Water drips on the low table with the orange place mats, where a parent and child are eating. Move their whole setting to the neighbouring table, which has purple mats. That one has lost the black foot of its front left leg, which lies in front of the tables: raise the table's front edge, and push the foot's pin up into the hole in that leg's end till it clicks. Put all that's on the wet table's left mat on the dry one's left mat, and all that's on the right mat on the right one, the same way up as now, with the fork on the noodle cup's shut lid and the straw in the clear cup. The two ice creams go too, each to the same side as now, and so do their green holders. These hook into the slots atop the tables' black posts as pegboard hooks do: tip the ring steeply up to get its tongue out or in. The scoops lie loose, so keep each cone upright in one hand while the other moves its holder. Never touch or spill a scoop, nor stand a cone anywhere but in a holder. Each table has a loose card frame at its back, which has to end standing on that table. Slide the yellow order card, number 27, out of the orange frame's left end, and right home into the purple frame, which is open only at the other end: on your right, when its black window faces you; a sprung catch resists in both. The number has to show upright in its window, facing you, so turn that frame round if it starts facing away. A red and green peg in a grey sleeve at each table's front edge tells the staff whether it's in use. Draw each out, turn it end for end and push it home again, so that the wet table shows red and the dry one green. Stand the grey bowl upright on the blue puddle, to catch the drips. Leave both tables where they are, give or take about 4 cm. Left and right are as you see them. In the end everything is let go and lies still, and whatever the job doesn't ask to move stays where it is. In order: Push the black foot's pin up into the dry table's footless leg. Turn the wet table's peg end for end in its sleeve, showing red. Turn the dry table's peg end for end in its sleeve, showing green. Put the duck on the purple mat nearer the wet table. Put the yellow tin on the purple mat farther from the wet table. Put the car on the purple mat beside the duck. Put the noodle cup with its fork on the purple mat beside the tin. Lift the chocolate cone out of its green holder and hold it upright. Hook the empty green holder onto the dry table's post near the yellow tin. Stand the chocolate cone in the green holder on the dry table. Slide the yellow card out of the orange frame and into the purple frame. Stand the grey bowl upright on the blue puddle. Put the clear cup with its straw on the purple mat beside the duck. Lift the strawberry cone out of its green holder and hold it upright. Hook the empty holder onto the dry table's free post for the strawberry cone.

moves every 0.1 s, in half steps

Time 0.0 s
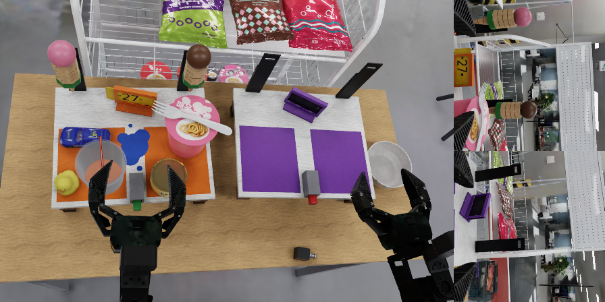C566 R610672321484509598599508515094e624646173 L493667316498498600600507502094e478648168

R493516482498502500484 L519508485496506500460
R486532461494504498484 L540514472494510502460
R476560432488508497486e514464461 L571524450490518501460e457472479
R471572414486510497493e519458457 L590530437486524501471e449464477
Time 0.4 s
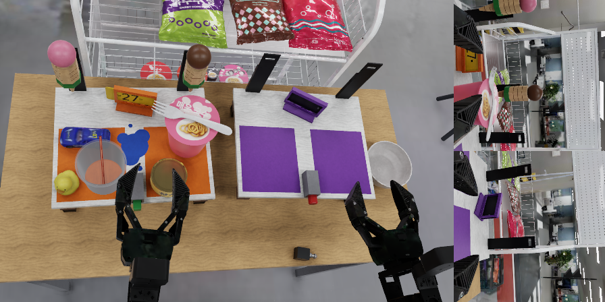C566 R608679312490513599599506510078e624643168 L503670309507504600599508493054e474644165

R460584403484508497500 L600538432484528501488
R462584403484510499500 L602540432484528501495
R464588408484510499500e497476476 L600546434484526501500
R463590412484510497500e511484489 L598548438484526501500
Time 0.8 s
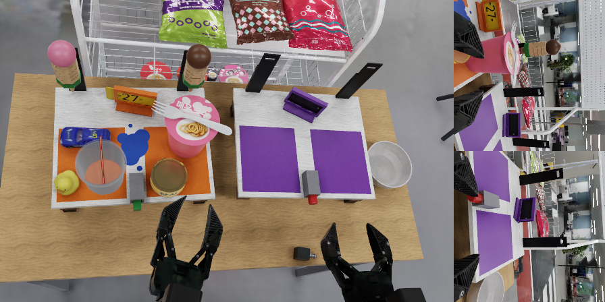C566 R601696293498523597600504501078e622637161 L523679296526515595596507473046e470640162

R457594417484508495500 L598556444484526501500
R457600421484510497500 L597564446484526501500
R462598432484512497500e485518513 L597568452484526501500
R463594444484510497500e497526524 L595570456484526501500
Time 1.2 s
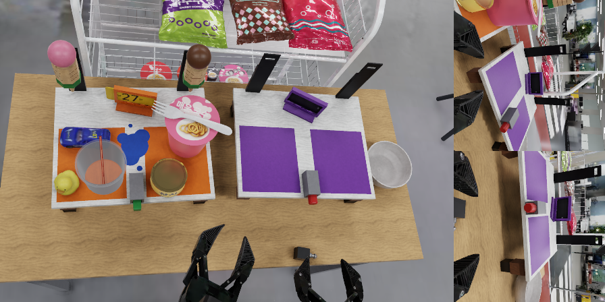C566 R594715278507534594600501492078e618638161 L543692285543526587589504455046e471641163

R466566462490504499500 L586568463486524501500
R478546475494504500500 L580564467488522501500
R489528487e517516521 L558548475492516502500
R493518492e535516524 L541532484494510502500
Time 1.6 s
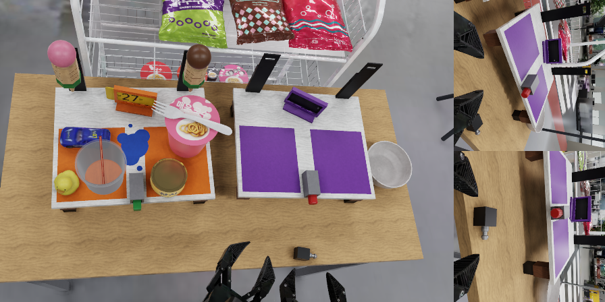C566 R591724273510537592599500489078e618642165 L557703279553533578582501443046e473645166

R492506498 L525518491496506502500
R494502500 L516510495
Re521504511 L506506498
Re521504511 L504502498e494502506
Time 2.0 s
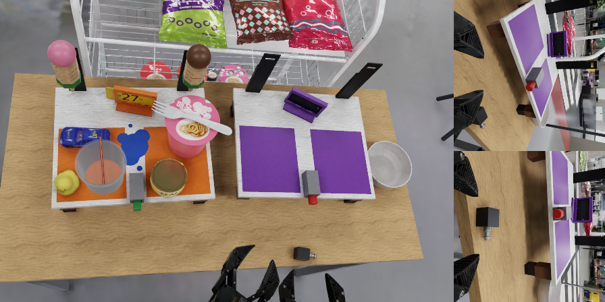C566 R591725273510537592599500490078e622643167 L559705278555534577581500442046e474646167

R496498502
hold
hold
hold
R501506518498502500500
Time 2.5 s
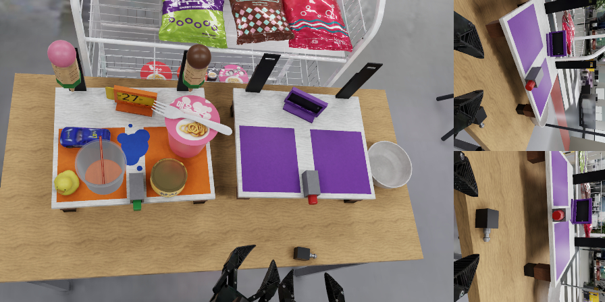C566 R590725274509538592600500490078e623643168 L560705278555534577581500442046e473646168

R504514536
R503512544e512526539
R506514538500502500500e519526543
R500510528
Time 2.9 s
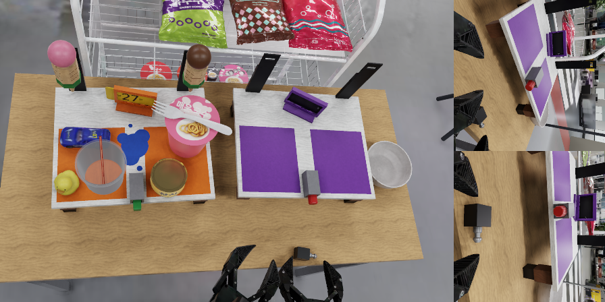C566 R591727281511538592599500488078e625647174 L560705278555534577581500442046e473646168

R497506518
R500506506500500500460
R500504502500502500460e515506517
R498502500500502500460e517506515
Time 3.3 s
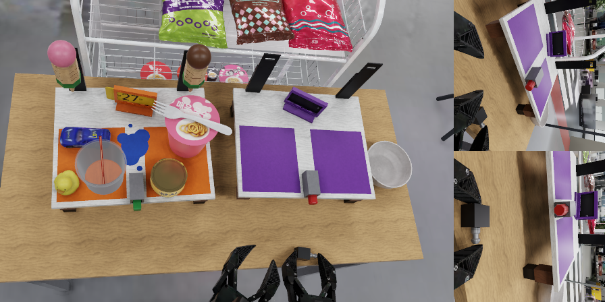C566 R592728283512538592599500487053e626649176 L560705278555534577581500442046e473646168

R494500502500498500460
R496500500500498500460
R500500500500500500460
R500500500500500500460
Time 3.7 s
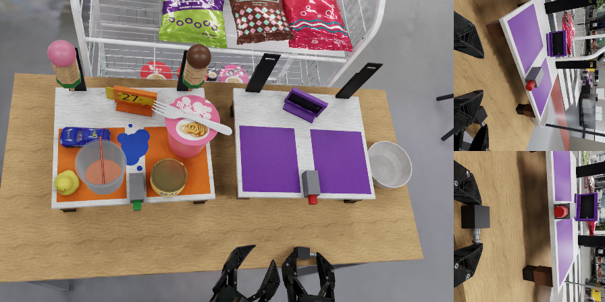C566 R591728282511538592599500488052e627649177 L560705278555534577581500442046e473646168

R498478502502498496490
R498456504505494490490
R493462510511486477490
R491478513516480465490
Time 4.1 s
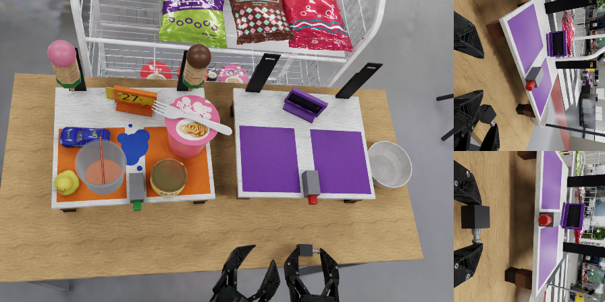C566 R590721284509531595599488495052e630648177 L560705278555534577581500442046e473646168

R491492515517478459490
R493490516517476457490
R493490516519476457490
R493490516519478457490
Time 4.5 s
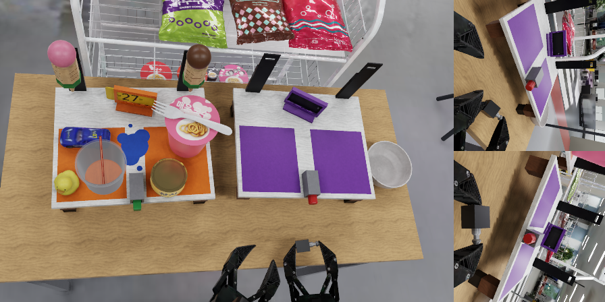C566 R588719287500516599590458507052e634649182 L560705278555534577581500442046e473646168

R491492515517478457490
R491490515517476457490
R493490516519476459490
R493488518519478459490 Le492502505
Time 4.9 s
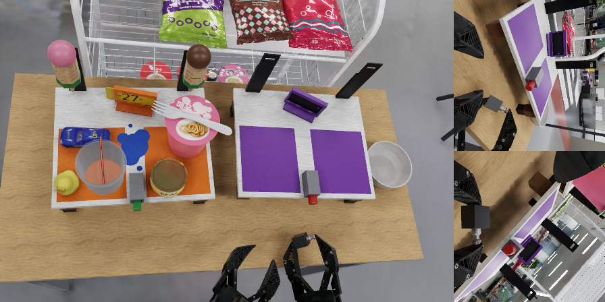C566 R586716290486505599571431514052e638650187 L559705278555534577581500442046e474647168

R493488518519478457490 L517504509e505512514
R491484515519476457490 L537508518
R491484515519476459490 L550508527
R491484517519478459490 L554512529
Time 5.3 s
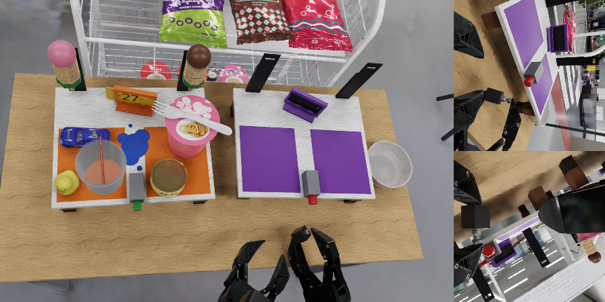C566 R584714293469499595543411513052e644648192 L567707282555534576581500442046e478650173

R491486517519478457490 L556512530
R491484517519476459490 L556512530e527530548
R491484515518478461490 L547510525e513526547
R491486515518480463490 L539504518
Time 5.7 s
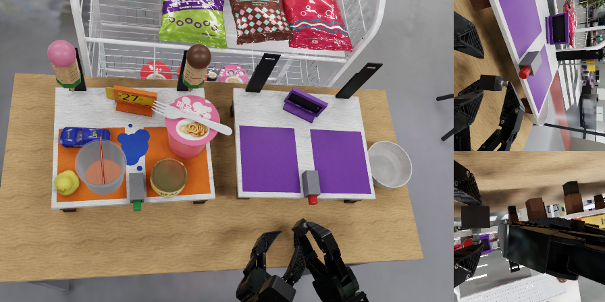C566 R582711296453498588513401505052e649646196 L576710287555534577581500442046e483655180

R491490509512486475490 L525502510
R497492510507490482490 L516502507
R496494504505494488490 L508502504e486508525
R500494504504498492490 L504498502e478506527
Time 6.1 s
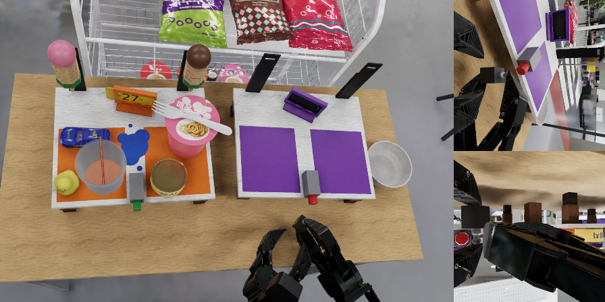C566 R582710297448500585500400500052e652645199 L579710288554534577582500442046e484657183

L504498500
L504496500
hold
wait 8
L511504517
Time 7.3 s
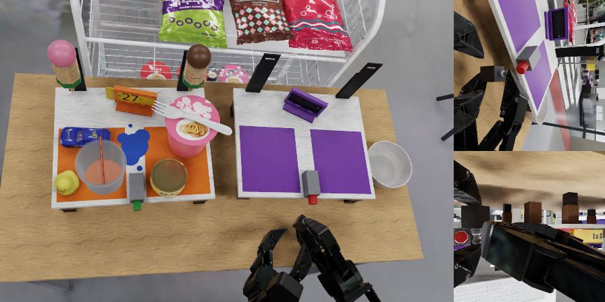C566 R582709297448500585500400500052e652645199 L579710289555534577581500442046e483658186

L522510531500500496500
L524514536
L520518533500498498500e509514549
L513512525e499512544
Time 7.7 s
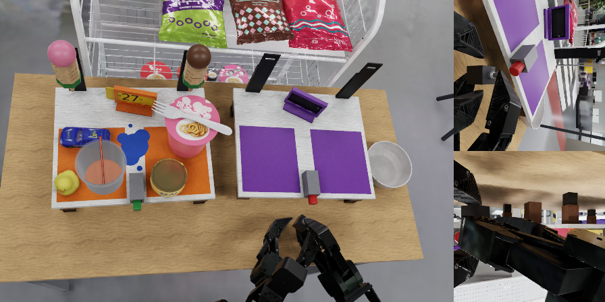C566 R582709297448500585500400500052e652645199 L584712296555532577582498443046e486660192

L511508513
L504508502502502502460
L502504500500500500460
L500504498500500500463e489502515
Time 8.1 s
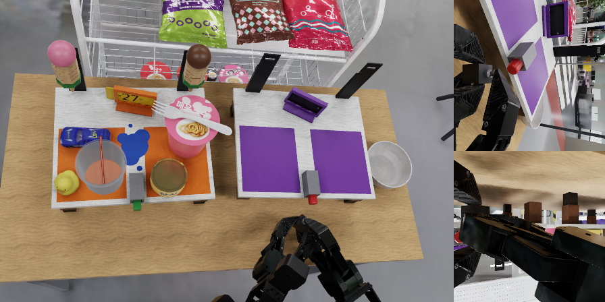C566 R582709297448500585499400500052e652645199 L585712297555532577582498443026e486661195

L498504500500500500475e487502515
L498504500500500502475
L498504500500500502475
L498504500
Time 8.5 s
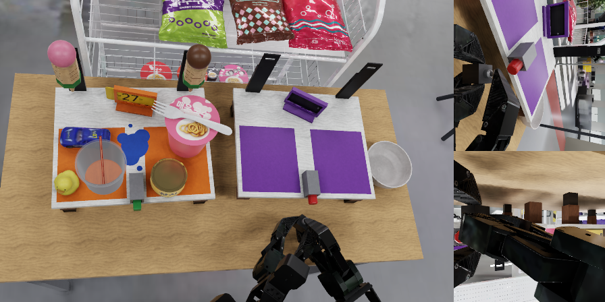C566 R582709297448500585499400500052e652645199 L585712297555532577582498443026e485661197

L498504500
L498504500
L498504500
L498504500
L498504500
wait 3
R498500500500498502515
R498500500500498502515
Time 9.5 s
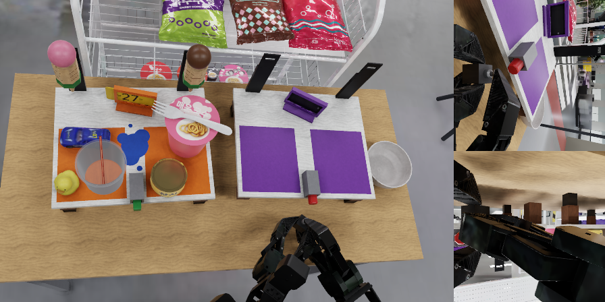C566 R581710297447500585500400500056e652645199 L585713297555532577582499442026e485661197

R500498500500500500513
R502500502500502498507 L502496500e487502517
R504502502 L477496489e464496506
R504502502 L453494475
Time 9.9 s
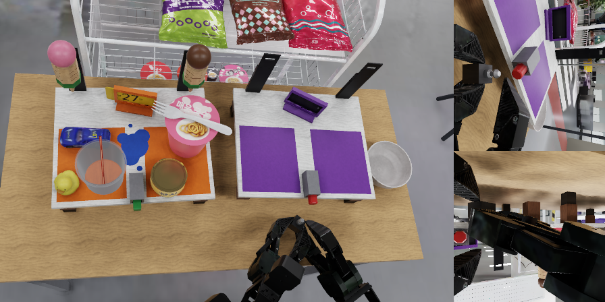C566 R581709297447500585500400500066e652645199 L581714296555532577582499443026e482660197

R504502502 L433508486496480500490
R504500504 L424518501492460502490
R491502521500500500474 L431524512488450501490
R477502541500500500474 L437528520488448501490
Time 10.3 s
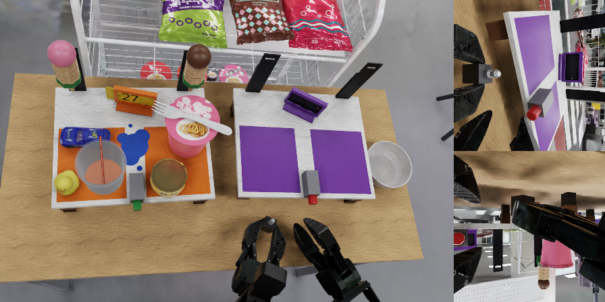C566 R580710299447500585500400500055e651646200 L565718297530538588595499468026e483659191

R470498556500502500479 L443528523488448501490e550506499
R468500558500502498492 L443530519488450501490e545508513
R471500552 L465518516492466502490
R475500547 L479512513494478500490
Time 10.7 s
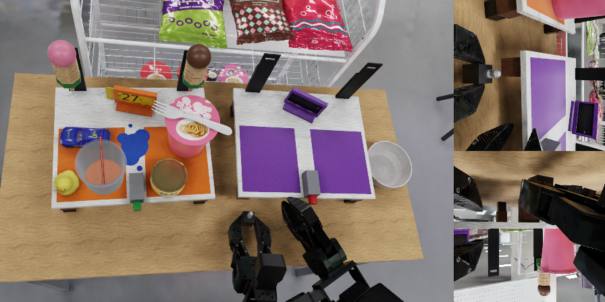C566 R573710309447500585500400500041e646650205 L554723301502545589600500498026e491660192

R486500531 L483508509496486500490
R493500520 L492502505498492500490e490506527
R498504508500500500460 Le478506533
R500502504500500500460 L506494504
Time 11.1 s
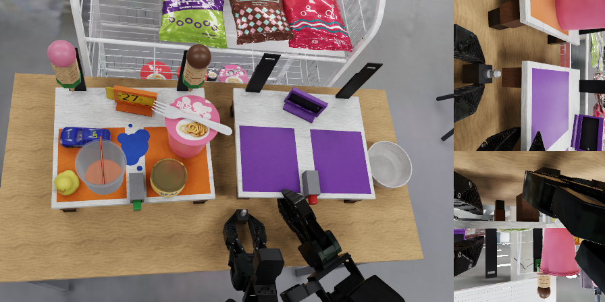C566 R571709313447500585500400500023e645652207 L552724302497546589600500504026e491661195

R504502502500500500468 L508496498
R504500504500500500488 L504500496
R504500504500500500491 L504500498
R504500504500502498491
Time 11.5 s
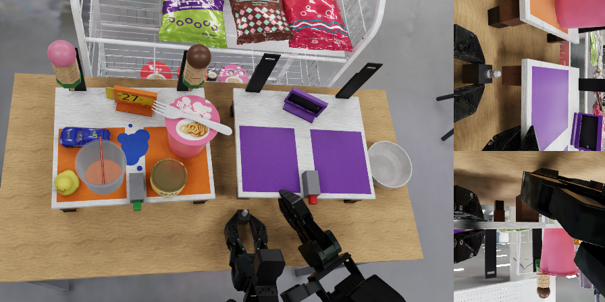C566 R571710312447500585500400500010e645652207 L552724302497546589600500503026e491661196

R504500504500502498491
R504500504 L502498500
R504500504 L502498500
R504500504 L502496500
R504500504 L502496500
R504500502
R504500502
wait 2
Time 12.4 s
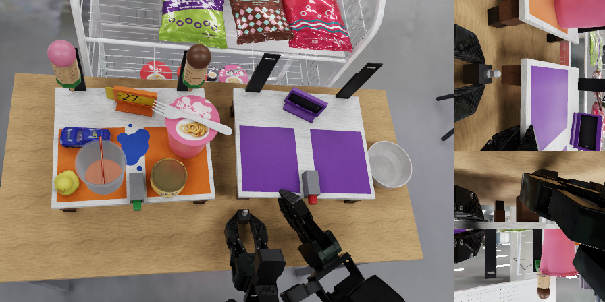C566 R571710312447500585500400500010e645651207 L552724302497546589600500503026e491661196

R502492506496500500491
R501484510492500500491
R503478512490500499491
R501476510490500501491 Le487504523
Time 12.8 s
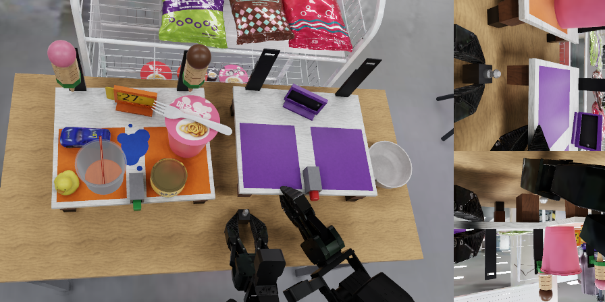C566 R571707314447505585499400506011e648650206 L552724301497546589600500504026e490661197

R501476510492500502491 L501504516e488506539
R501478510492500500491 L501500542
R502480508492500500491 L500500538
R502482508494500500491 L500502526
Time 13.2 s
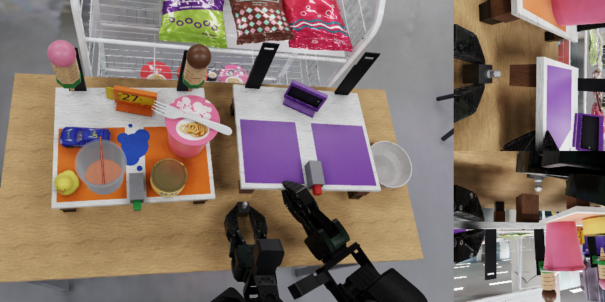C566 R571703316447511584499401512011e651648206 L552725307497546589600500503026e489662202

R502490504 L501504512e497502522
R502494502 L500500508e495502518
L500498504
hold
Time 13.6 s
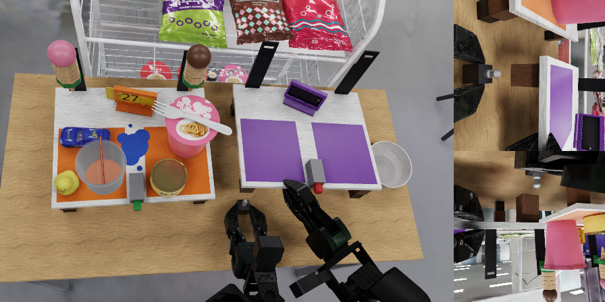C566 R571702316447511584499401513010e651647206 L552725308497546589600500503026e489662205

hold
L501500516
L502502532504500500490
L502500540
L500500540504500500490e500500540
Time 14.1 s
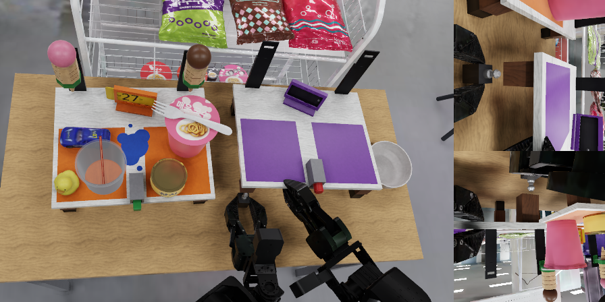C566 R571702316447511584499401513010e652647206 L553725313497545589600499503026e490662208

L500500532e494500540
L501498524
L499500510
hold
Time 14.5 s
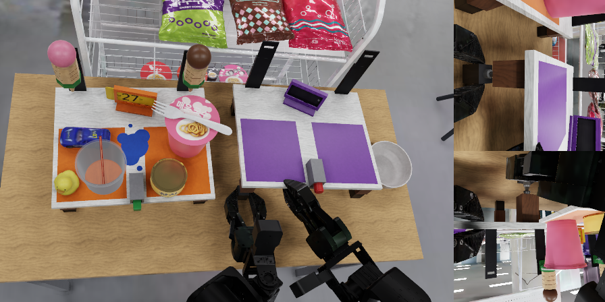C566 R571702316447511584499401513010e652647206 L553725317497544590600500503026e490662213

L502494502
L502488502
L500482504
L500482504e481498517
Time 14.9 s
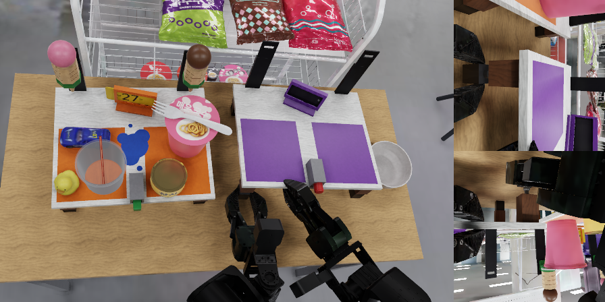C566 R571702316447511584499401513010e652647206 L552723316497544590600500504026e488662213

L500480504e479498521
L504472508
L502472508
L500478504
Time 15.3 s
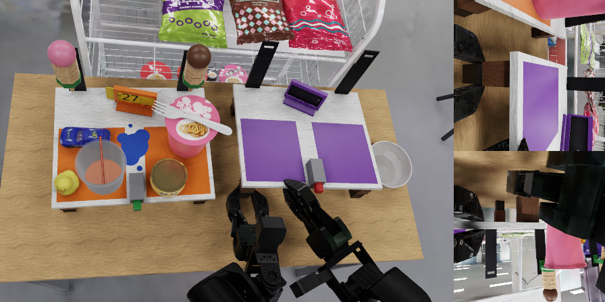C566 R571702316447511584499401513010e652647206 L552720316497545589600500503026e485662215

L500484506
L500486506e493498510
L502488508e495498510
L502488508
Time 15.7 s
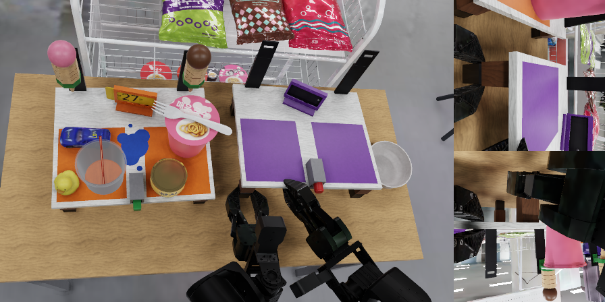C566 R571702316447511584500401513010e652647206 L552720316497545589600500503026e484662216

L502488508
L502488508
L502488508
L502492506
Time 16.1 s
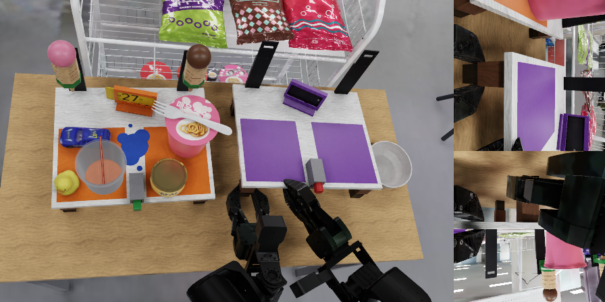C566 R571702316447511584499401513010e652647206 L552719317497544590600500503026e484662216

L500496502
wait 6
L500494502
L500490502
L502492502
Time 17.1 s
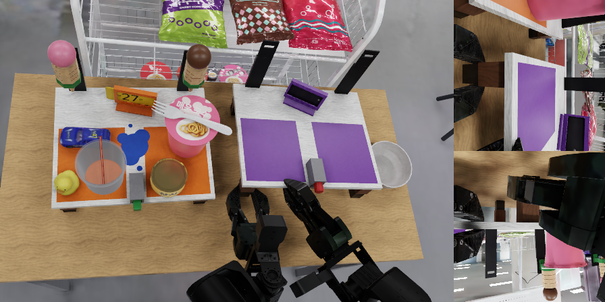C566 R571702316447511584500401512010e652647206 L552718317497544590600500503026e484662216

L502492504
L502494504
L502494504
L502494504
L502494504
L502494504
L502494504
L502494502
L502494502
L502496502
L502496502
L502496502
L502496502
L502496502
L502496502
L502496502
L502496502
R500504498
R500504498
R500504498 L502498500502502500519
R500504498 L502498500502502500519
R498504496 L502500498500500500516
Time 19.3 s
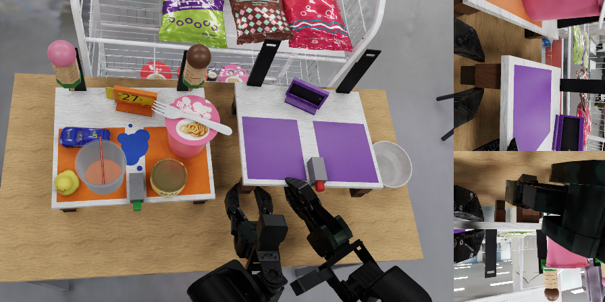C566 R572702317448511584499401513011e651647206 L553715319498542591600498503039e484662216

R494504494 L500508496498500500507
R494506494506500502490 L493518457492502504500e478498493
R495518488514500503490 L492508429492502505500e467496480
R495526486516500503491 L499502420494504506500
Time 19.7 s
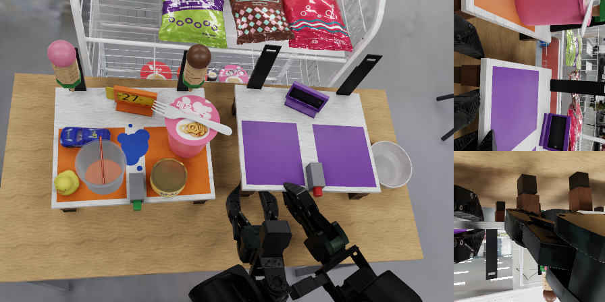C566 R572706315448506585499400507010e649649206 L553710313497541591600497504043e481661216

R495526488514498503491 L501506422492504505500
R495520490510498501491 L497514444492502505500
R495514492508498500491 L498516462494502504500
R494504496506500502531 L494528472494502506500
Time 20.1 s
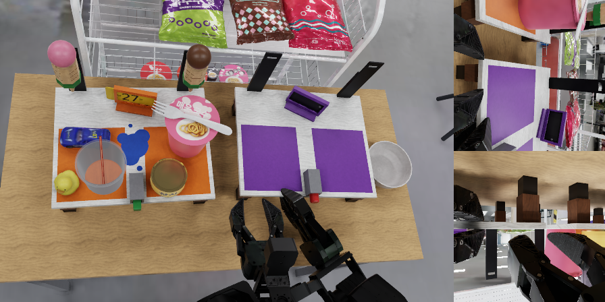C566 R572710313448501585500400500012e645651207 L554707307498541591600497504043e479661212

R494500498502500502531 L491532475494502506500
R494498498500498500527 L491532479494502506500
R496494500502498500511 L493534480492502505500
R496490500 L493534480492502505500
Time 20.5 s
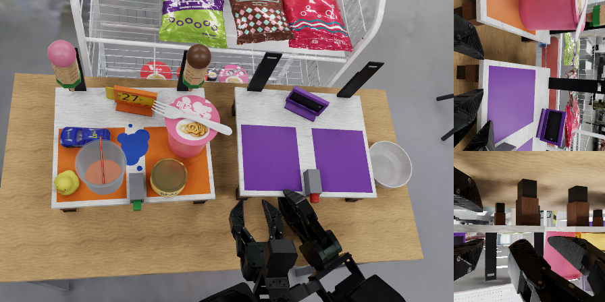C566 R572711313448501585499400500040e645652207 L554707306498540591600497504043e479661212

R496490500 L493532480492502507500
R496492500 L493532482492502507500
R496492500 L493532482494502506500
R496492500 L493530482494502506500
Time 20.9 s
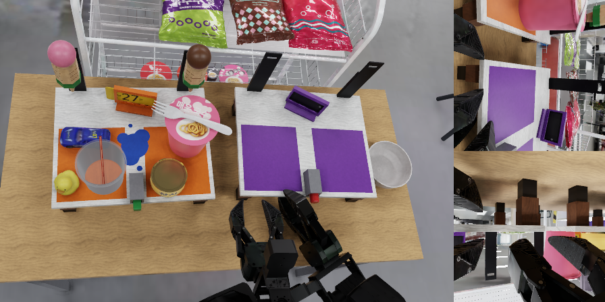C566 R572711313448501585499400500040e645652207 L554707306498540591600497504043e479661212

R496492500 L493532482494502506500
R496492500 L495534482492502505500
R496492500 L495534482492502505500
R496494500 L493534482492502505500
R496496500 L493532482494502506500
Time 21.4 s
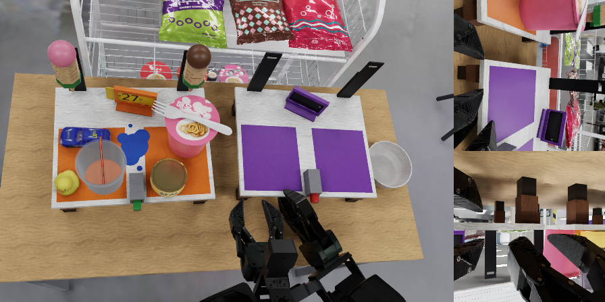C566 R572710313447500585499400500040e645652207 L554707306498541591600497504043e479661212

L493532482494502506500
L493534482492502505500
L495534480492504507500
L495534482492504507500
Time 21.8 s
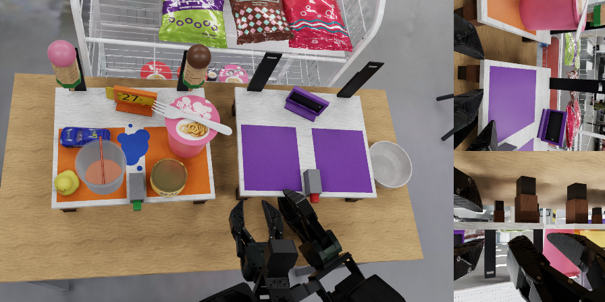C566 R572710313447500585500400500040e645652207 L554707306498541591600497504043e479661212

L493532482494502506500
L493530482494502506500
L493532482494502506500
L493534482492502505500
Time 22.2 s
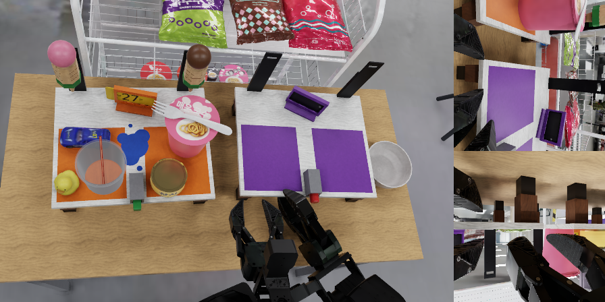C566 R572710313447500585500400500040e645652207 L554707306498540591600497504043e479661212

L493534480492502505500
L493534480492502505500
L493532482494502506500
L493532482494502506500
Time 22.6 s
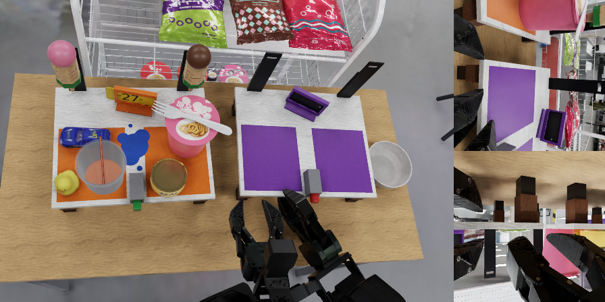C566 R572710313447500585500400500040e645651207 L554707306498540591600497504043e476660211

R516500475 L474524464494514508500
R531500450 L455516445494526508500
R540506442 L427504421494538508500
R537504450 L416492405494548506500
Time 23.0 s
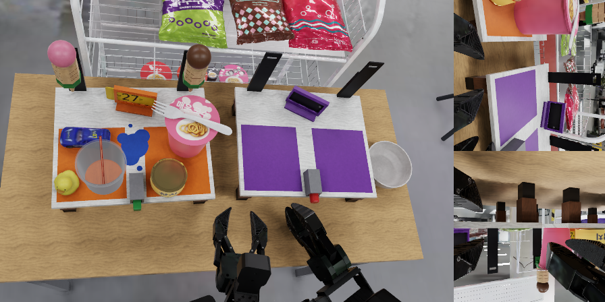C566 R576709304447499585500400499040e649648202 L544703298516539590599498483043e457652209

R526502468 L406488404494552508500
R517502481 L411486412494554508500
R510500493 L418490435493554512500
R508502498 L425494453493554514500
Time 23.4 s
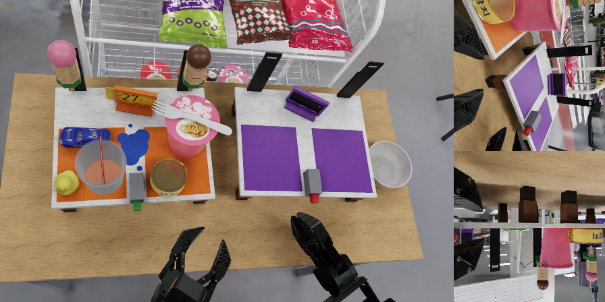C566 R579709300447499585500400499040e650647200 L530695284550540577584500446043e429626208

R476500497500498500500 L437494480493552516500
R448496491498496500500 L442498498493550518500
R405492480498490502500 L447494513495550518500
R381488477500486500500 L445496519495550518500
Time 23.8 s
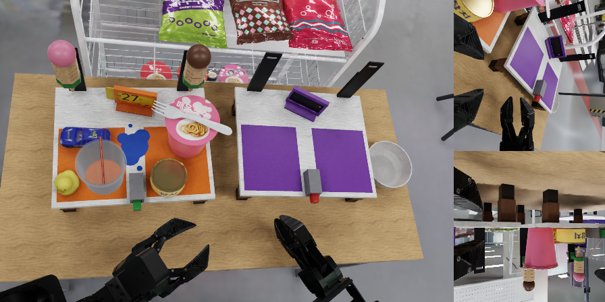C566 R565709297442500582500400500040e646649200 L524689283573545551555504417043e421607212

R369486474500486500500 L442498525495548518500
R371486476500486502500 L440498528497546518500
R369488478500486502500 L440496528497546518500
R371492480500486500500 L442496531495546518500
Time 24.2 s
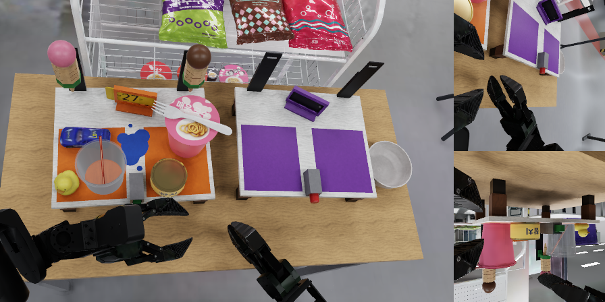C566 R537706292434500575500400500040e635655202 L518684286583553518517507402043e420603216

R368494488500484500500 L446492533495546518500
R368496494500484500500 L446490535497544516500
R374496504500484500500 L446488535495544514500
R377500509500484500500 L448486535495544514500e533558556
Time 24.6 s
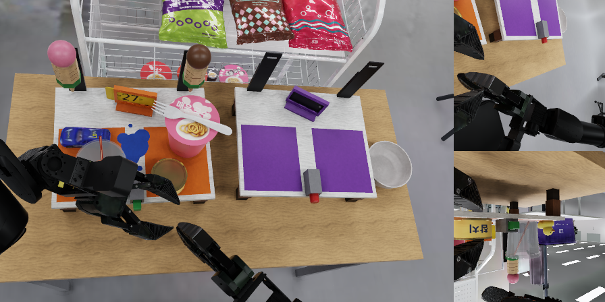C566 R510704291426499567501400500040e622660207 L511679289578561485477506403043e424611226

R411502513500490498500 L454484535495542514500e538556562
R439504508500492498500 L458482533493538512500
R466506504 L466490526494526508500
R480504505 L473496520496516506500
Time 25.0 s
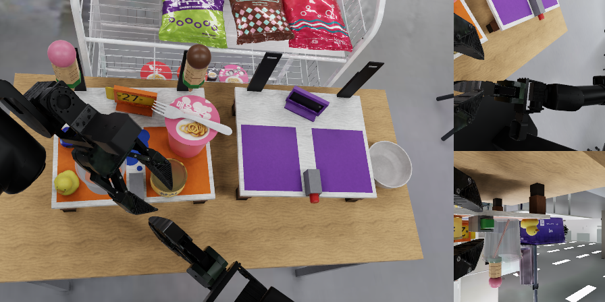C566 R498704293422499563500400499040e614662213 L505675294566566464450504414043e431619238

R492506502e501500518 L478506507494508506500
R500504500e509500521 L486506503494502504500
R502504500 L488510499492498502500
L488510497492494502500e496492502
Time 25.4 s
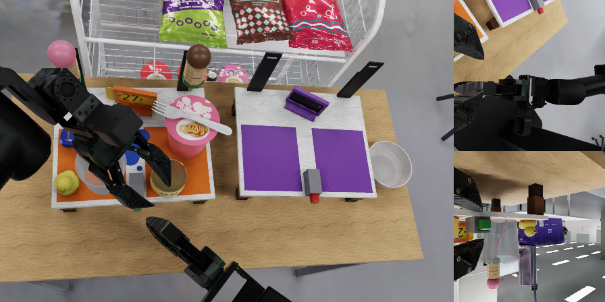C566 R498704293422499563500400499040e614662216 L504674295564567461445504416043e433620241

R502502502 L488510495492494502500e494490498
R502504500 L488510495494494502500
R502504500 L490510495494494502500
R502504502 L488510495492494502500
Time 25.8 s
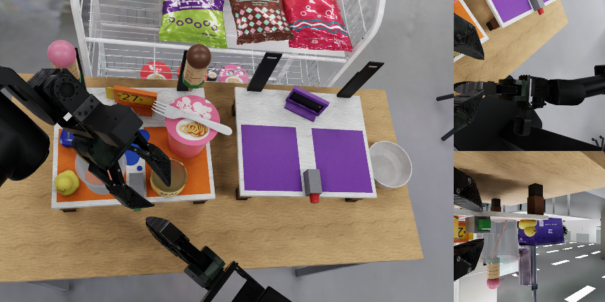C566 R497704293422499563500400499040e614662216 L504674295564567461445504416043e432618242

R504502502 L488512495492494502500
R504502502 L488512497492494502500
R504504502 L490512497492494502500
R504504502 L490510495492494502500
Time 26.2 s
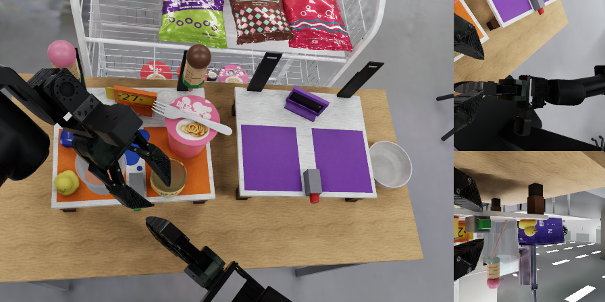C566 R497704293422499563500400499040e614662216 L504674295564567461446503416043e432618242

R504504502 L488510495492494502500
R502504502 L488510495494496502500
R502504502 L488510495494496502500
R504504502 L488510495492494502500
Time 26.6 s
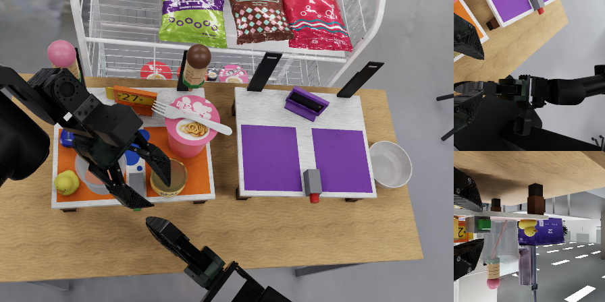C566 R497704293422499563500400499040e613662216 L504674295564567461445503416043e432618242

R504504500 L490512495492494502500
R504504500 L490512495492494502500
R491504513 L488510495492494502500
R478504525 L488510495494494502500
R474502528 L490510495494494500500
R478506525 L490512497492494500500
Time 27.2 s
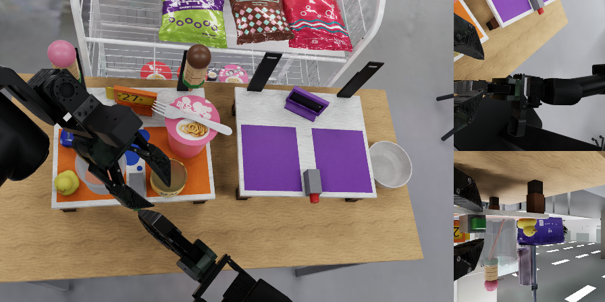C566 R493704297422499563500400499040e609662219 L504674295564567461445504416043e432618242

R487508517e488498527 L490512497492494502500
R493506514e496498526 L488510497492494502500e494486502
R498504504500498498461 L488510495494496502500e492484502
R502504502500500498461 L486512497494494504500
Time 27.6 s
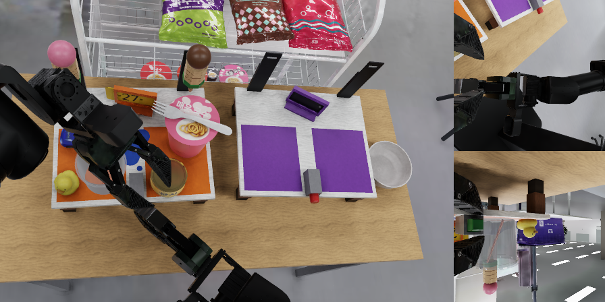C566 R491704299422500563500400499023e608662223 L504674295564567461445504417043e432617242

R502504500500500500469 L488512497492494502500
R502504500500500500486 L488510497492494502500
R502504502498500500486 L488510497494494502500
R502504502498500500486 L488510497494494502500
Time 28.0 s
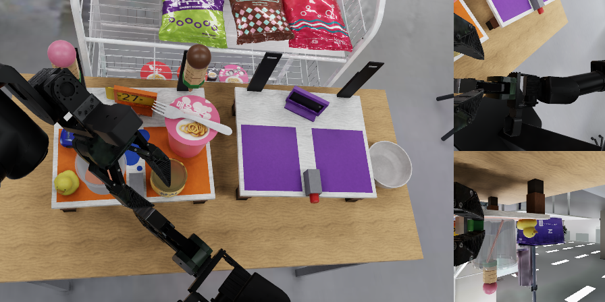C566 R491704299422499562500400499016e608662223 L504674295564567461445503416043e432617242

R502504502 L488510497494494502500
R502504500 L488510497492494502500
R502504500 L488512497492494502500
R504504500 L488512497494494502500
R504504500 L490510495494494502500
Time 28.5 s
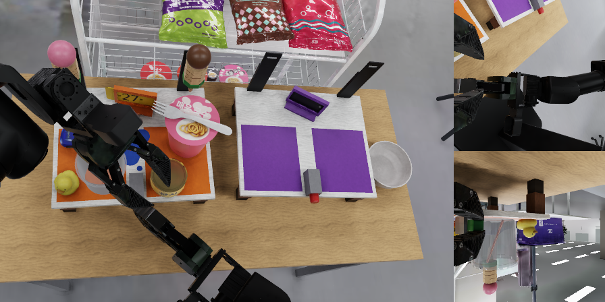C566 R491704299422499562500400499016e608662223 L504674295564567461445504416043e432617242

R502504502 L490510495492494502500
R502504502 L488512495492494502500
R502504500 L488512497492494502500
R502504500 L488512497494494502500
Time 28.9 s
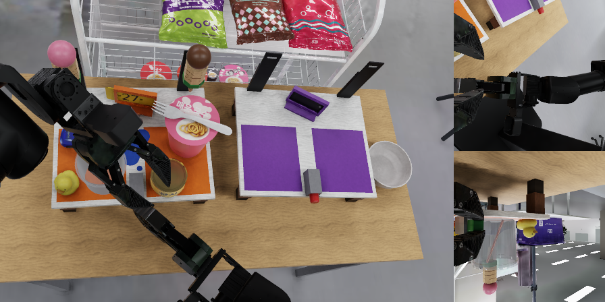C566 R491704299422499562500400499016e608662222 L504674295564567461445503416043e432616242

R502504502 L490510495494494502500
R505504478 L490510495492494502500
R507504456 L488512497492494502500
R508504436 L488512497492494502500
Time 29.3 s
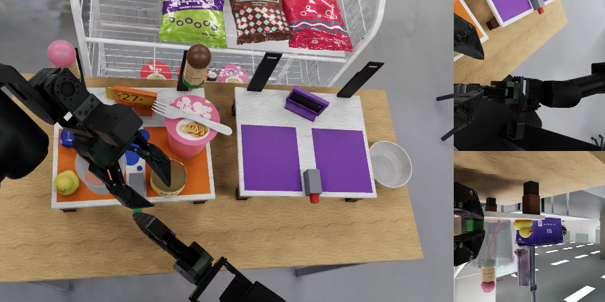C566 R492704293422499562500400499016e610662220 L504674295563567461445503416043e432616242

R510502432 L488510497494494502500
R516498441500494498490 L490510495494494502500
R519492451500488500490 L490510495494494502500
R537474478500470500490e589484548 L488512497492494502500
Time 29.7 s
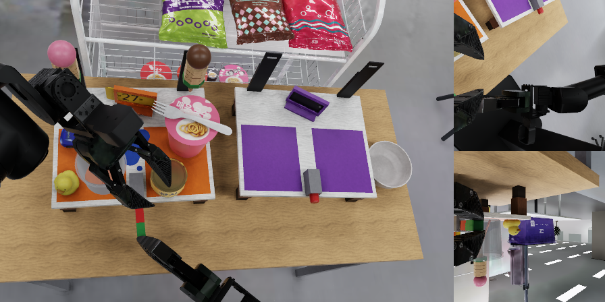C566 R495703281417500556500400500016e618661217 L504674295564567461445504416043e432616242

R547460491498454500490e613470585 L488512497492494502500e494486502
R561448516504450498490 L488512497492494502500e494486502
R554442509504448500490 L484512497494494502500
R557446512504448500490 L486510497494492502500
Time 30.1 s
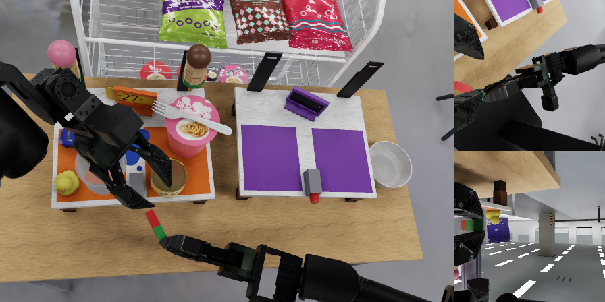C566 R506694280402500521500400501016e637653236 L504674295564567461445504417043e431615243

R559448514502448500490 L486510497494492502500
R557456516502452498490 L496518494492494502500
R555460515502454498490 L503524490492494502500
R541472515502466498490 L503526490492494502500
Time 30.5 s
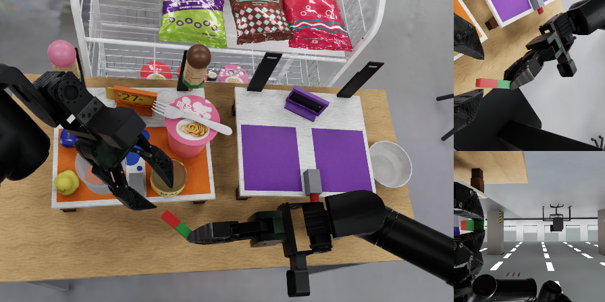C566 R517684281401499486501400500016e641643254 L506675295564567461445503416043e431615243

R527484514502478498490 L499522490494494502500
R514492503500488500490 L496518494494494502500
R510496505500494498490 L492514494492494502500
R506500502 L488512495492494502500
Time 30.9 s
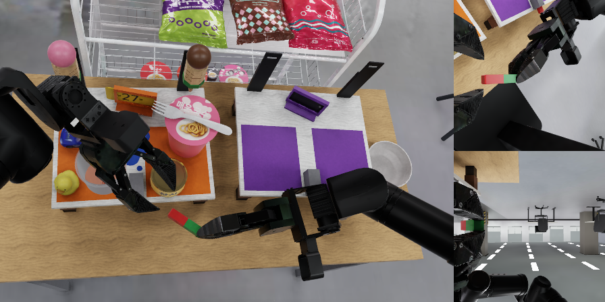C566 R520682282403500477500400500016e639639260 L507676294564567461445504416043e432615243

R502500504 L488512495492494502500e496492500
L488512495492494502500e496492500
L486512499494494504500
L486512499494492502500
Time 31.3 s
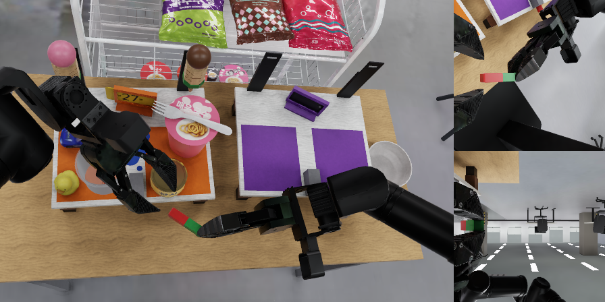C566 R520682282403500477500400500016e639639260 L507676294564566461445503416043e431614244

L488512499494492502500
L488512497494494502500
L488512495494494502500
L488512495492494502500
L488512497492494502500
L488512497492494502500
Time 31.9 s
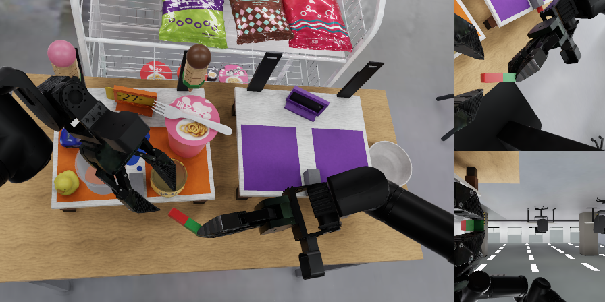C566 R520682282403500477500400500016e639639260 L507676294564566461445504416043e431614243

L488512497494494502500
L488512497494494502500
L499524490492494502500
L511536483492494502500
L515540477492494502500
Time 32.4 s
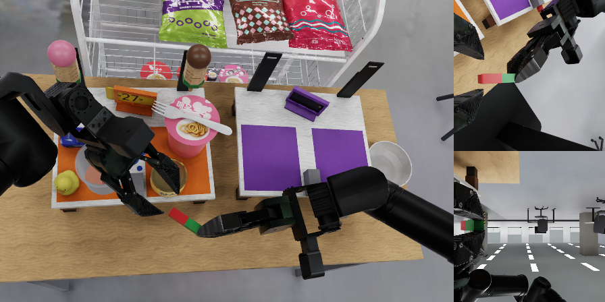C566 R520682282403500477500400500016e639639260 L509679293564566461446504416043e432615243

L513536479492494502500
L505528484492494504500
L501524486492494504500
L495518492494494502460
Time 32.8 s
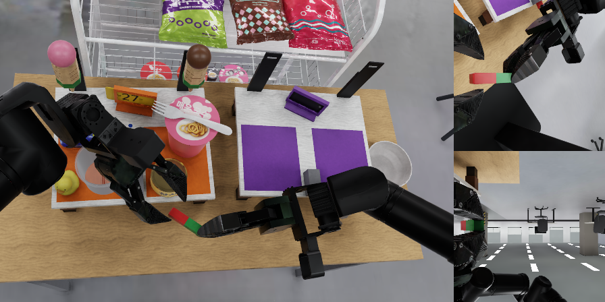C566 R520682282403500477500400500016e639639260 L512682291564566461446503416038e432616243

L490516493494496502460
L488514495494494502466
R498498496 L490510499494494502485
R498498496 L490510499494494502485
R498498496 L490510499494494502485
R498498496 L490510499494494502490
R498498496 L490510499494494502490
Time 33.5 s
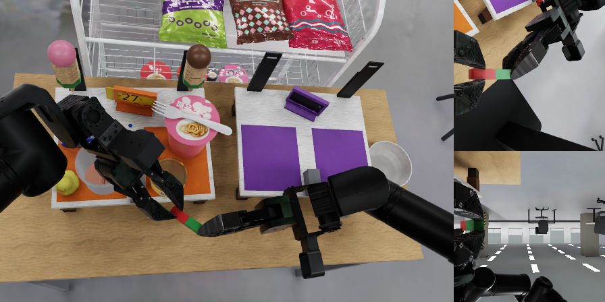C566 R520683283403501478499400500016e639639260 L512682290564566461445503416016e432617243

R498498498 L490510499494494502490
L492510500494494502490
L492510500496496502490
L494508502
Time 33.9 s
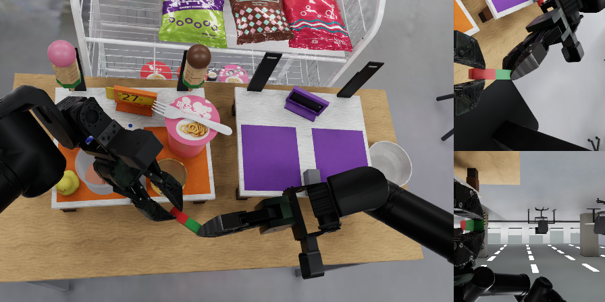C566 R520683282403501478499400499016e639639260 L512682290564565460446501416016e432617243

R500496498 L494506502
R500496498 L494506502
R500496498 L494506502
L494506502
L494506502
L494506502
L492508502
L492508502
R500498500500500502525 L494508502
R500498500500500502525 L494508502
R500500500500500500522 L492508502
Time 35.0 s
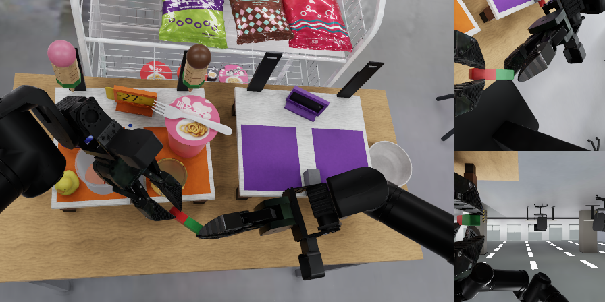C566 R520681281403498477502400500035e639639260 L512683290564566461447501415016e432617243

R502508506500500496509 L496504500
R531514514 L496504498
R559514522 L496502498
R569516520502504496500 L494508496500488500490
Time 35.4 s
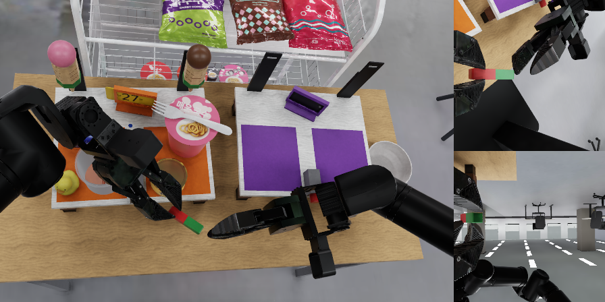C566 R526680282403498476502400501040e642637259 L512683291565566462449501414016e431616242

R559516512504504496500 L492510494498476500490
R542514505 L489514487498462500490
R526514506 L491516485498454500490
R514514507 L485520479496452500490
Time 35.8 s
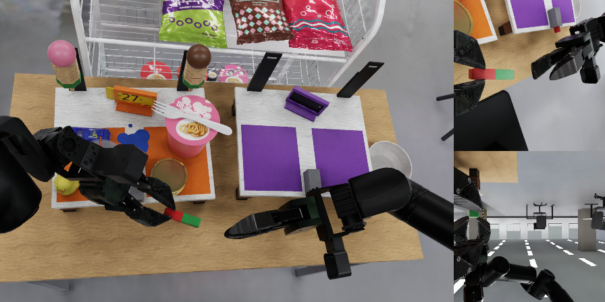C566 R533681282403498477502400500040e646636258 L509686291574566483476502403016e425610231

R509514509 L489518479498452500490
R505514508 L487520477496450500490
R505514508 L492520473496450500490
R505514508 L490522473496450500490
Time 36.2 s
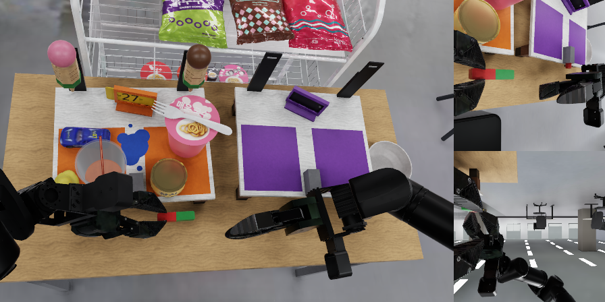C566 R533681282403498477502400500040e647635258 L507690290575565513515503401016e420601219

R505514508 L492520473496452498490
R505514508 L490524473496452500490
R505510508 L490524473496450500490
R504506506 L492522471494450498490
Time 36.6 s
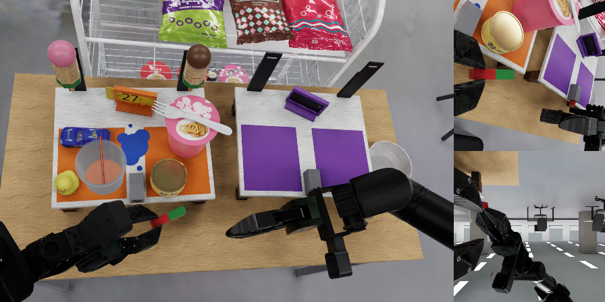C566 R534682283403499477501400500040e647635258 L504693288565565540551503414016e418595212

R502504504 L492522473494450498490
L491520475496450498490
L492522473496450498490
L492524473496450498490
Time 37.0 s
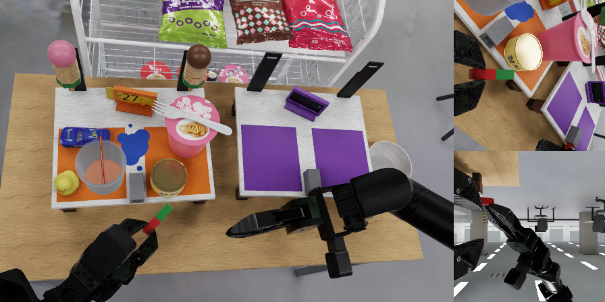C566 R534682283403500477500400500040e647635258 L500697286545564562579502439016e419596210

L495522476496450498490
L495522476496450498490
L497522476496452496490
L495524476496452496490
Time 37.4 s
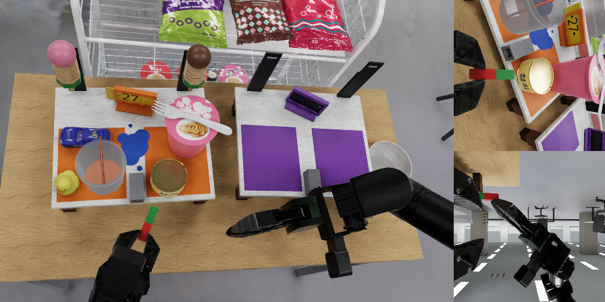C566 R534682283403500477500400499040e647635258 L497700284520564574596501473016e421606211

L491524477496450498490
L491524479496452498490e529580488
L493524482498456498490e533578482
L492518498498468498490
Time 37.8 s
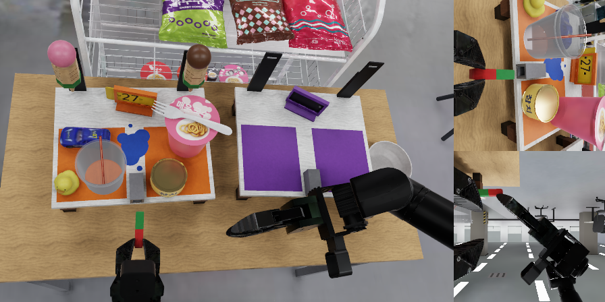C566 R534682283403500477500400499040e647635258 L495704281496565576600500506016e426620210

L495516510498482498490
L493506520500492500490
L497504516
L497502510
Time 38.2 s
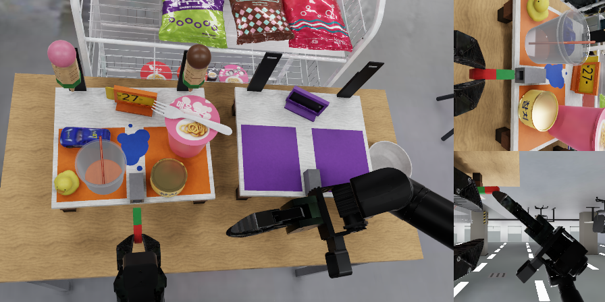C566 R534682283403500477500400499040e647635258 L495705284492565576599500511016e428624211

hold
hold
hold
L500498506
L499490516498500500490
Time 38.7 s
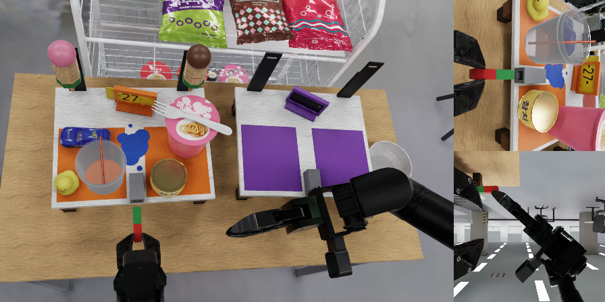C566 R534682283403500477500400499040e647635258 L494705285491566575599500511016e428624211

L499490524
L498492526
L499498518
L499498514
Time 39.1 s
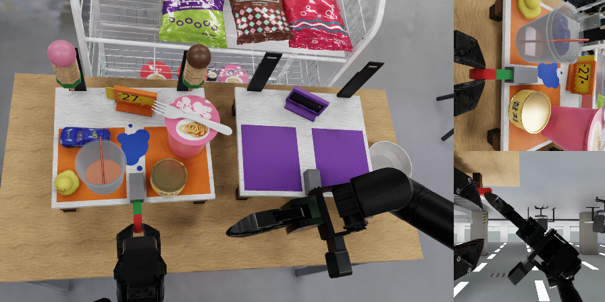C566 R534682283403500477500400499040e647635258 L494704289492566575599500511016e428624213

L500500508
hold
hold
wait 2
L499500518
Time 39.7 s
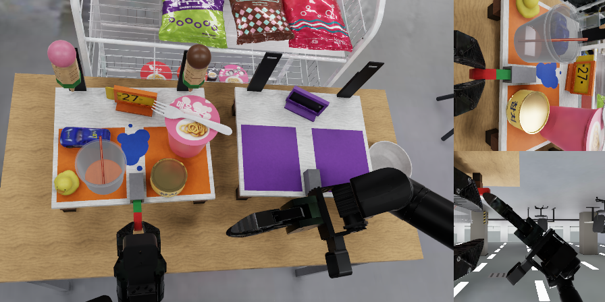C566 R534682283403500477500400499040e647635258 L494704290492566575599500511016e428624213

L496500536
L493498548
L493498546500500502490
L494498532
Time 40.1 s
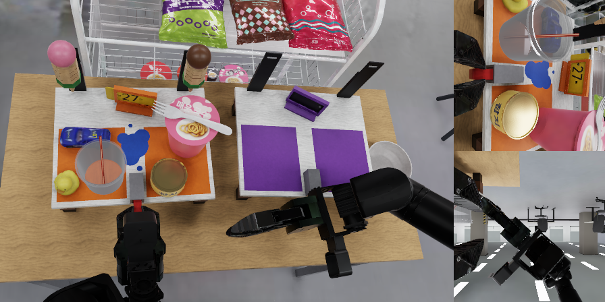C566 R534682283403500477500400499040e647635258 L493704298491566575599500511016e428625216

L497498522
L499500510
L500500504
hold
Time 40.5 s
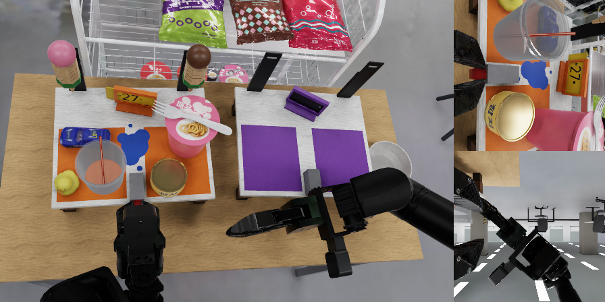C566 R534682283403500477500400499040e647635258 L493704300491566575599500511016e429625217

hold
L500500500500500500525
L500500500500500500525
L500500500500500500521
L500500500500500500509
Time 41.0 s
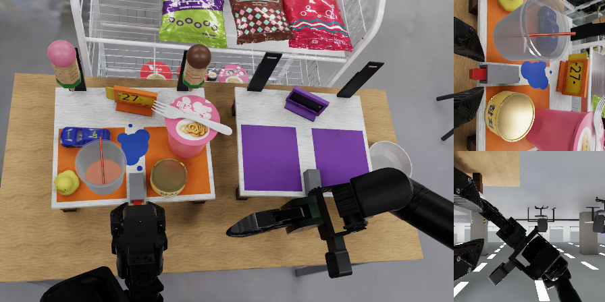C566 R534682283403500477500400499040e647635258 L493704300491566575599500511038e429625217

R512498503493500492500 L505480480502502502500
R524496507483502481500 L511462459502502504500
R543492517476504470500 L539470452509516517500
R553490519468504464500 L564484464518530529500
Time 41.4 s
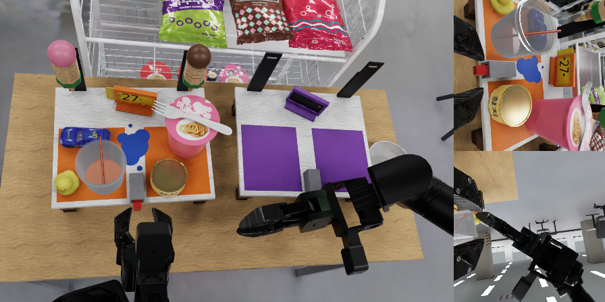C566 R540682285403513479484402515040e651631258 L498697295491559580599510504039e429625216

R559488522466504462500 L576502475520536531500
R559492520466504460500 L571510486522536533500
R559494520466504460500 L565512492522534535500
R559492518466502460500 L566512494522532535500e536544498
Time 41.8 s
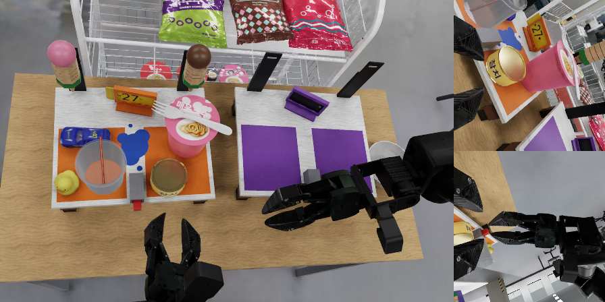C566 R551680290409535476458418539040e657621260 L513698294501543590592535482039e435634218

R559494518467502458500 L566510496522534535500e534540496
R559494518467504458500 L565514492520534535500
R557492516466504460500 L565512492522534535500
R557490516466504460500 L568510494524534534500
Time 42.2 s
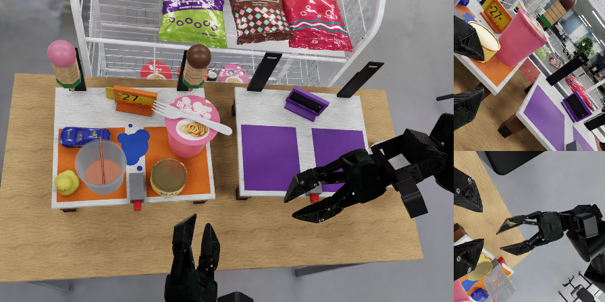C566 R564678294422553467438447559040e661612262 L526699293515528595573561470039e442641220

R557490518466504460500 L568510494524534536500
R555488519466504460500 L566512494522534535500
R553488519466504462500 L568510494522536535500
R549488519470504464500e491486515 L568510496524536536500
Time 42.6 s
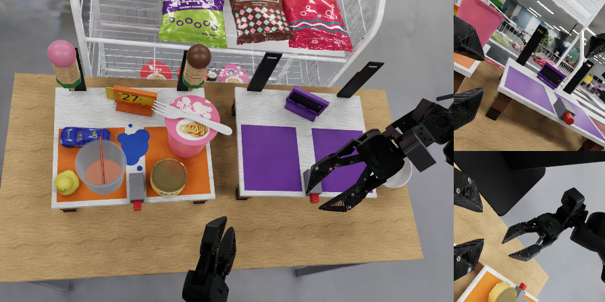C566 R576676298439564453430483569040e661605265 L541700293533518593546583468039e449645227

R537492514478504473500e491494511 L580510501526534534500e540518537
R521490513485504483500 L588512505528534534500e550520541
R512496507491502491500 L601512512530534530500
R508498504494502496500 L611512523532534530500
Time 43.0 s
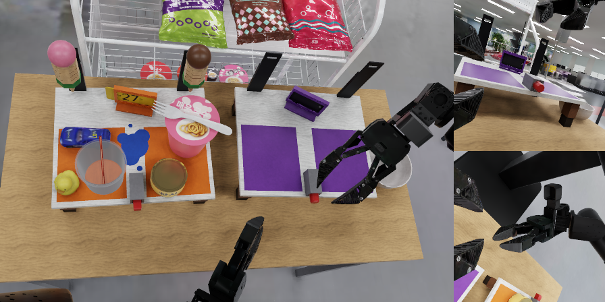C566 R580675300446566448430499571040e659604267 L561702295552509585519596479039e460649237

R504500500 L616512529534532526500
L614512531533528522500
L585512523525520518500
L559508516517514511500
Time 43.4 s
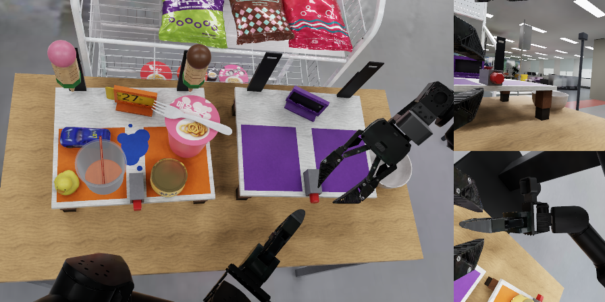C566 R581675300446566448430500572040e659604267 L581703301565500576503600497039e475651247

L532510508509510509500e522504503
L520504503506506504500e510504497
L504506502
L502502498
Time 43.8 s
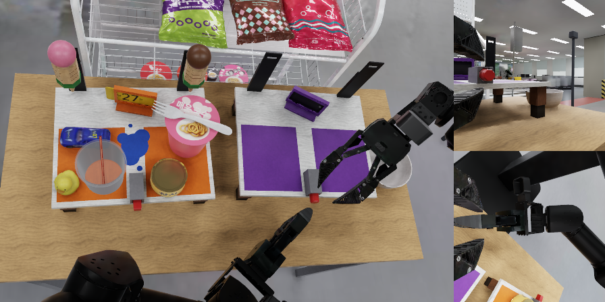C566 R580675300446566447430500572040e659604267 L585704302568499573500600501039e479651247

hold
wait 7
L513500511
L525502524
L528500530
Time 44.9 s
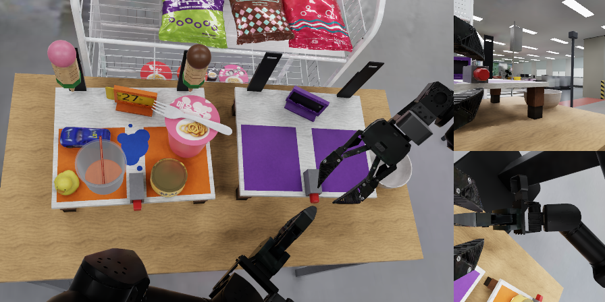C566 R580675300446566447430500572040e659604267 L588704304568499573501600500039e481651248

L522500529
L515500521
L511500517
L505502510500500502460
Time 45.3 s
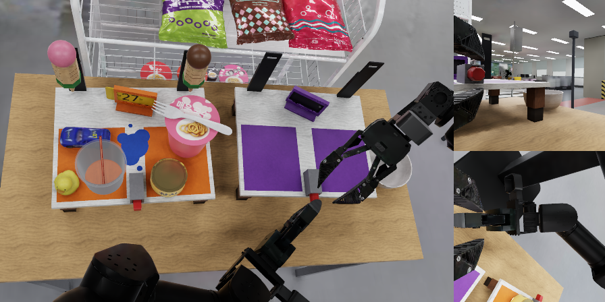C566 R580675300446566447430500572040e659604267 L591704307568499573501600500035e484651249

L502500506500500502460e497506490
L500498502500500500470e495506488
L498500502498498500482
L500500502500500500482
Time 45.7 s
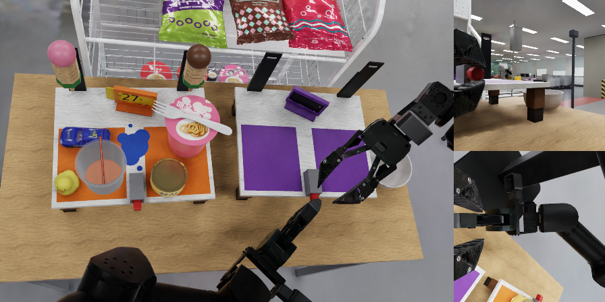C566 R580675300446566447430500572040e659604267 L591704307568500573500600500018e483652248

L500502502500500500482
hold
hold
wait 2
L499500480
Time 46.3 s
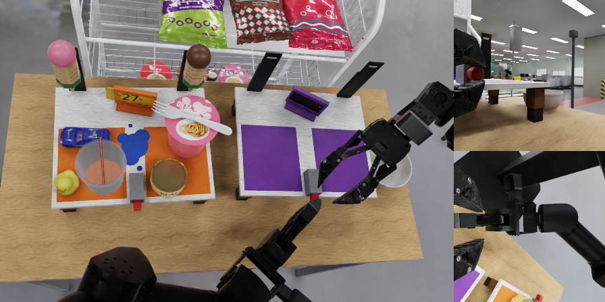C566 R580675300446566447430500572040e659604267 L591704307568500573500600500018e483652247

L501500458
L504502436
L504500430
L500496434500506500490
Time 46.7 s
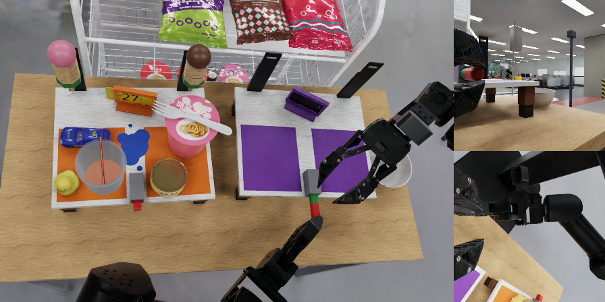C566 R580675300446566447430500572040e659604267 L591704296568500573500600500019e481653244

L496490440500512500490e467502482
L474474462500528500490e421472517
L457462479498542500490
L442448498502548500490
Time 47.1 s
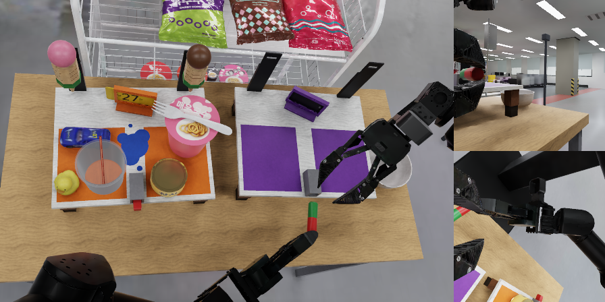C566 R580675300446566447430500572040e659604267 L585699288583500556500600499019e467646248

L448442493502550498490
L444444491502552500490
L444444491504552500490
R494506496 L446448495504548500490
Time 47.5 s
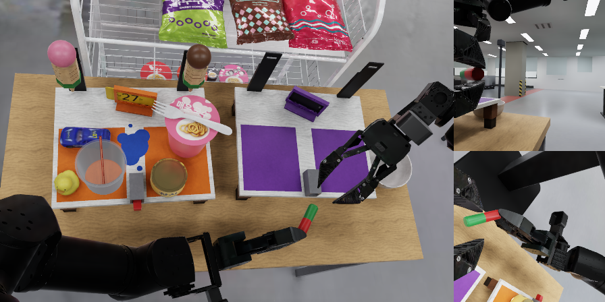C566 R580675300446566448431500572040e659604267 L575688285598499521501600499019e453627259

R491514489 L448456497504544502490
R493514488 L460470502504532502490
R495512490 L472480504502520502490
R496506496 L484490497500512502490e496488504
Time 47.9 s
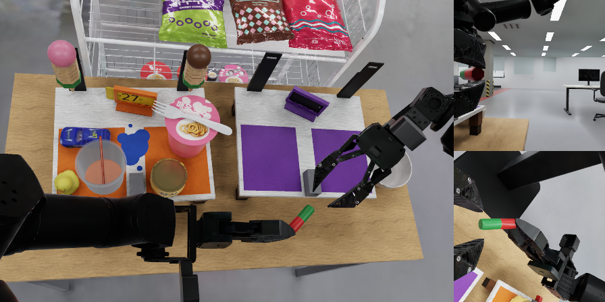C566 R578677298446565448430500572040e659605267 L568682284600499501501600500019e451617265

R500504498 L492494498502508500490e498494502
L496498502
hold
hold
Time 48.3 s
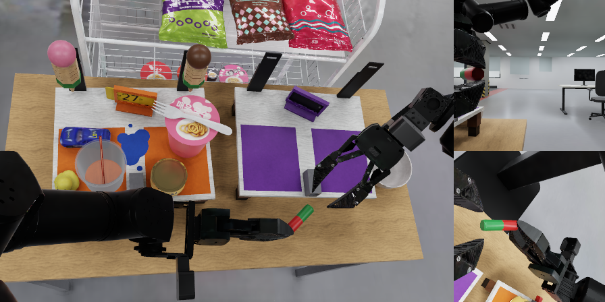C566 R578677298446565447430500572040e659605267 L567682284600499499501600500019e451617265

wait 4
R493512492
R483522483
R481524477498502500500
R485522479
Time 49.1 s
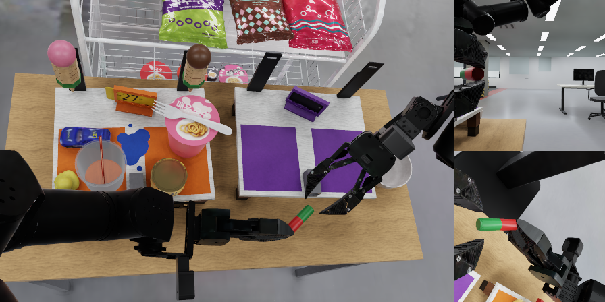C566 R576681295445566448431500572040e659606267 L567682284600499498501600500019e451617265

R491516485
R493510490
R496504496498500500461
R498502498498500500461
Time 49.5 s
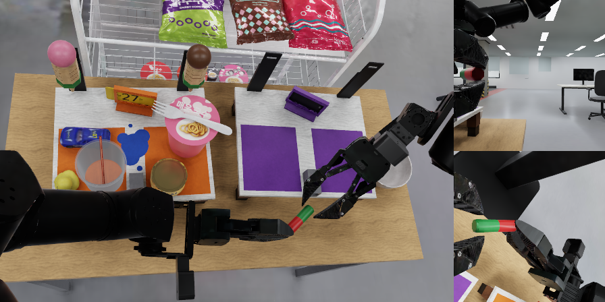C566 R575683294445565447431501572025e658607267 L567682284600499498501600500019e451617265

R500500500500502500469
R500500500500500500483
R500500500500500500483
R500500500500500500483
hold
L500500500500500500522
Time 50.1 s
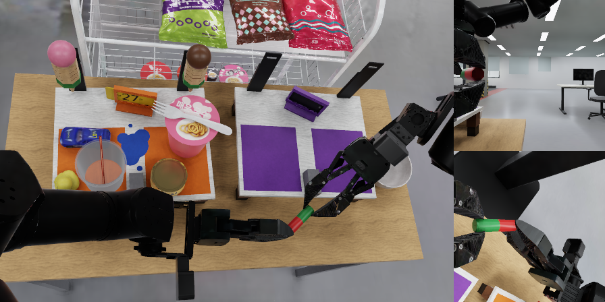C566 R575683294445565448431501572019e658607267 L567682284600499498501600500019e451617265

L500500500500500500522
L500500500500500500519
L500500500500500500508
L472500500
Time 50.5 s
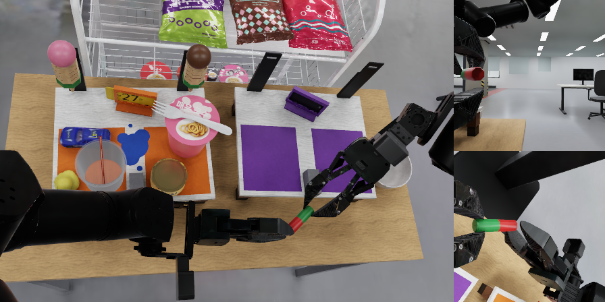C566 R575683293445565448431501572019e659607267 L566682284600499498501600500039e450616265

L444500499
R502504500500512500490 L434504494
R504508498500524500490 L443504488
R508514493498538500490 L463500488
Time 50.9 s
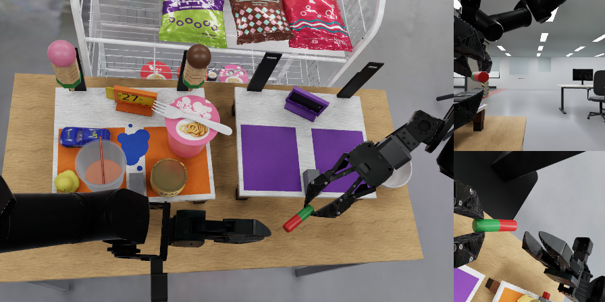C566 R575684294439566456441500581019e663606262 L555682283600499498501600501039e445614262

R507516488498546500490 L479500491
R511518485498550500490 L492498494
R509516485498550500490 L496500496
R509516485498550500490
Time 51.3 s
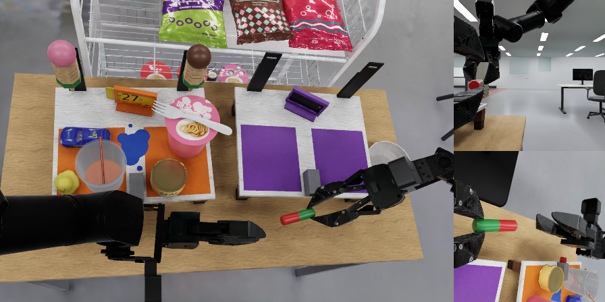C566 R578688294427566482476500597019e673602248 L553682282600499498501600501039e444613261

R507516484498550500490
R507516482498552500490
R507516482498552500490
R507518482498550502490
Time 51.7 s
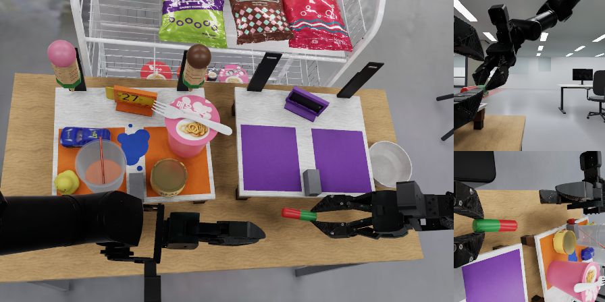C566 R580692293426566512516499599019e678599236 L553682282600499498501600500039e443613260

R507518482498550502490
R509520483498550500490
R507518482498550500490
R507518482498550502490
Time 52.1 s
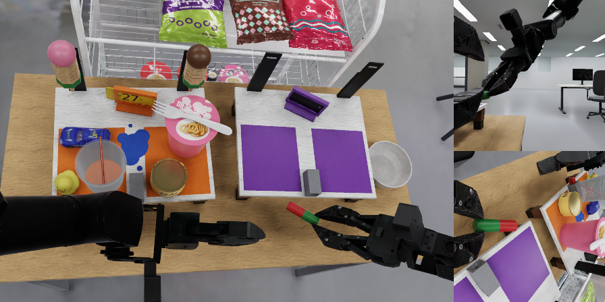C566 R583695292436566540552499585019e680598230 L553682282600499498501600500039e443613260

R507520482496550502490
R507520482496552502490
R505518482498552502490
R505522480498550502490
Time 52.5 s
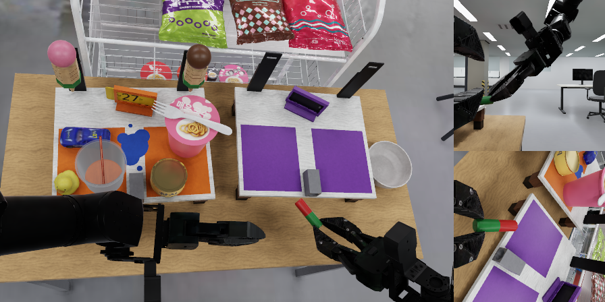C566 R586699291456565562581499559019e679603231 L553682282600499498501600500039e443613260

R505522482498550502490
R505522482498550502490e475570511
R507524484498550502490e470580506
R509522489498550502490
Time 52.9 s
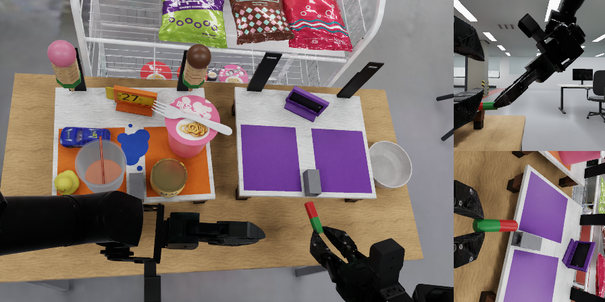C566 R588703289482565574597499524019e674616234 L553682282600499498501600500039e443613260

R509520491498548502490
R504516502498532502490
R499512514498518500490
R501504522500508500490
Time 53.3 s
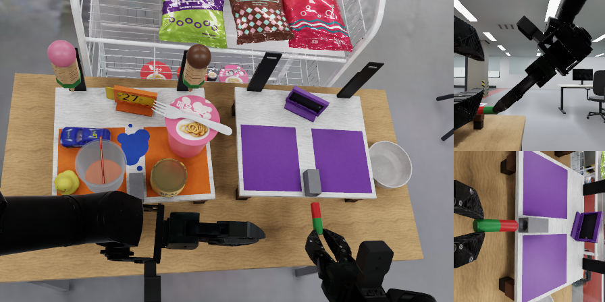C566 R589705289497566575600499504019e668626237 L553682282600499498501600500039e443613260

R497502520e496508496
R501502512e500504492
R502502504
hold
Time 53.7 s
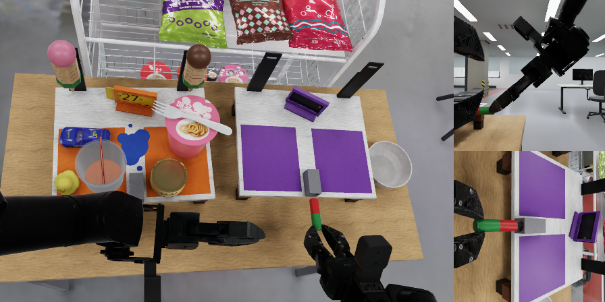C566 R589706291497566575600500504019e667627236 L553682282600499498501600500039e443613260

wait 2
R499502514502500500490
R498502526504500500490
R500500528
R501498522
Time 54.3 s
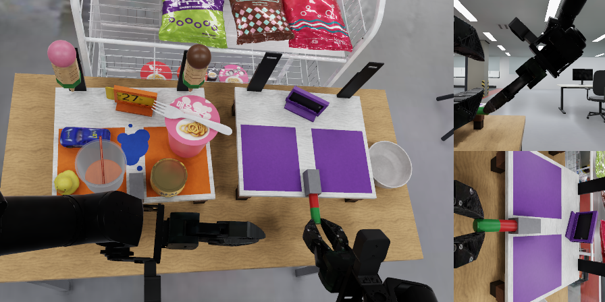C566 R589706295497565576600500504019e667627237 L553682282600499498501600500039e443613260

R499498512
R500500506
hold
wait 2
R499498520
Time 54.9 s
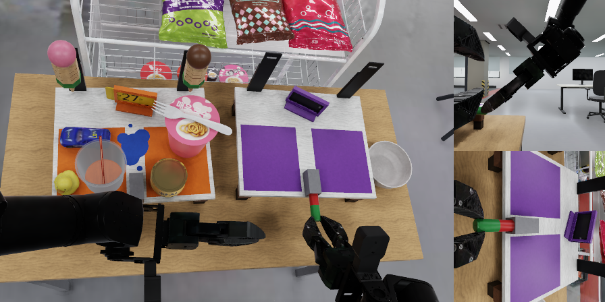C566 R589706297497565576600500504019e667627238 L553682282600499498501600500039e443613260

R498498538
R499498546
R499498544
R500498534
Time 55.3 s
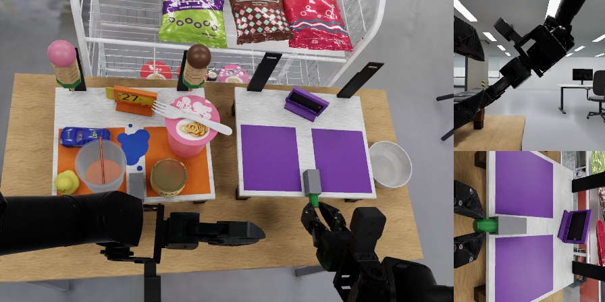C566 R589706305497565576600500504019e666627241 L553682282600499498501600500039e443613260

R501498522
R499500510
R500500504
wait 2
R500498502500500500522
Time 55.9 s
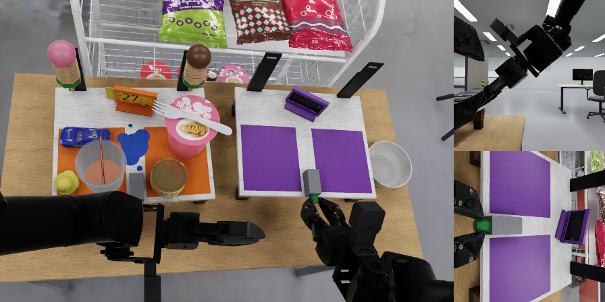C566 R589706307497565576600500504020e666626242 L553682282600499498501600500039e443613260

R500498502500500500522
R500498502500500500520
R500502498500500500509
R497484480 L480500501494490502531
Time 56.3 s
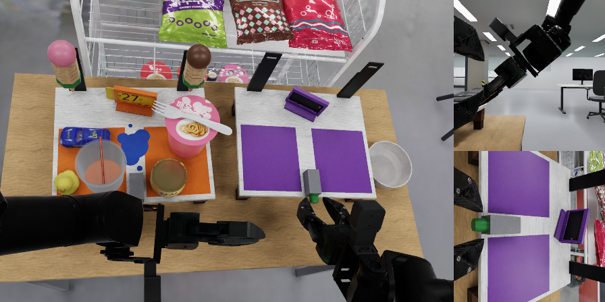C566 R589705307498565576600500503040e666626242 L553682282600499499501600500042e442613259

R492468461500498500500 L462498504488480503531
R453456451500484502540 L434500504478466505524
R419450451502472502540 L420496503474458504509
R394452467504466502540 L410498500470454506500
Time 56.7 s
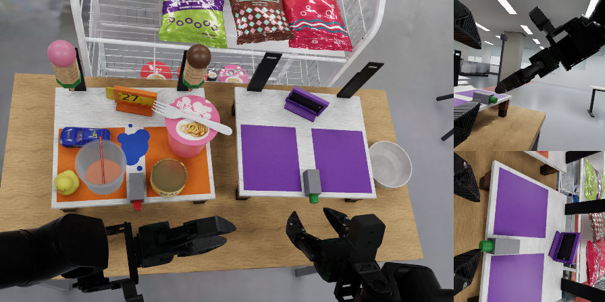C566 R578697299487564576599500516072e666626242 L538681284597505525499599484070e431608245

R381462479504464502528e471528520 L414494501470454504500
R376474494504464502516e458538527 L414494503472454504500
R378482503504466502508 L412494503472454506500e459466383
R381496517504470502500 L412494503472454504500e469464382
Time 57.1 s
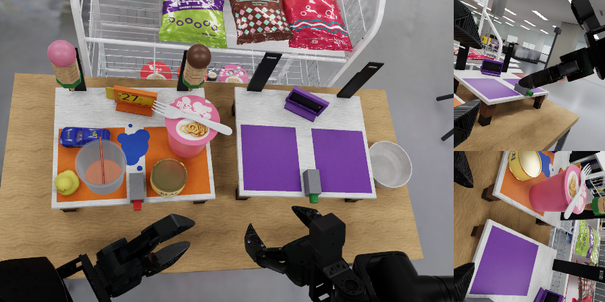C566 R552692297467562572591500541095e657632249 L519681285583518553504593464070e421601223

R382506527506474502500 L412492505472454504500
R386514533506476500500 L410496504468456502500
R386518533504476500500 L410496504468456496500
R396516534504478500500e430528528 L410500502466460492500
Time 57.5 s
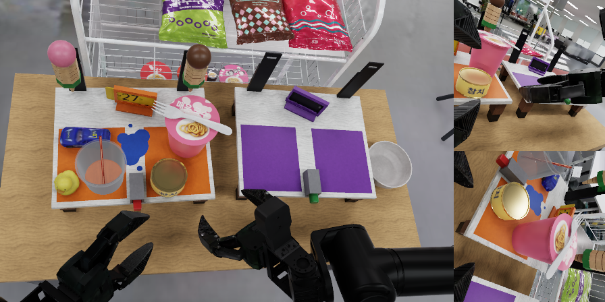C566 R528695303453559566582500558095e642638259 L500681285562533571519582446070e419593203

R404516530504478500500e435526520 L410504500465462488500
R433514522502486502500 L410506504465466480500
R457508517502492500500 L414510503464472474500
R475506511 L408516504464474474500
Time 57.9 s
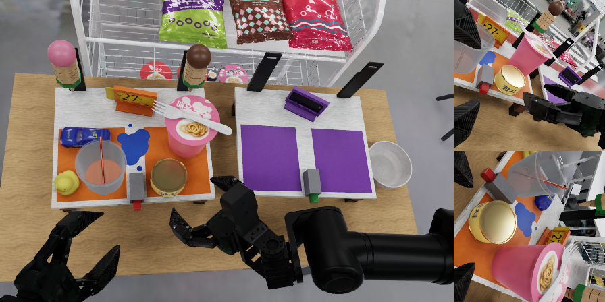C566 R515697307447558562576500565095e633641262 L482683285552544573545559433070e420588193

R482502505500496500500 L408518504466474472500
R494502500 L412520501466476470500e498488506
R498500500 L410522498466476470500e497488512
L413528507464478472500
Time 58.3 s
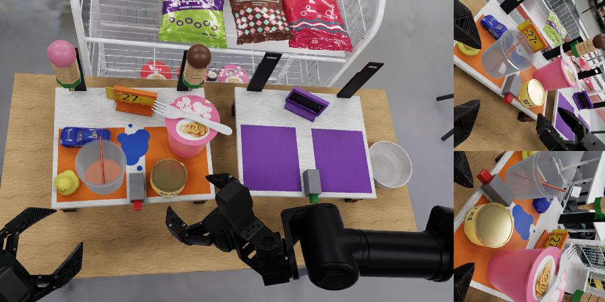C566 R513697308446558561575500566095e632641263 L465686286550550570568527432070e420586194

L417532513464478472500
L441542552471482478500
L459558586479490485500
L485542583489498491500
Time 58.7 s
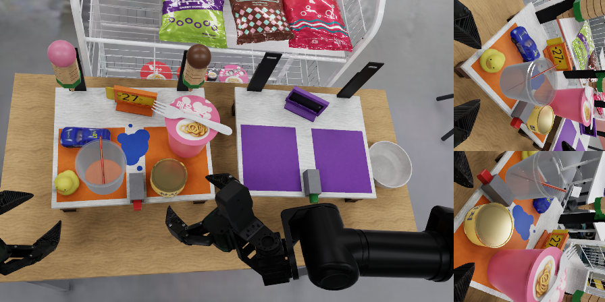C566 R513697308446558561575500566095e631641263 L455695297551556565578502437070e419591203

L486530557494498500500
L494518532
L499510522
L497504510
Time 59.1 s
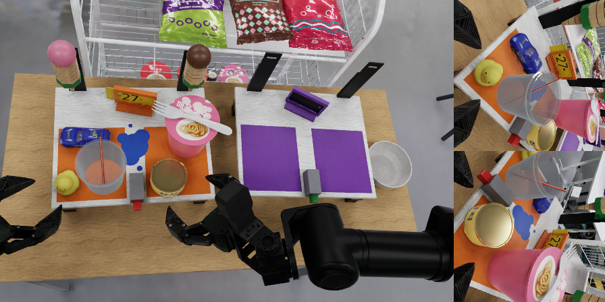C566 R513697308446558561575500566095e631641263 L454699303551557565578501437070e418595209

L498502504
hold
hold
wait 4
R485516517 L509514515
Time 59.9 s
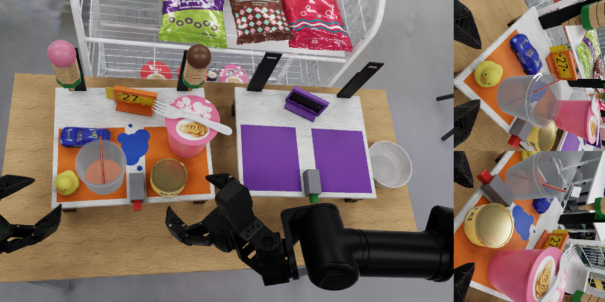C566 R512698308446558561575500567095e630641263 L454699304551557565578501438070e419595210

R468534536 L520530529498500498500
R467538546 L526534530
R473536546 L518530525
R482524533 L511522515
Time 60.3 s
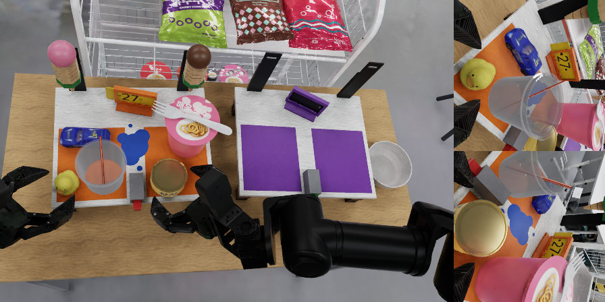C566 R506705315446558560574500567095e623643264 L458705310552557564578500437070e419600218

R491514521 L507514508
R497504512502502500460 L500508502500500502460
R500500508502502500460 L500504500500500502460
R502500504500500500460 L498502498500500500460
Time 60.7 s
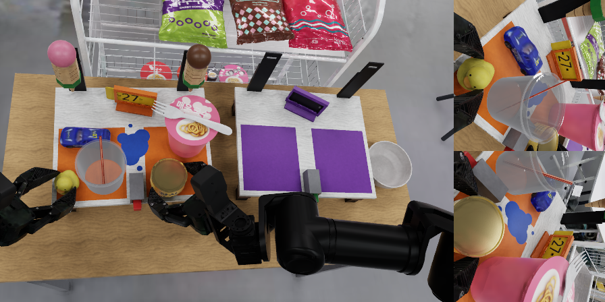C566 R505706316446558561575500566076e621643264 L459706311552557564578500437040e420601219

R502500504500500500460 L498502498500500500460
R502500502500500500460 L498504498500500500464
R502500502500500500460 L500504498498500500465
R502500502500500500460 L500502496498498500465
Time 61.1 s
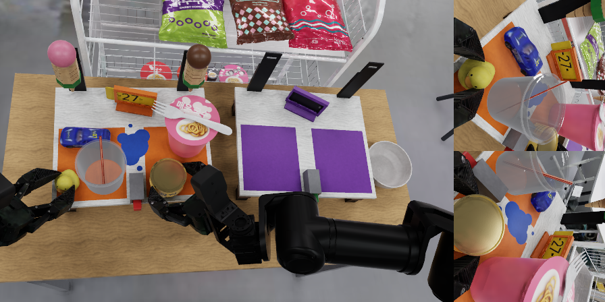C566 R505706316446558561575500566074e621643264 L459706311552557564578500437036e420601219

hold
hold
hold
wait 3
R502474502 L502492474
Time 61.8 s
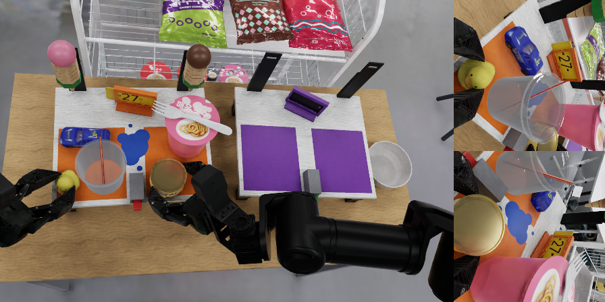C566 R505706316446558561575500566074e621643265 L459705310551557564578500438036e420600217

R500448502 L503484448
R494436504 L505472426
R492440502 L509460418
R496462502 L508460434
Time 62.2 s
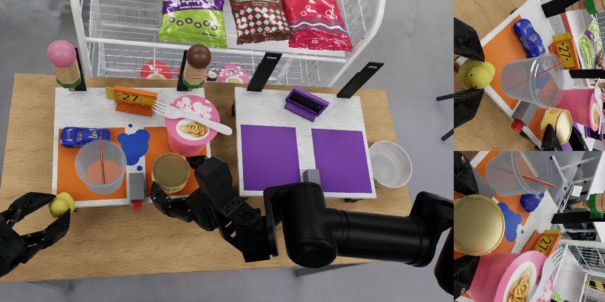C566 R505696317446559561575500566074e623640267 L459699296551557564578500438036e418593206

R496472502 L509464454
R498486500 L507474476
R498492502 L505484486
R498496502 L504492494
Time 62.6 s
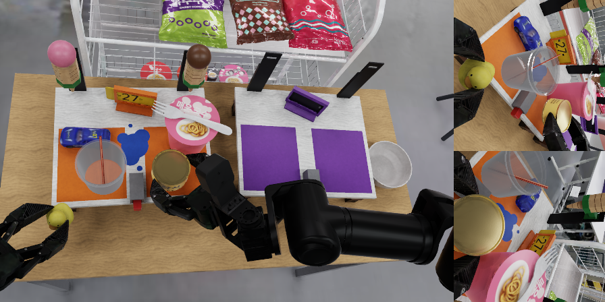C566 R505694317446558561575500566074e623639268 L460695291551557565579500438036e419589199

R498496500 L502498496
R498496500
R496496500
R496496500
R496496500
R496496500
R496496500
hold
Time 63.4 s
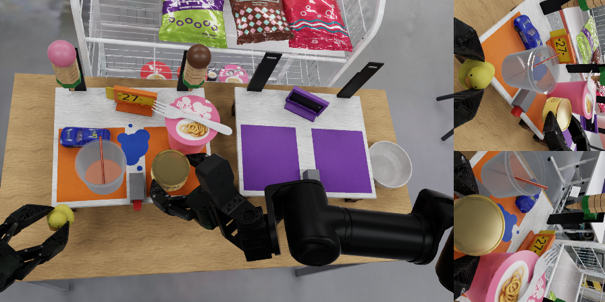C566 R505694317446558561575500566074e624639267 L460695290551557564578500438036e419589199

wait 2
R528498500502502500490 L528500506500502502490
R558498500 L556500509
R600504498500506500490 L599496516502506500490
R621502493498506500490 L623496518502506500490
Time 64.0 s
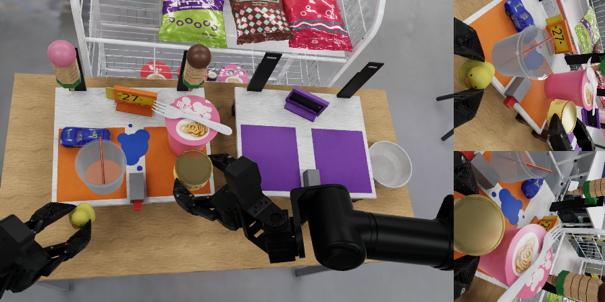C566 R520693317448557563577499564074e636637264 L473696292551558564577502437036e419591203

R630506500498506500490 L637494524500506498490
R628502510500506500490e602470444 L637494528500506498490
R629504526e590466443 L634494538502508500490
R626506536500506500490 L632494542500508500490
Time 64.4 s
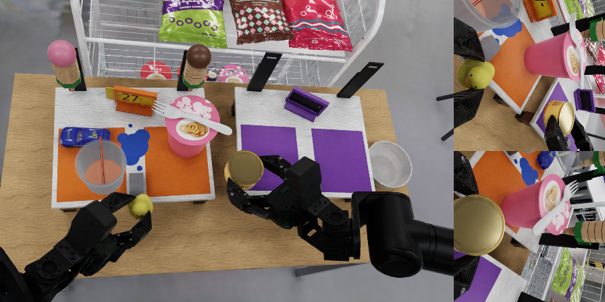C566 R546694321450558565579500561074e656630254 L499696299553559561575502434036e419598216

R627506550500508500490 L627494550500506500490
R623510552500508498490 L625494552502506500490
R627510558500508498490 L623496554502506500490e541562589
R625510556500508498490 L621498556502506502490e549564585
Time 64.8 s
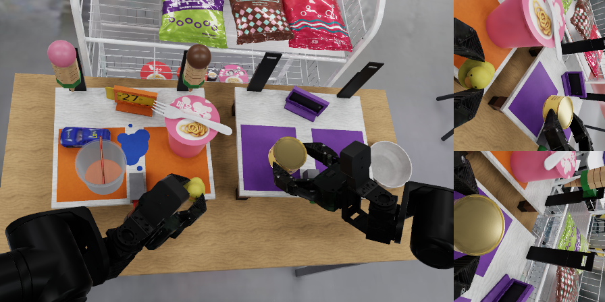C566 R571695331453558567582499558074e667620247 L525696309555559559572503431036e426608236

R629510558500508498490 L619500557500504500490
R627510558500508498490e526476470 L621500556500506500490
R623518556500508498490e518488473 L617502557
R613526549500508500490 L617498559502504502490
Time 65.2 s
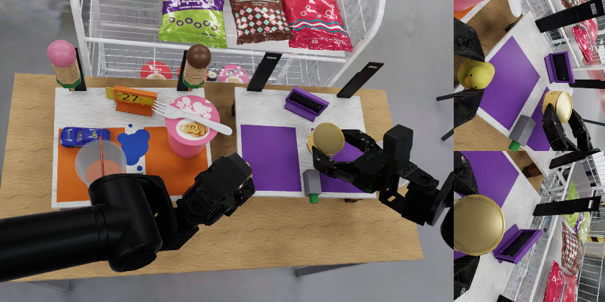C566 R594698342456557569584499554074e671616242 L550697319557560557569502428036e441619254

R572540528 L615500557502504504490
R533548512 L614500561502504504490e599540558
R504540498 L607510555e597542544
R506528496 L595520550500502500490
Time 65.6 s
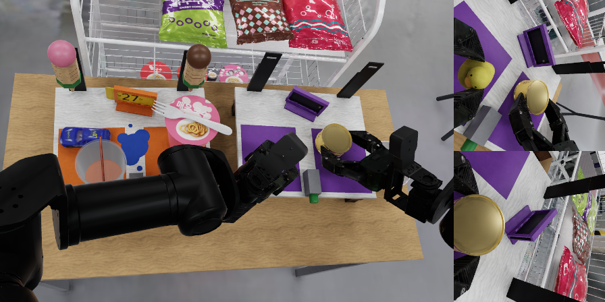C566 R601705345457558570585499553074e670618242 L573697330558560555567504426036e460626265

R504512498500500498521 L552538527
R502506498500500498521 L515544515
R502504498500500500519 L496542502
R500504498498500500511 L500528498
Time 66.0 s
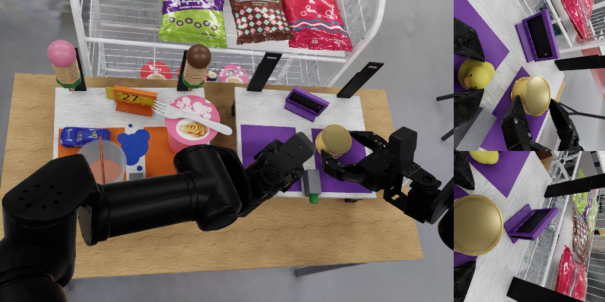C566 R601706345457557570585498553093e670619242 L578704333558560555567504426036e467629267

R502506496 L500512498500500500535
R502504496 L498506498500500500535
R502504496 L498502498500500500531
R502504498 L498502500500500502514
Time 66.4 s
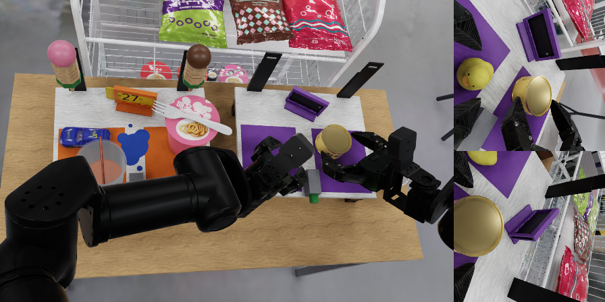C566 R601706345457558570585499553095e670619242 L578705333558560555567504426067e468630267

R502504498
R502504498
R502504498
R502504498
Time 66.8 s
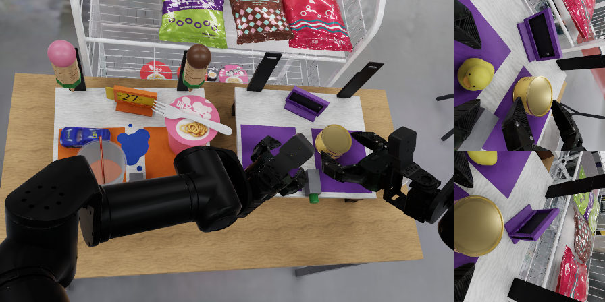C566 R601706345457558570585499553095e670618242 L578705333558560555567504426069e467630267

R502502498
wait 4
R515484477 L485484485
R527468458 L470468470
R529464452 L445446455498502500490
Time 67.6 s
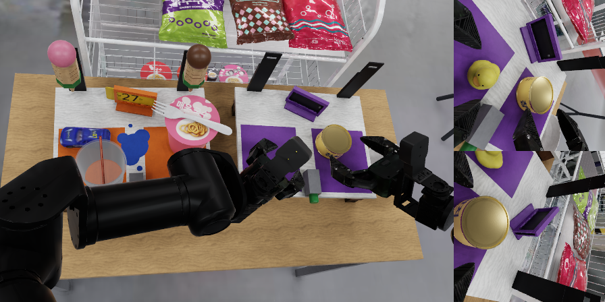C566 R605702340458558570585498552095e673614239 L573701328557561555567504425068e461627265

R519466455 L429432444496504500490
R512478469 L417422447496504502492
R505488480 L415420447494506502500
R499496490 L411424452494506502500e409444442
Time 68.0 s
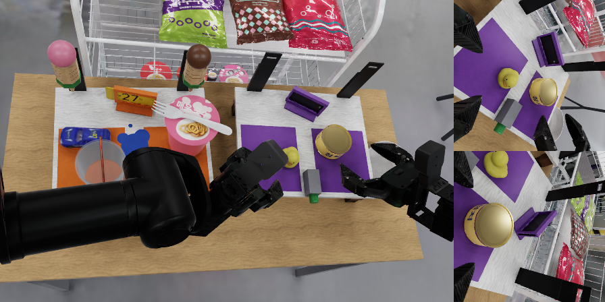C566 R607697335458558570585499553095e677608235 L555688317558565550564502423060e443616257

R500500496 L405430456496508504500e414442431
L396442466496510504500
L387452475496512506500
R483486483504496504500 L378468489496512508500
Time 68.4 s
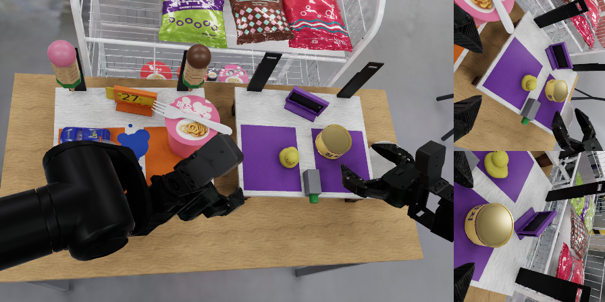C566 R607697334457557570585499553095e677607234 L534678309559569541557500418060e427604242

R468470466508492506500 L376478496498512508500
R439456448511488509500 L370488500498512508500
R416448439513486511500 L370492500496514508500
R389462449511486513500 L367496512496514508500
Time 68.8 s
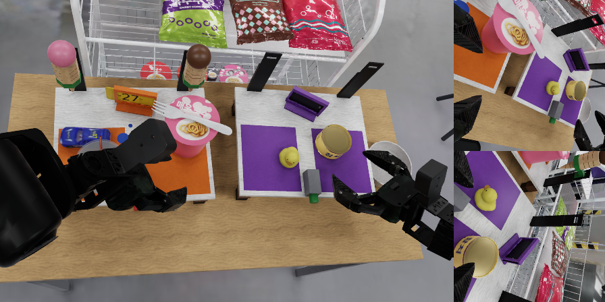C566 R594688325448548571580499559095e678607232 L508675308560573531547500412060e420595227

R380478465511488513500 L369498518497514510500
R369494480509490511500 L368504532497514510500
R372508490507492508500 L373506544497516510500
R370510500509492509500e445596523 L378512563497516510500
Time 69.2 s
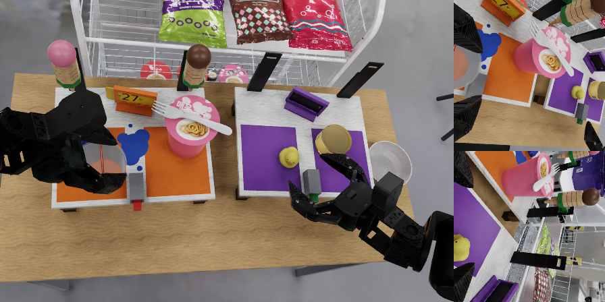C566 R567687322440539570576500565095e671620237 L483676314559578521534500406060e420594225

R375514504508494506500e437596518 L387516573497518510500
R379516513506494506500 L393522580499520510500e524540570
R379518521506492506500 L395526584499520510500e535548580
R388522525506492504500 L420554565498512506500
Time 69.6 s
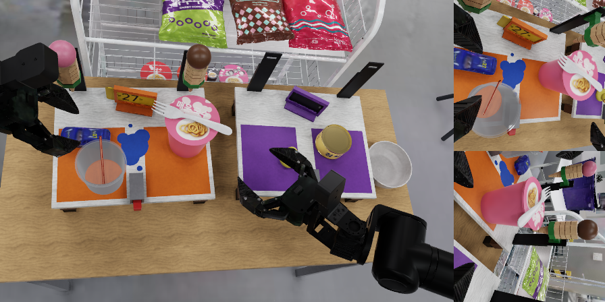C566 R542690324435533568572500569095e656637243 L464681329556582511518501402060e425601239

R396524528504492502500 L437580546498506504500
R424520523502494500500 L465578516
R449514517502494500500e455528509 L482562501
R473510510e474518500 L490536497
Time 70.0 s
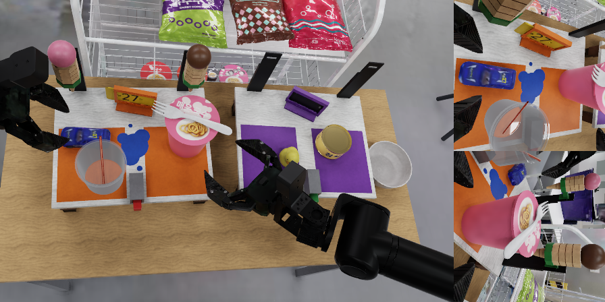C566 R527693328431531565569500573095e644644247 L459693333556582509516500401060e431607247

R486506507 L494524498
R496502506 L494512498
R498502502 L496506498
R500500502 L496504498
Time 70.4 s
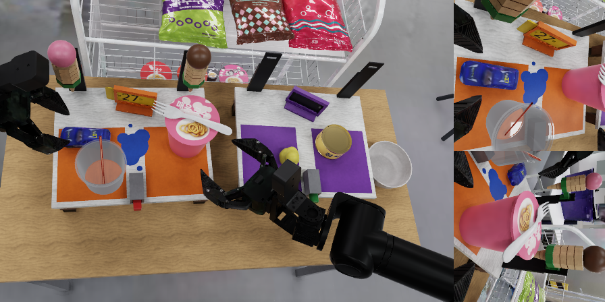C566 R526694328431531565569500572095e643646247 L458695333556583509516500401060e432609248

L498504498
L498502498
L498502498
L498502498
L498502496
L498502496
L498502498
L496502498
L496502498
L498502498
L498502498
R483508519 L508524498
R466516536 L520546499500502500500
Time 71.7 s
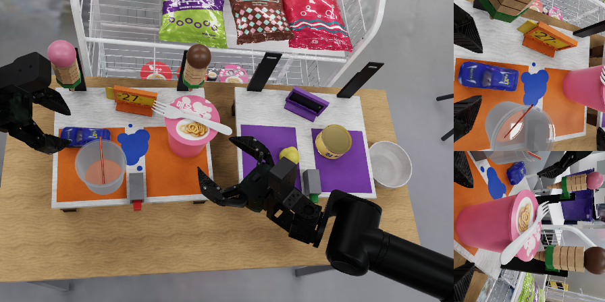C566 R523695330431531565569500573095e640646249 L460698334556582510516501401060e433610249

R455522545 L528554498
R455526549 L522546499
R461520544 L514530499
R472516536 L506520498
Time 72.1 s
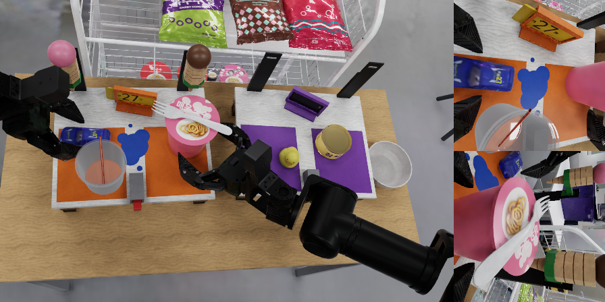C566 R514699339431531565569500573095e628649253 L465705334556582509515500401060e436613251

R485512523 L500510498500500502460
R491508513 L498504498500500502460
R498504508500500500460 L498502498500500500460
R498500502500500500460 L496502500500500500466
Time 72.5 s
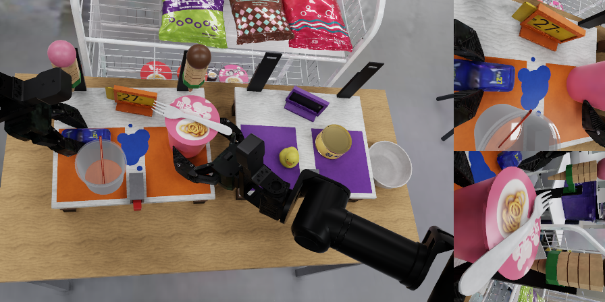C566 R512700342431531566569500572086e625649255 L465706334555583509515501401034e436614251

R500500500500500500460 L496502500500500500466
R500502500500500500460 L498502498500500500466
R500502498500500500460
R500502498500500500460
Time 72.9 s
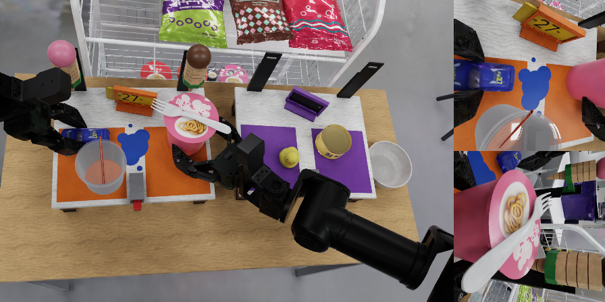C566 R512700342431531566569500572081e625649254 L465706334556583509515501401034e436613251

R501488480 L494478496
R502474464 L490454493
R499448458 L488426495
R498430462 L490414495
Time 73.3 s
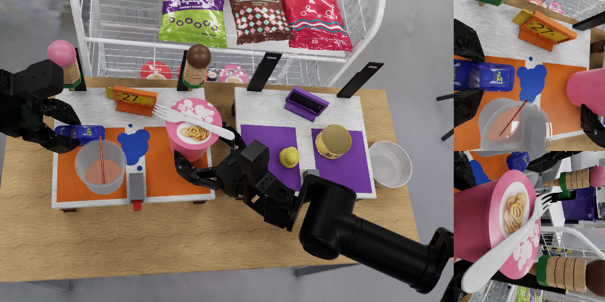C566 R513694336432532566569499572081e630648253 L462697332555583509515500401034e432609248

R495434476 L492428498
R495448486 L494448500
R498470492 L498468498
R500480496 L498478502
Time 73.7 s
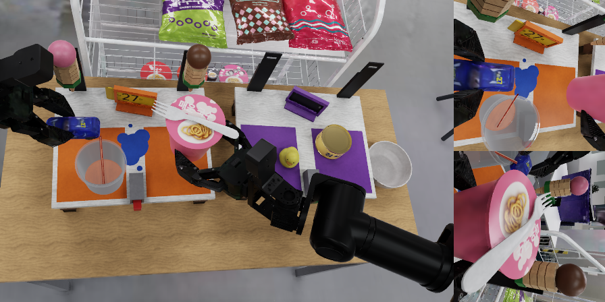C566 R513685333431531566569499572081e633646254 L461688332555583509515501401034e428605244

R500490498 L500488500
R500496498 L500494500
L498496500
L500496502
L500496502
L498496502
L498496502
L500496502
L500496502
L500496502
L500496502
L500496502
L500496502
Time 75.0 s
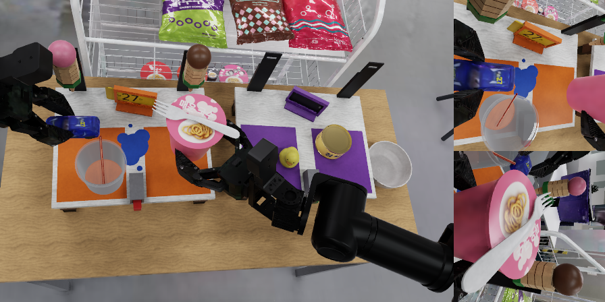C566 R513684333431531566569500572081e634646254 L461687332555583509515501401034e428604244

hold
hold
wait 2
R528500500 L512476495
R556502497 L525454491
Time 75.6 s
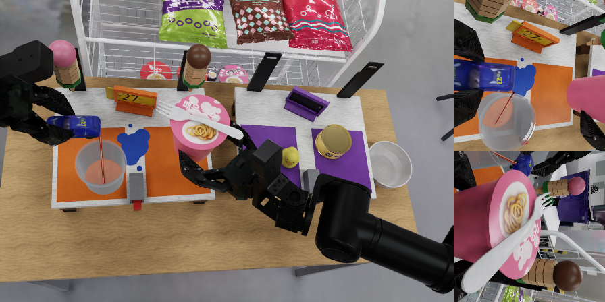C566 R516684333431531566569500572081e637645253 L462684331555583509516500401034e427603243

R588504497 L569450492500494500490
R601502494 L605460492500488500490
R609502495 L633478488500488498490
R607502495 L633492492498486498490
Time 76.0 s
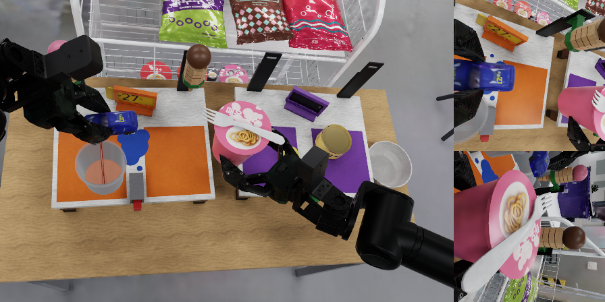C566 R537685332431531566569500572081e652639246 L482678330554583515527500404034e426600242

R607502495e565466452 L633500492498486500490
R609504495e559464450 L637500494500488500490
R609504495 L634504496500492498490e537538546
R609504495 L632510500498496498490e549548555
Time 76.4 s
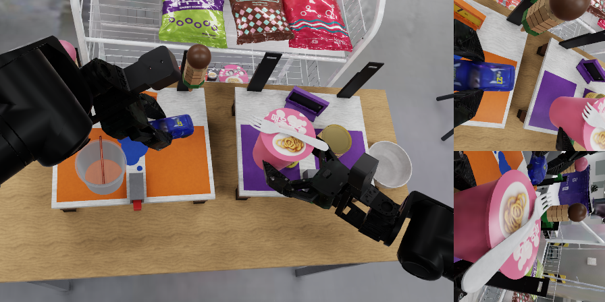C566 R559685330431531565569500573081e665630238 L508679331553583519535499407034e432605250

R610504497 L632518502
R610506497 L630520506
R612508497 L626526510
R613510495 L624526512
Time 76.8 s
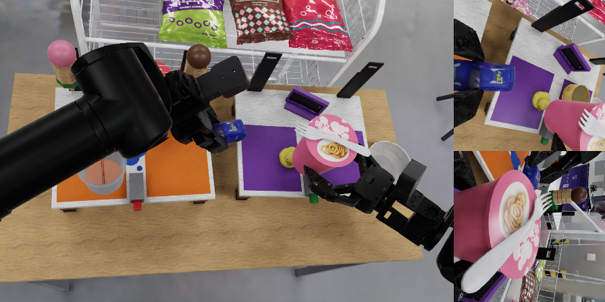C566 R581685329431531565569500573081e673620232 L535683333554582519535498406034e447613263

R612510497 L619534521500504500490
R612508497500502500490 L614540533500508500490
R612510497 L599554544500512502490
R613516495 L589558552500516502490e612518541
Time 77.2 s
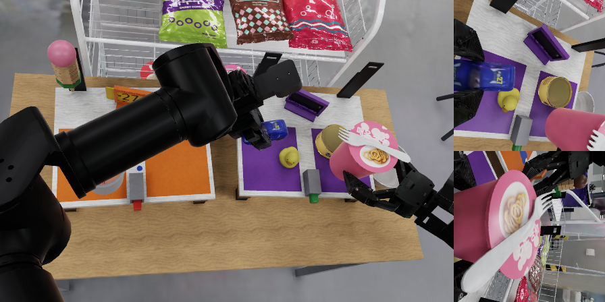C566 R603686328431530566569501573081e676614229 L559690340555582515528499404034e466618273

R580538497 L550568537498510502490e583522521
R548558499 L523572515498504502490
R516562497e479554491 L498568504
R508556500e479550491 L500554496
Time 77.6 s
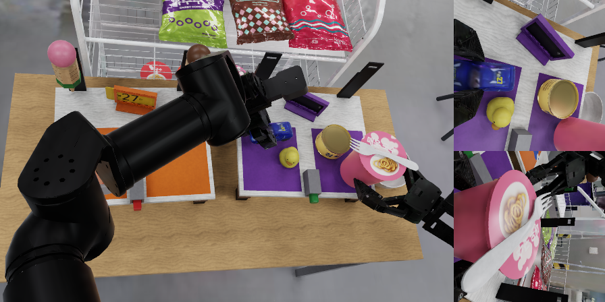C566 R611696327431530566569500573081e674619228 L564702344555582513524499403034e477621275

R506536502 L498538498
R506522502 L498528496
R504510502500502498514 L500514496500500500526
R502504500500500498514 L498508496500500500526
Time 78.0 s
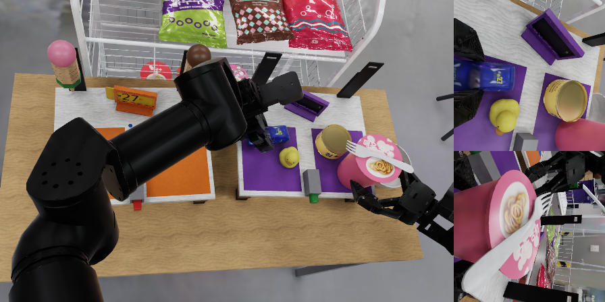C566 R612700328432530566570500572084e672623227 L564706344555582513524499403042e478623275

R500502498500500500513 L498504498500500500524
R500502498500500500507 L498502498500500502511
R502504500
R502504500
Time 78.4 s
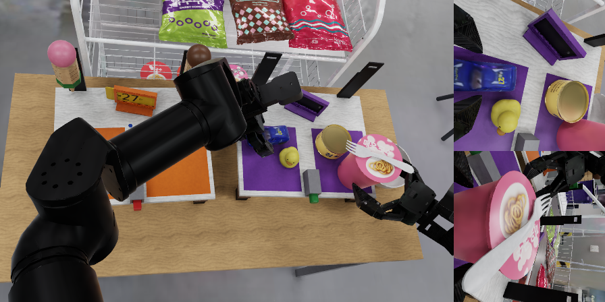C566 R612700328432530566570500572095e672622227 L563706344555583513525498403059e477623275

hold
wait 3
R517494483 L486478497
R536486464 L470456494
R560474438 L443424488504492492506
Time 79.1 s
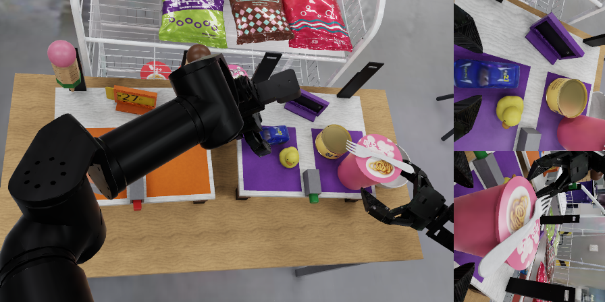C566 R617697323432530567570499572094e675618225 L559701342555582513525499403060e471621273

R569466418 L427406480507484486506
R532452406500502502500 L414406469509476481505
R486440399502504504500 L418408461512472475500
R433434422504500508500 L410414458514470475500
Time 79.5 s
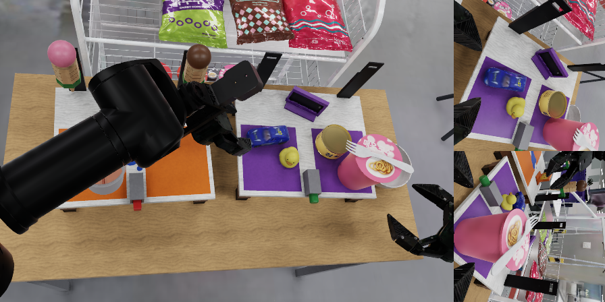C566 R621686306433528569572498570094e680603222 L542682337562572530543501410065e447620258

R409438452505500510500 L410414462516470475500
R390440493507498510500 L405418478518468473500e409488376
R385450517505496508500 L396424494518468473500e423474377
R387452547507496508500 L391434511520466473500
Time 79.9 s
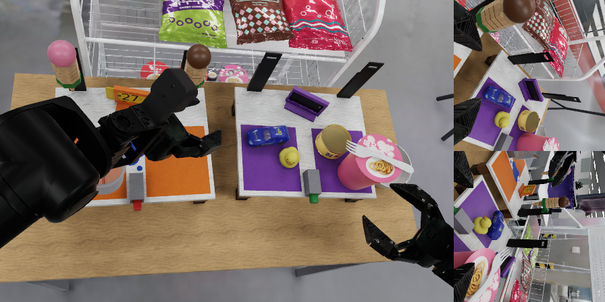C566 R600676306431521569571500571094e680602223 L522664335565554554563502422065e429617235

R392458562506496506500 L386440527524466475500
R405468582504496504470 L417468549519470479500
R416474595504498504470 L450490571515474483500
R428482598504498502474e465586516 L490508562507486488500
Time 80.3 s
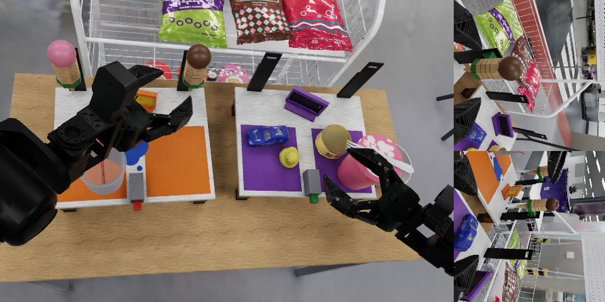C566 R581672322429519567569500573074e676614226 L508658346559536572577501436065e425615227

R436486594502498500485e459584522 L511516545502494496500
R459488574 L514512529
R471488550 L507508518
R484498529 L499506510
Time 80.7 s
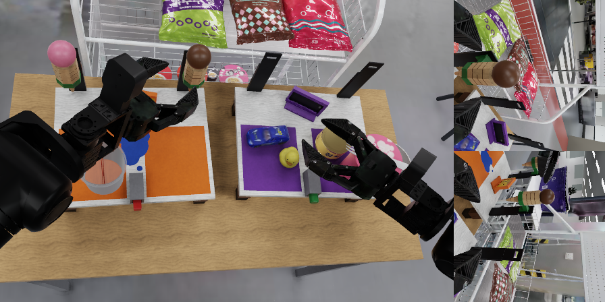C566 R572671335428518567568500573065e670626230 L511659351558535573578501437065e429620230

R489496517
R496500506 L496502500
hold
hold
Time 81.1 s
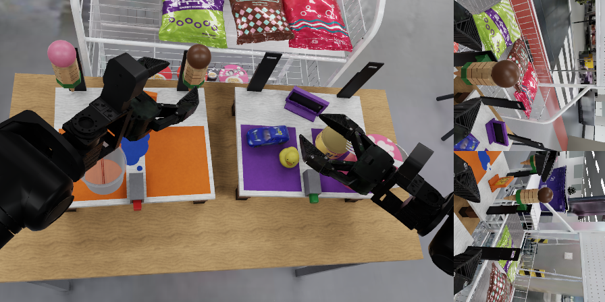C566 R571670336428518567569500573065e669627231 L511660351558535573578501438065e430621231

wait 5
L513510519
L526518536
L534520540
L530516538500502500500
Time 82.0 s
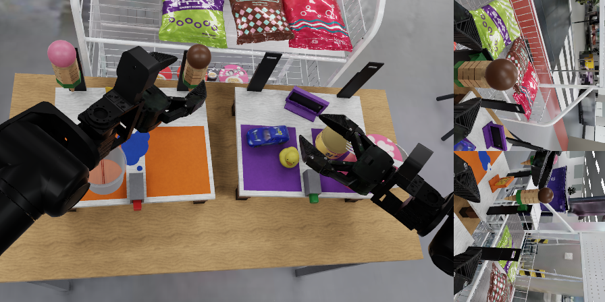C566 R571670336428518567568500573065e669627231 L515663357559535573578501437065e434625236

L520512527
L511506519
L505504508500500502460
L504500502500500500460
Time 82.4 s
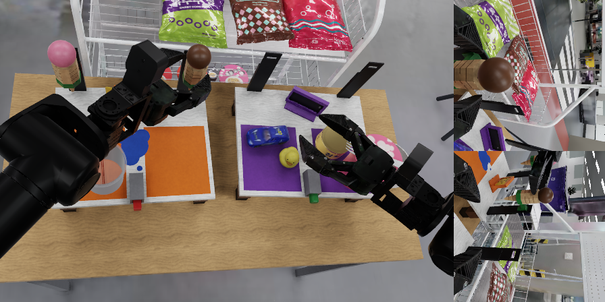C566 R571670336428518567568500573065e669627231 L518664360559535573578501437049e436627239

L502500502500500500460
L502500502500500500460
L502500500500500500461
L502500500500500500461
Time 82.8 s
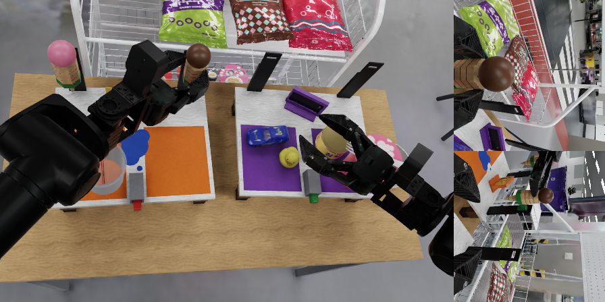C566 R571670336428518567568500573065e669627231 L518664360559535573578501437040e436627239

L502474502
L502450502
L500422504
L500414504
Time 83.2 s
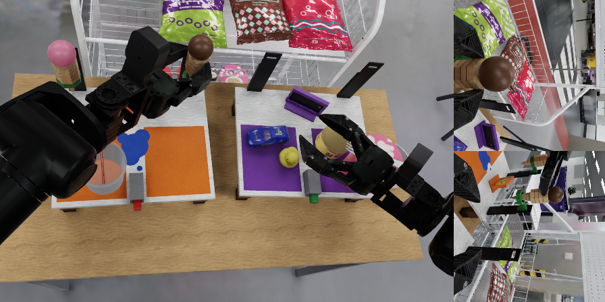C566 R571670336428518567568500573065e669627231 L518655360559536572578500437040e434624239

L496420492
L491428481
R475502509502498502500 L475460444
R451504517 L461482415
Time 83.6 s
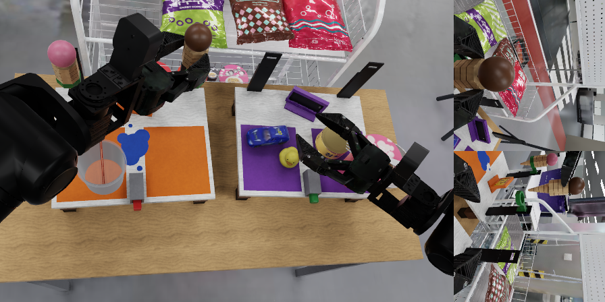C566 R568671337428518567568500573065e666630232 L513644352559535573578500437040e428616234

R414506529502496504500 L458506399
R394504538504496506500 L460506397
R379504539506494506500 L469504418
R381508541506494504500 L478506437
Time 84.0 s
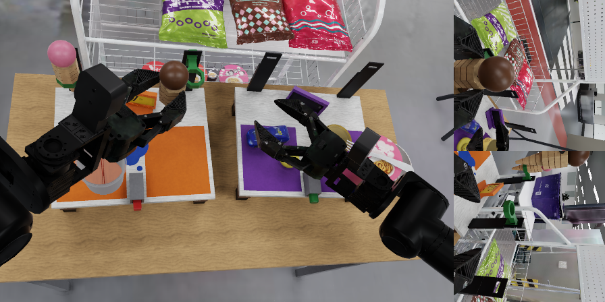C566 R546672344425513565565499576065e652642240 L505644335559535573578501437040e420600219

R389508539504494504500 L488504461
R396508536502496504500e404542536 L493506476
R424506529502498504500e424530523 L499504488
R451504521 L502502496
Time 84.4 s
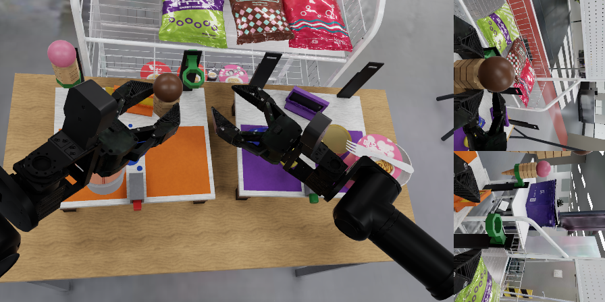C566 R527673350423510563563500578065e635650247 L504645331559535573578501437040e419594216

R477504517502500500500
R482500507
R494500504
hold
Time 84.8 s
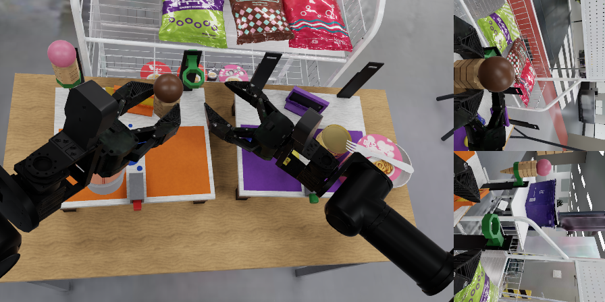C566 R524674351422509563563499578065e632650249 L504645331559535573578501437040e419594216

hold
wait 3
R479500515
R462502530
R456502533
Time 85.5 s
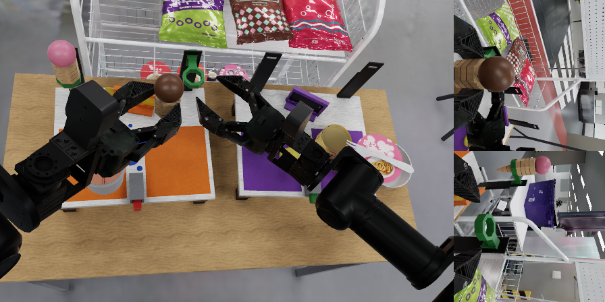C566 R519674355422509562563499578065e627650251 L504645331559535573578501437040e419594216

R464506534
R474506524
R485504515
R496504508500500500460
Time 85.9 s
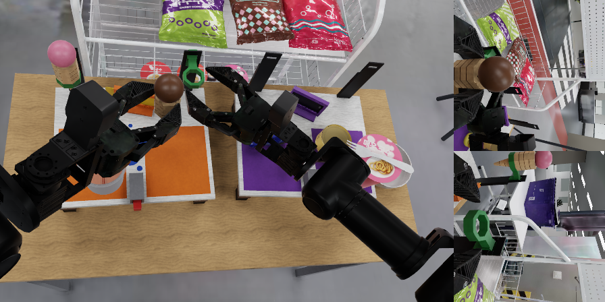C566 R514675359422509563563499578061e621650255 L504645331559535573578501437040e419594216

R498500502500498500460
R502502500500500500460
R502500500500500500460
R502500500500500500460
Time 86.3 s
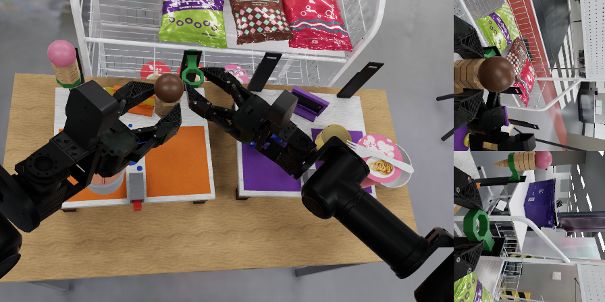C566 R514675359422509562562499578042e620650255 L504645331559535573578501437040e419594216

R502500500500500500460
R500496500488500499490
R500490500476500499490
R500484500470500496490
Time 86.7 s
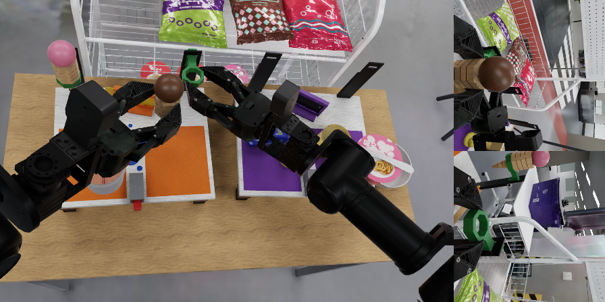C566 R514673359422516561562508578042e622649257 L504645331559535573578501437040e419594216

R502482500466500494490
R502482500466500494490
R502482502466500496490
R500482504466500496490
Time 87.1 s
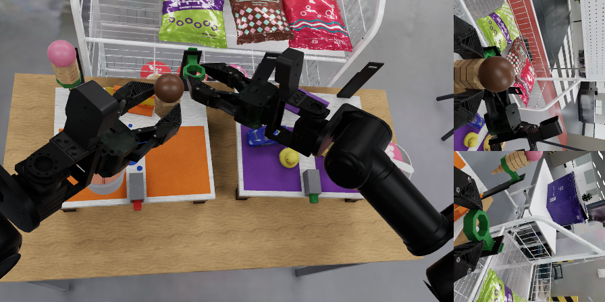C566 R514671359423534554563526573042e623644263 L504645331559535573578501437040e419594216

R500482504466500496490
R500484504466500496490
R502484508464500496490
R502486508464500496490
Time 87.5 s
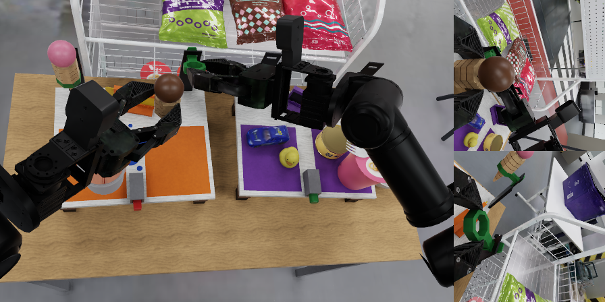C566 R514668359424549543564542565042e618637271 L504645331559535573578501437040e419594216

R502486508464500496490
R502486508464500496490e471440550
R502488508464500496490e469430550
R502494504470500496490
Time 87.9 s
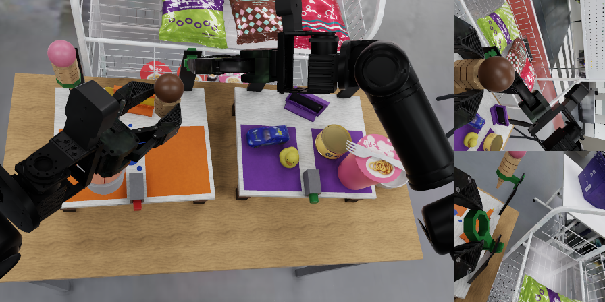C566 R514665360426560529565555552042e612626280 L504645331559535573578501437040e419594216

R502500498472500496490
R503512480480500497490
R506516470490502499490
R531526458e550536477
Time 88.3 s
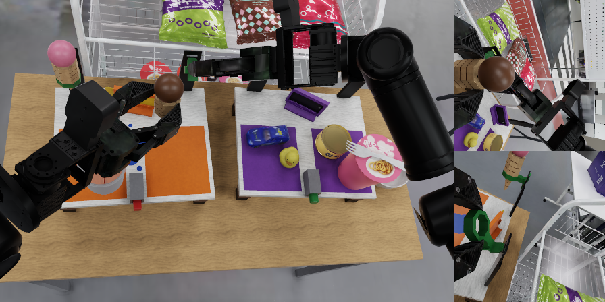C566 R515667356427564522566560545042e611624281 L504645331559535573578501437040e419594216

R557526455e574540468
R598520474
R615506481500502500490
R630498496
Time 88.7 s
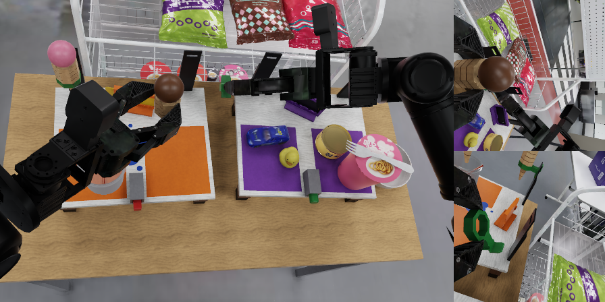C566 R536671351427565523567560544042e628628275 L504645331559535573578501437040e419594216

R627500494500502500490
R628500498500504500490
R630500500
R630502502
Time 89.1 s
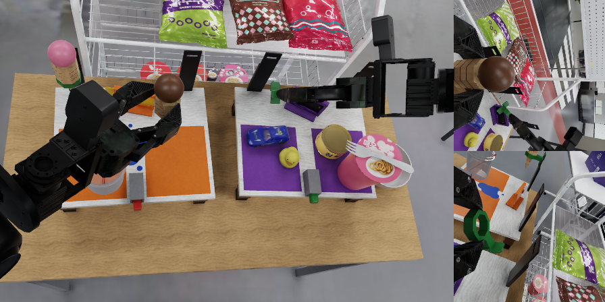C566 R562671351427564524567560543042e644625269 L504645331559535573578501437040e419595216

R628502506500504500490
R630502512 L524500503
R629502514 L550500507
R629500518500504498490 L575494511
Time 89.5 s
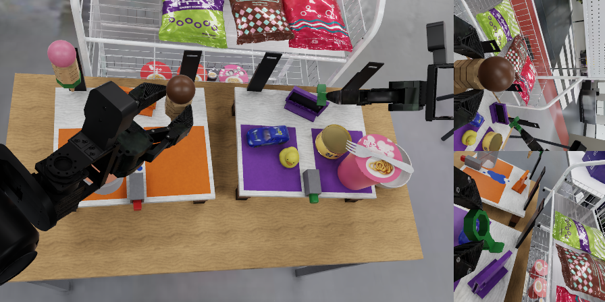C566 R589671353427564525568560542042e655618265 L511646331558536573578501437040e420601219

R629502522 L581492513
R623502522500504500490 L585490513
R617500521498506500490 L585494511
R574492529 L587494511
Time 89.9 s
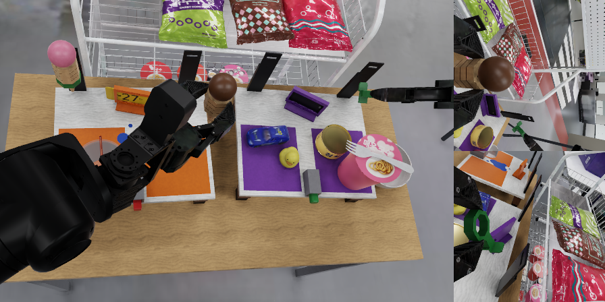C566 R613671357428564527569560540042e659611265 L527646334558536573578501437040e427617229

R534482536 L587496511
R502480530 L585496513
R503488520 L581500515
R500496508 L581500513e567554552
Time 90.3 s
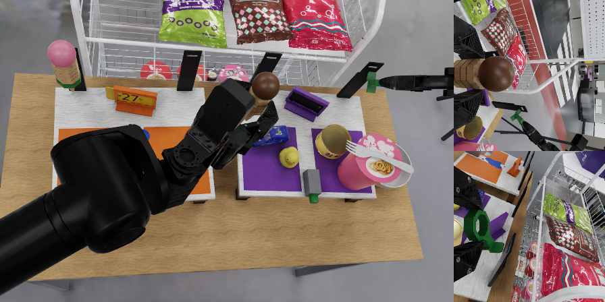C566 R615668362429564527569560540042e656608269 L545645336559535573578501437040e438628241

L581502513e571550548
L567500512
L549500511
L528502508
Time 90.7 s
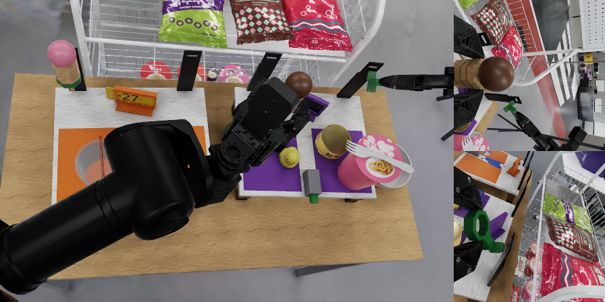C566 R615668362429565527569560540042e655608270 L558645338559535573577501437040e449635248

L518504505
L506504504
hold
L498502502
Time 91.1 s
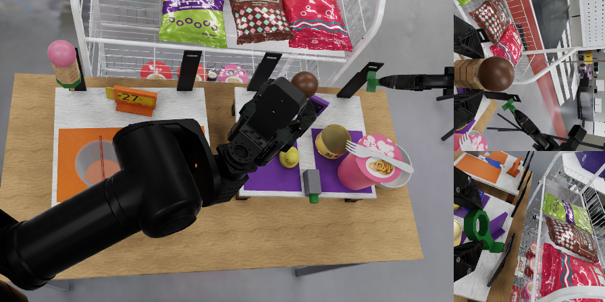C566 R615668362429564527569560540042e655608270 L559645339559535573577501437040e451636249

L498502502
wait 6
R502494508502500502490
R503488516502500504490
R505486518
R503488518
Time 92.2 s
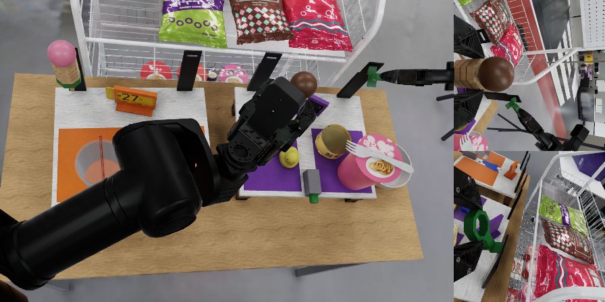C566 R615666365427563527568561540042e654606272 L559645339559535573578501437040e451636249

R503494510
R502498504
hold
hold
R502498506506500500490
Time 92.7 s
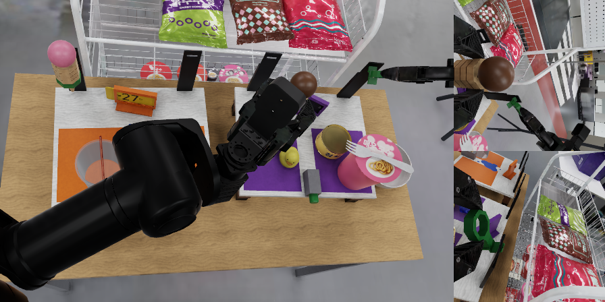C566 R615665366427563528568561540042e653606272 L559645339559535573578501437040e451636249

R503496512510500501490
R502500506516500501490
R502504500522500501490
R502508492526500500490
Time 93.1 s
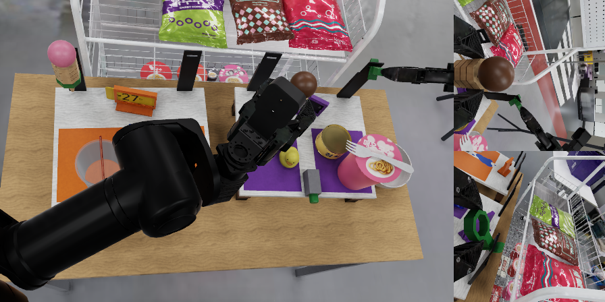C566 R615665367427558536568556548042e658610266 L559645339559535573578501437040e451636249

R500508492530500500490
R500510492534500502490
R500512494536500502490
R498514494536500500490
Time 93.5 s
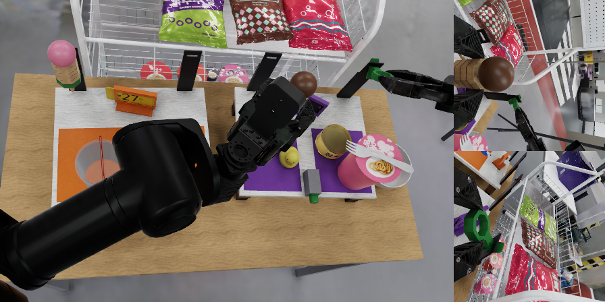C566 R615668366427547550568543560042e665617253 L559645339559535573578501437040e451636249

R498514492536500500490
R500514492536498502490
R500514494536498500490
R500516496536500500490
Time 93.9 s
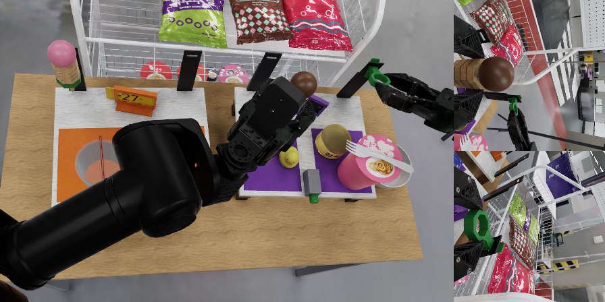C566 R615670365426532560567525570042e666623245 L559645339559535573578501437040e451636249

R500516496538502502490
R502518496536500502490
R502518498534500502490
R502516500528500502490e458550501
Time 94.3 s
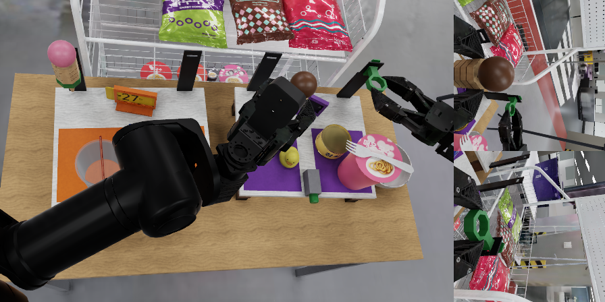C566 R615673365426514566567507574042e661632243 L559645339559535573578501437040e451636249

R502516500522500501490
R502510500514502501490
R502510500508502500490
R502504498504500498522
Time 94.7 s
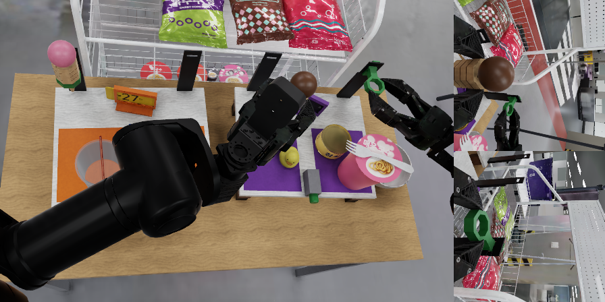C566 R615675365426507567567501574042e655637244 L559645339559535573578501437040e451636249

R502502500500500498522
R502500500500500500520
R500502500500500500509
hold
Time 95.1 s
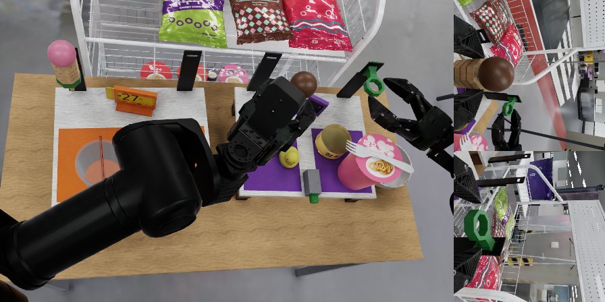C566 R615675365426507567567501574062e656637243 L559645339559535573578501437040e451636249

hold
hold
R521494481
R540488462
R518476435
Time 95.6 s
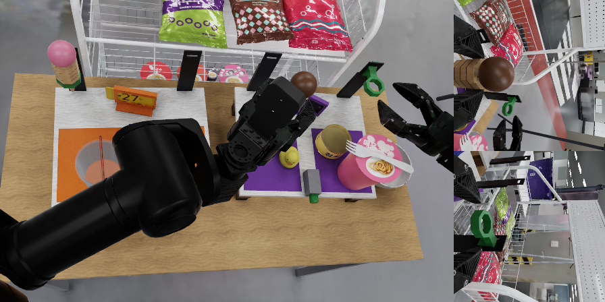C566 R620673360427507568568500573062e660635239 L559645339559535573578501437040e451636249

R481466413500496500500
R430462406498492500500
R401464416
R379460422500494500500
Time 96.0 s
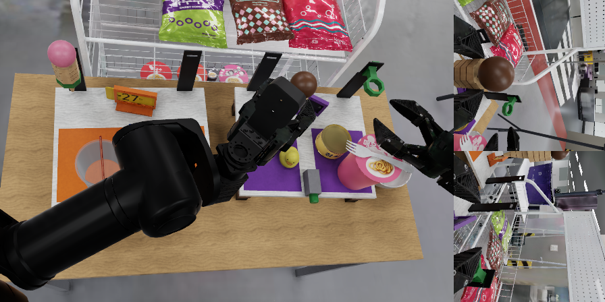C566 R607665345427508567568500574062e671625226 L559645339559535573578501437040e451636249

R378460430500492500500
R377456444498492500500
R375456454498494500500e500500492
R376454462e492518496
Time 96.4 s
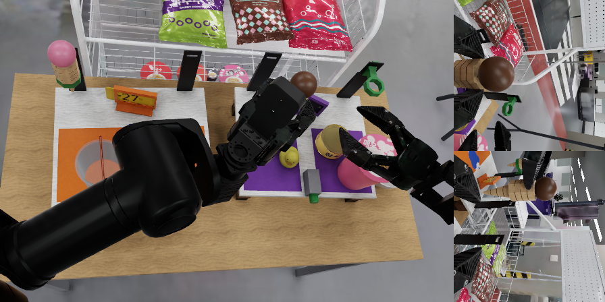C566 R583657335425510565565500576062e673622224 L559645339559535573578501437040e451636249

R384454469500496502500
R411462477
R437472480
R465486490
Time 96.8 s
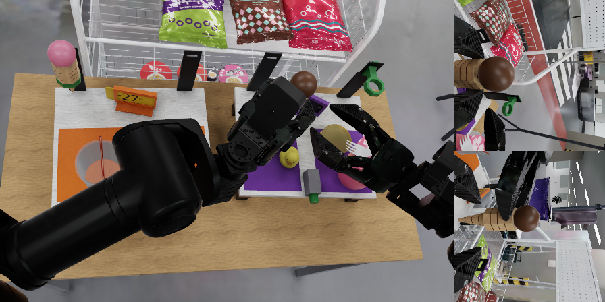C566 R568651331424509564564500576062e671625225 L559645339559535573578501437040e451636249

R476490493
R490496497
R494500498
R498502498
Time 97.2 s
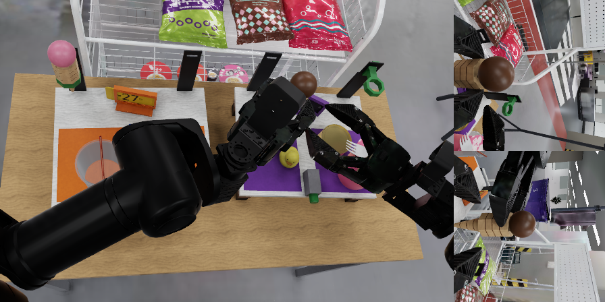C566 R566650330424509564564500577062e670627226 L559645339559535573578501437040e451636249

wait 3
R481504513
R464506528
R458502533
R462502534502498500500
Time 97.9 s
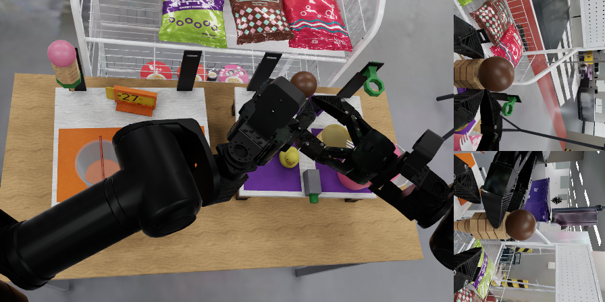C566 R559651335423509564564500577062e666632229 L559645339559535573578501437040e451636249

R472502524
R483502515
R492502507500500498460
R498502502500500500460
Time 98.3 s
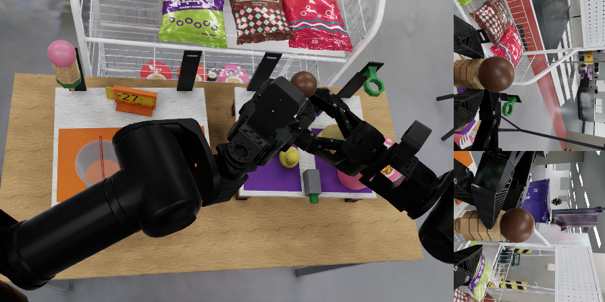C566 R556651338423509563564499577048e662635232 L559645339559535573578501437040e451636249

R500500500500500500460
R500500500500500500462
R500500500500500500462
R500500500500500500462
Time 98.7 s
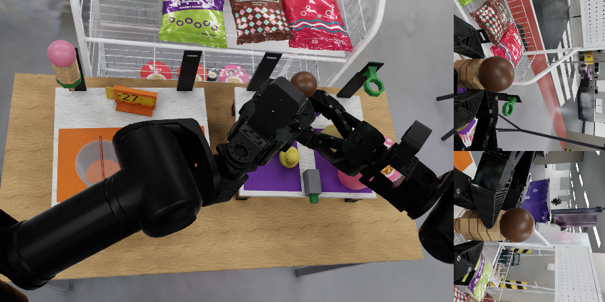C566 R556651338423509563564499577039e662635232 L559645339559535573578501437040e451636249

L500500500502500500525
L500500500502500500525
L498502500500500500522
L500504496498500500510
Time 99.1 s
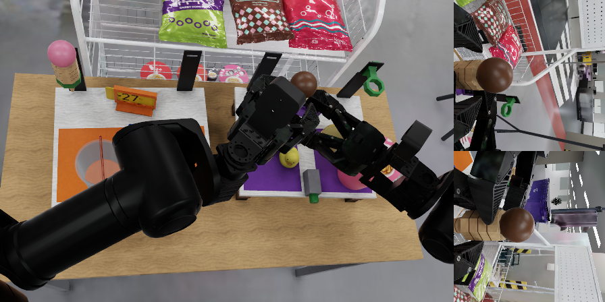C566 R556651338423509563564499577039e662635232 L559645339559535573578501437062e450635248

L484494475
L465482456
R523500511 L434488434500500502500
R547502523 L415500423498498504500
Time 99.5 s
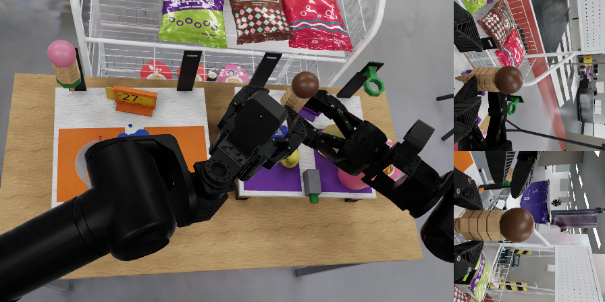C566 R558651339423509563563499578039e663634232 L549643330558536573578501438063e441631240

R578500541500504500490 L401528422494496506500
R591500546 L396544428494494506500
R599500550500506498490 L394558429492494505500
R599502548500506498490 L396558428490496505500
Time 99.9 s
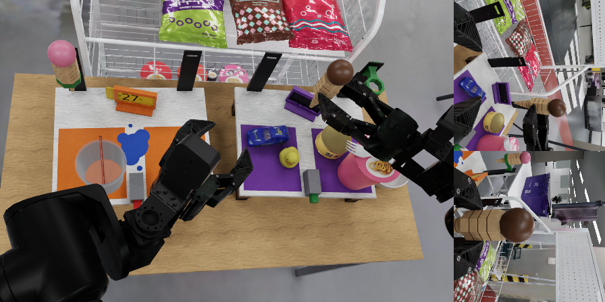C566 R576651347424509564564500577039e667630232 L528650316554540575581501441063e424612221

R597500548500506500490 L398558430490496505500
R599502550e502498502 L400558430490494507500
R599498548e498502506 L425552441490496505500
R601498550500506500490 L449542455490498503500
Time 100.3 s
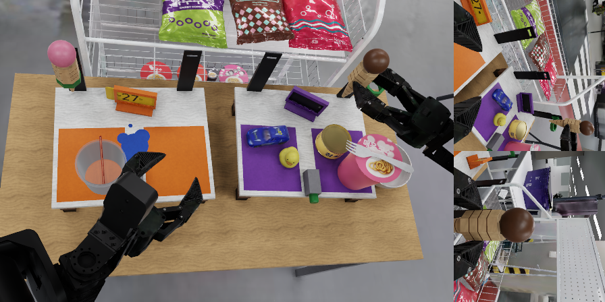C566 R595652356425510565566500575039e667629233 L510658305550545574583500444063e418585213

R597498550502508500490 L470526474494498502500
R593496548502506502490 L481518485
R574498537 L491510491e501482510
R556496530 L494508494e501486510
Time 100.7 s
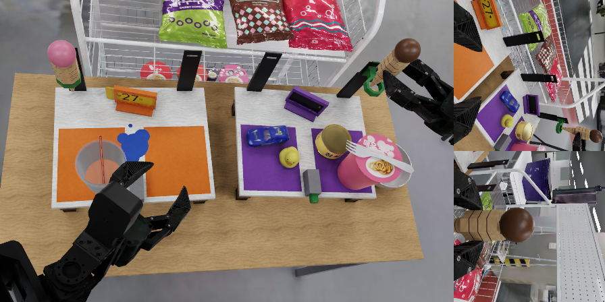C566 R611652364427509567568500574039e666628236 L507661303549546574583500445063e418580214

R531496518 L498504496
R521496513 L498504498
R510496507
R504496502
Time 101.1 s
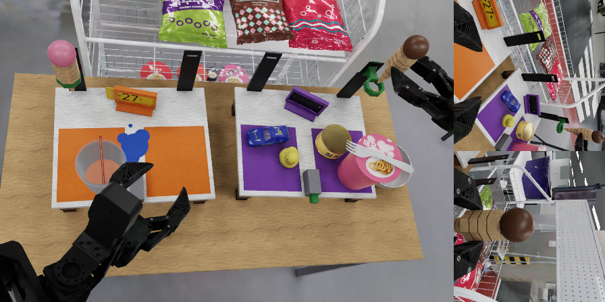C566 R614652366427509568568500573039e666629237 L507661303549546574583500445063e419579215

hold
hold
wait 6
R500524500498502498490
R500546500
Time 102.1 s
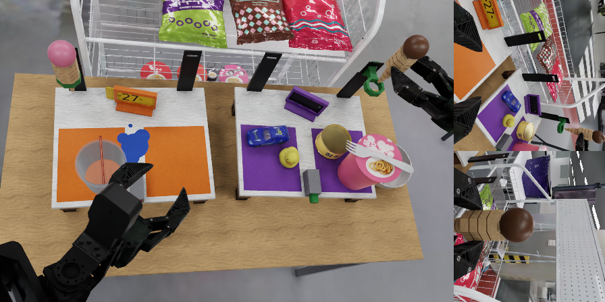C566 R615654366428509568569499573039e665630238 L507661303549547574583500445063e419579215

R498568498
R500572500
R502562502
R502552502
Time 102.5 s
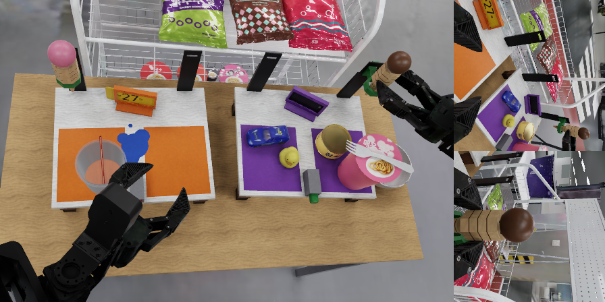C566 R614666366428510568569500573039e660635239 L507661303549547574583500445063e419579215

R500534500
R500522500
R500510500500498500526
R498506500500498500526
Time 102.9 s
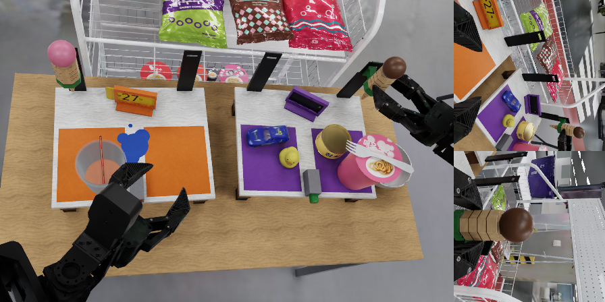C566 R615670366427510568568500573047e658637240 L507661303549547574583500445063e419579215

R498502500500500500523
R498504500498500500511
R498504500
hold
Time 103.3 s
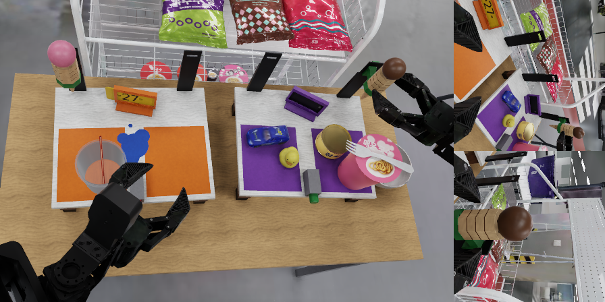C566 R615670366427510568568500573064e658637240 L507661303549547574583500445063e419579215

hold
hold
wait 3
R521498479 L502500508498510504467
R542496461 L503502518498520506467
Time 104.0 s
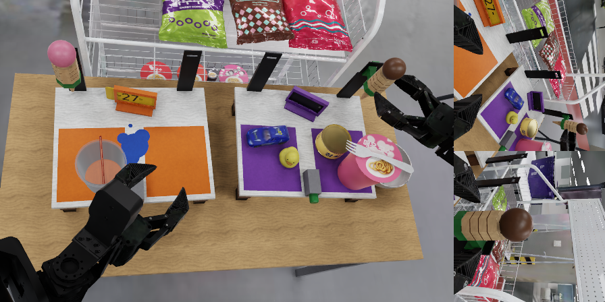C566 R617670363427510568568501573064e661635238 L507662303552549570580500440048e419579215

R547492425496500494481 L500496532500526506474
R536486396493498490481 L498496532498526506490
R476490394489494485484 L498494536500526508500
R418496407485490481493 L500494534500528506500
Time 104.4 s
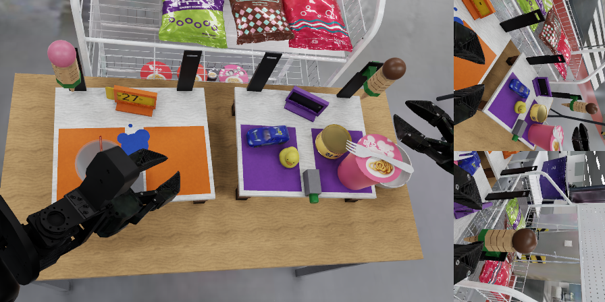C566 R620668346429521567568499573046e673622225 L508663307563553557566502425030e418583215

R374504436485488483500 L500494536500528506500
R362508467487488485500 L498494538500526506500
R355508479489488487500e485530517 L500490538500526506500
R359500485493490490500e474546524 L500488538500526506500
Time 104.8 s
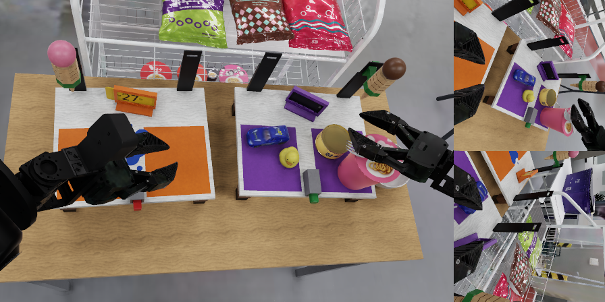C566 R594671339428536559563499577045e674619227 L507664313570559541548503413030e420601216

R359500485493490490500 L504486540500526504500
R361502485491488487500 L504490536498526504500
R358500489491488487500 L504496534498528504500
R358500491493490488500 L504496534498528506500
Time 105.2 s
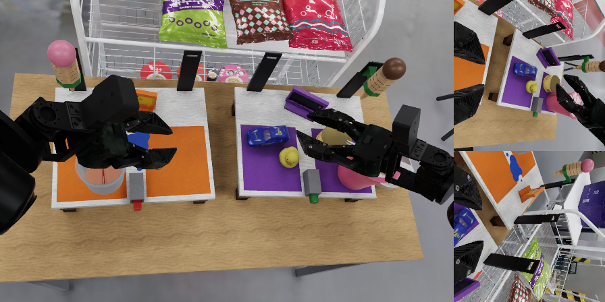C566 R566674337429548551558500581045e664630237 L508664319574562524529503404030e425615225

R362506500495488492500 L504498532496526506500
R363512508496486494500 L504496532498528506500
R372526522498486496500e400546570 L504496526498524504500
R374532532500486500500e396538566 L505498522498520504500
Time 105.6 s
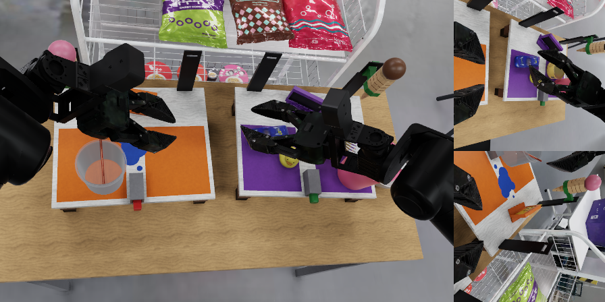C566 R539677339426551543550499587045e646640252 L508664324574566509511501401030e431619237

R379542539498486502500 L503498516498514502500
R383544545500484502500 L503498510500508502500
R389546545502484502500 L502498504
R395546544502486502500 L504498500
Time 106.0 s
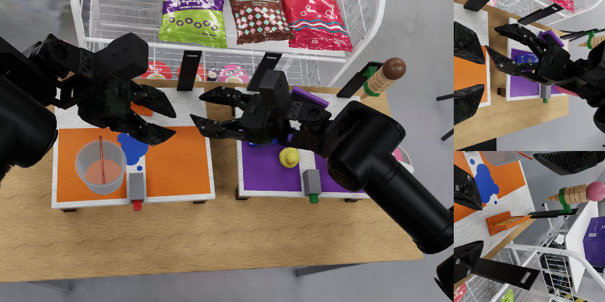C566 R514686347420549534539500592045e625642263 L508664326574567505507501400030e433620241

R424536533500490502500 L504498498
R450526525500494500500 L504498498
R475518518 L504498498
R481508509502498500500 L504498498
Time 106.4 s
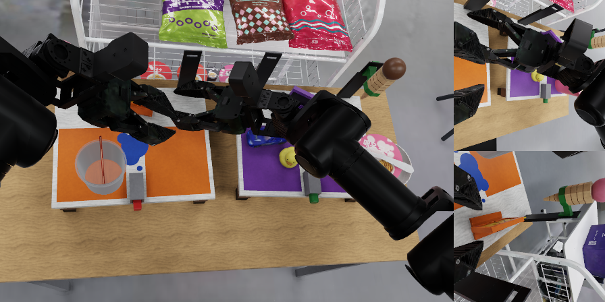C566 R504690352418549531535500594045e613641268 L508664326574567505507501400030e433620241

R494504506 L504498498
R496502502 L504498498
hold
hold
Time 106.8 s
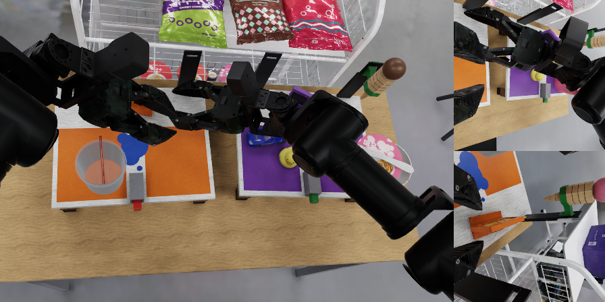C566 R504691352418549530535500594045e611641269 L508664326574567505506501400030e433620241

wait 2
R479510509
R461522516
R455526513
R463528516
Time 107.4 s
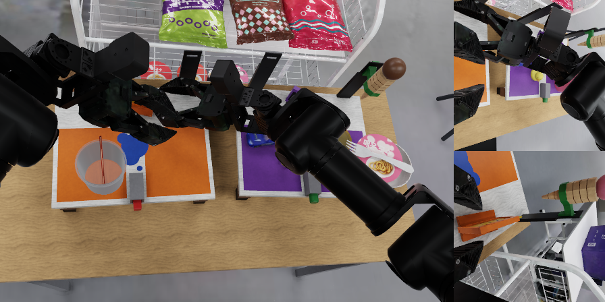C566 R496694354418548530534499594045e603639270 L508664326574567505506501400030e433620241

R475520513
R488514507e477480515
R498508506498500500460e495484514
R504504504500498498460
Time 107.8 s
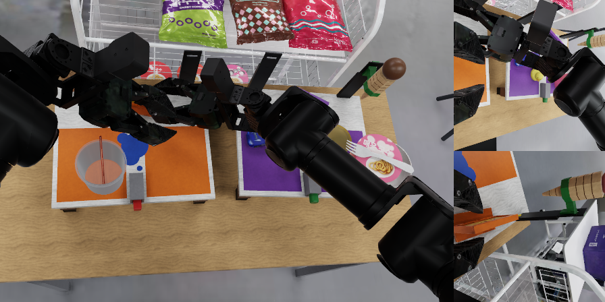C566 R493696356418548530534500594026e598636273 L508664326574567505506501400030e433620241

R502502500500500498465
R500500500500500500484
R500500500500500500491
R500500500500500500491
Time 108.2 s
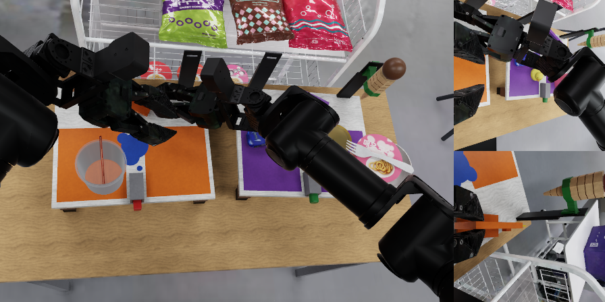C566 R494697356418549530534500594010e599636273 L508664326574567505506501400030e433620241

R500500500500500500491
R510478495
R523456489
R560452476500496502491
R591460459500494502491
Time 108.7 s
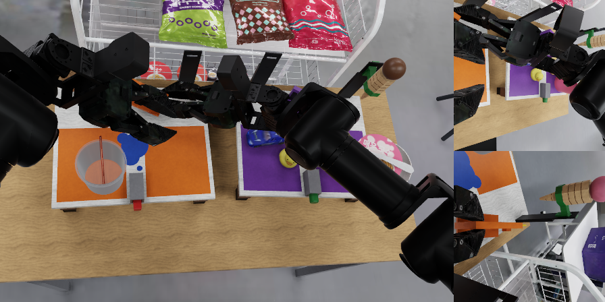C566 R503690353418549529533500594010e612637272 L508664326574567505506501400030e433620241

R613470455500492500491
R605464450502486502491
R603462448502476502491
R605462446500468502491
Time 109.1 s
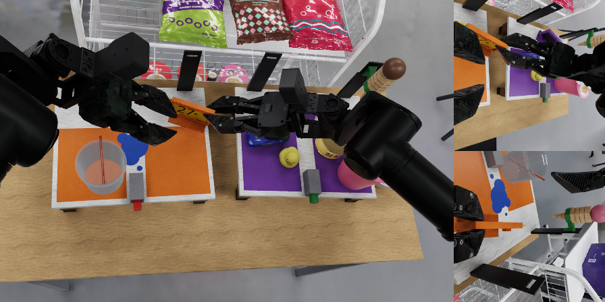C566 R526684342415549517520500598010e635635266 L508664326574567505506501400030e433620242

R603462452500464502491 L519518511
R597464458502464500491 L539536522
R572476472502476500491 L543544525
R549486483502486500491 L535538524
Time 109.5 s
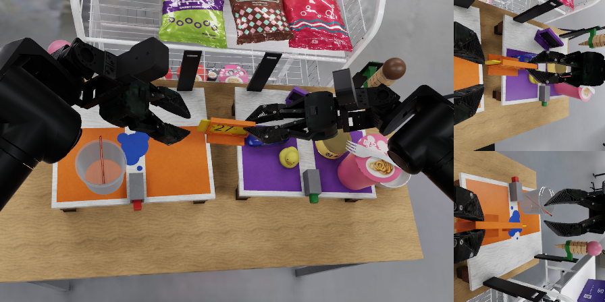C566 R543678334413549498498500600010e646629264 L516670329574567504505501400030e438624245

R527490488500490500491 L523526517
R516494495 L513516511
R506496498 L502508508
R502498498 L498504506
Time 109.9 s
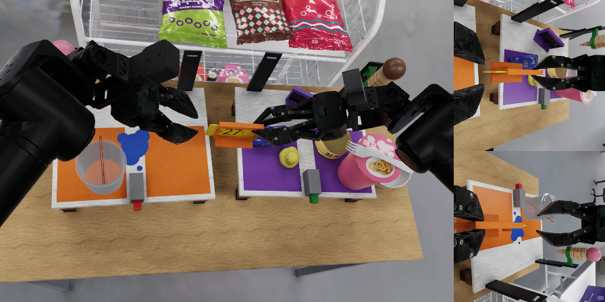C566 R546678333413549496495500600010e648628264 L518672331574567504505501400030e440625248

L496502504
L496502504
L496502504
L496502504
L498502504
L498502502
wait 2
L514514503500500502500
L530526504500500506500
L538530502498500506500
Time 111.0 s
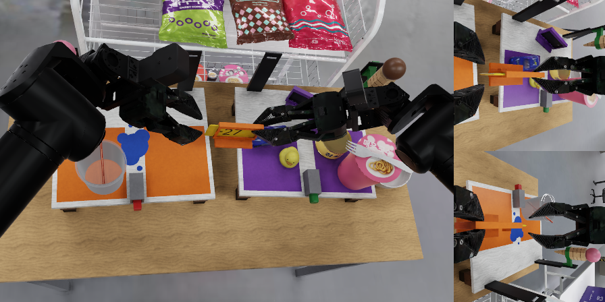C566 R546677333413549495495500600010e648628264 L522676331572569504506501400030e442626249

L534526502500502506500
L522520503
L514514503500500504500
L504506504500498502470
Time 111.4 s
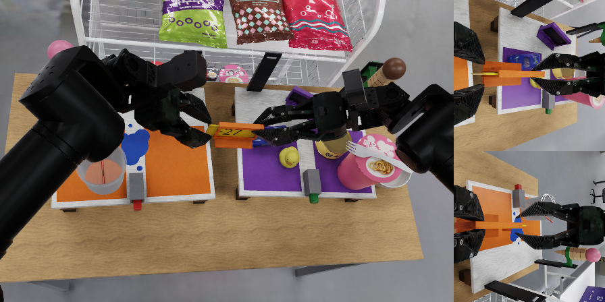C566 R546677333413549495495500600010e648628264 L526679332570571504505501400026e445628252

L502500502500500500470
L500500500500500500479
hold
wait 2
L500500496
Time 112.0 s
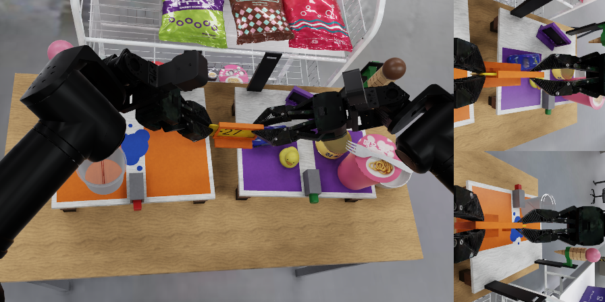C566 R546677333413549495495500600010e648628264 L526679332570571504505501400003e445628252

L502500492
L480500493
L460498494
R502502502 L442498494
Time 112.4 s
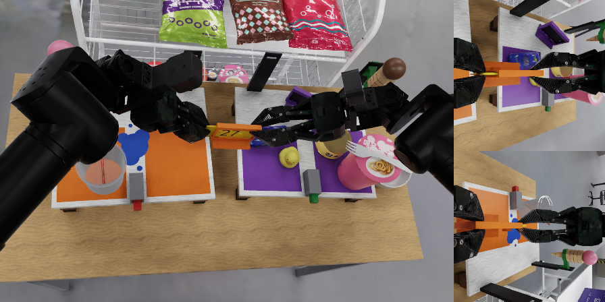C566 R544676331412547494493500600010e648628264 L524678330572570503503502400003e443627250

R510506507 L428504500
R517512511 L413508507498494504498
R515508509 L419506507498496504498
R504502504 L438500500
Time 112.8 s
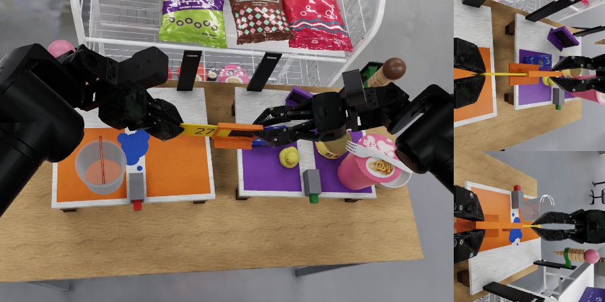C566 R546677332413548495494500600010e648628264 L511678331571571503504501400003e439624247

R504502504 L432500502
R504502504 L440500502
L452500501
L470500498
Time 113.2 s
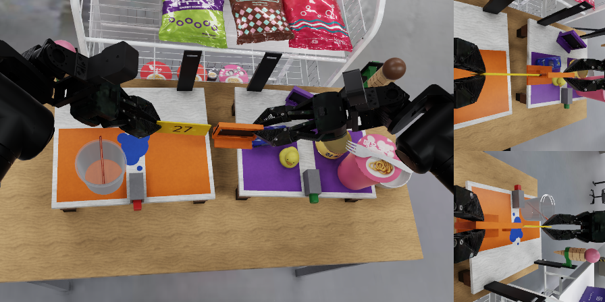C566 R546677332413548495494500600010e648628264 L501678331570571503504501400003e436622245

L476500501
L488500499
L494500500e502508496
Le502508496
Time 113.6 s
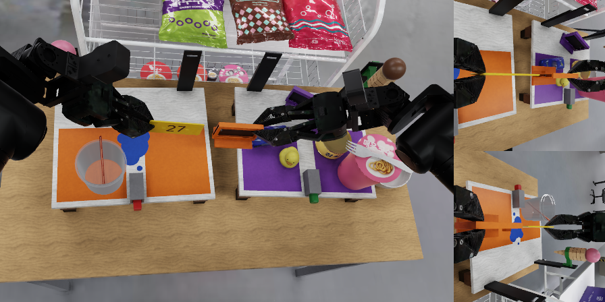C566 R546677333413549495495500600010e648628264 L498678331570571504505500400003e436622244

hold
hold
hold
R479510519500506498491 L515486487500498496498
R458518535500512496491 L528476474500496494498
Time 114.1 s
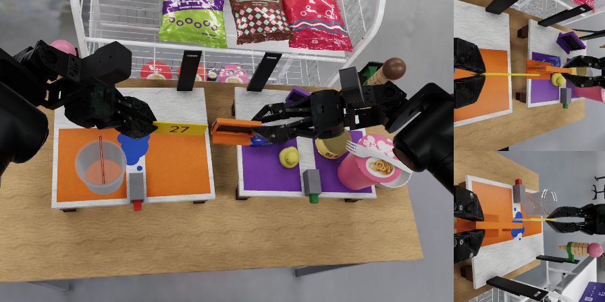C566 R544679336413550499498500600010e645629265 L501676329571570504506500400003e435622242

R423528551500520496491 L539466460500494494498
R408538568500526494491 L549460453500492494498
R388540557500522494491 L540466460500496494498
R385540547500518496491 L528478472
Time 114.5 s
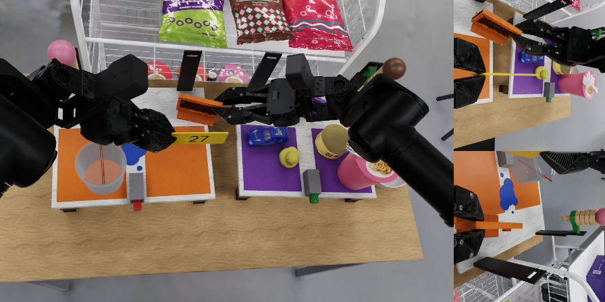C566 R524686349416553514515498599010e629632272 L509669321574567507510500401003e431620237

R380536529498510498491 L513488485500498498498
R383536519498506498491 L509492491
R421536511 L500498496
R458540503
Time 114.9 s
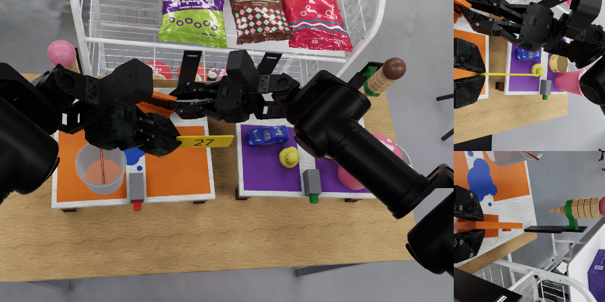C566 R504692352417553517519498598010e609633275 L511668320575566508510500401003e430620235

R490536505
R494522498
R500510498500500500521
R498506496500500500521
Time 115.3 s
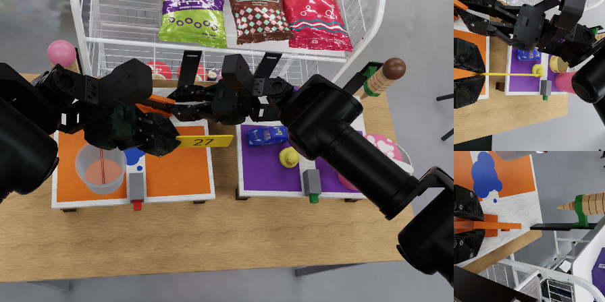C566 R504696353418554518520498598017e606634275 L510668320575566508511500401003e430620235

R496502496500500500518
R496502496500500500508
R496502496
R498502496
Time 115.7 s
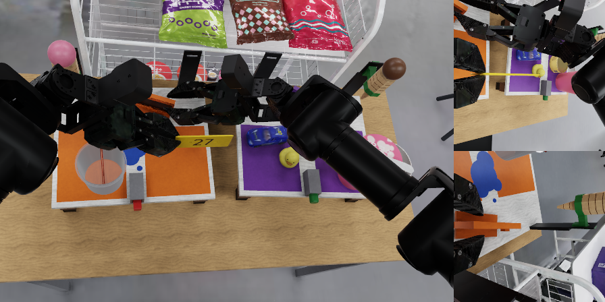C566 R503696353418554518520498598030e606634275 L510668320575566508511500401003e430620235

R498502496
R498502496
R498502496
R498502496
R498502496
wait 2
R522488493
R547472489
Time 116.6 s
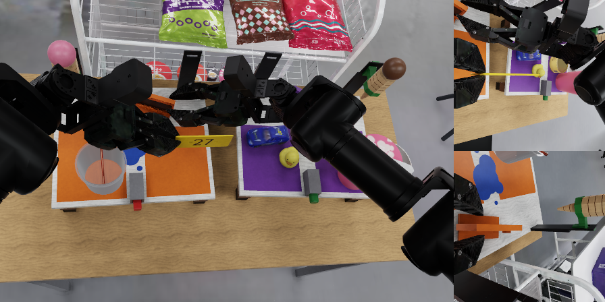C566 R507695352418554518520498598030e611634275 L510668320575566508511500401003e430620235

R579452481500494498500
R592436468500486496500
R604432464500480492500
R603430462501476490500
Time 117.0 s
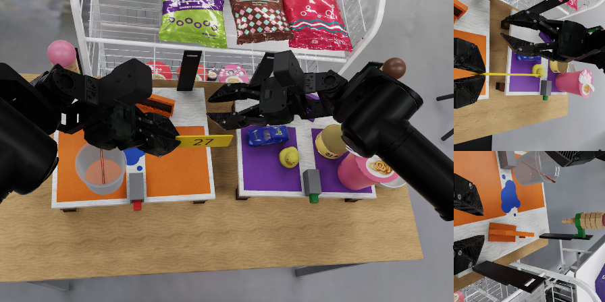C566 R527684346419559509510499600030e631629273 L510668320575566508511500401003e431620236

R603432462501476488500 L525510512
R605434462499476488500 L549520523
R595438456499476488500 L559522524
R585442451501478488500 L547520525
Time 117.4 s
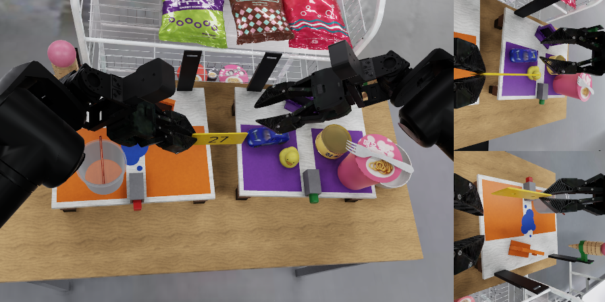C566 R549671337425566495493500600030e646620271 L519671323575566508511500401003e435624240

R539462448500488494500 L531514518
R497480454 L519510511
R482494459 L508506506
R489496475e500510492 L502502504
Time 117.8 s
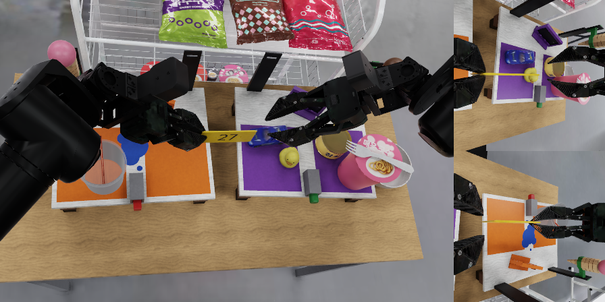C566 R551667329426567493490500599030e652617268 L523673325575566508511500401003e438626243

R495498492e496510498
R494498496
hold
hold
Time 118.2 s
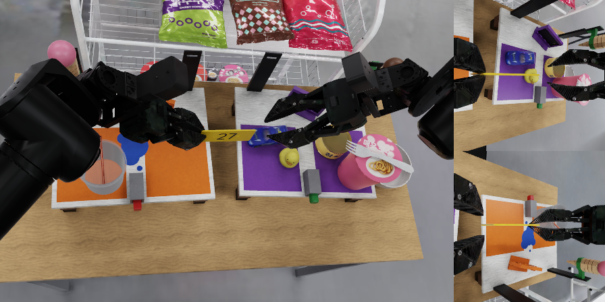C566 R550667329426567493490500599030e652618268 L522673326575566508511500401003e438626243

hold
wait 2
R486512497
R474524496
R472528494
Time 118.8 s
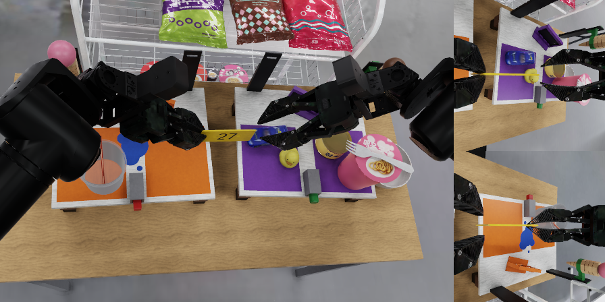C566 R547670328426567492489499599030e650619268 L522673326575566508511500401003e438626243

R478524495
R484518497
R490514497
R496508500498500498471
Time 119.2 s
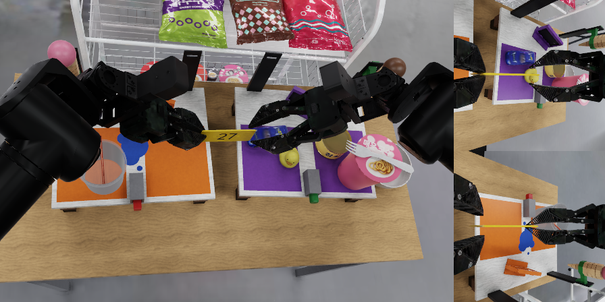C566 R544673327426567492489500599026e648621269 L522673326575566508511500401003e438626243

R500504502500500498470
R502500502500500500478
hold
hold
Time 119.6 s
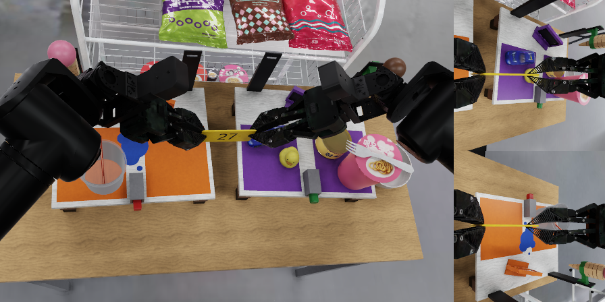C566 R544673327426567492489500599003e648621269 L522673326575566508511500401003e438626243

hold
L500500500500498500528
L500500500500498500528
L500500498502500500523
L500500498502500500509
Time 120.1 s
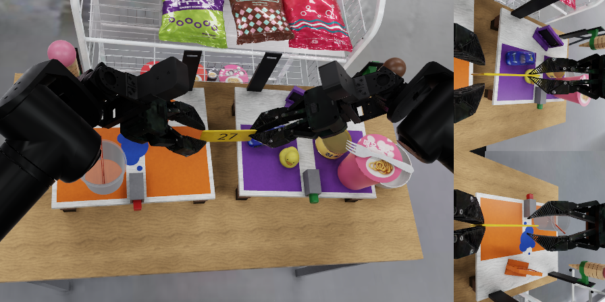C566 R544673327426567492489500599003e649621269 L522673326574566508511500401028e438626243

R528494502 L484480501500498500538
R558490504500502500499 L468462504500496498536
R598482510 L518476537504480492528
R618476509502504500499 L578504565505466486511
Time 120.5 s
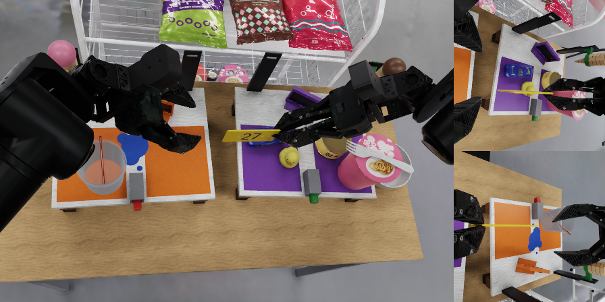C566 R558670328426567492490500600003e656617264 L523670332575564518523501403064e439627243

R631476514502506498498 L616526561503468482500
R630476510500504500498 L610530565503468484500
R632476512500506500498 L606540563503472486500
R633478514500506500498 L607546557503476488500
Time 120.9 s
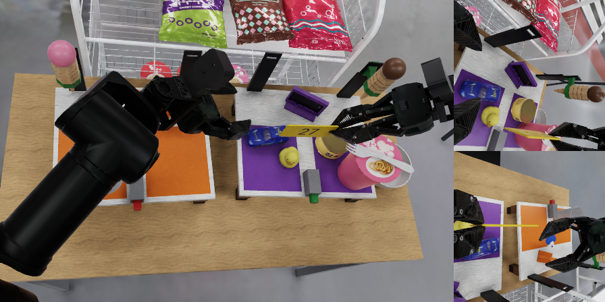C566 R585665330426567495493500600003e667611255 L546676346575555537544501410065e456639249

R628476512500506500498e528484462 L607558553502480492500
R625478514500506498498e522488467 L607560549502484494500
R595484512 L601560548500484494500
R568490510502504500498 L597556550500484494500
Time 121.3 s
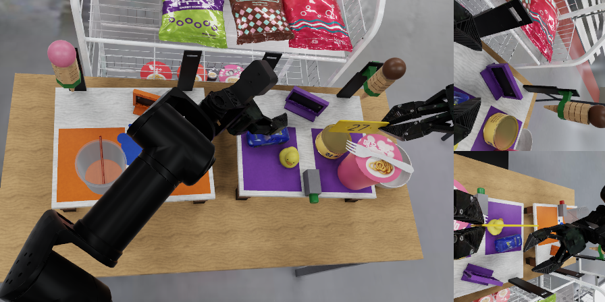C566 R607661332426567497495500600003e671608250 L567687357572550548555501417065e475646254

R538496504 L572544536502488496500
R524496503 L547532523500492498500
R508498500 L523520515500494498500
L515508511
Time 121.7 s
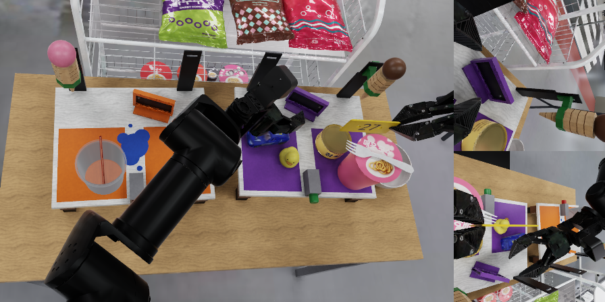C566 R611661332426567497496500600003e672607249 L577692362570548552559500420065e486647256

L506506506e493490512
Le489490511
L496500502
hold
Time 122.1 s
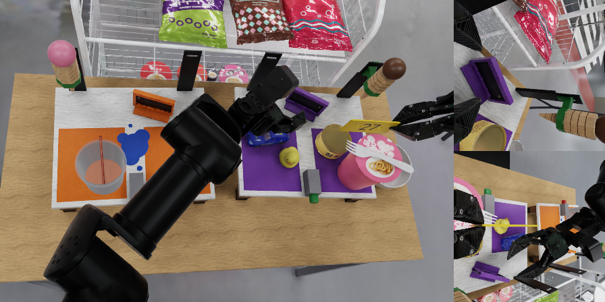C566 R612661332426567497496500600003e672607249 L577693362570548552560500420065e486645258

hold
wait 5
L513512511
L529522522
L540528529
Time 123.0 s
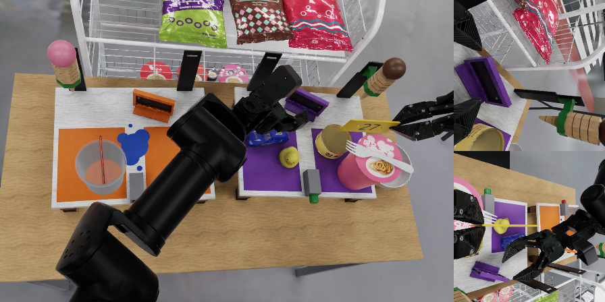C566 R611660332426567497496500600003e672607249 L581695365570548553560500420065e490644260

L542530533
L526522508500504502500e522474527
L511512485500508502500e489488513
L497508476502510504500
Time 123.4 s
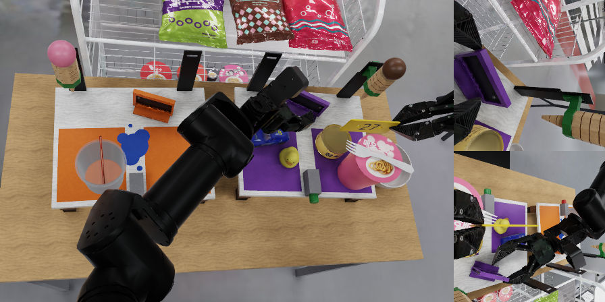C566 R611660332426567497496500600003e672607249 L585699366572548550557501418065e494641264

L506498472500510500500
L508498470500510500500
L506502470500510500500
L506500470500512500500e476494505
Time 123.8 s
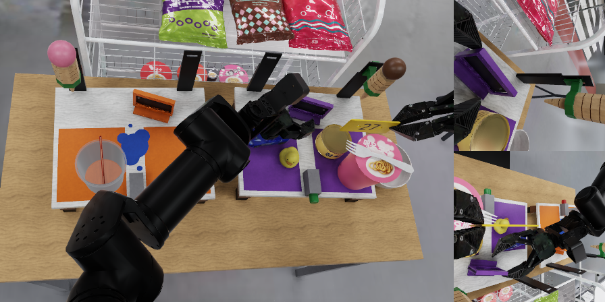C566 R611660332426567497496500600003e672607249 L586699360575548545551500414065e491641263

L504500472500510500500e474492506
L501498482502508502500
L503498484500506500500
L502496492
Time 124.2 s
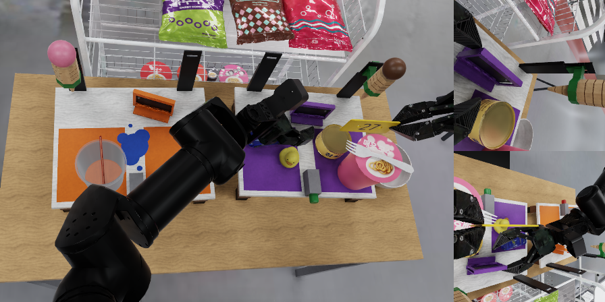C566 R611660332426567497496500600003e672607249 L586699356577548542547500412065e487641263

hold
hold
hold
L500494506498506506478
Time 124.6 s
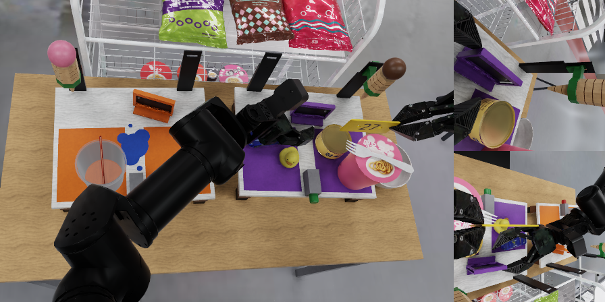C566 R611660332426567497496500600003e672607249 L586699356577549540546500411064e487640264

L497490514495512512478
L495482524497510512483
L493486522497508510493
L495496512498506508500
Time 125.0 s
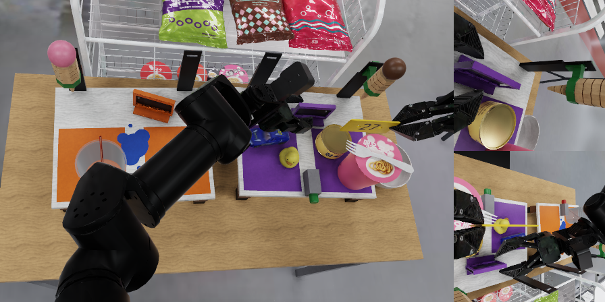C566 R611660332426567497496500600003e672607249 L586697359576556533540500408044e489635269

L497496510498502506500
L498500504500502502460e499484512
L500498504500500500460e495486510
L492504505502500502465
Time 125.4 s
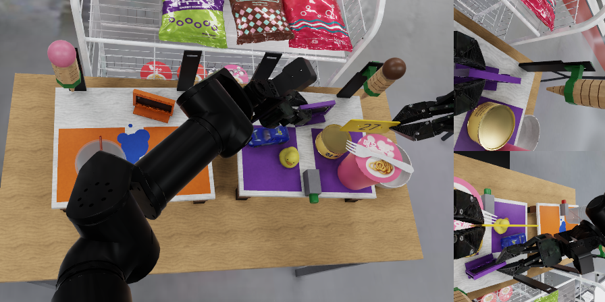C566 R611660332426567497496500600003e672607249 L586696359576557532539500408012e490632271

L496502504500500502485
L496502502500500502490
L498502502500498500490
L500502502500500500490
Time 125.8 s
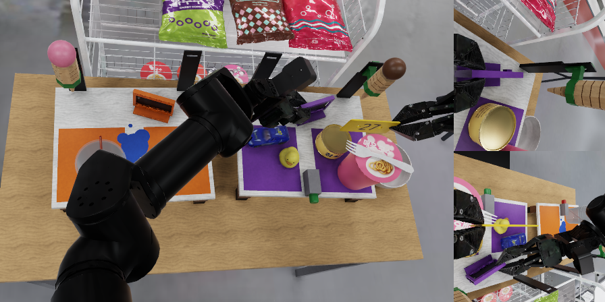C566 R611660332426567497496500600003e672607249 L585696359576557532539500408010e489632271

hold
L494478500
L492454496
L469426490
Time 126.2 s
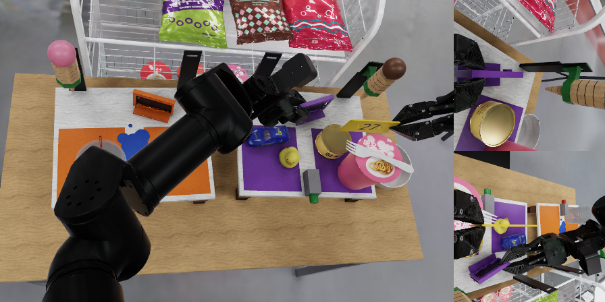C566 R611660332426567497496500600003e672607249 L583692358575558531539499408010e484631271

L449414483504498498490
L420426473504500498490
L412438459502508498490
R484520507 L405456446500522500490
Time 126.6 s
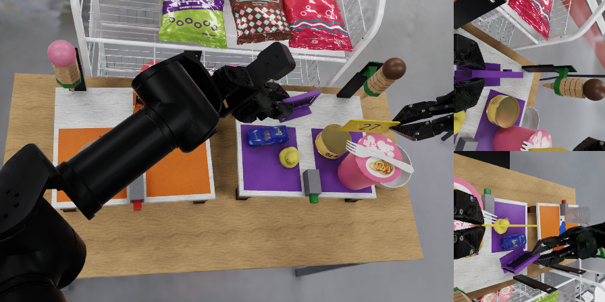C566 R611661333426567498497499600003e671608249 L567679351577557528535500406010e465628267

R467538516 L410456438502534500490
R445560519 L417460443502536500490
R437570522 L425466447502536500490
R441548510 L448476463502526500490
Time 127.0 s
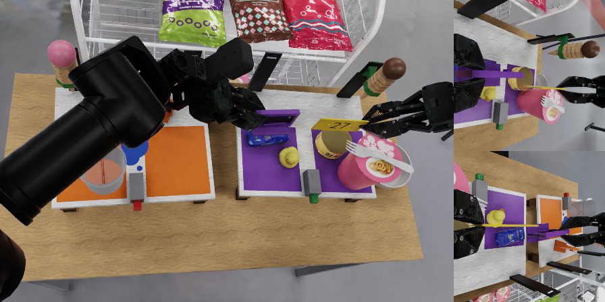C566 R600672337426567498496499600003e666614254 L551672338582557508510500401010e451622262

R454520503 L461484480502516500490
R470502500 L479490487502510500490
R478500499 L484494495502504502490
R492502500 L492496498
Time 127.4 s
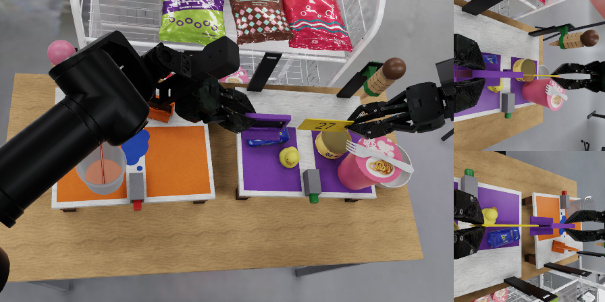C566 R594673337426567498496500600003e664615256 L546670335582557503504500400010e448620261

L498496500
hold
hold
R488502499498500498498
R476502497
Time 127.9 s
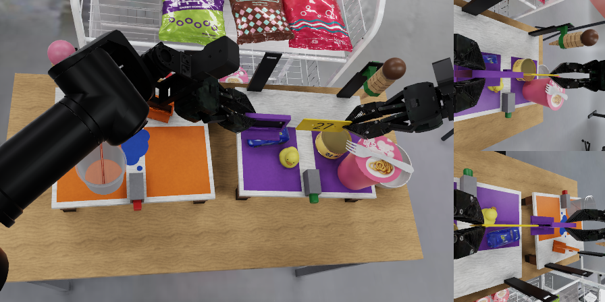C566 R593673337426567497497500600003e664615256 L546670335582558503504500400010e448619261

R466500496500500498498
R468502496
R468500496
R472500498
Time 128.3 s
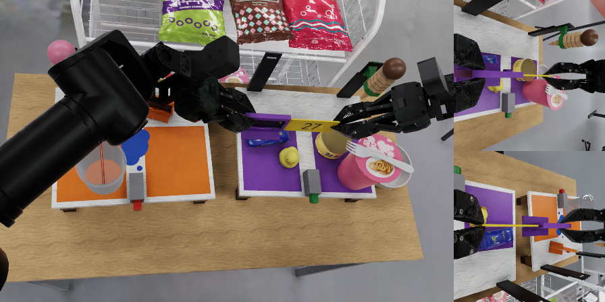C566 R587673336427568498497501600003e663616257 L546670335582558503504501400010e448619261

R478498499
R480498499
R484498497 L506498498
R486496497 L506496498
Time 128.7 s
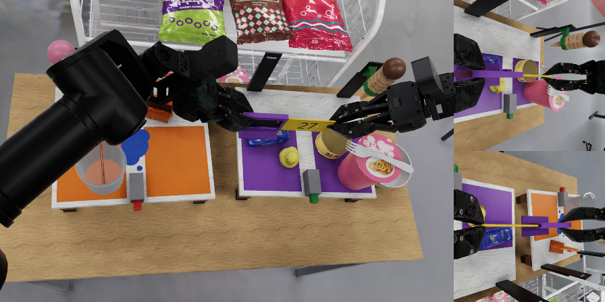C566 R585674337428569498498501600003e662616258 L545670336581558504504501400010e448619261

R488494495 L506496498
R488494495 L506498498
R488496495 L506498498
R488496495 L506498498
R488494495 L506498496
R488494495 L506498496
R488496495 L506498498
R488496495 L506498498
R488494495 L506498496
R488494495 L506498496
R488496495 L506498496
R504496496 L506498496
R520496497 L506498496
R526496498 L504498498
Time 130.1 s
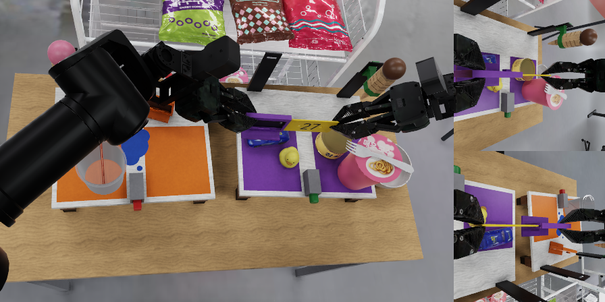C566 R587673336427568497497500600003e663616257 L547669335582557503503501400010e448619261

R528500502 L498502502
R522500501 L494504504
R516500501 L494504504
R506498500 L494504504
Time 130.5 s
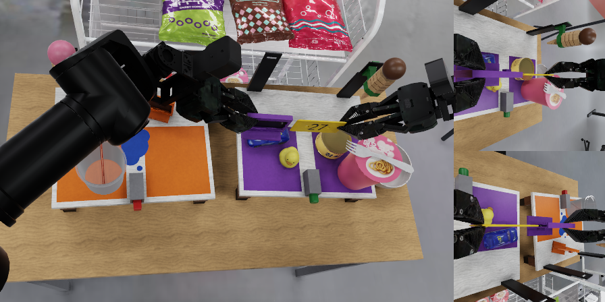C566 R591673336427568497497500600003e664615256 L547669335582557503503501400010e448619261

L494504504
L494504504
L494504504
L496502502
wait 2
R490500501500500502498
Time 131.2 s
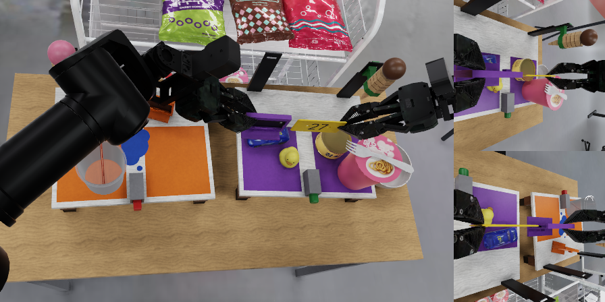C566 R591673336427568497497500600003e664616256 L547670335582557503504501400010e448619261

R478502501502498504498
R470502500
R470502498
R476500499
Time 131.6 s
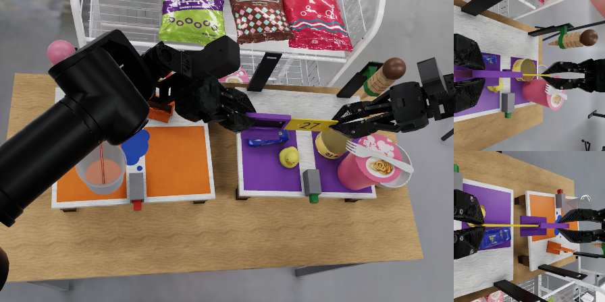C566 R586673336425567497496500600003e662617257 L546670335582558503504501400010e448619261

R482500499
R490500499
R494502498
hold
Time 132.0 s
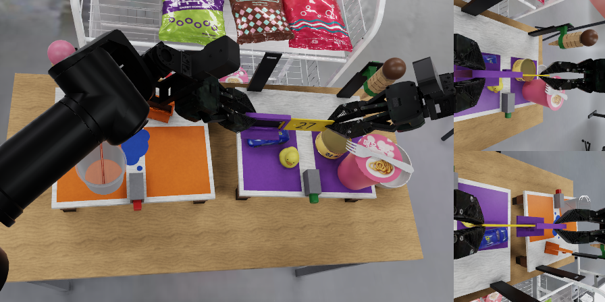C566 R584673336425567497496500600003e662617258 L546670335582558503504501400010e448619261

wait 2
R480502499
R462500496
R448498495
R446496495
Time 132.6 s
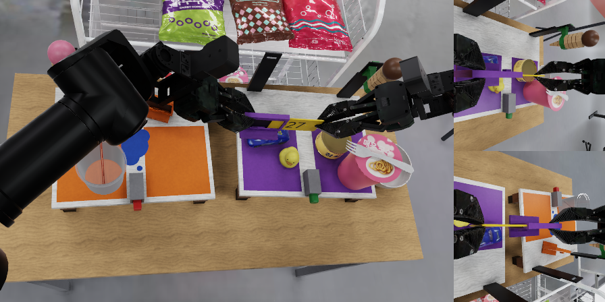C566 R577674336426567498497500600003e660618259 L546670336581558504504501400010e448619261

R444498495
R446498495
R448498495
R452498495
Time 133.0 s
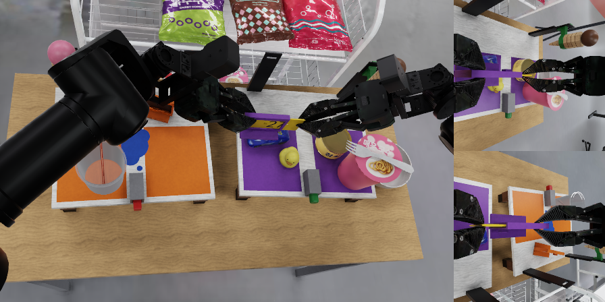C566 R568674336426567498497500600003e657620262 L546670335582558503504501400010e448619261

R464498496
R474498496
R486498497
R490498497
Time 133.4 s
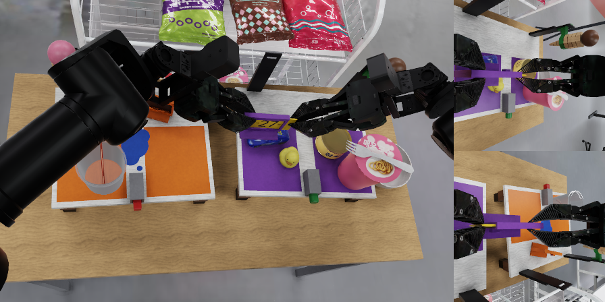C566 R564674336426567498497500600003e655620263 L546670336582558504504501400010e448619261

R490496495
R490496495
R490496495
R492496496
R492496496
R490496495
R490496495
R492496496
R492496496
R490496495
R490496495
R492496496500498502528
R492496496500498502528
R494498498500500500524
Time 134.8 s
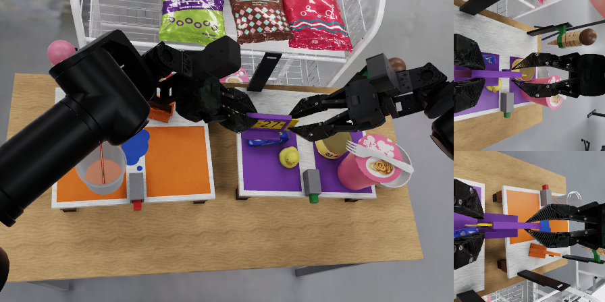C566 R564673335426567498496500600024e655620263 L547669335582557503503501400010e448619261

R496500498500500500510 L496504502
R516482499 L494504502
R536466500 L494504502
R566460506502516500500 L496504502
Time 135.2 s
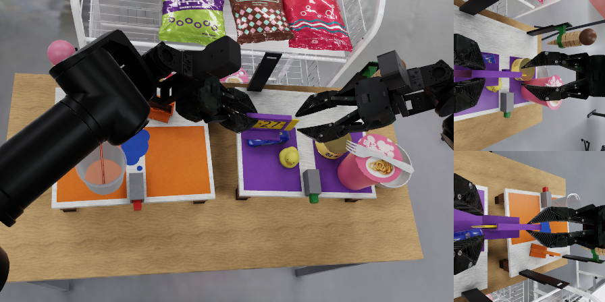C566 R569669335426567499499500600030e659618261 L547669335582557503503501400010e448620261

R582466505502532502500 L496504502
R586488499500542500500 L515512519498494500490
R578502495500548500500 L536522536498486500490
R575508491500548500500 L565534554500478500490
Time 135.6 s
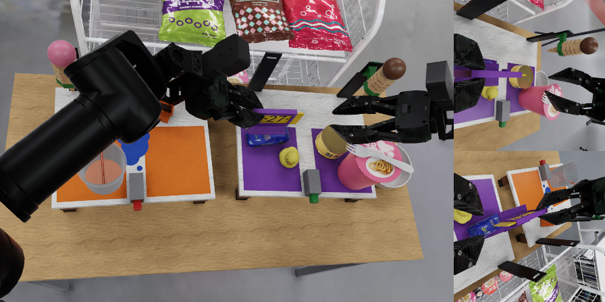C566 R586667336429566524531499595030e671611247 L552672341582557509510501401010e454621264

R575510491500548500500 L580542567498472500490
R573510492500548500500 L590550570498474500490
R575510493500548500500 L586556573498474498490
R575508493500550500500 L565572556498484500490
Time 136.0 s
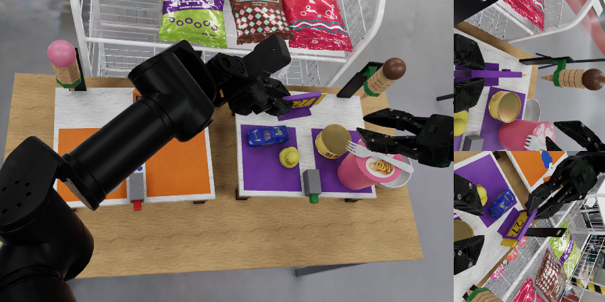C566 R602668336442565549564499577030e679600235 L571681354580556523527501404010e471627270

R577510493500550500500 L544584539498494502490
R569510492500544502500 L515574521
R565514490498542502500 L500558506
R547512491498530500500 L492538504
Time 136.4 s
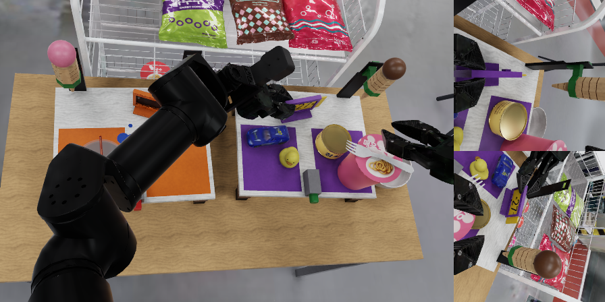C566 R616669336460564565585499552030e681588228 L575693358579557524529500404010e482630272

R529508492500518500500 L494526500
R516504497500512500500 L496514500500500500516
R510506495498508500500 L496508500500500500516
R504502498 L496506498498500500514
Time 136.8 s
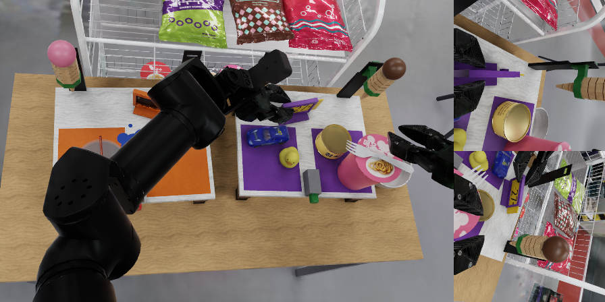C566 R620670335466565568589499545030e681586227 L575695358579556524529500404021e484630271

L496506500498500502506
L496504500
hold
hold
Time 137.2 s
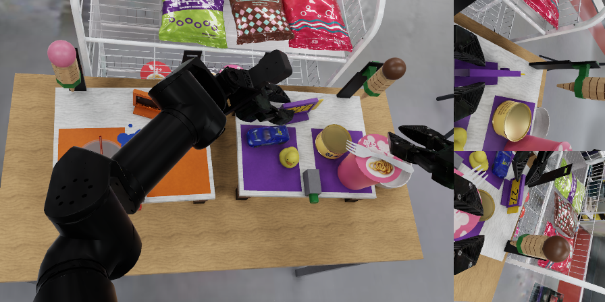C566 R620670335466565568589500545030e681586227 L575696358579557523529500404025e484630272

L496502502
L496502502
L496504500
L496504500
L496504500
L496504500
L496504500
L496504500
L496502500
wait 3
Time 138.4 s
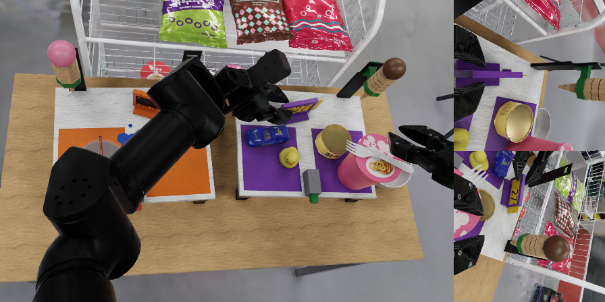C566 R620670335466565568589500545030e681585227 L575696358579557524529500404025e482630271

hold
R521500491500510504500 L480484493
R541502484502522508500 L457470487
R562508474500532508500 L428454466502492496540
R566512466499536510500 L419446441504486494540
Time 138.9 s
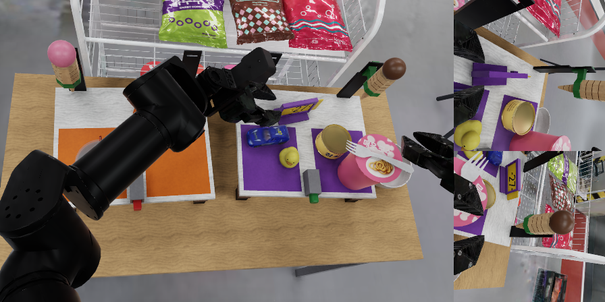C566 R629670333475562574596505528030e681579225 L563690354578557527533500406043e468630266

R570510466499536510500 L417454413504484494540
R570514462499536512500 L428454401504482492540
R572510466499538512500 L428460395502480492530
R572512464499538512500 L426460397504478492519
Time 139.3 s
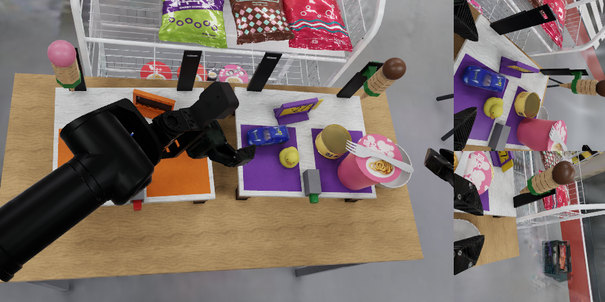C566 R645672326491560579599513501030e681573222 L545682336575552541548501412089e443629246

R570514468499536512500 L422464401504478492508
R572522468499538512500 L420468399504478492500
R561546480502532508505 L414480405504480492500e427434383
R547574487500524508505 L412490406502480492500e438414394
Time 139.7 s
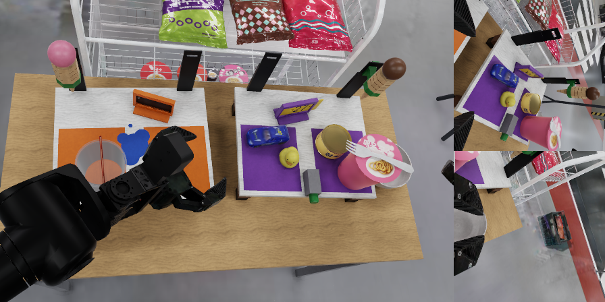C566 R658679322506560580595521477032e681577221 L527676317570546555561501421094e426617223

R528606496498514506500 L401508414502480494500
R516620507500506500500 L397516418504482494500
R507624510 L393532421502482494500
R511618513 L389542423500482496500
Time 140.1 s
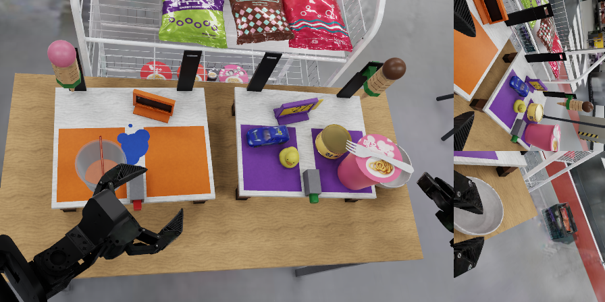C566 R660702323508560580594523474034e681598225 L507677302564539566571501430094e419598211

R509586511 L384544425502482496500
R508560506 L384542427502482496500
R506532504 L381554451502482496500
R502520502 L377560476504482496500
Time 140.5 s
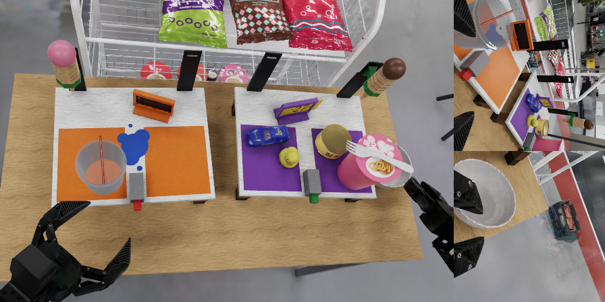C566 R661714324509560579594522473034e678608227 L484685291557534575579500439094e419595209

R502508502 L400566526504486496500
L422566563504490498500
L449540573506494500500
L465526556504496502500
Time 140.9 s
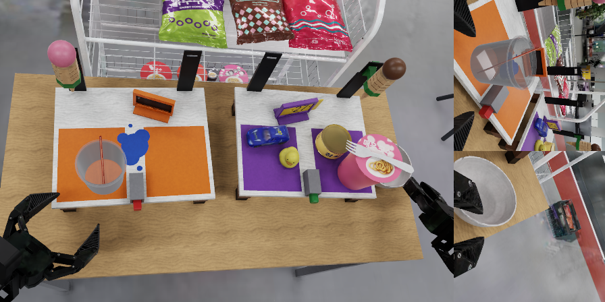C566 R661714325509560579594522473034e678609227 L471696300554532578583500444094e421608207

L480512537
L487506523504498500500
L491502513
L496500506
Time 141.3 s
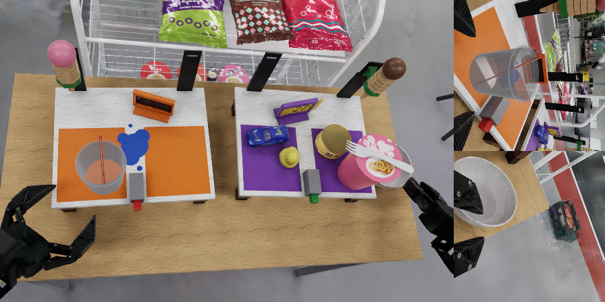C566 R661714324509560579594522473034e678609227 L469698303553531579583500444094e422612208

L498498506
L498496504
L498498504
L498498504
L498498504
L500498504
L500498504
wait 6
R501514518 L513508521
R502528536 L527514542
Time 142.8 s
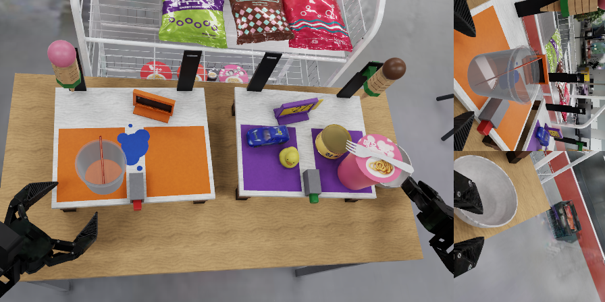C566 R660717326508560579594522474034e677611228 L470699306553531579583501444094e423614209

R506528540 L537514556
R510522537 L536516560
R509514525 L533514552
R507508516 L525510542
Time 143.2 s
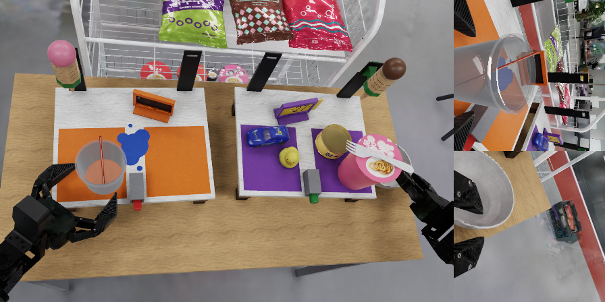C566 R661721332508560579594522474034e675617230 L477703317553531579583501445094e426621211

R505502508500500502466 L514506527
R502500504500500502466 L511504517
R504498502500502500474 L504502506500500500460
R504500500500502500492 L502500500500500498460
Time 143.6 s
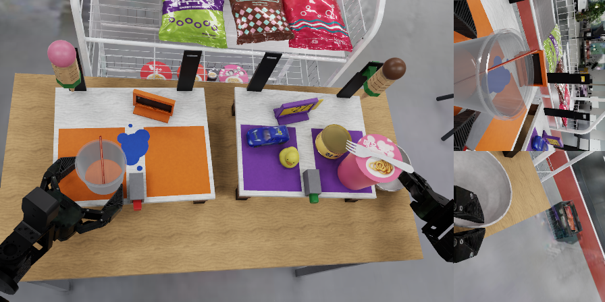C566 R661721333508560579594523474009e674617230 L479703320553530579583501445088e428624213

R502500500500502500492 L500500500500500500460
R502500500500500500492 L500502498498500500460
L502500498498500500460
L502500498500500500460
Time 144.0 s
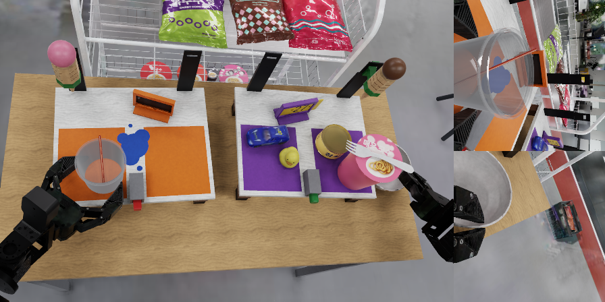C566 R661721333508560580594523474009e674617230 L479703320552531579583501445085e427623213

hold
R508478498 L500476498
R514454499 L500450498
R520428499 L502442498
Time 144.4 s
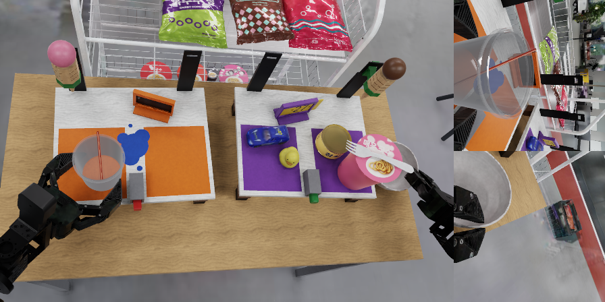C566 R664715332508561579594522473009e677611229 L479697320552531580584501445085e425619212

R516416499 L506448498
R516412497 L504468496
R514414497 L504478498
R510434497 L502492496
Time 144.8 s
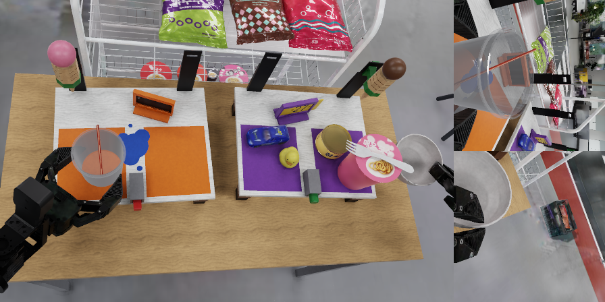C566 R668699331508561579594522473009e681597226 L479691320552530580583501445085e423614212

R506452500 L502496498
R500472500
R502480502
R498490502
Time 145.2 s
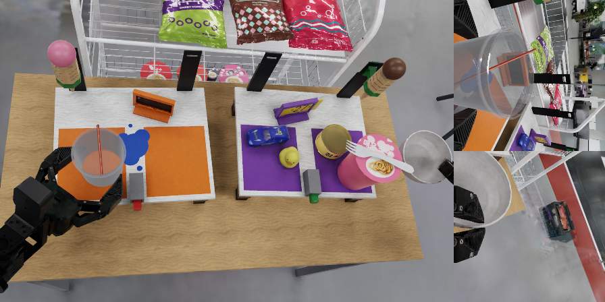C566 R669694331508561579594522474009e681592225 L479691320552530580583501445085e423613212

R498494502
R498496502
R500496502
R500496502
R500496502
R500496504
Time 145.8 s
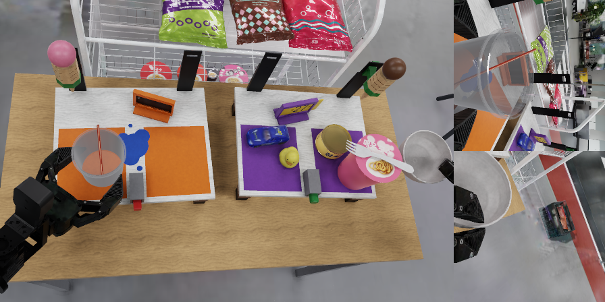C566 R668694331508560579594523474009e681592225 L479691320552530580583501445085e423613212

R502498502
hold
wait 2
R500476502496498500492 L528500502
R500452506494494500492 L556502503
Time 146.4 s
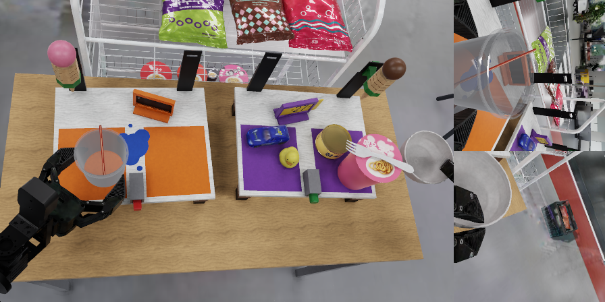C566 R669691331507562578594522474009e681588224 L482691320552531580584501445085e423614212

R499406518494486500492 L596498508
R497388516488482501492 L612498511
R493370524490482499492 L624496510
R480372525490480499492 L624496510
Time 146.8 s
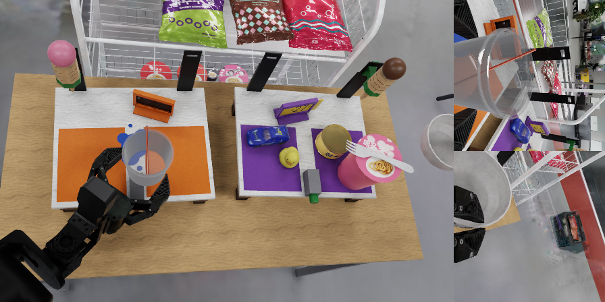C566 R668670333498569572596521483009e681573220 L503692322552531580584501445085e427623215

R439408522492478500492 L624496510
R406438524498476498492e495486512 L622496511
R383476515498476502492e501506520 L622496511
R389490511500480500492 L622496511
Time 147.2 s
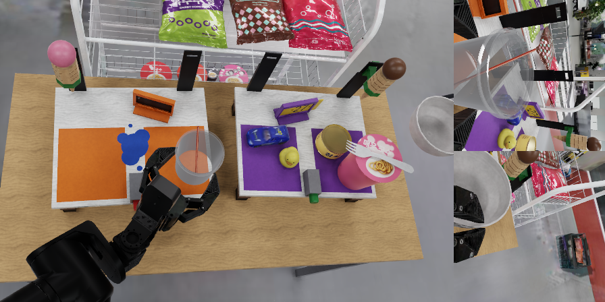C566 R650659337487571569598520498009e680570221 L527693325552531580584501445086e437635219

R418498505500486500492 L624496510e567568520
R444496505500490502492 L622496509500504498490e573566520
R470498504 L620496511
R480500503 L613500515
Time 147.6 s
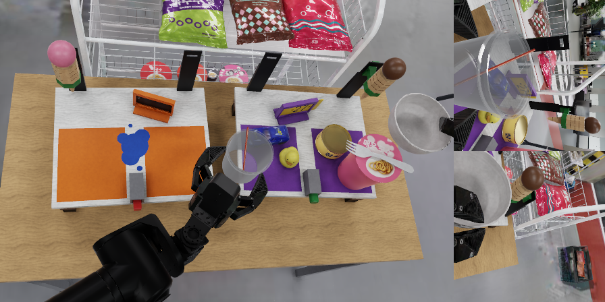C566 R640659338483571568598520503009e681574223 L552692327553531579583500444086e451647224

R490500499 L596520510
R494500498 L574540507
L536554504
L512550501
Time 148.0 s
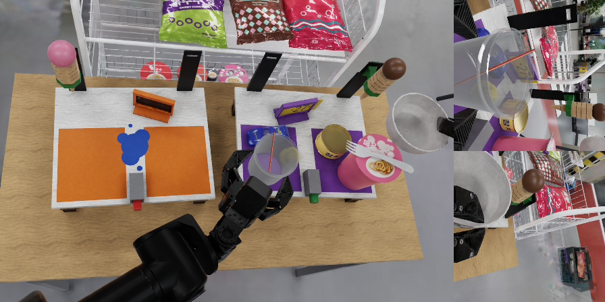C566 R639659338483571568598520503009e681574223 L564699328553530579583500444086e462653228

L498538500
L502528496
L504512498502502502514
L504506496500502502509
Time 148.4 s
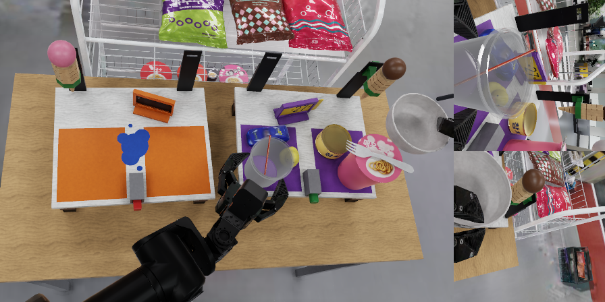C566 R639659338483571568598520503009e681574223 L563703328553530579583501444087e464654227

L504502496500500500507
L504500498e506504494
L504500498
hold
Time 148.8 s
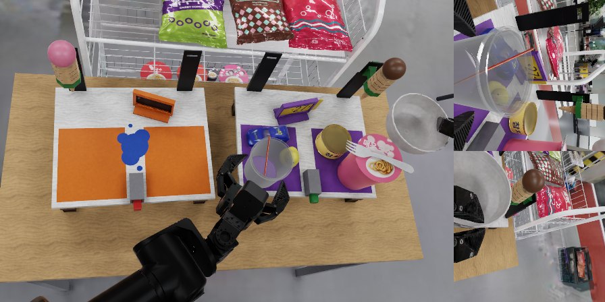C566 R639659338483571568598520503009e681574223 L564703328553530579583501444093e464655227

hold
hold
hold
hold
hold
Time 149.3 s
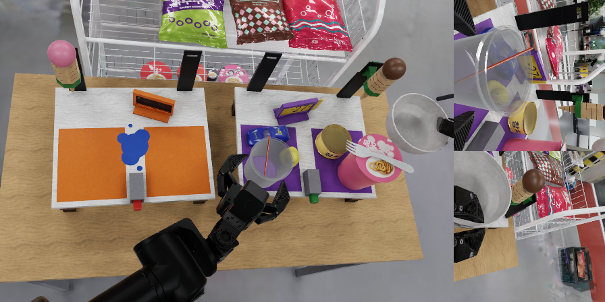C566 R639659338483571568598520504009e681574223 L564703328553530579583501444093e463654226

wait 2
L485494479
L471484456
L446470427
L437458410
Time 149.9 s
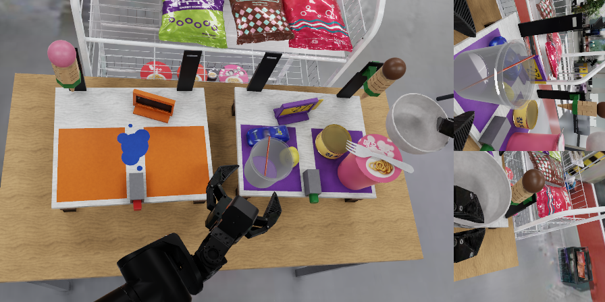C566 R639659338483571568598520504009e681575224 L556699318553530579583502444093e454650220

R472502502500494500492 L423442423498502500473
R444502503500492500492 L413424447496504500473
R404502504500486500492 L404412468498502500476
R379502505500482500492 L404412470498502500488e412392471
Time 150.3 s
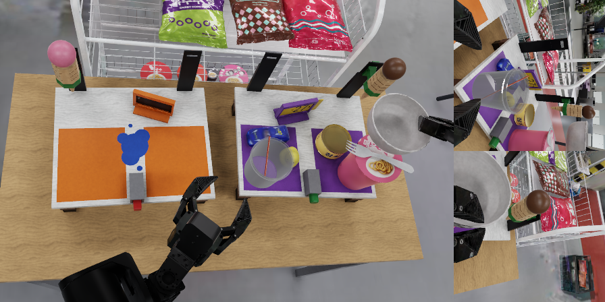C566 R626660338479572566598519510009e681584228 L537685307554533578582500443067e434632213

R363498506502482502492 L399420480
R365494508502482502492 L394428492498502502500
R363494510502482502492 L387442509
R367494512502482502492 L384448521500504502500
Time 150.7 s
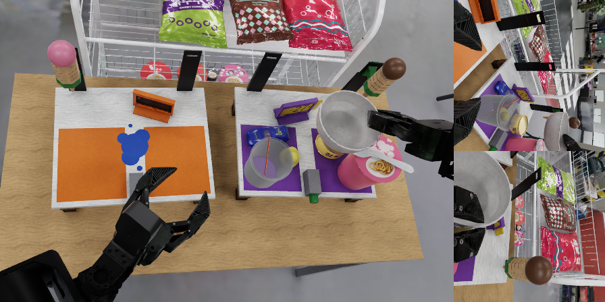C566 R598660339471572563596519522009e675607240 L515672306555534576581499441066e421607211

R367498508500482502492 L380462533
R369500508500482502492e427584574 L373472542502502504500
R367500508502482502492e419572573 L373474546
R369500508500482502492 L371472548
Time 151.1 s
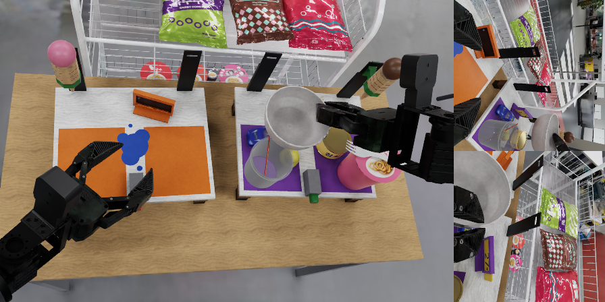C566 R572661340462571559592520535009e660623254 L491665314557534575580499439066e418588212

R367502506500482500492 L373470548502500502500
R369502508500482500492 L373470548500502502500
R368510504500482500492 L371470550
R371516506500486500492 L371466550504500504500
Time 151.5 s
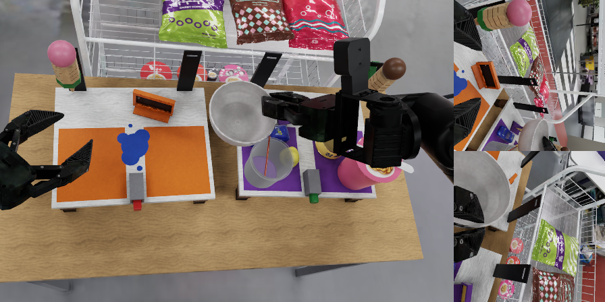C566 R545662342455571554587520546009e642629267 L467660322559535573578499438066e418582213

R376534500498488500492 L373468550
R382548501498492500492 L372468554502500502500
R386566497e403534510 L425488574
R390576495e406534502 L472504596e507618514
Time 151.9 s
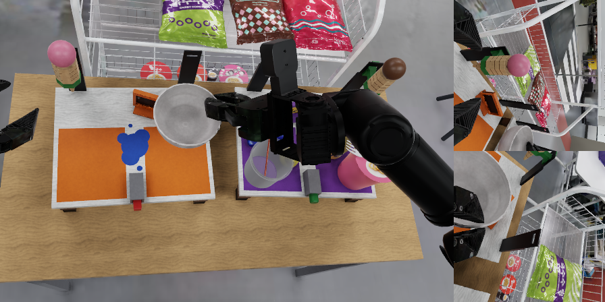C566 R521671343453571552585520550009e623634273 L449659334559537572577499436066e418590214

R394584492 L511506579
R396584494 L515498557
R418590493 L516498531
R444598495 L511496521
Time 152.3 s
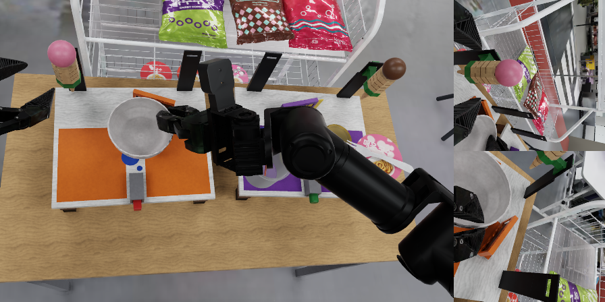C566 R502688342452571552584520550009e607638272 L452660343559535572578500437066e420604216

R478584499 L499496512
R492562496 L500496506
R500536500e500496504 L498498502
R498522496e502492508 L498498502
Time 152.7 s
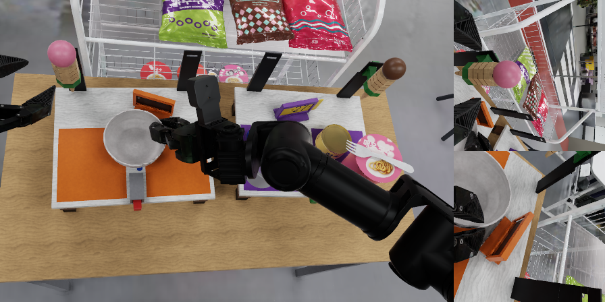C566 R500699342453572551585521549009e604639271 L452660344559535573578500437066e421605217

R500508500502498498522
R498504500500500500522
R498500500500500500519
R498500498500500500508
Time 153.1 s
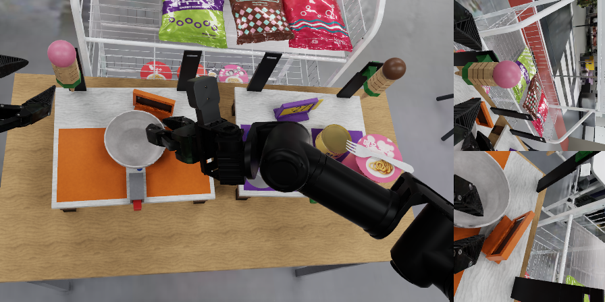C566 R500699342453571552585520550029e604638271 L452660344559535573578500437066e421605217

R498500498
hold
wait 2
R507472490
R515444481
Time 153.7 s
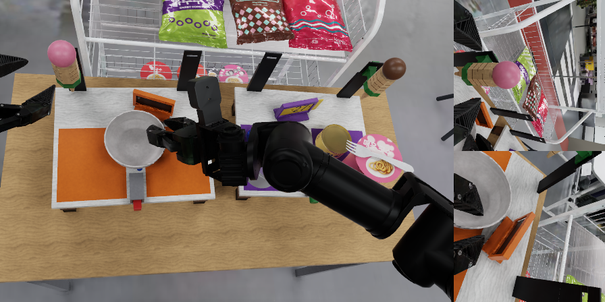C566 R501696340453572551585520549030e606638271 L452660345559535573578500437066e421605217

R515430483
R513434483
R509454489
R504472496
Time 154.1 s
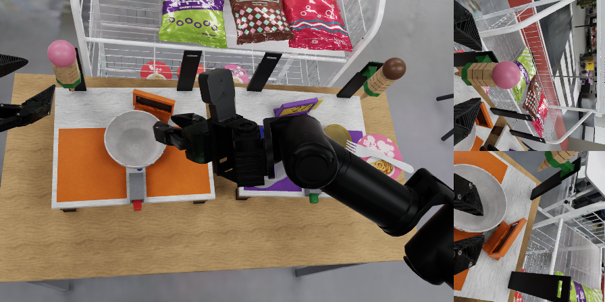C566 R503686337453572551584520550030e611637272 L452660345559535573578500437066e421605217

R502490498e509488509
R502496500e507490508
hold
hold
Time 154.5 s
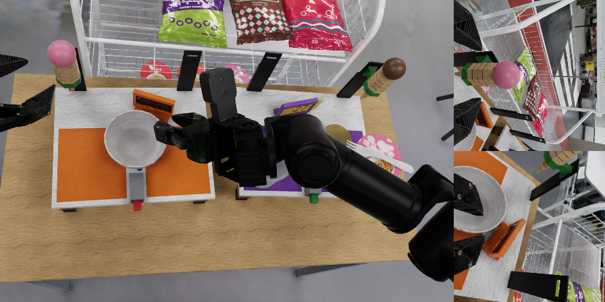C566 R504685337453571551584520550030e611636273 L452660345559535573578500437066e421606217

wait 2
L513508517
L528516534
L536516540
L532514540
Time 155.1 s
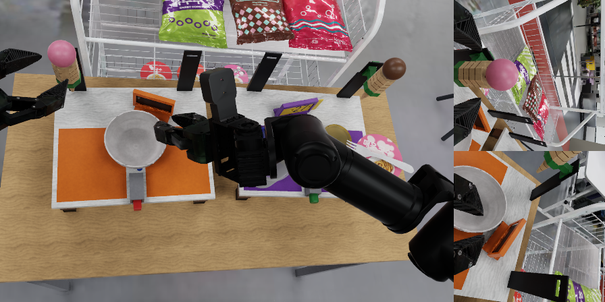C566 R504685337453572551584520550030e612636273 L457663351559536573578500437066e423612221

L520508527
Re505488510 L515506517
Re507486510 L505502508500500502460
L504502502500500500460
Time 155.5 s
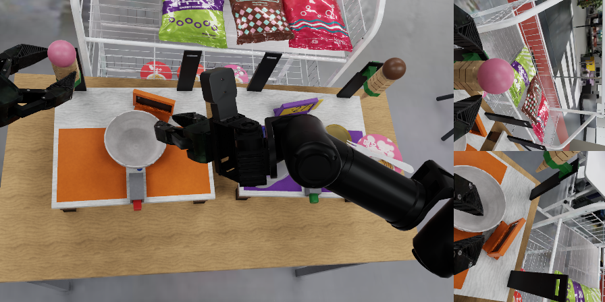C566 R504685337453571552585520550030e612635274 L459664354558536573578501437049e425615223

L504500500500500500460
L504500498500500500460
L504500498500500500461
L502500498500502500461
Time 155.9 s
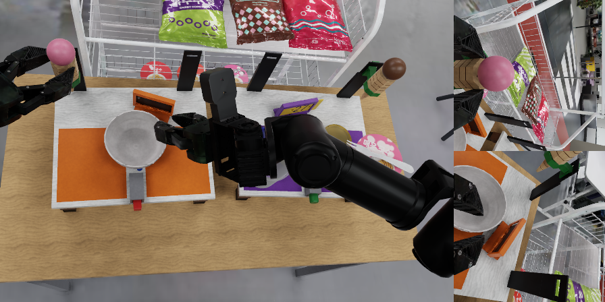C566 R504685337453571552584520550030e613634274 L459664354558536573578501438040e425615223

hold
R502472498504498502500 L502476500
R506446496510496505500 L504452500
R512418497519492509500 L504426502
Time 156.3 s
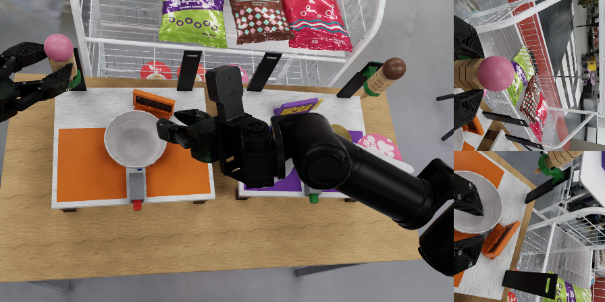C566 R505678337450568554583519552030e616634274 L458659353558536573578501437040e423612222

R514408493525490512500 L506418502
R517418489531488516535 L516424499
R517432485533486518535 L526430496
R521460479529486514527 L565460482
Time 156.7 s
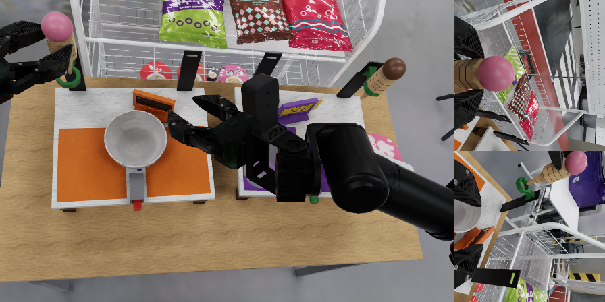C566 R509662336439548562576515563058e629633271 L462645353557536574579501438040e421604221

R519466481529488514511 L596484474
R519472481529488514500 L616504463
R519474481529486514500 L615506461
R519476481527488514500 L617504461
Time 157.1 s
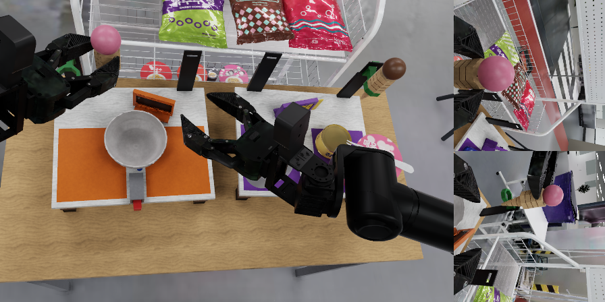C566 R513654333429526565569507572064e640634264 L482644348557536574579502438040e420603219

R521476483527488514500 L617504461
R517482485521490511500 L616502463
R515490491517494509500e518512471 L614500465e515550511
R508494495512496505500e507512480 L592496472e515546511
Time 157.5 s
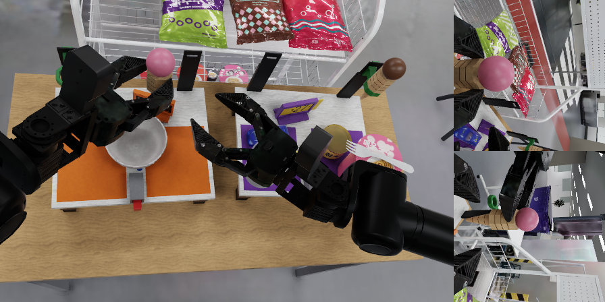C566 R515650330423511563563501578064e646635258 L503646341558536573578501438040e422608220

R508500500506498502500 L569492478
R506496504 L541496486
R504502502 L531496490
L514498495
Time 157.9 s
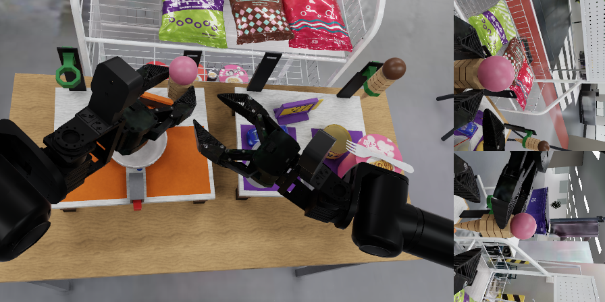C566 R516650330422509562562500578064e647636257 L510645339558536573578501437040e423612222

L510496497
L506498498
L506498498
L504498498
L504498498
L504498498
L504498498
L504498498
L504498498
L504498498
hold
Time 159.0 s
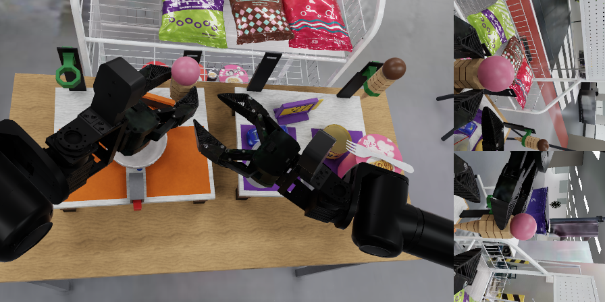C566 R516650330422509562562499578064e646636257 L510645339558536573578501437040e423613222

hold
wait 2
R483504515
R464506530
R456502535498500500500
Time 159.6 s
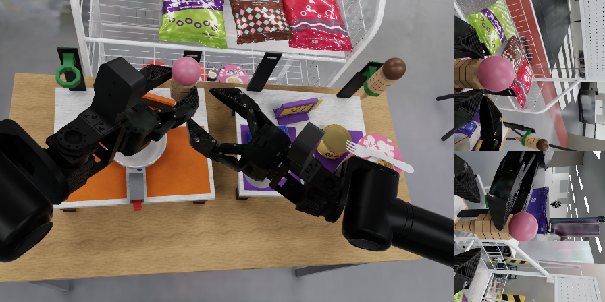C566 R512651334422509562563500578064e642637259 L511645339559536573578501437040e423613222

R460502536
R472500524
R483502515
R492502507500500498460
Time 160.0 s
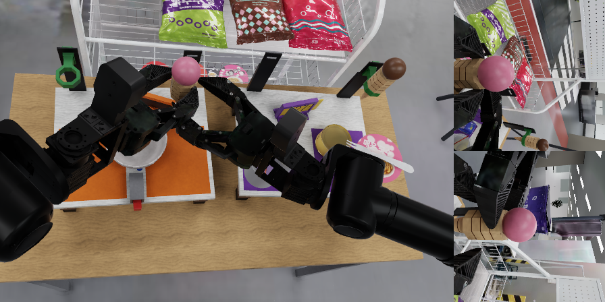C566 R507651338423510563563500578061e636638263 L511645339559536573578501437040e423613222

R496498502500500500460
R498498500500500500460
R500498500500500500461
R500498500500500500462
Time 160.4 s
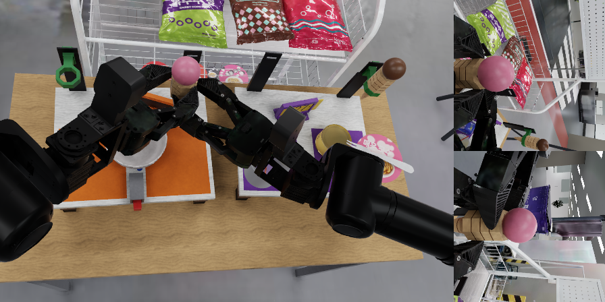C566 R507651338423510563563500578039e636638263 L511645339559535573578501437040e423613222

R500498500500500500462
R498498500500500500462 L500500500500500498525
L500500500500500498525
L500502498498500500523
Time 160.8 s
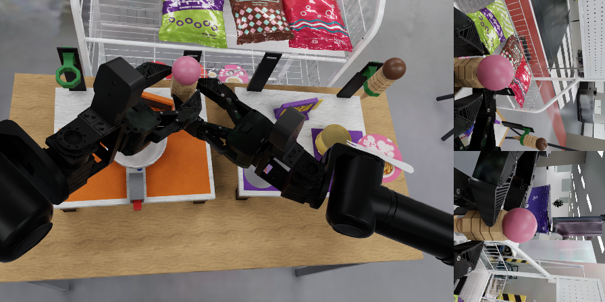C566 R507651338423510563563499578039e636638263 L511645339559535573577500437057e423612221

L498504500498498502510
L483490483
L468482464
R526498500 L437490456502500500500
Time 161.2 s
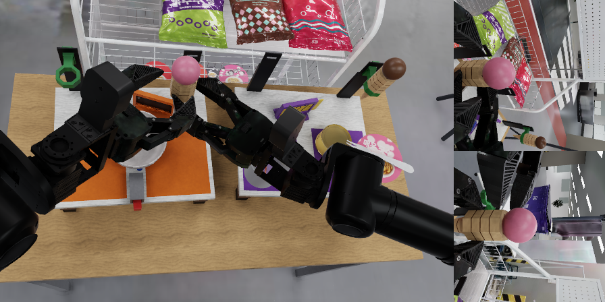C566 R507651338423510562563500578039e638638262 L506641334559534573578500437063e420603218

R556498499 L419504453502500498500
R584498503 L399542476502498498500
R590496500 L388574499502498498500
R596496502 L379584511502496496500
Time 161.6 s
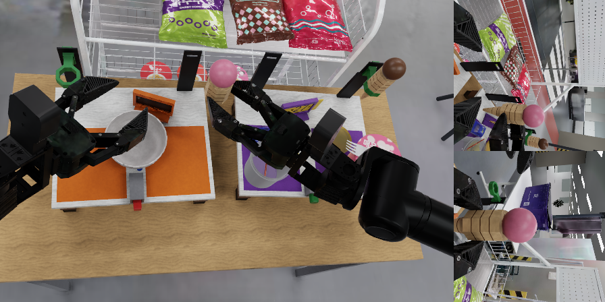C566 R524651339423510563563499578039e650633257 L488647331561528574577500436063e418587214

R596496500e565476452 L379574515506496496500
R596496500e561476450 L379572515506496496500
R598496500 L379570515506496494500
R598496502 L379568517508496495500
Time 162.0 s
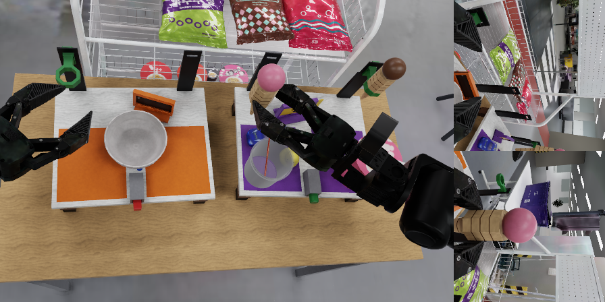C566 R544650339423510562563500578039e662627248 L466660333562521575577500436063e420601213

R598498502 L379568517508496495500
R596498502 L402558534506496496500
R598498502 L427550554506494498500
R600500502 L469526554506496498500
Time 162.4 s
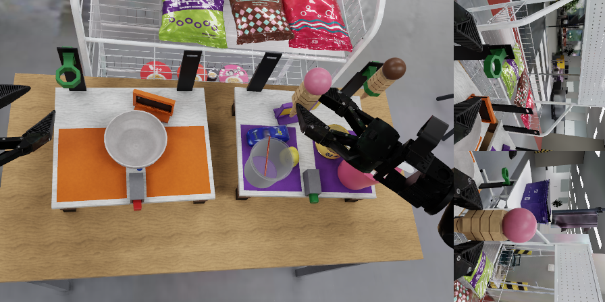C566 R564649339422510562562500578039e671617240 L451671340563516576577500437063e426621217

R600500504 L499512544e524540526
R598502504 L508502527
R600500504502502500490e520468467 L505500516
R580502503e516476475 L498502508
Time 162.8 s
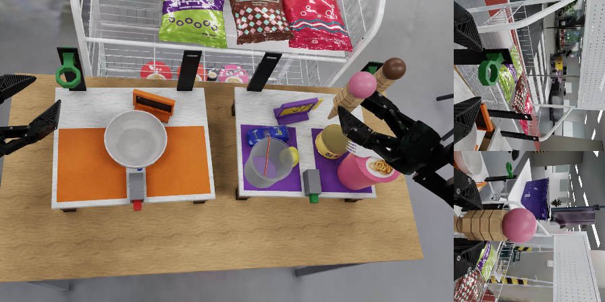C566 R583649339422509563563499578039e676609234 L453672345562515577578500437063e430626220

R562502502 L496504504
R536500500 L494504500
R524504499 L496504500
R510502499 L498504500
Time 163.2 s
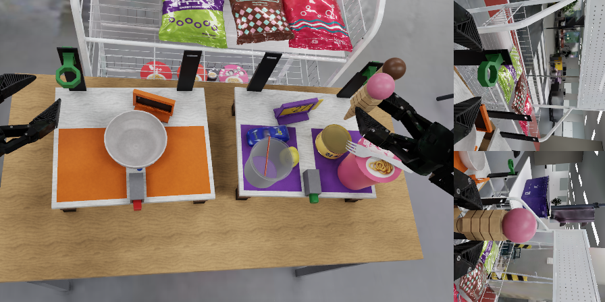C566 R590649340423509563563499578039e678607233 L452672345562515577578500437063e430626220

R506502500 L498504500
L498504500
L498504500
L498504500
L498502498
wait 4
L511504517
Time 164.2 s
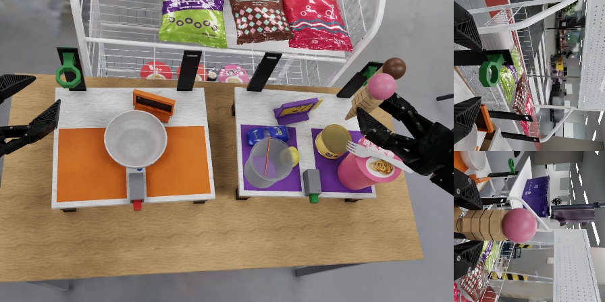C566 R591649340423509563563499578039e678607233 L453673345562515577578501437063e430626221

L526508534
L532508540
L524506536500498500500
L515504525
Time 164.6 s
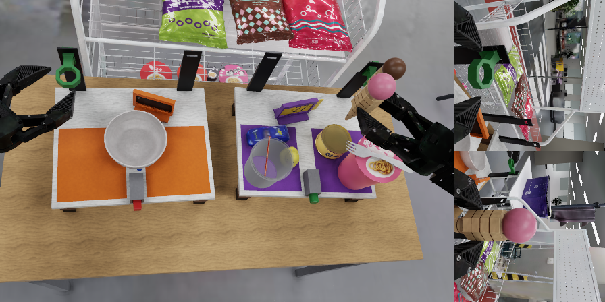C566 R591649340423509563563499578039e678607233 L458674352562515577578500438063e433629225

L511502515
L504502508500500500460
L500502504500500500460
L498502500500500500460
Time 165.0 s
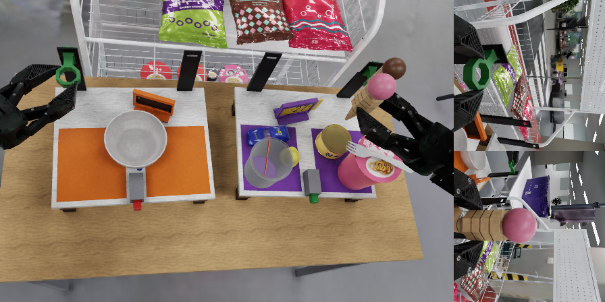C566 R591649340423509563563499578039e678607233 L459674353562515577578500438042e434630226

L500502500500500500460
L500502500500500500460
L500502500500500500460
L500496500488500499490
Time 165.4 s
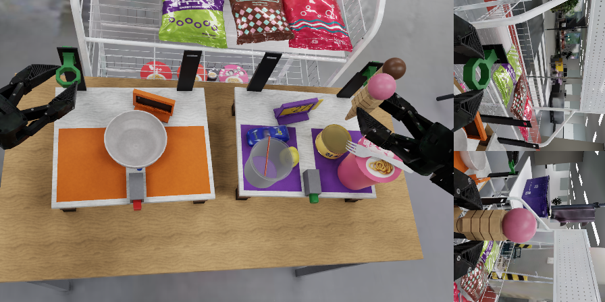C566 R591649340423509563563499578039e678607233 L459674353562516577578499438042e433629226

L500492500476500499490
L500486498470500498490
L500484500466500496490
L500484500464500498490
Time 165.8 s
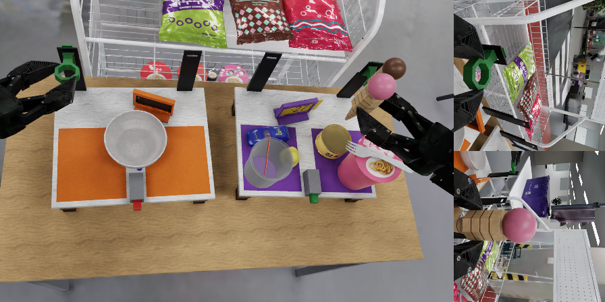C566 R591649340423509563563499578039e678607233 L459672353562531572578483440042e428621226

L500484500464500498490
L500484502466500498490
L500484502466500496490
L500484504464500496490
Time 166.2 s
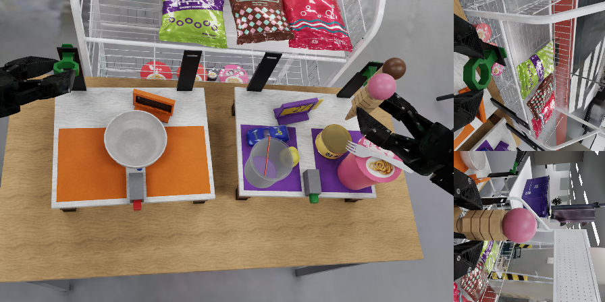C566 R591649340423509563563499578039e678607233 L459669353563547562578466447042e427614232

L500484506464500496490
L500484506464500496490
L500486506464500496490
L500488506464500496490
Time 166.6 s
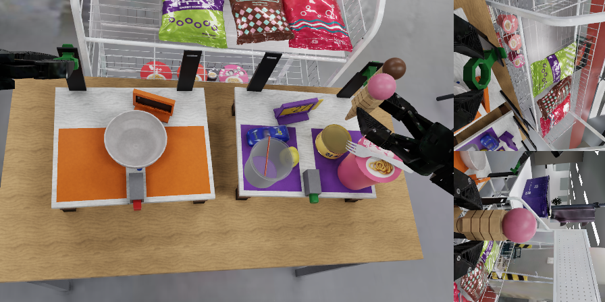C566 R591649340423509563563499578039e678607233 L459666354565559548576451457042e431610245

L498488508464500496490
L498494502468500496490
L498498498472498498490
L499508482482498499490
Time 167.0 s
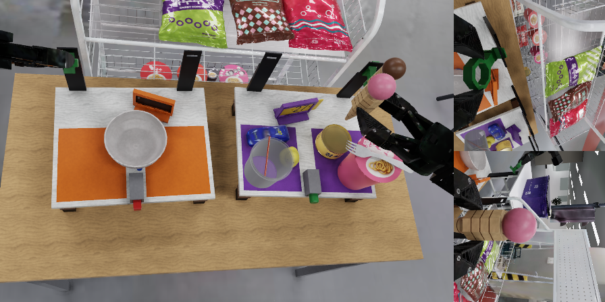C566 R591649340423509563563499578039e678607233 L459666353566567534575441469042e438605258

L502516470490498499490
L529526460
L559526460500502500490
L598512474500506500490
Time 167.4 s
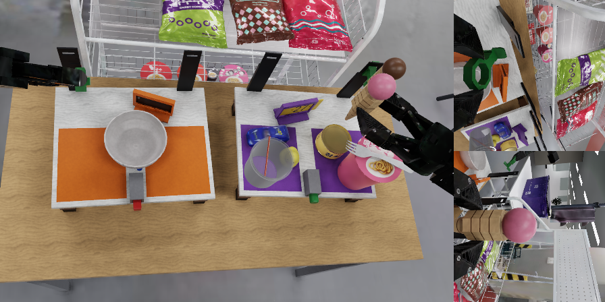C566 R591649340423509563563499578039e678607233 L467671346566568532575441472042e436609253

L621502489
L640492501502506496490
L636496498502506496490
L632498502
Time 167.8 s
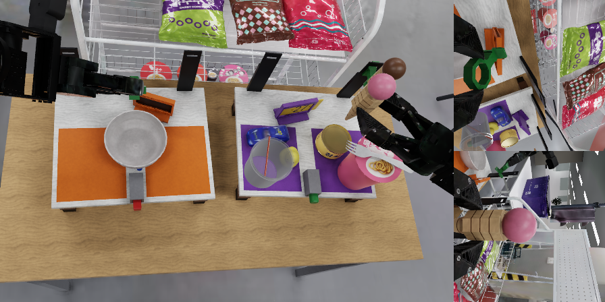C566 R591649340423509563563499578039e678607233 L493671346566568531575441470042e441618255

L634496504500506498490
L632496508
L632494512502504498490
L631496516e554510537
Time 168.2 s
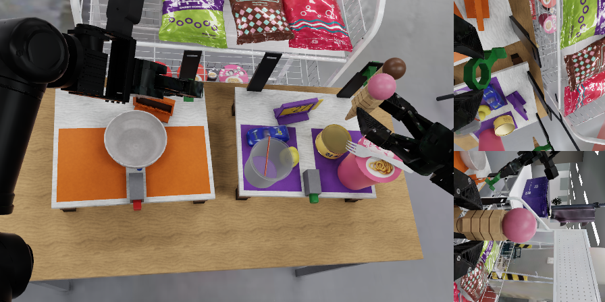C566 R591649340423509563563499578039e678607233 L520671348568568529573440468042e453625261

L633496520500504498490e556500541
L625502522
L629498524500506500490
L621498525
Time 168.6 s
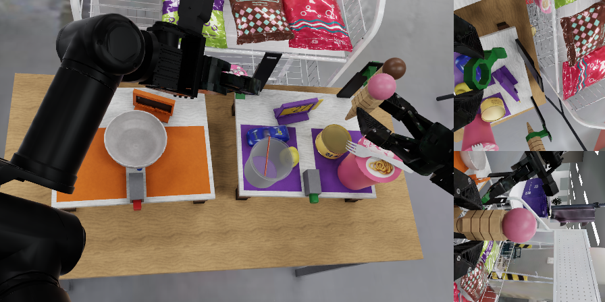C566 R591649340423509563563499578039e678607233 L547671353569568527572440465042e467625270

L615496527
L570488532
L530480536
L500480534e509454525
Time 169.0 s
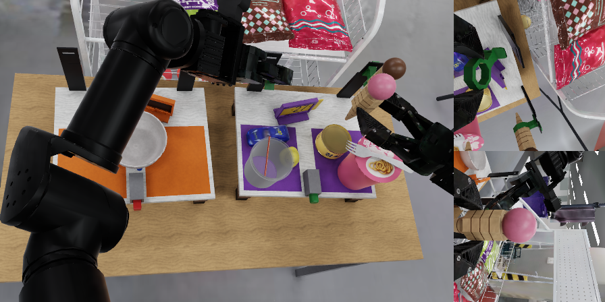C566 R591649340423509563563499578039e678607233 L560669359569567527572440465042e477620276

L501486520e501464518
L493498510
L496498504
hold
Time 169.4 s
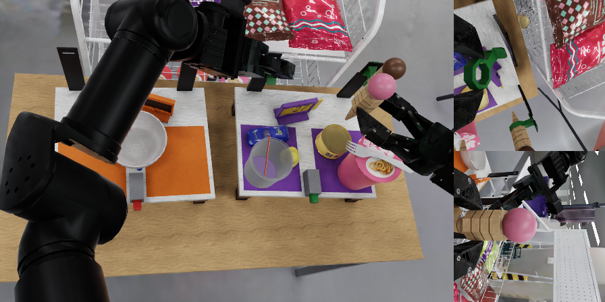C566 R591649340423509563563499578039e678607233 L559668361569568527572440465042e478616278

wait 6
L497494510
L497488518
L501484518
L503488516
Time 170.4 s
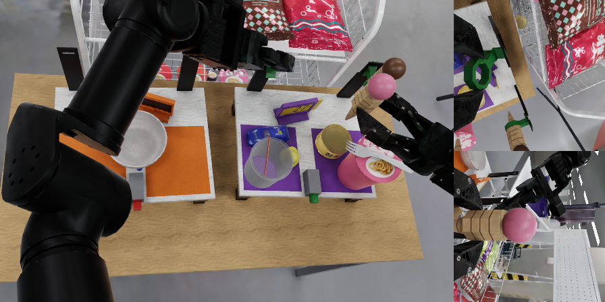C566 R591649340423509563563499578039e678607233 L559666364569567527572440465042e479613280

L500496508
hold
hold
hold
L500500504506500500490
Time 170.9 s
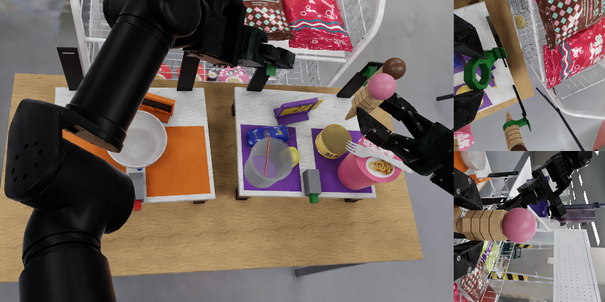C566 R591649340423509563563499578039e678607233 L559665365569567528572441465042e479612280

L500498508510500501490
L500500506514500501490
L500502502518500501490
L500506496522500501490
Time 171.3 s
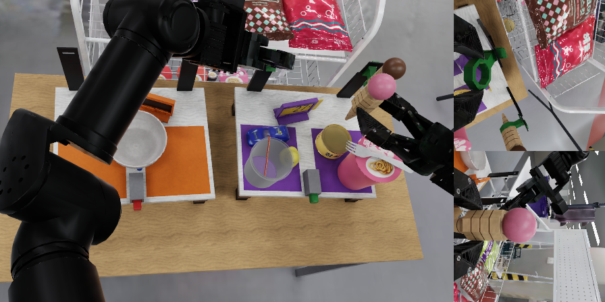C566 R591649340423509563563499578039e678607233 L559665366568564535573445458042e475617277

L500508494526500502490
L500510494530502502490
L500510494530502500490
L500512494532500500490
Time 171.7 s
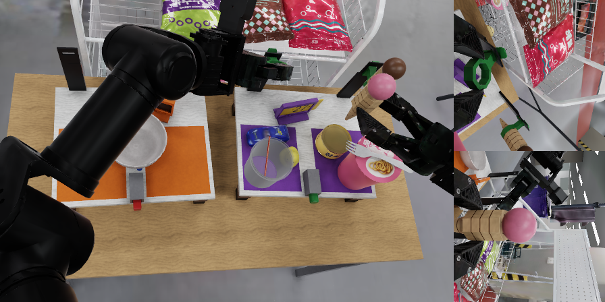C566 R591649340423509563563499578039e678607233 L559667365568556547573456448042e467626269

L502512494534500500490
L502512492534500500490
L502512492534500500490
L502512492534500500490
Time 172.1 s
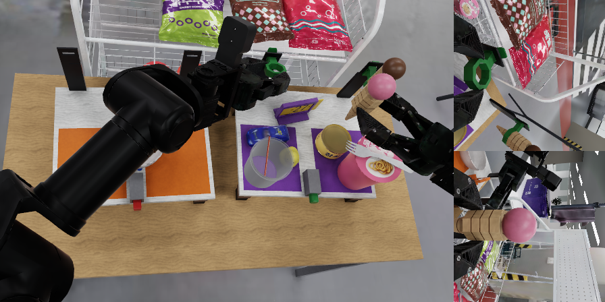C566 R591649340423509563563499578039e678607233 L559669365567543560573471439042e462634260

L502514492534500500490
L502514492532500500490
L502516494532500500490
L502516496532502502490
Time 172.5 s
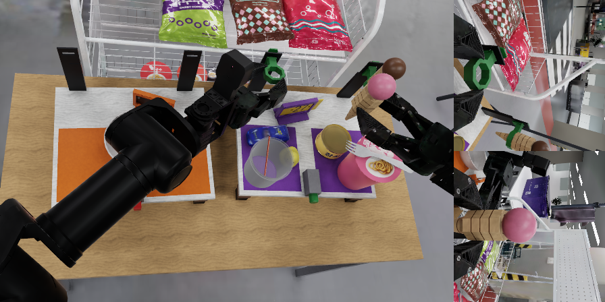C566 R591649340423509563563499578039e678607233 L559671364567527569574488433042e461640253

L502518496530502500490
L502516498522500499490
L502514498518500499490
L502508498512500501490
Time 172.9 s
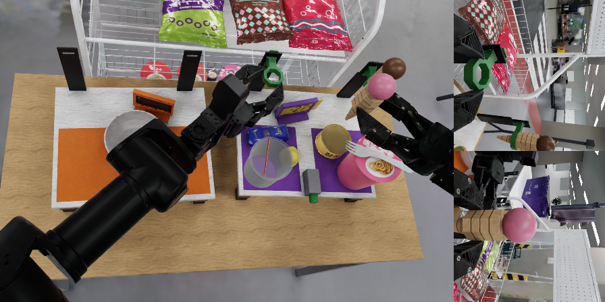C566 R591649340423509563563499578039e678607233 L559674364567516572573500432042e463644250

L500510498506500500490
L502502498502500500521
L502502498500500500521
L502502498500500500519
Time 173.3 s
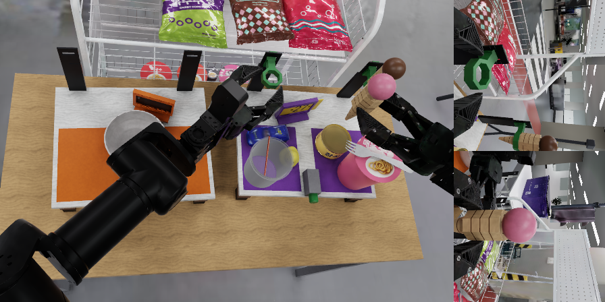C566 R591649340423509563563499578039e678607233 L559674364567515573574501432056e464644250

L504500498500500498509
L504500498
hold
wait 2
L483492479
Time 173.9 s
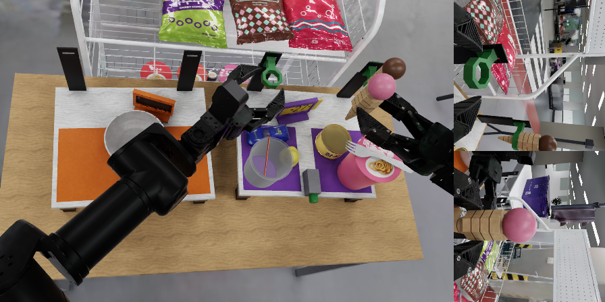C566 R591649340423509563563499578039e678607233 L558674363567514573573500432061e462644248

L465484458
L436468434
L427454415
R477502515500508500490 L423448411
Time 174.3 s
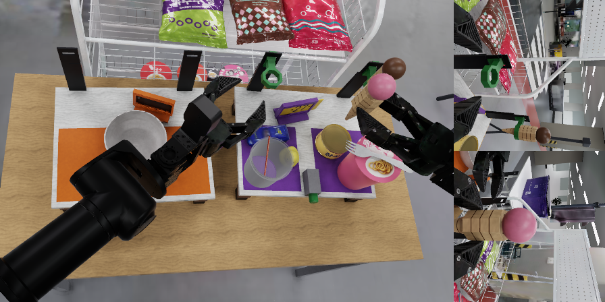C566 R590650340424509564564499576039e677608233 L545668350567515573574500433061e447639239

R456504531500516500490 L431446412
R427500540500518502490 L450456433
R421498551500522502490 L467468454
R415496553502524502490 L482482471
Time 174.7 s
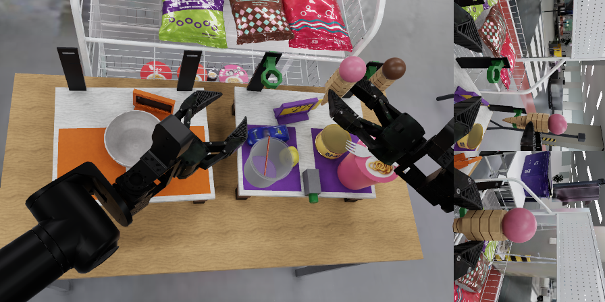C566 R578652350435510576576500565039e671618239 L535660338567514573574500432061e435631229

R417496553502524502490 L487488483
R417498551500524502490 L496494492
R419500553500524500490 L500496498
R435500540502518500490
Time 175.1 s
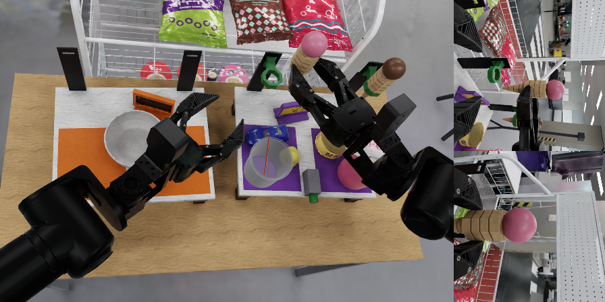C566 R562652361450509586586500550039e659631248 L534660337567514573574500432061e433629228

R452500531502514500490e442544525
R473502520500510500490e461530512
R483498513
R498500508
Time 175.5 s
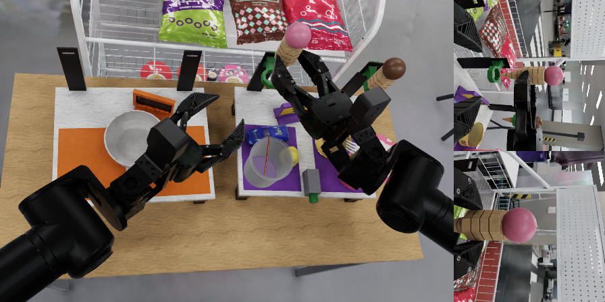C566 R556652364455509589589500546039e651636251 L534660337567514573574500432061e433629228

R500498504
hold
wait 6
R498522500
R498546500
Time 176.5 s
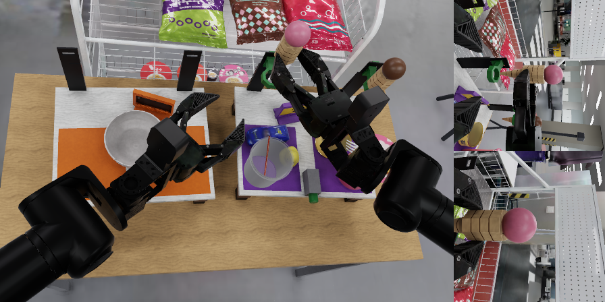C566 R556654365455508589589500545039e650637251 L534659337567514573574500432061e433629228

R498570498
R500574498
R502566498
R502556498
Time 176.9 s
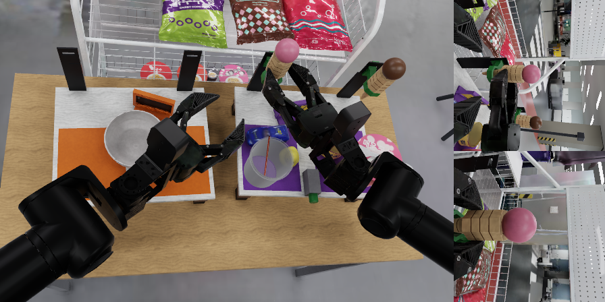C566 R556666365455508589589500546039e647641250 L534659337567514573574500432061e433629228

R500538498
R500526498
R500512498498500500526
R500506498498500500526
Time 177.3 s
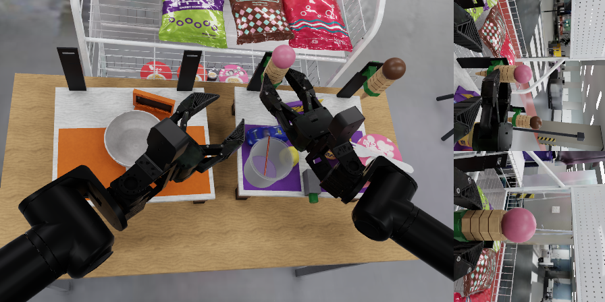C566 R556670365455509589589500545047e645643249 L534659337567514573574500432061e433629228

R500504498500500500524
R500504498500500500511
R500504498
R500504496
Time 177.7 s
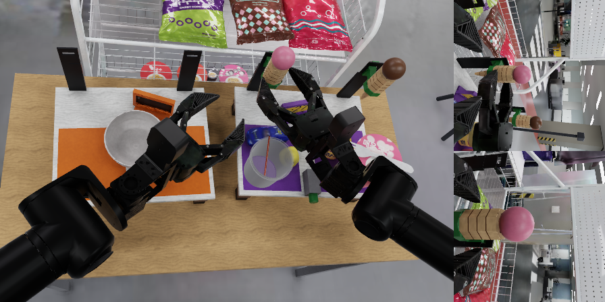C566 R556670365455509589589500545064e645643249 L534659337567514573574500432061e433629228

R500504496
R500504498
R500504498
R500504498
R500504498
R500504498
R500504498
R500504498
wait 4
R509498481
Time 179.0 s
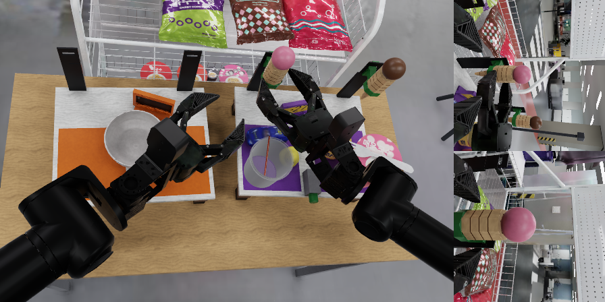C566 R556671364455509589589500545064e646642248 L534659337567514573574500432062e433629228

R520496461
R532490432
R540482410
R533468414
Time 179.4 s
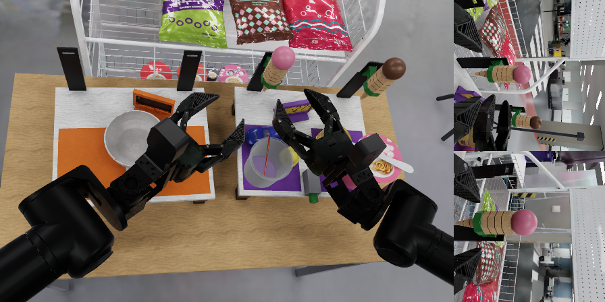C566 R564669350455510589589499545064e656638241 L534659337567514573574500432062e433629228

R526456427
R517458451
R510470469
R505480482e511492485
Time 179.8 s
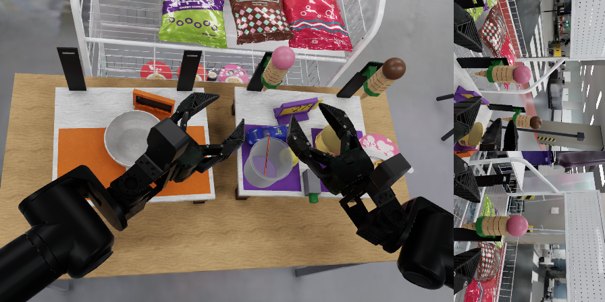C566 R568662341455509589589500545064e664632236 L534659337567514573574500432062e433629228

R505486488e507498486
R502494494
R500496500
R500496502
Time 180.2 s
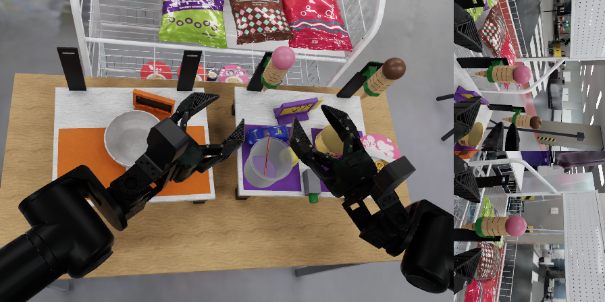C566 R568661340455509589589500546064e665632234 L534659337567514573574500432062e433629228

R500496502
R500496502
R500496500
hold
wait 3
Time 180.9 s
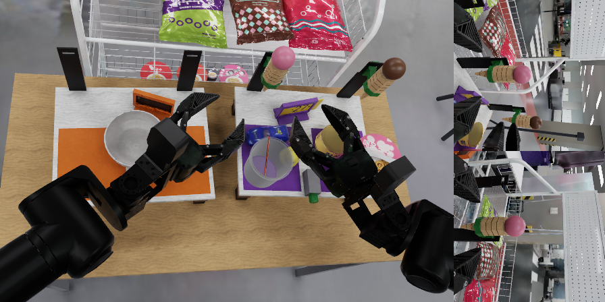C566 R568661340455509589589500546064e665632234 L534659337567514573574500432062e433629228

hold
hold
hold
hold
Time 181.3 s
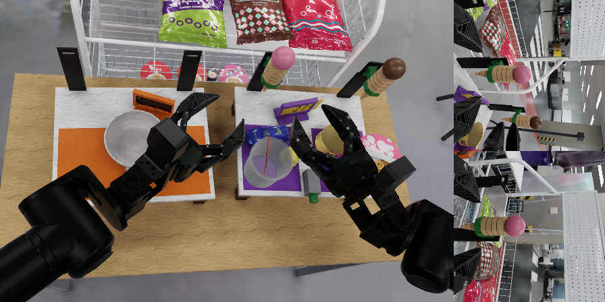C566 R568661340455509589589500545064e665632234 L534659337567514573574500432062e433629228

hold
hold
hold
hold
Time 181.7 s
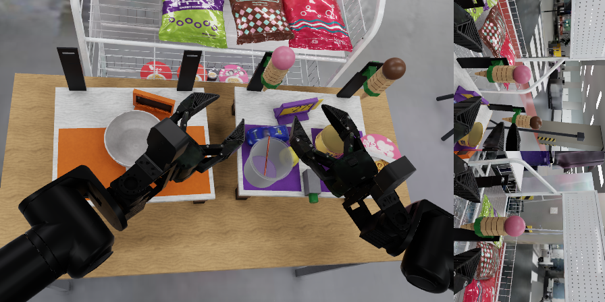C566 R568661340455509589589500545064e665632234 L534659337567514573574500432062e433629228

done
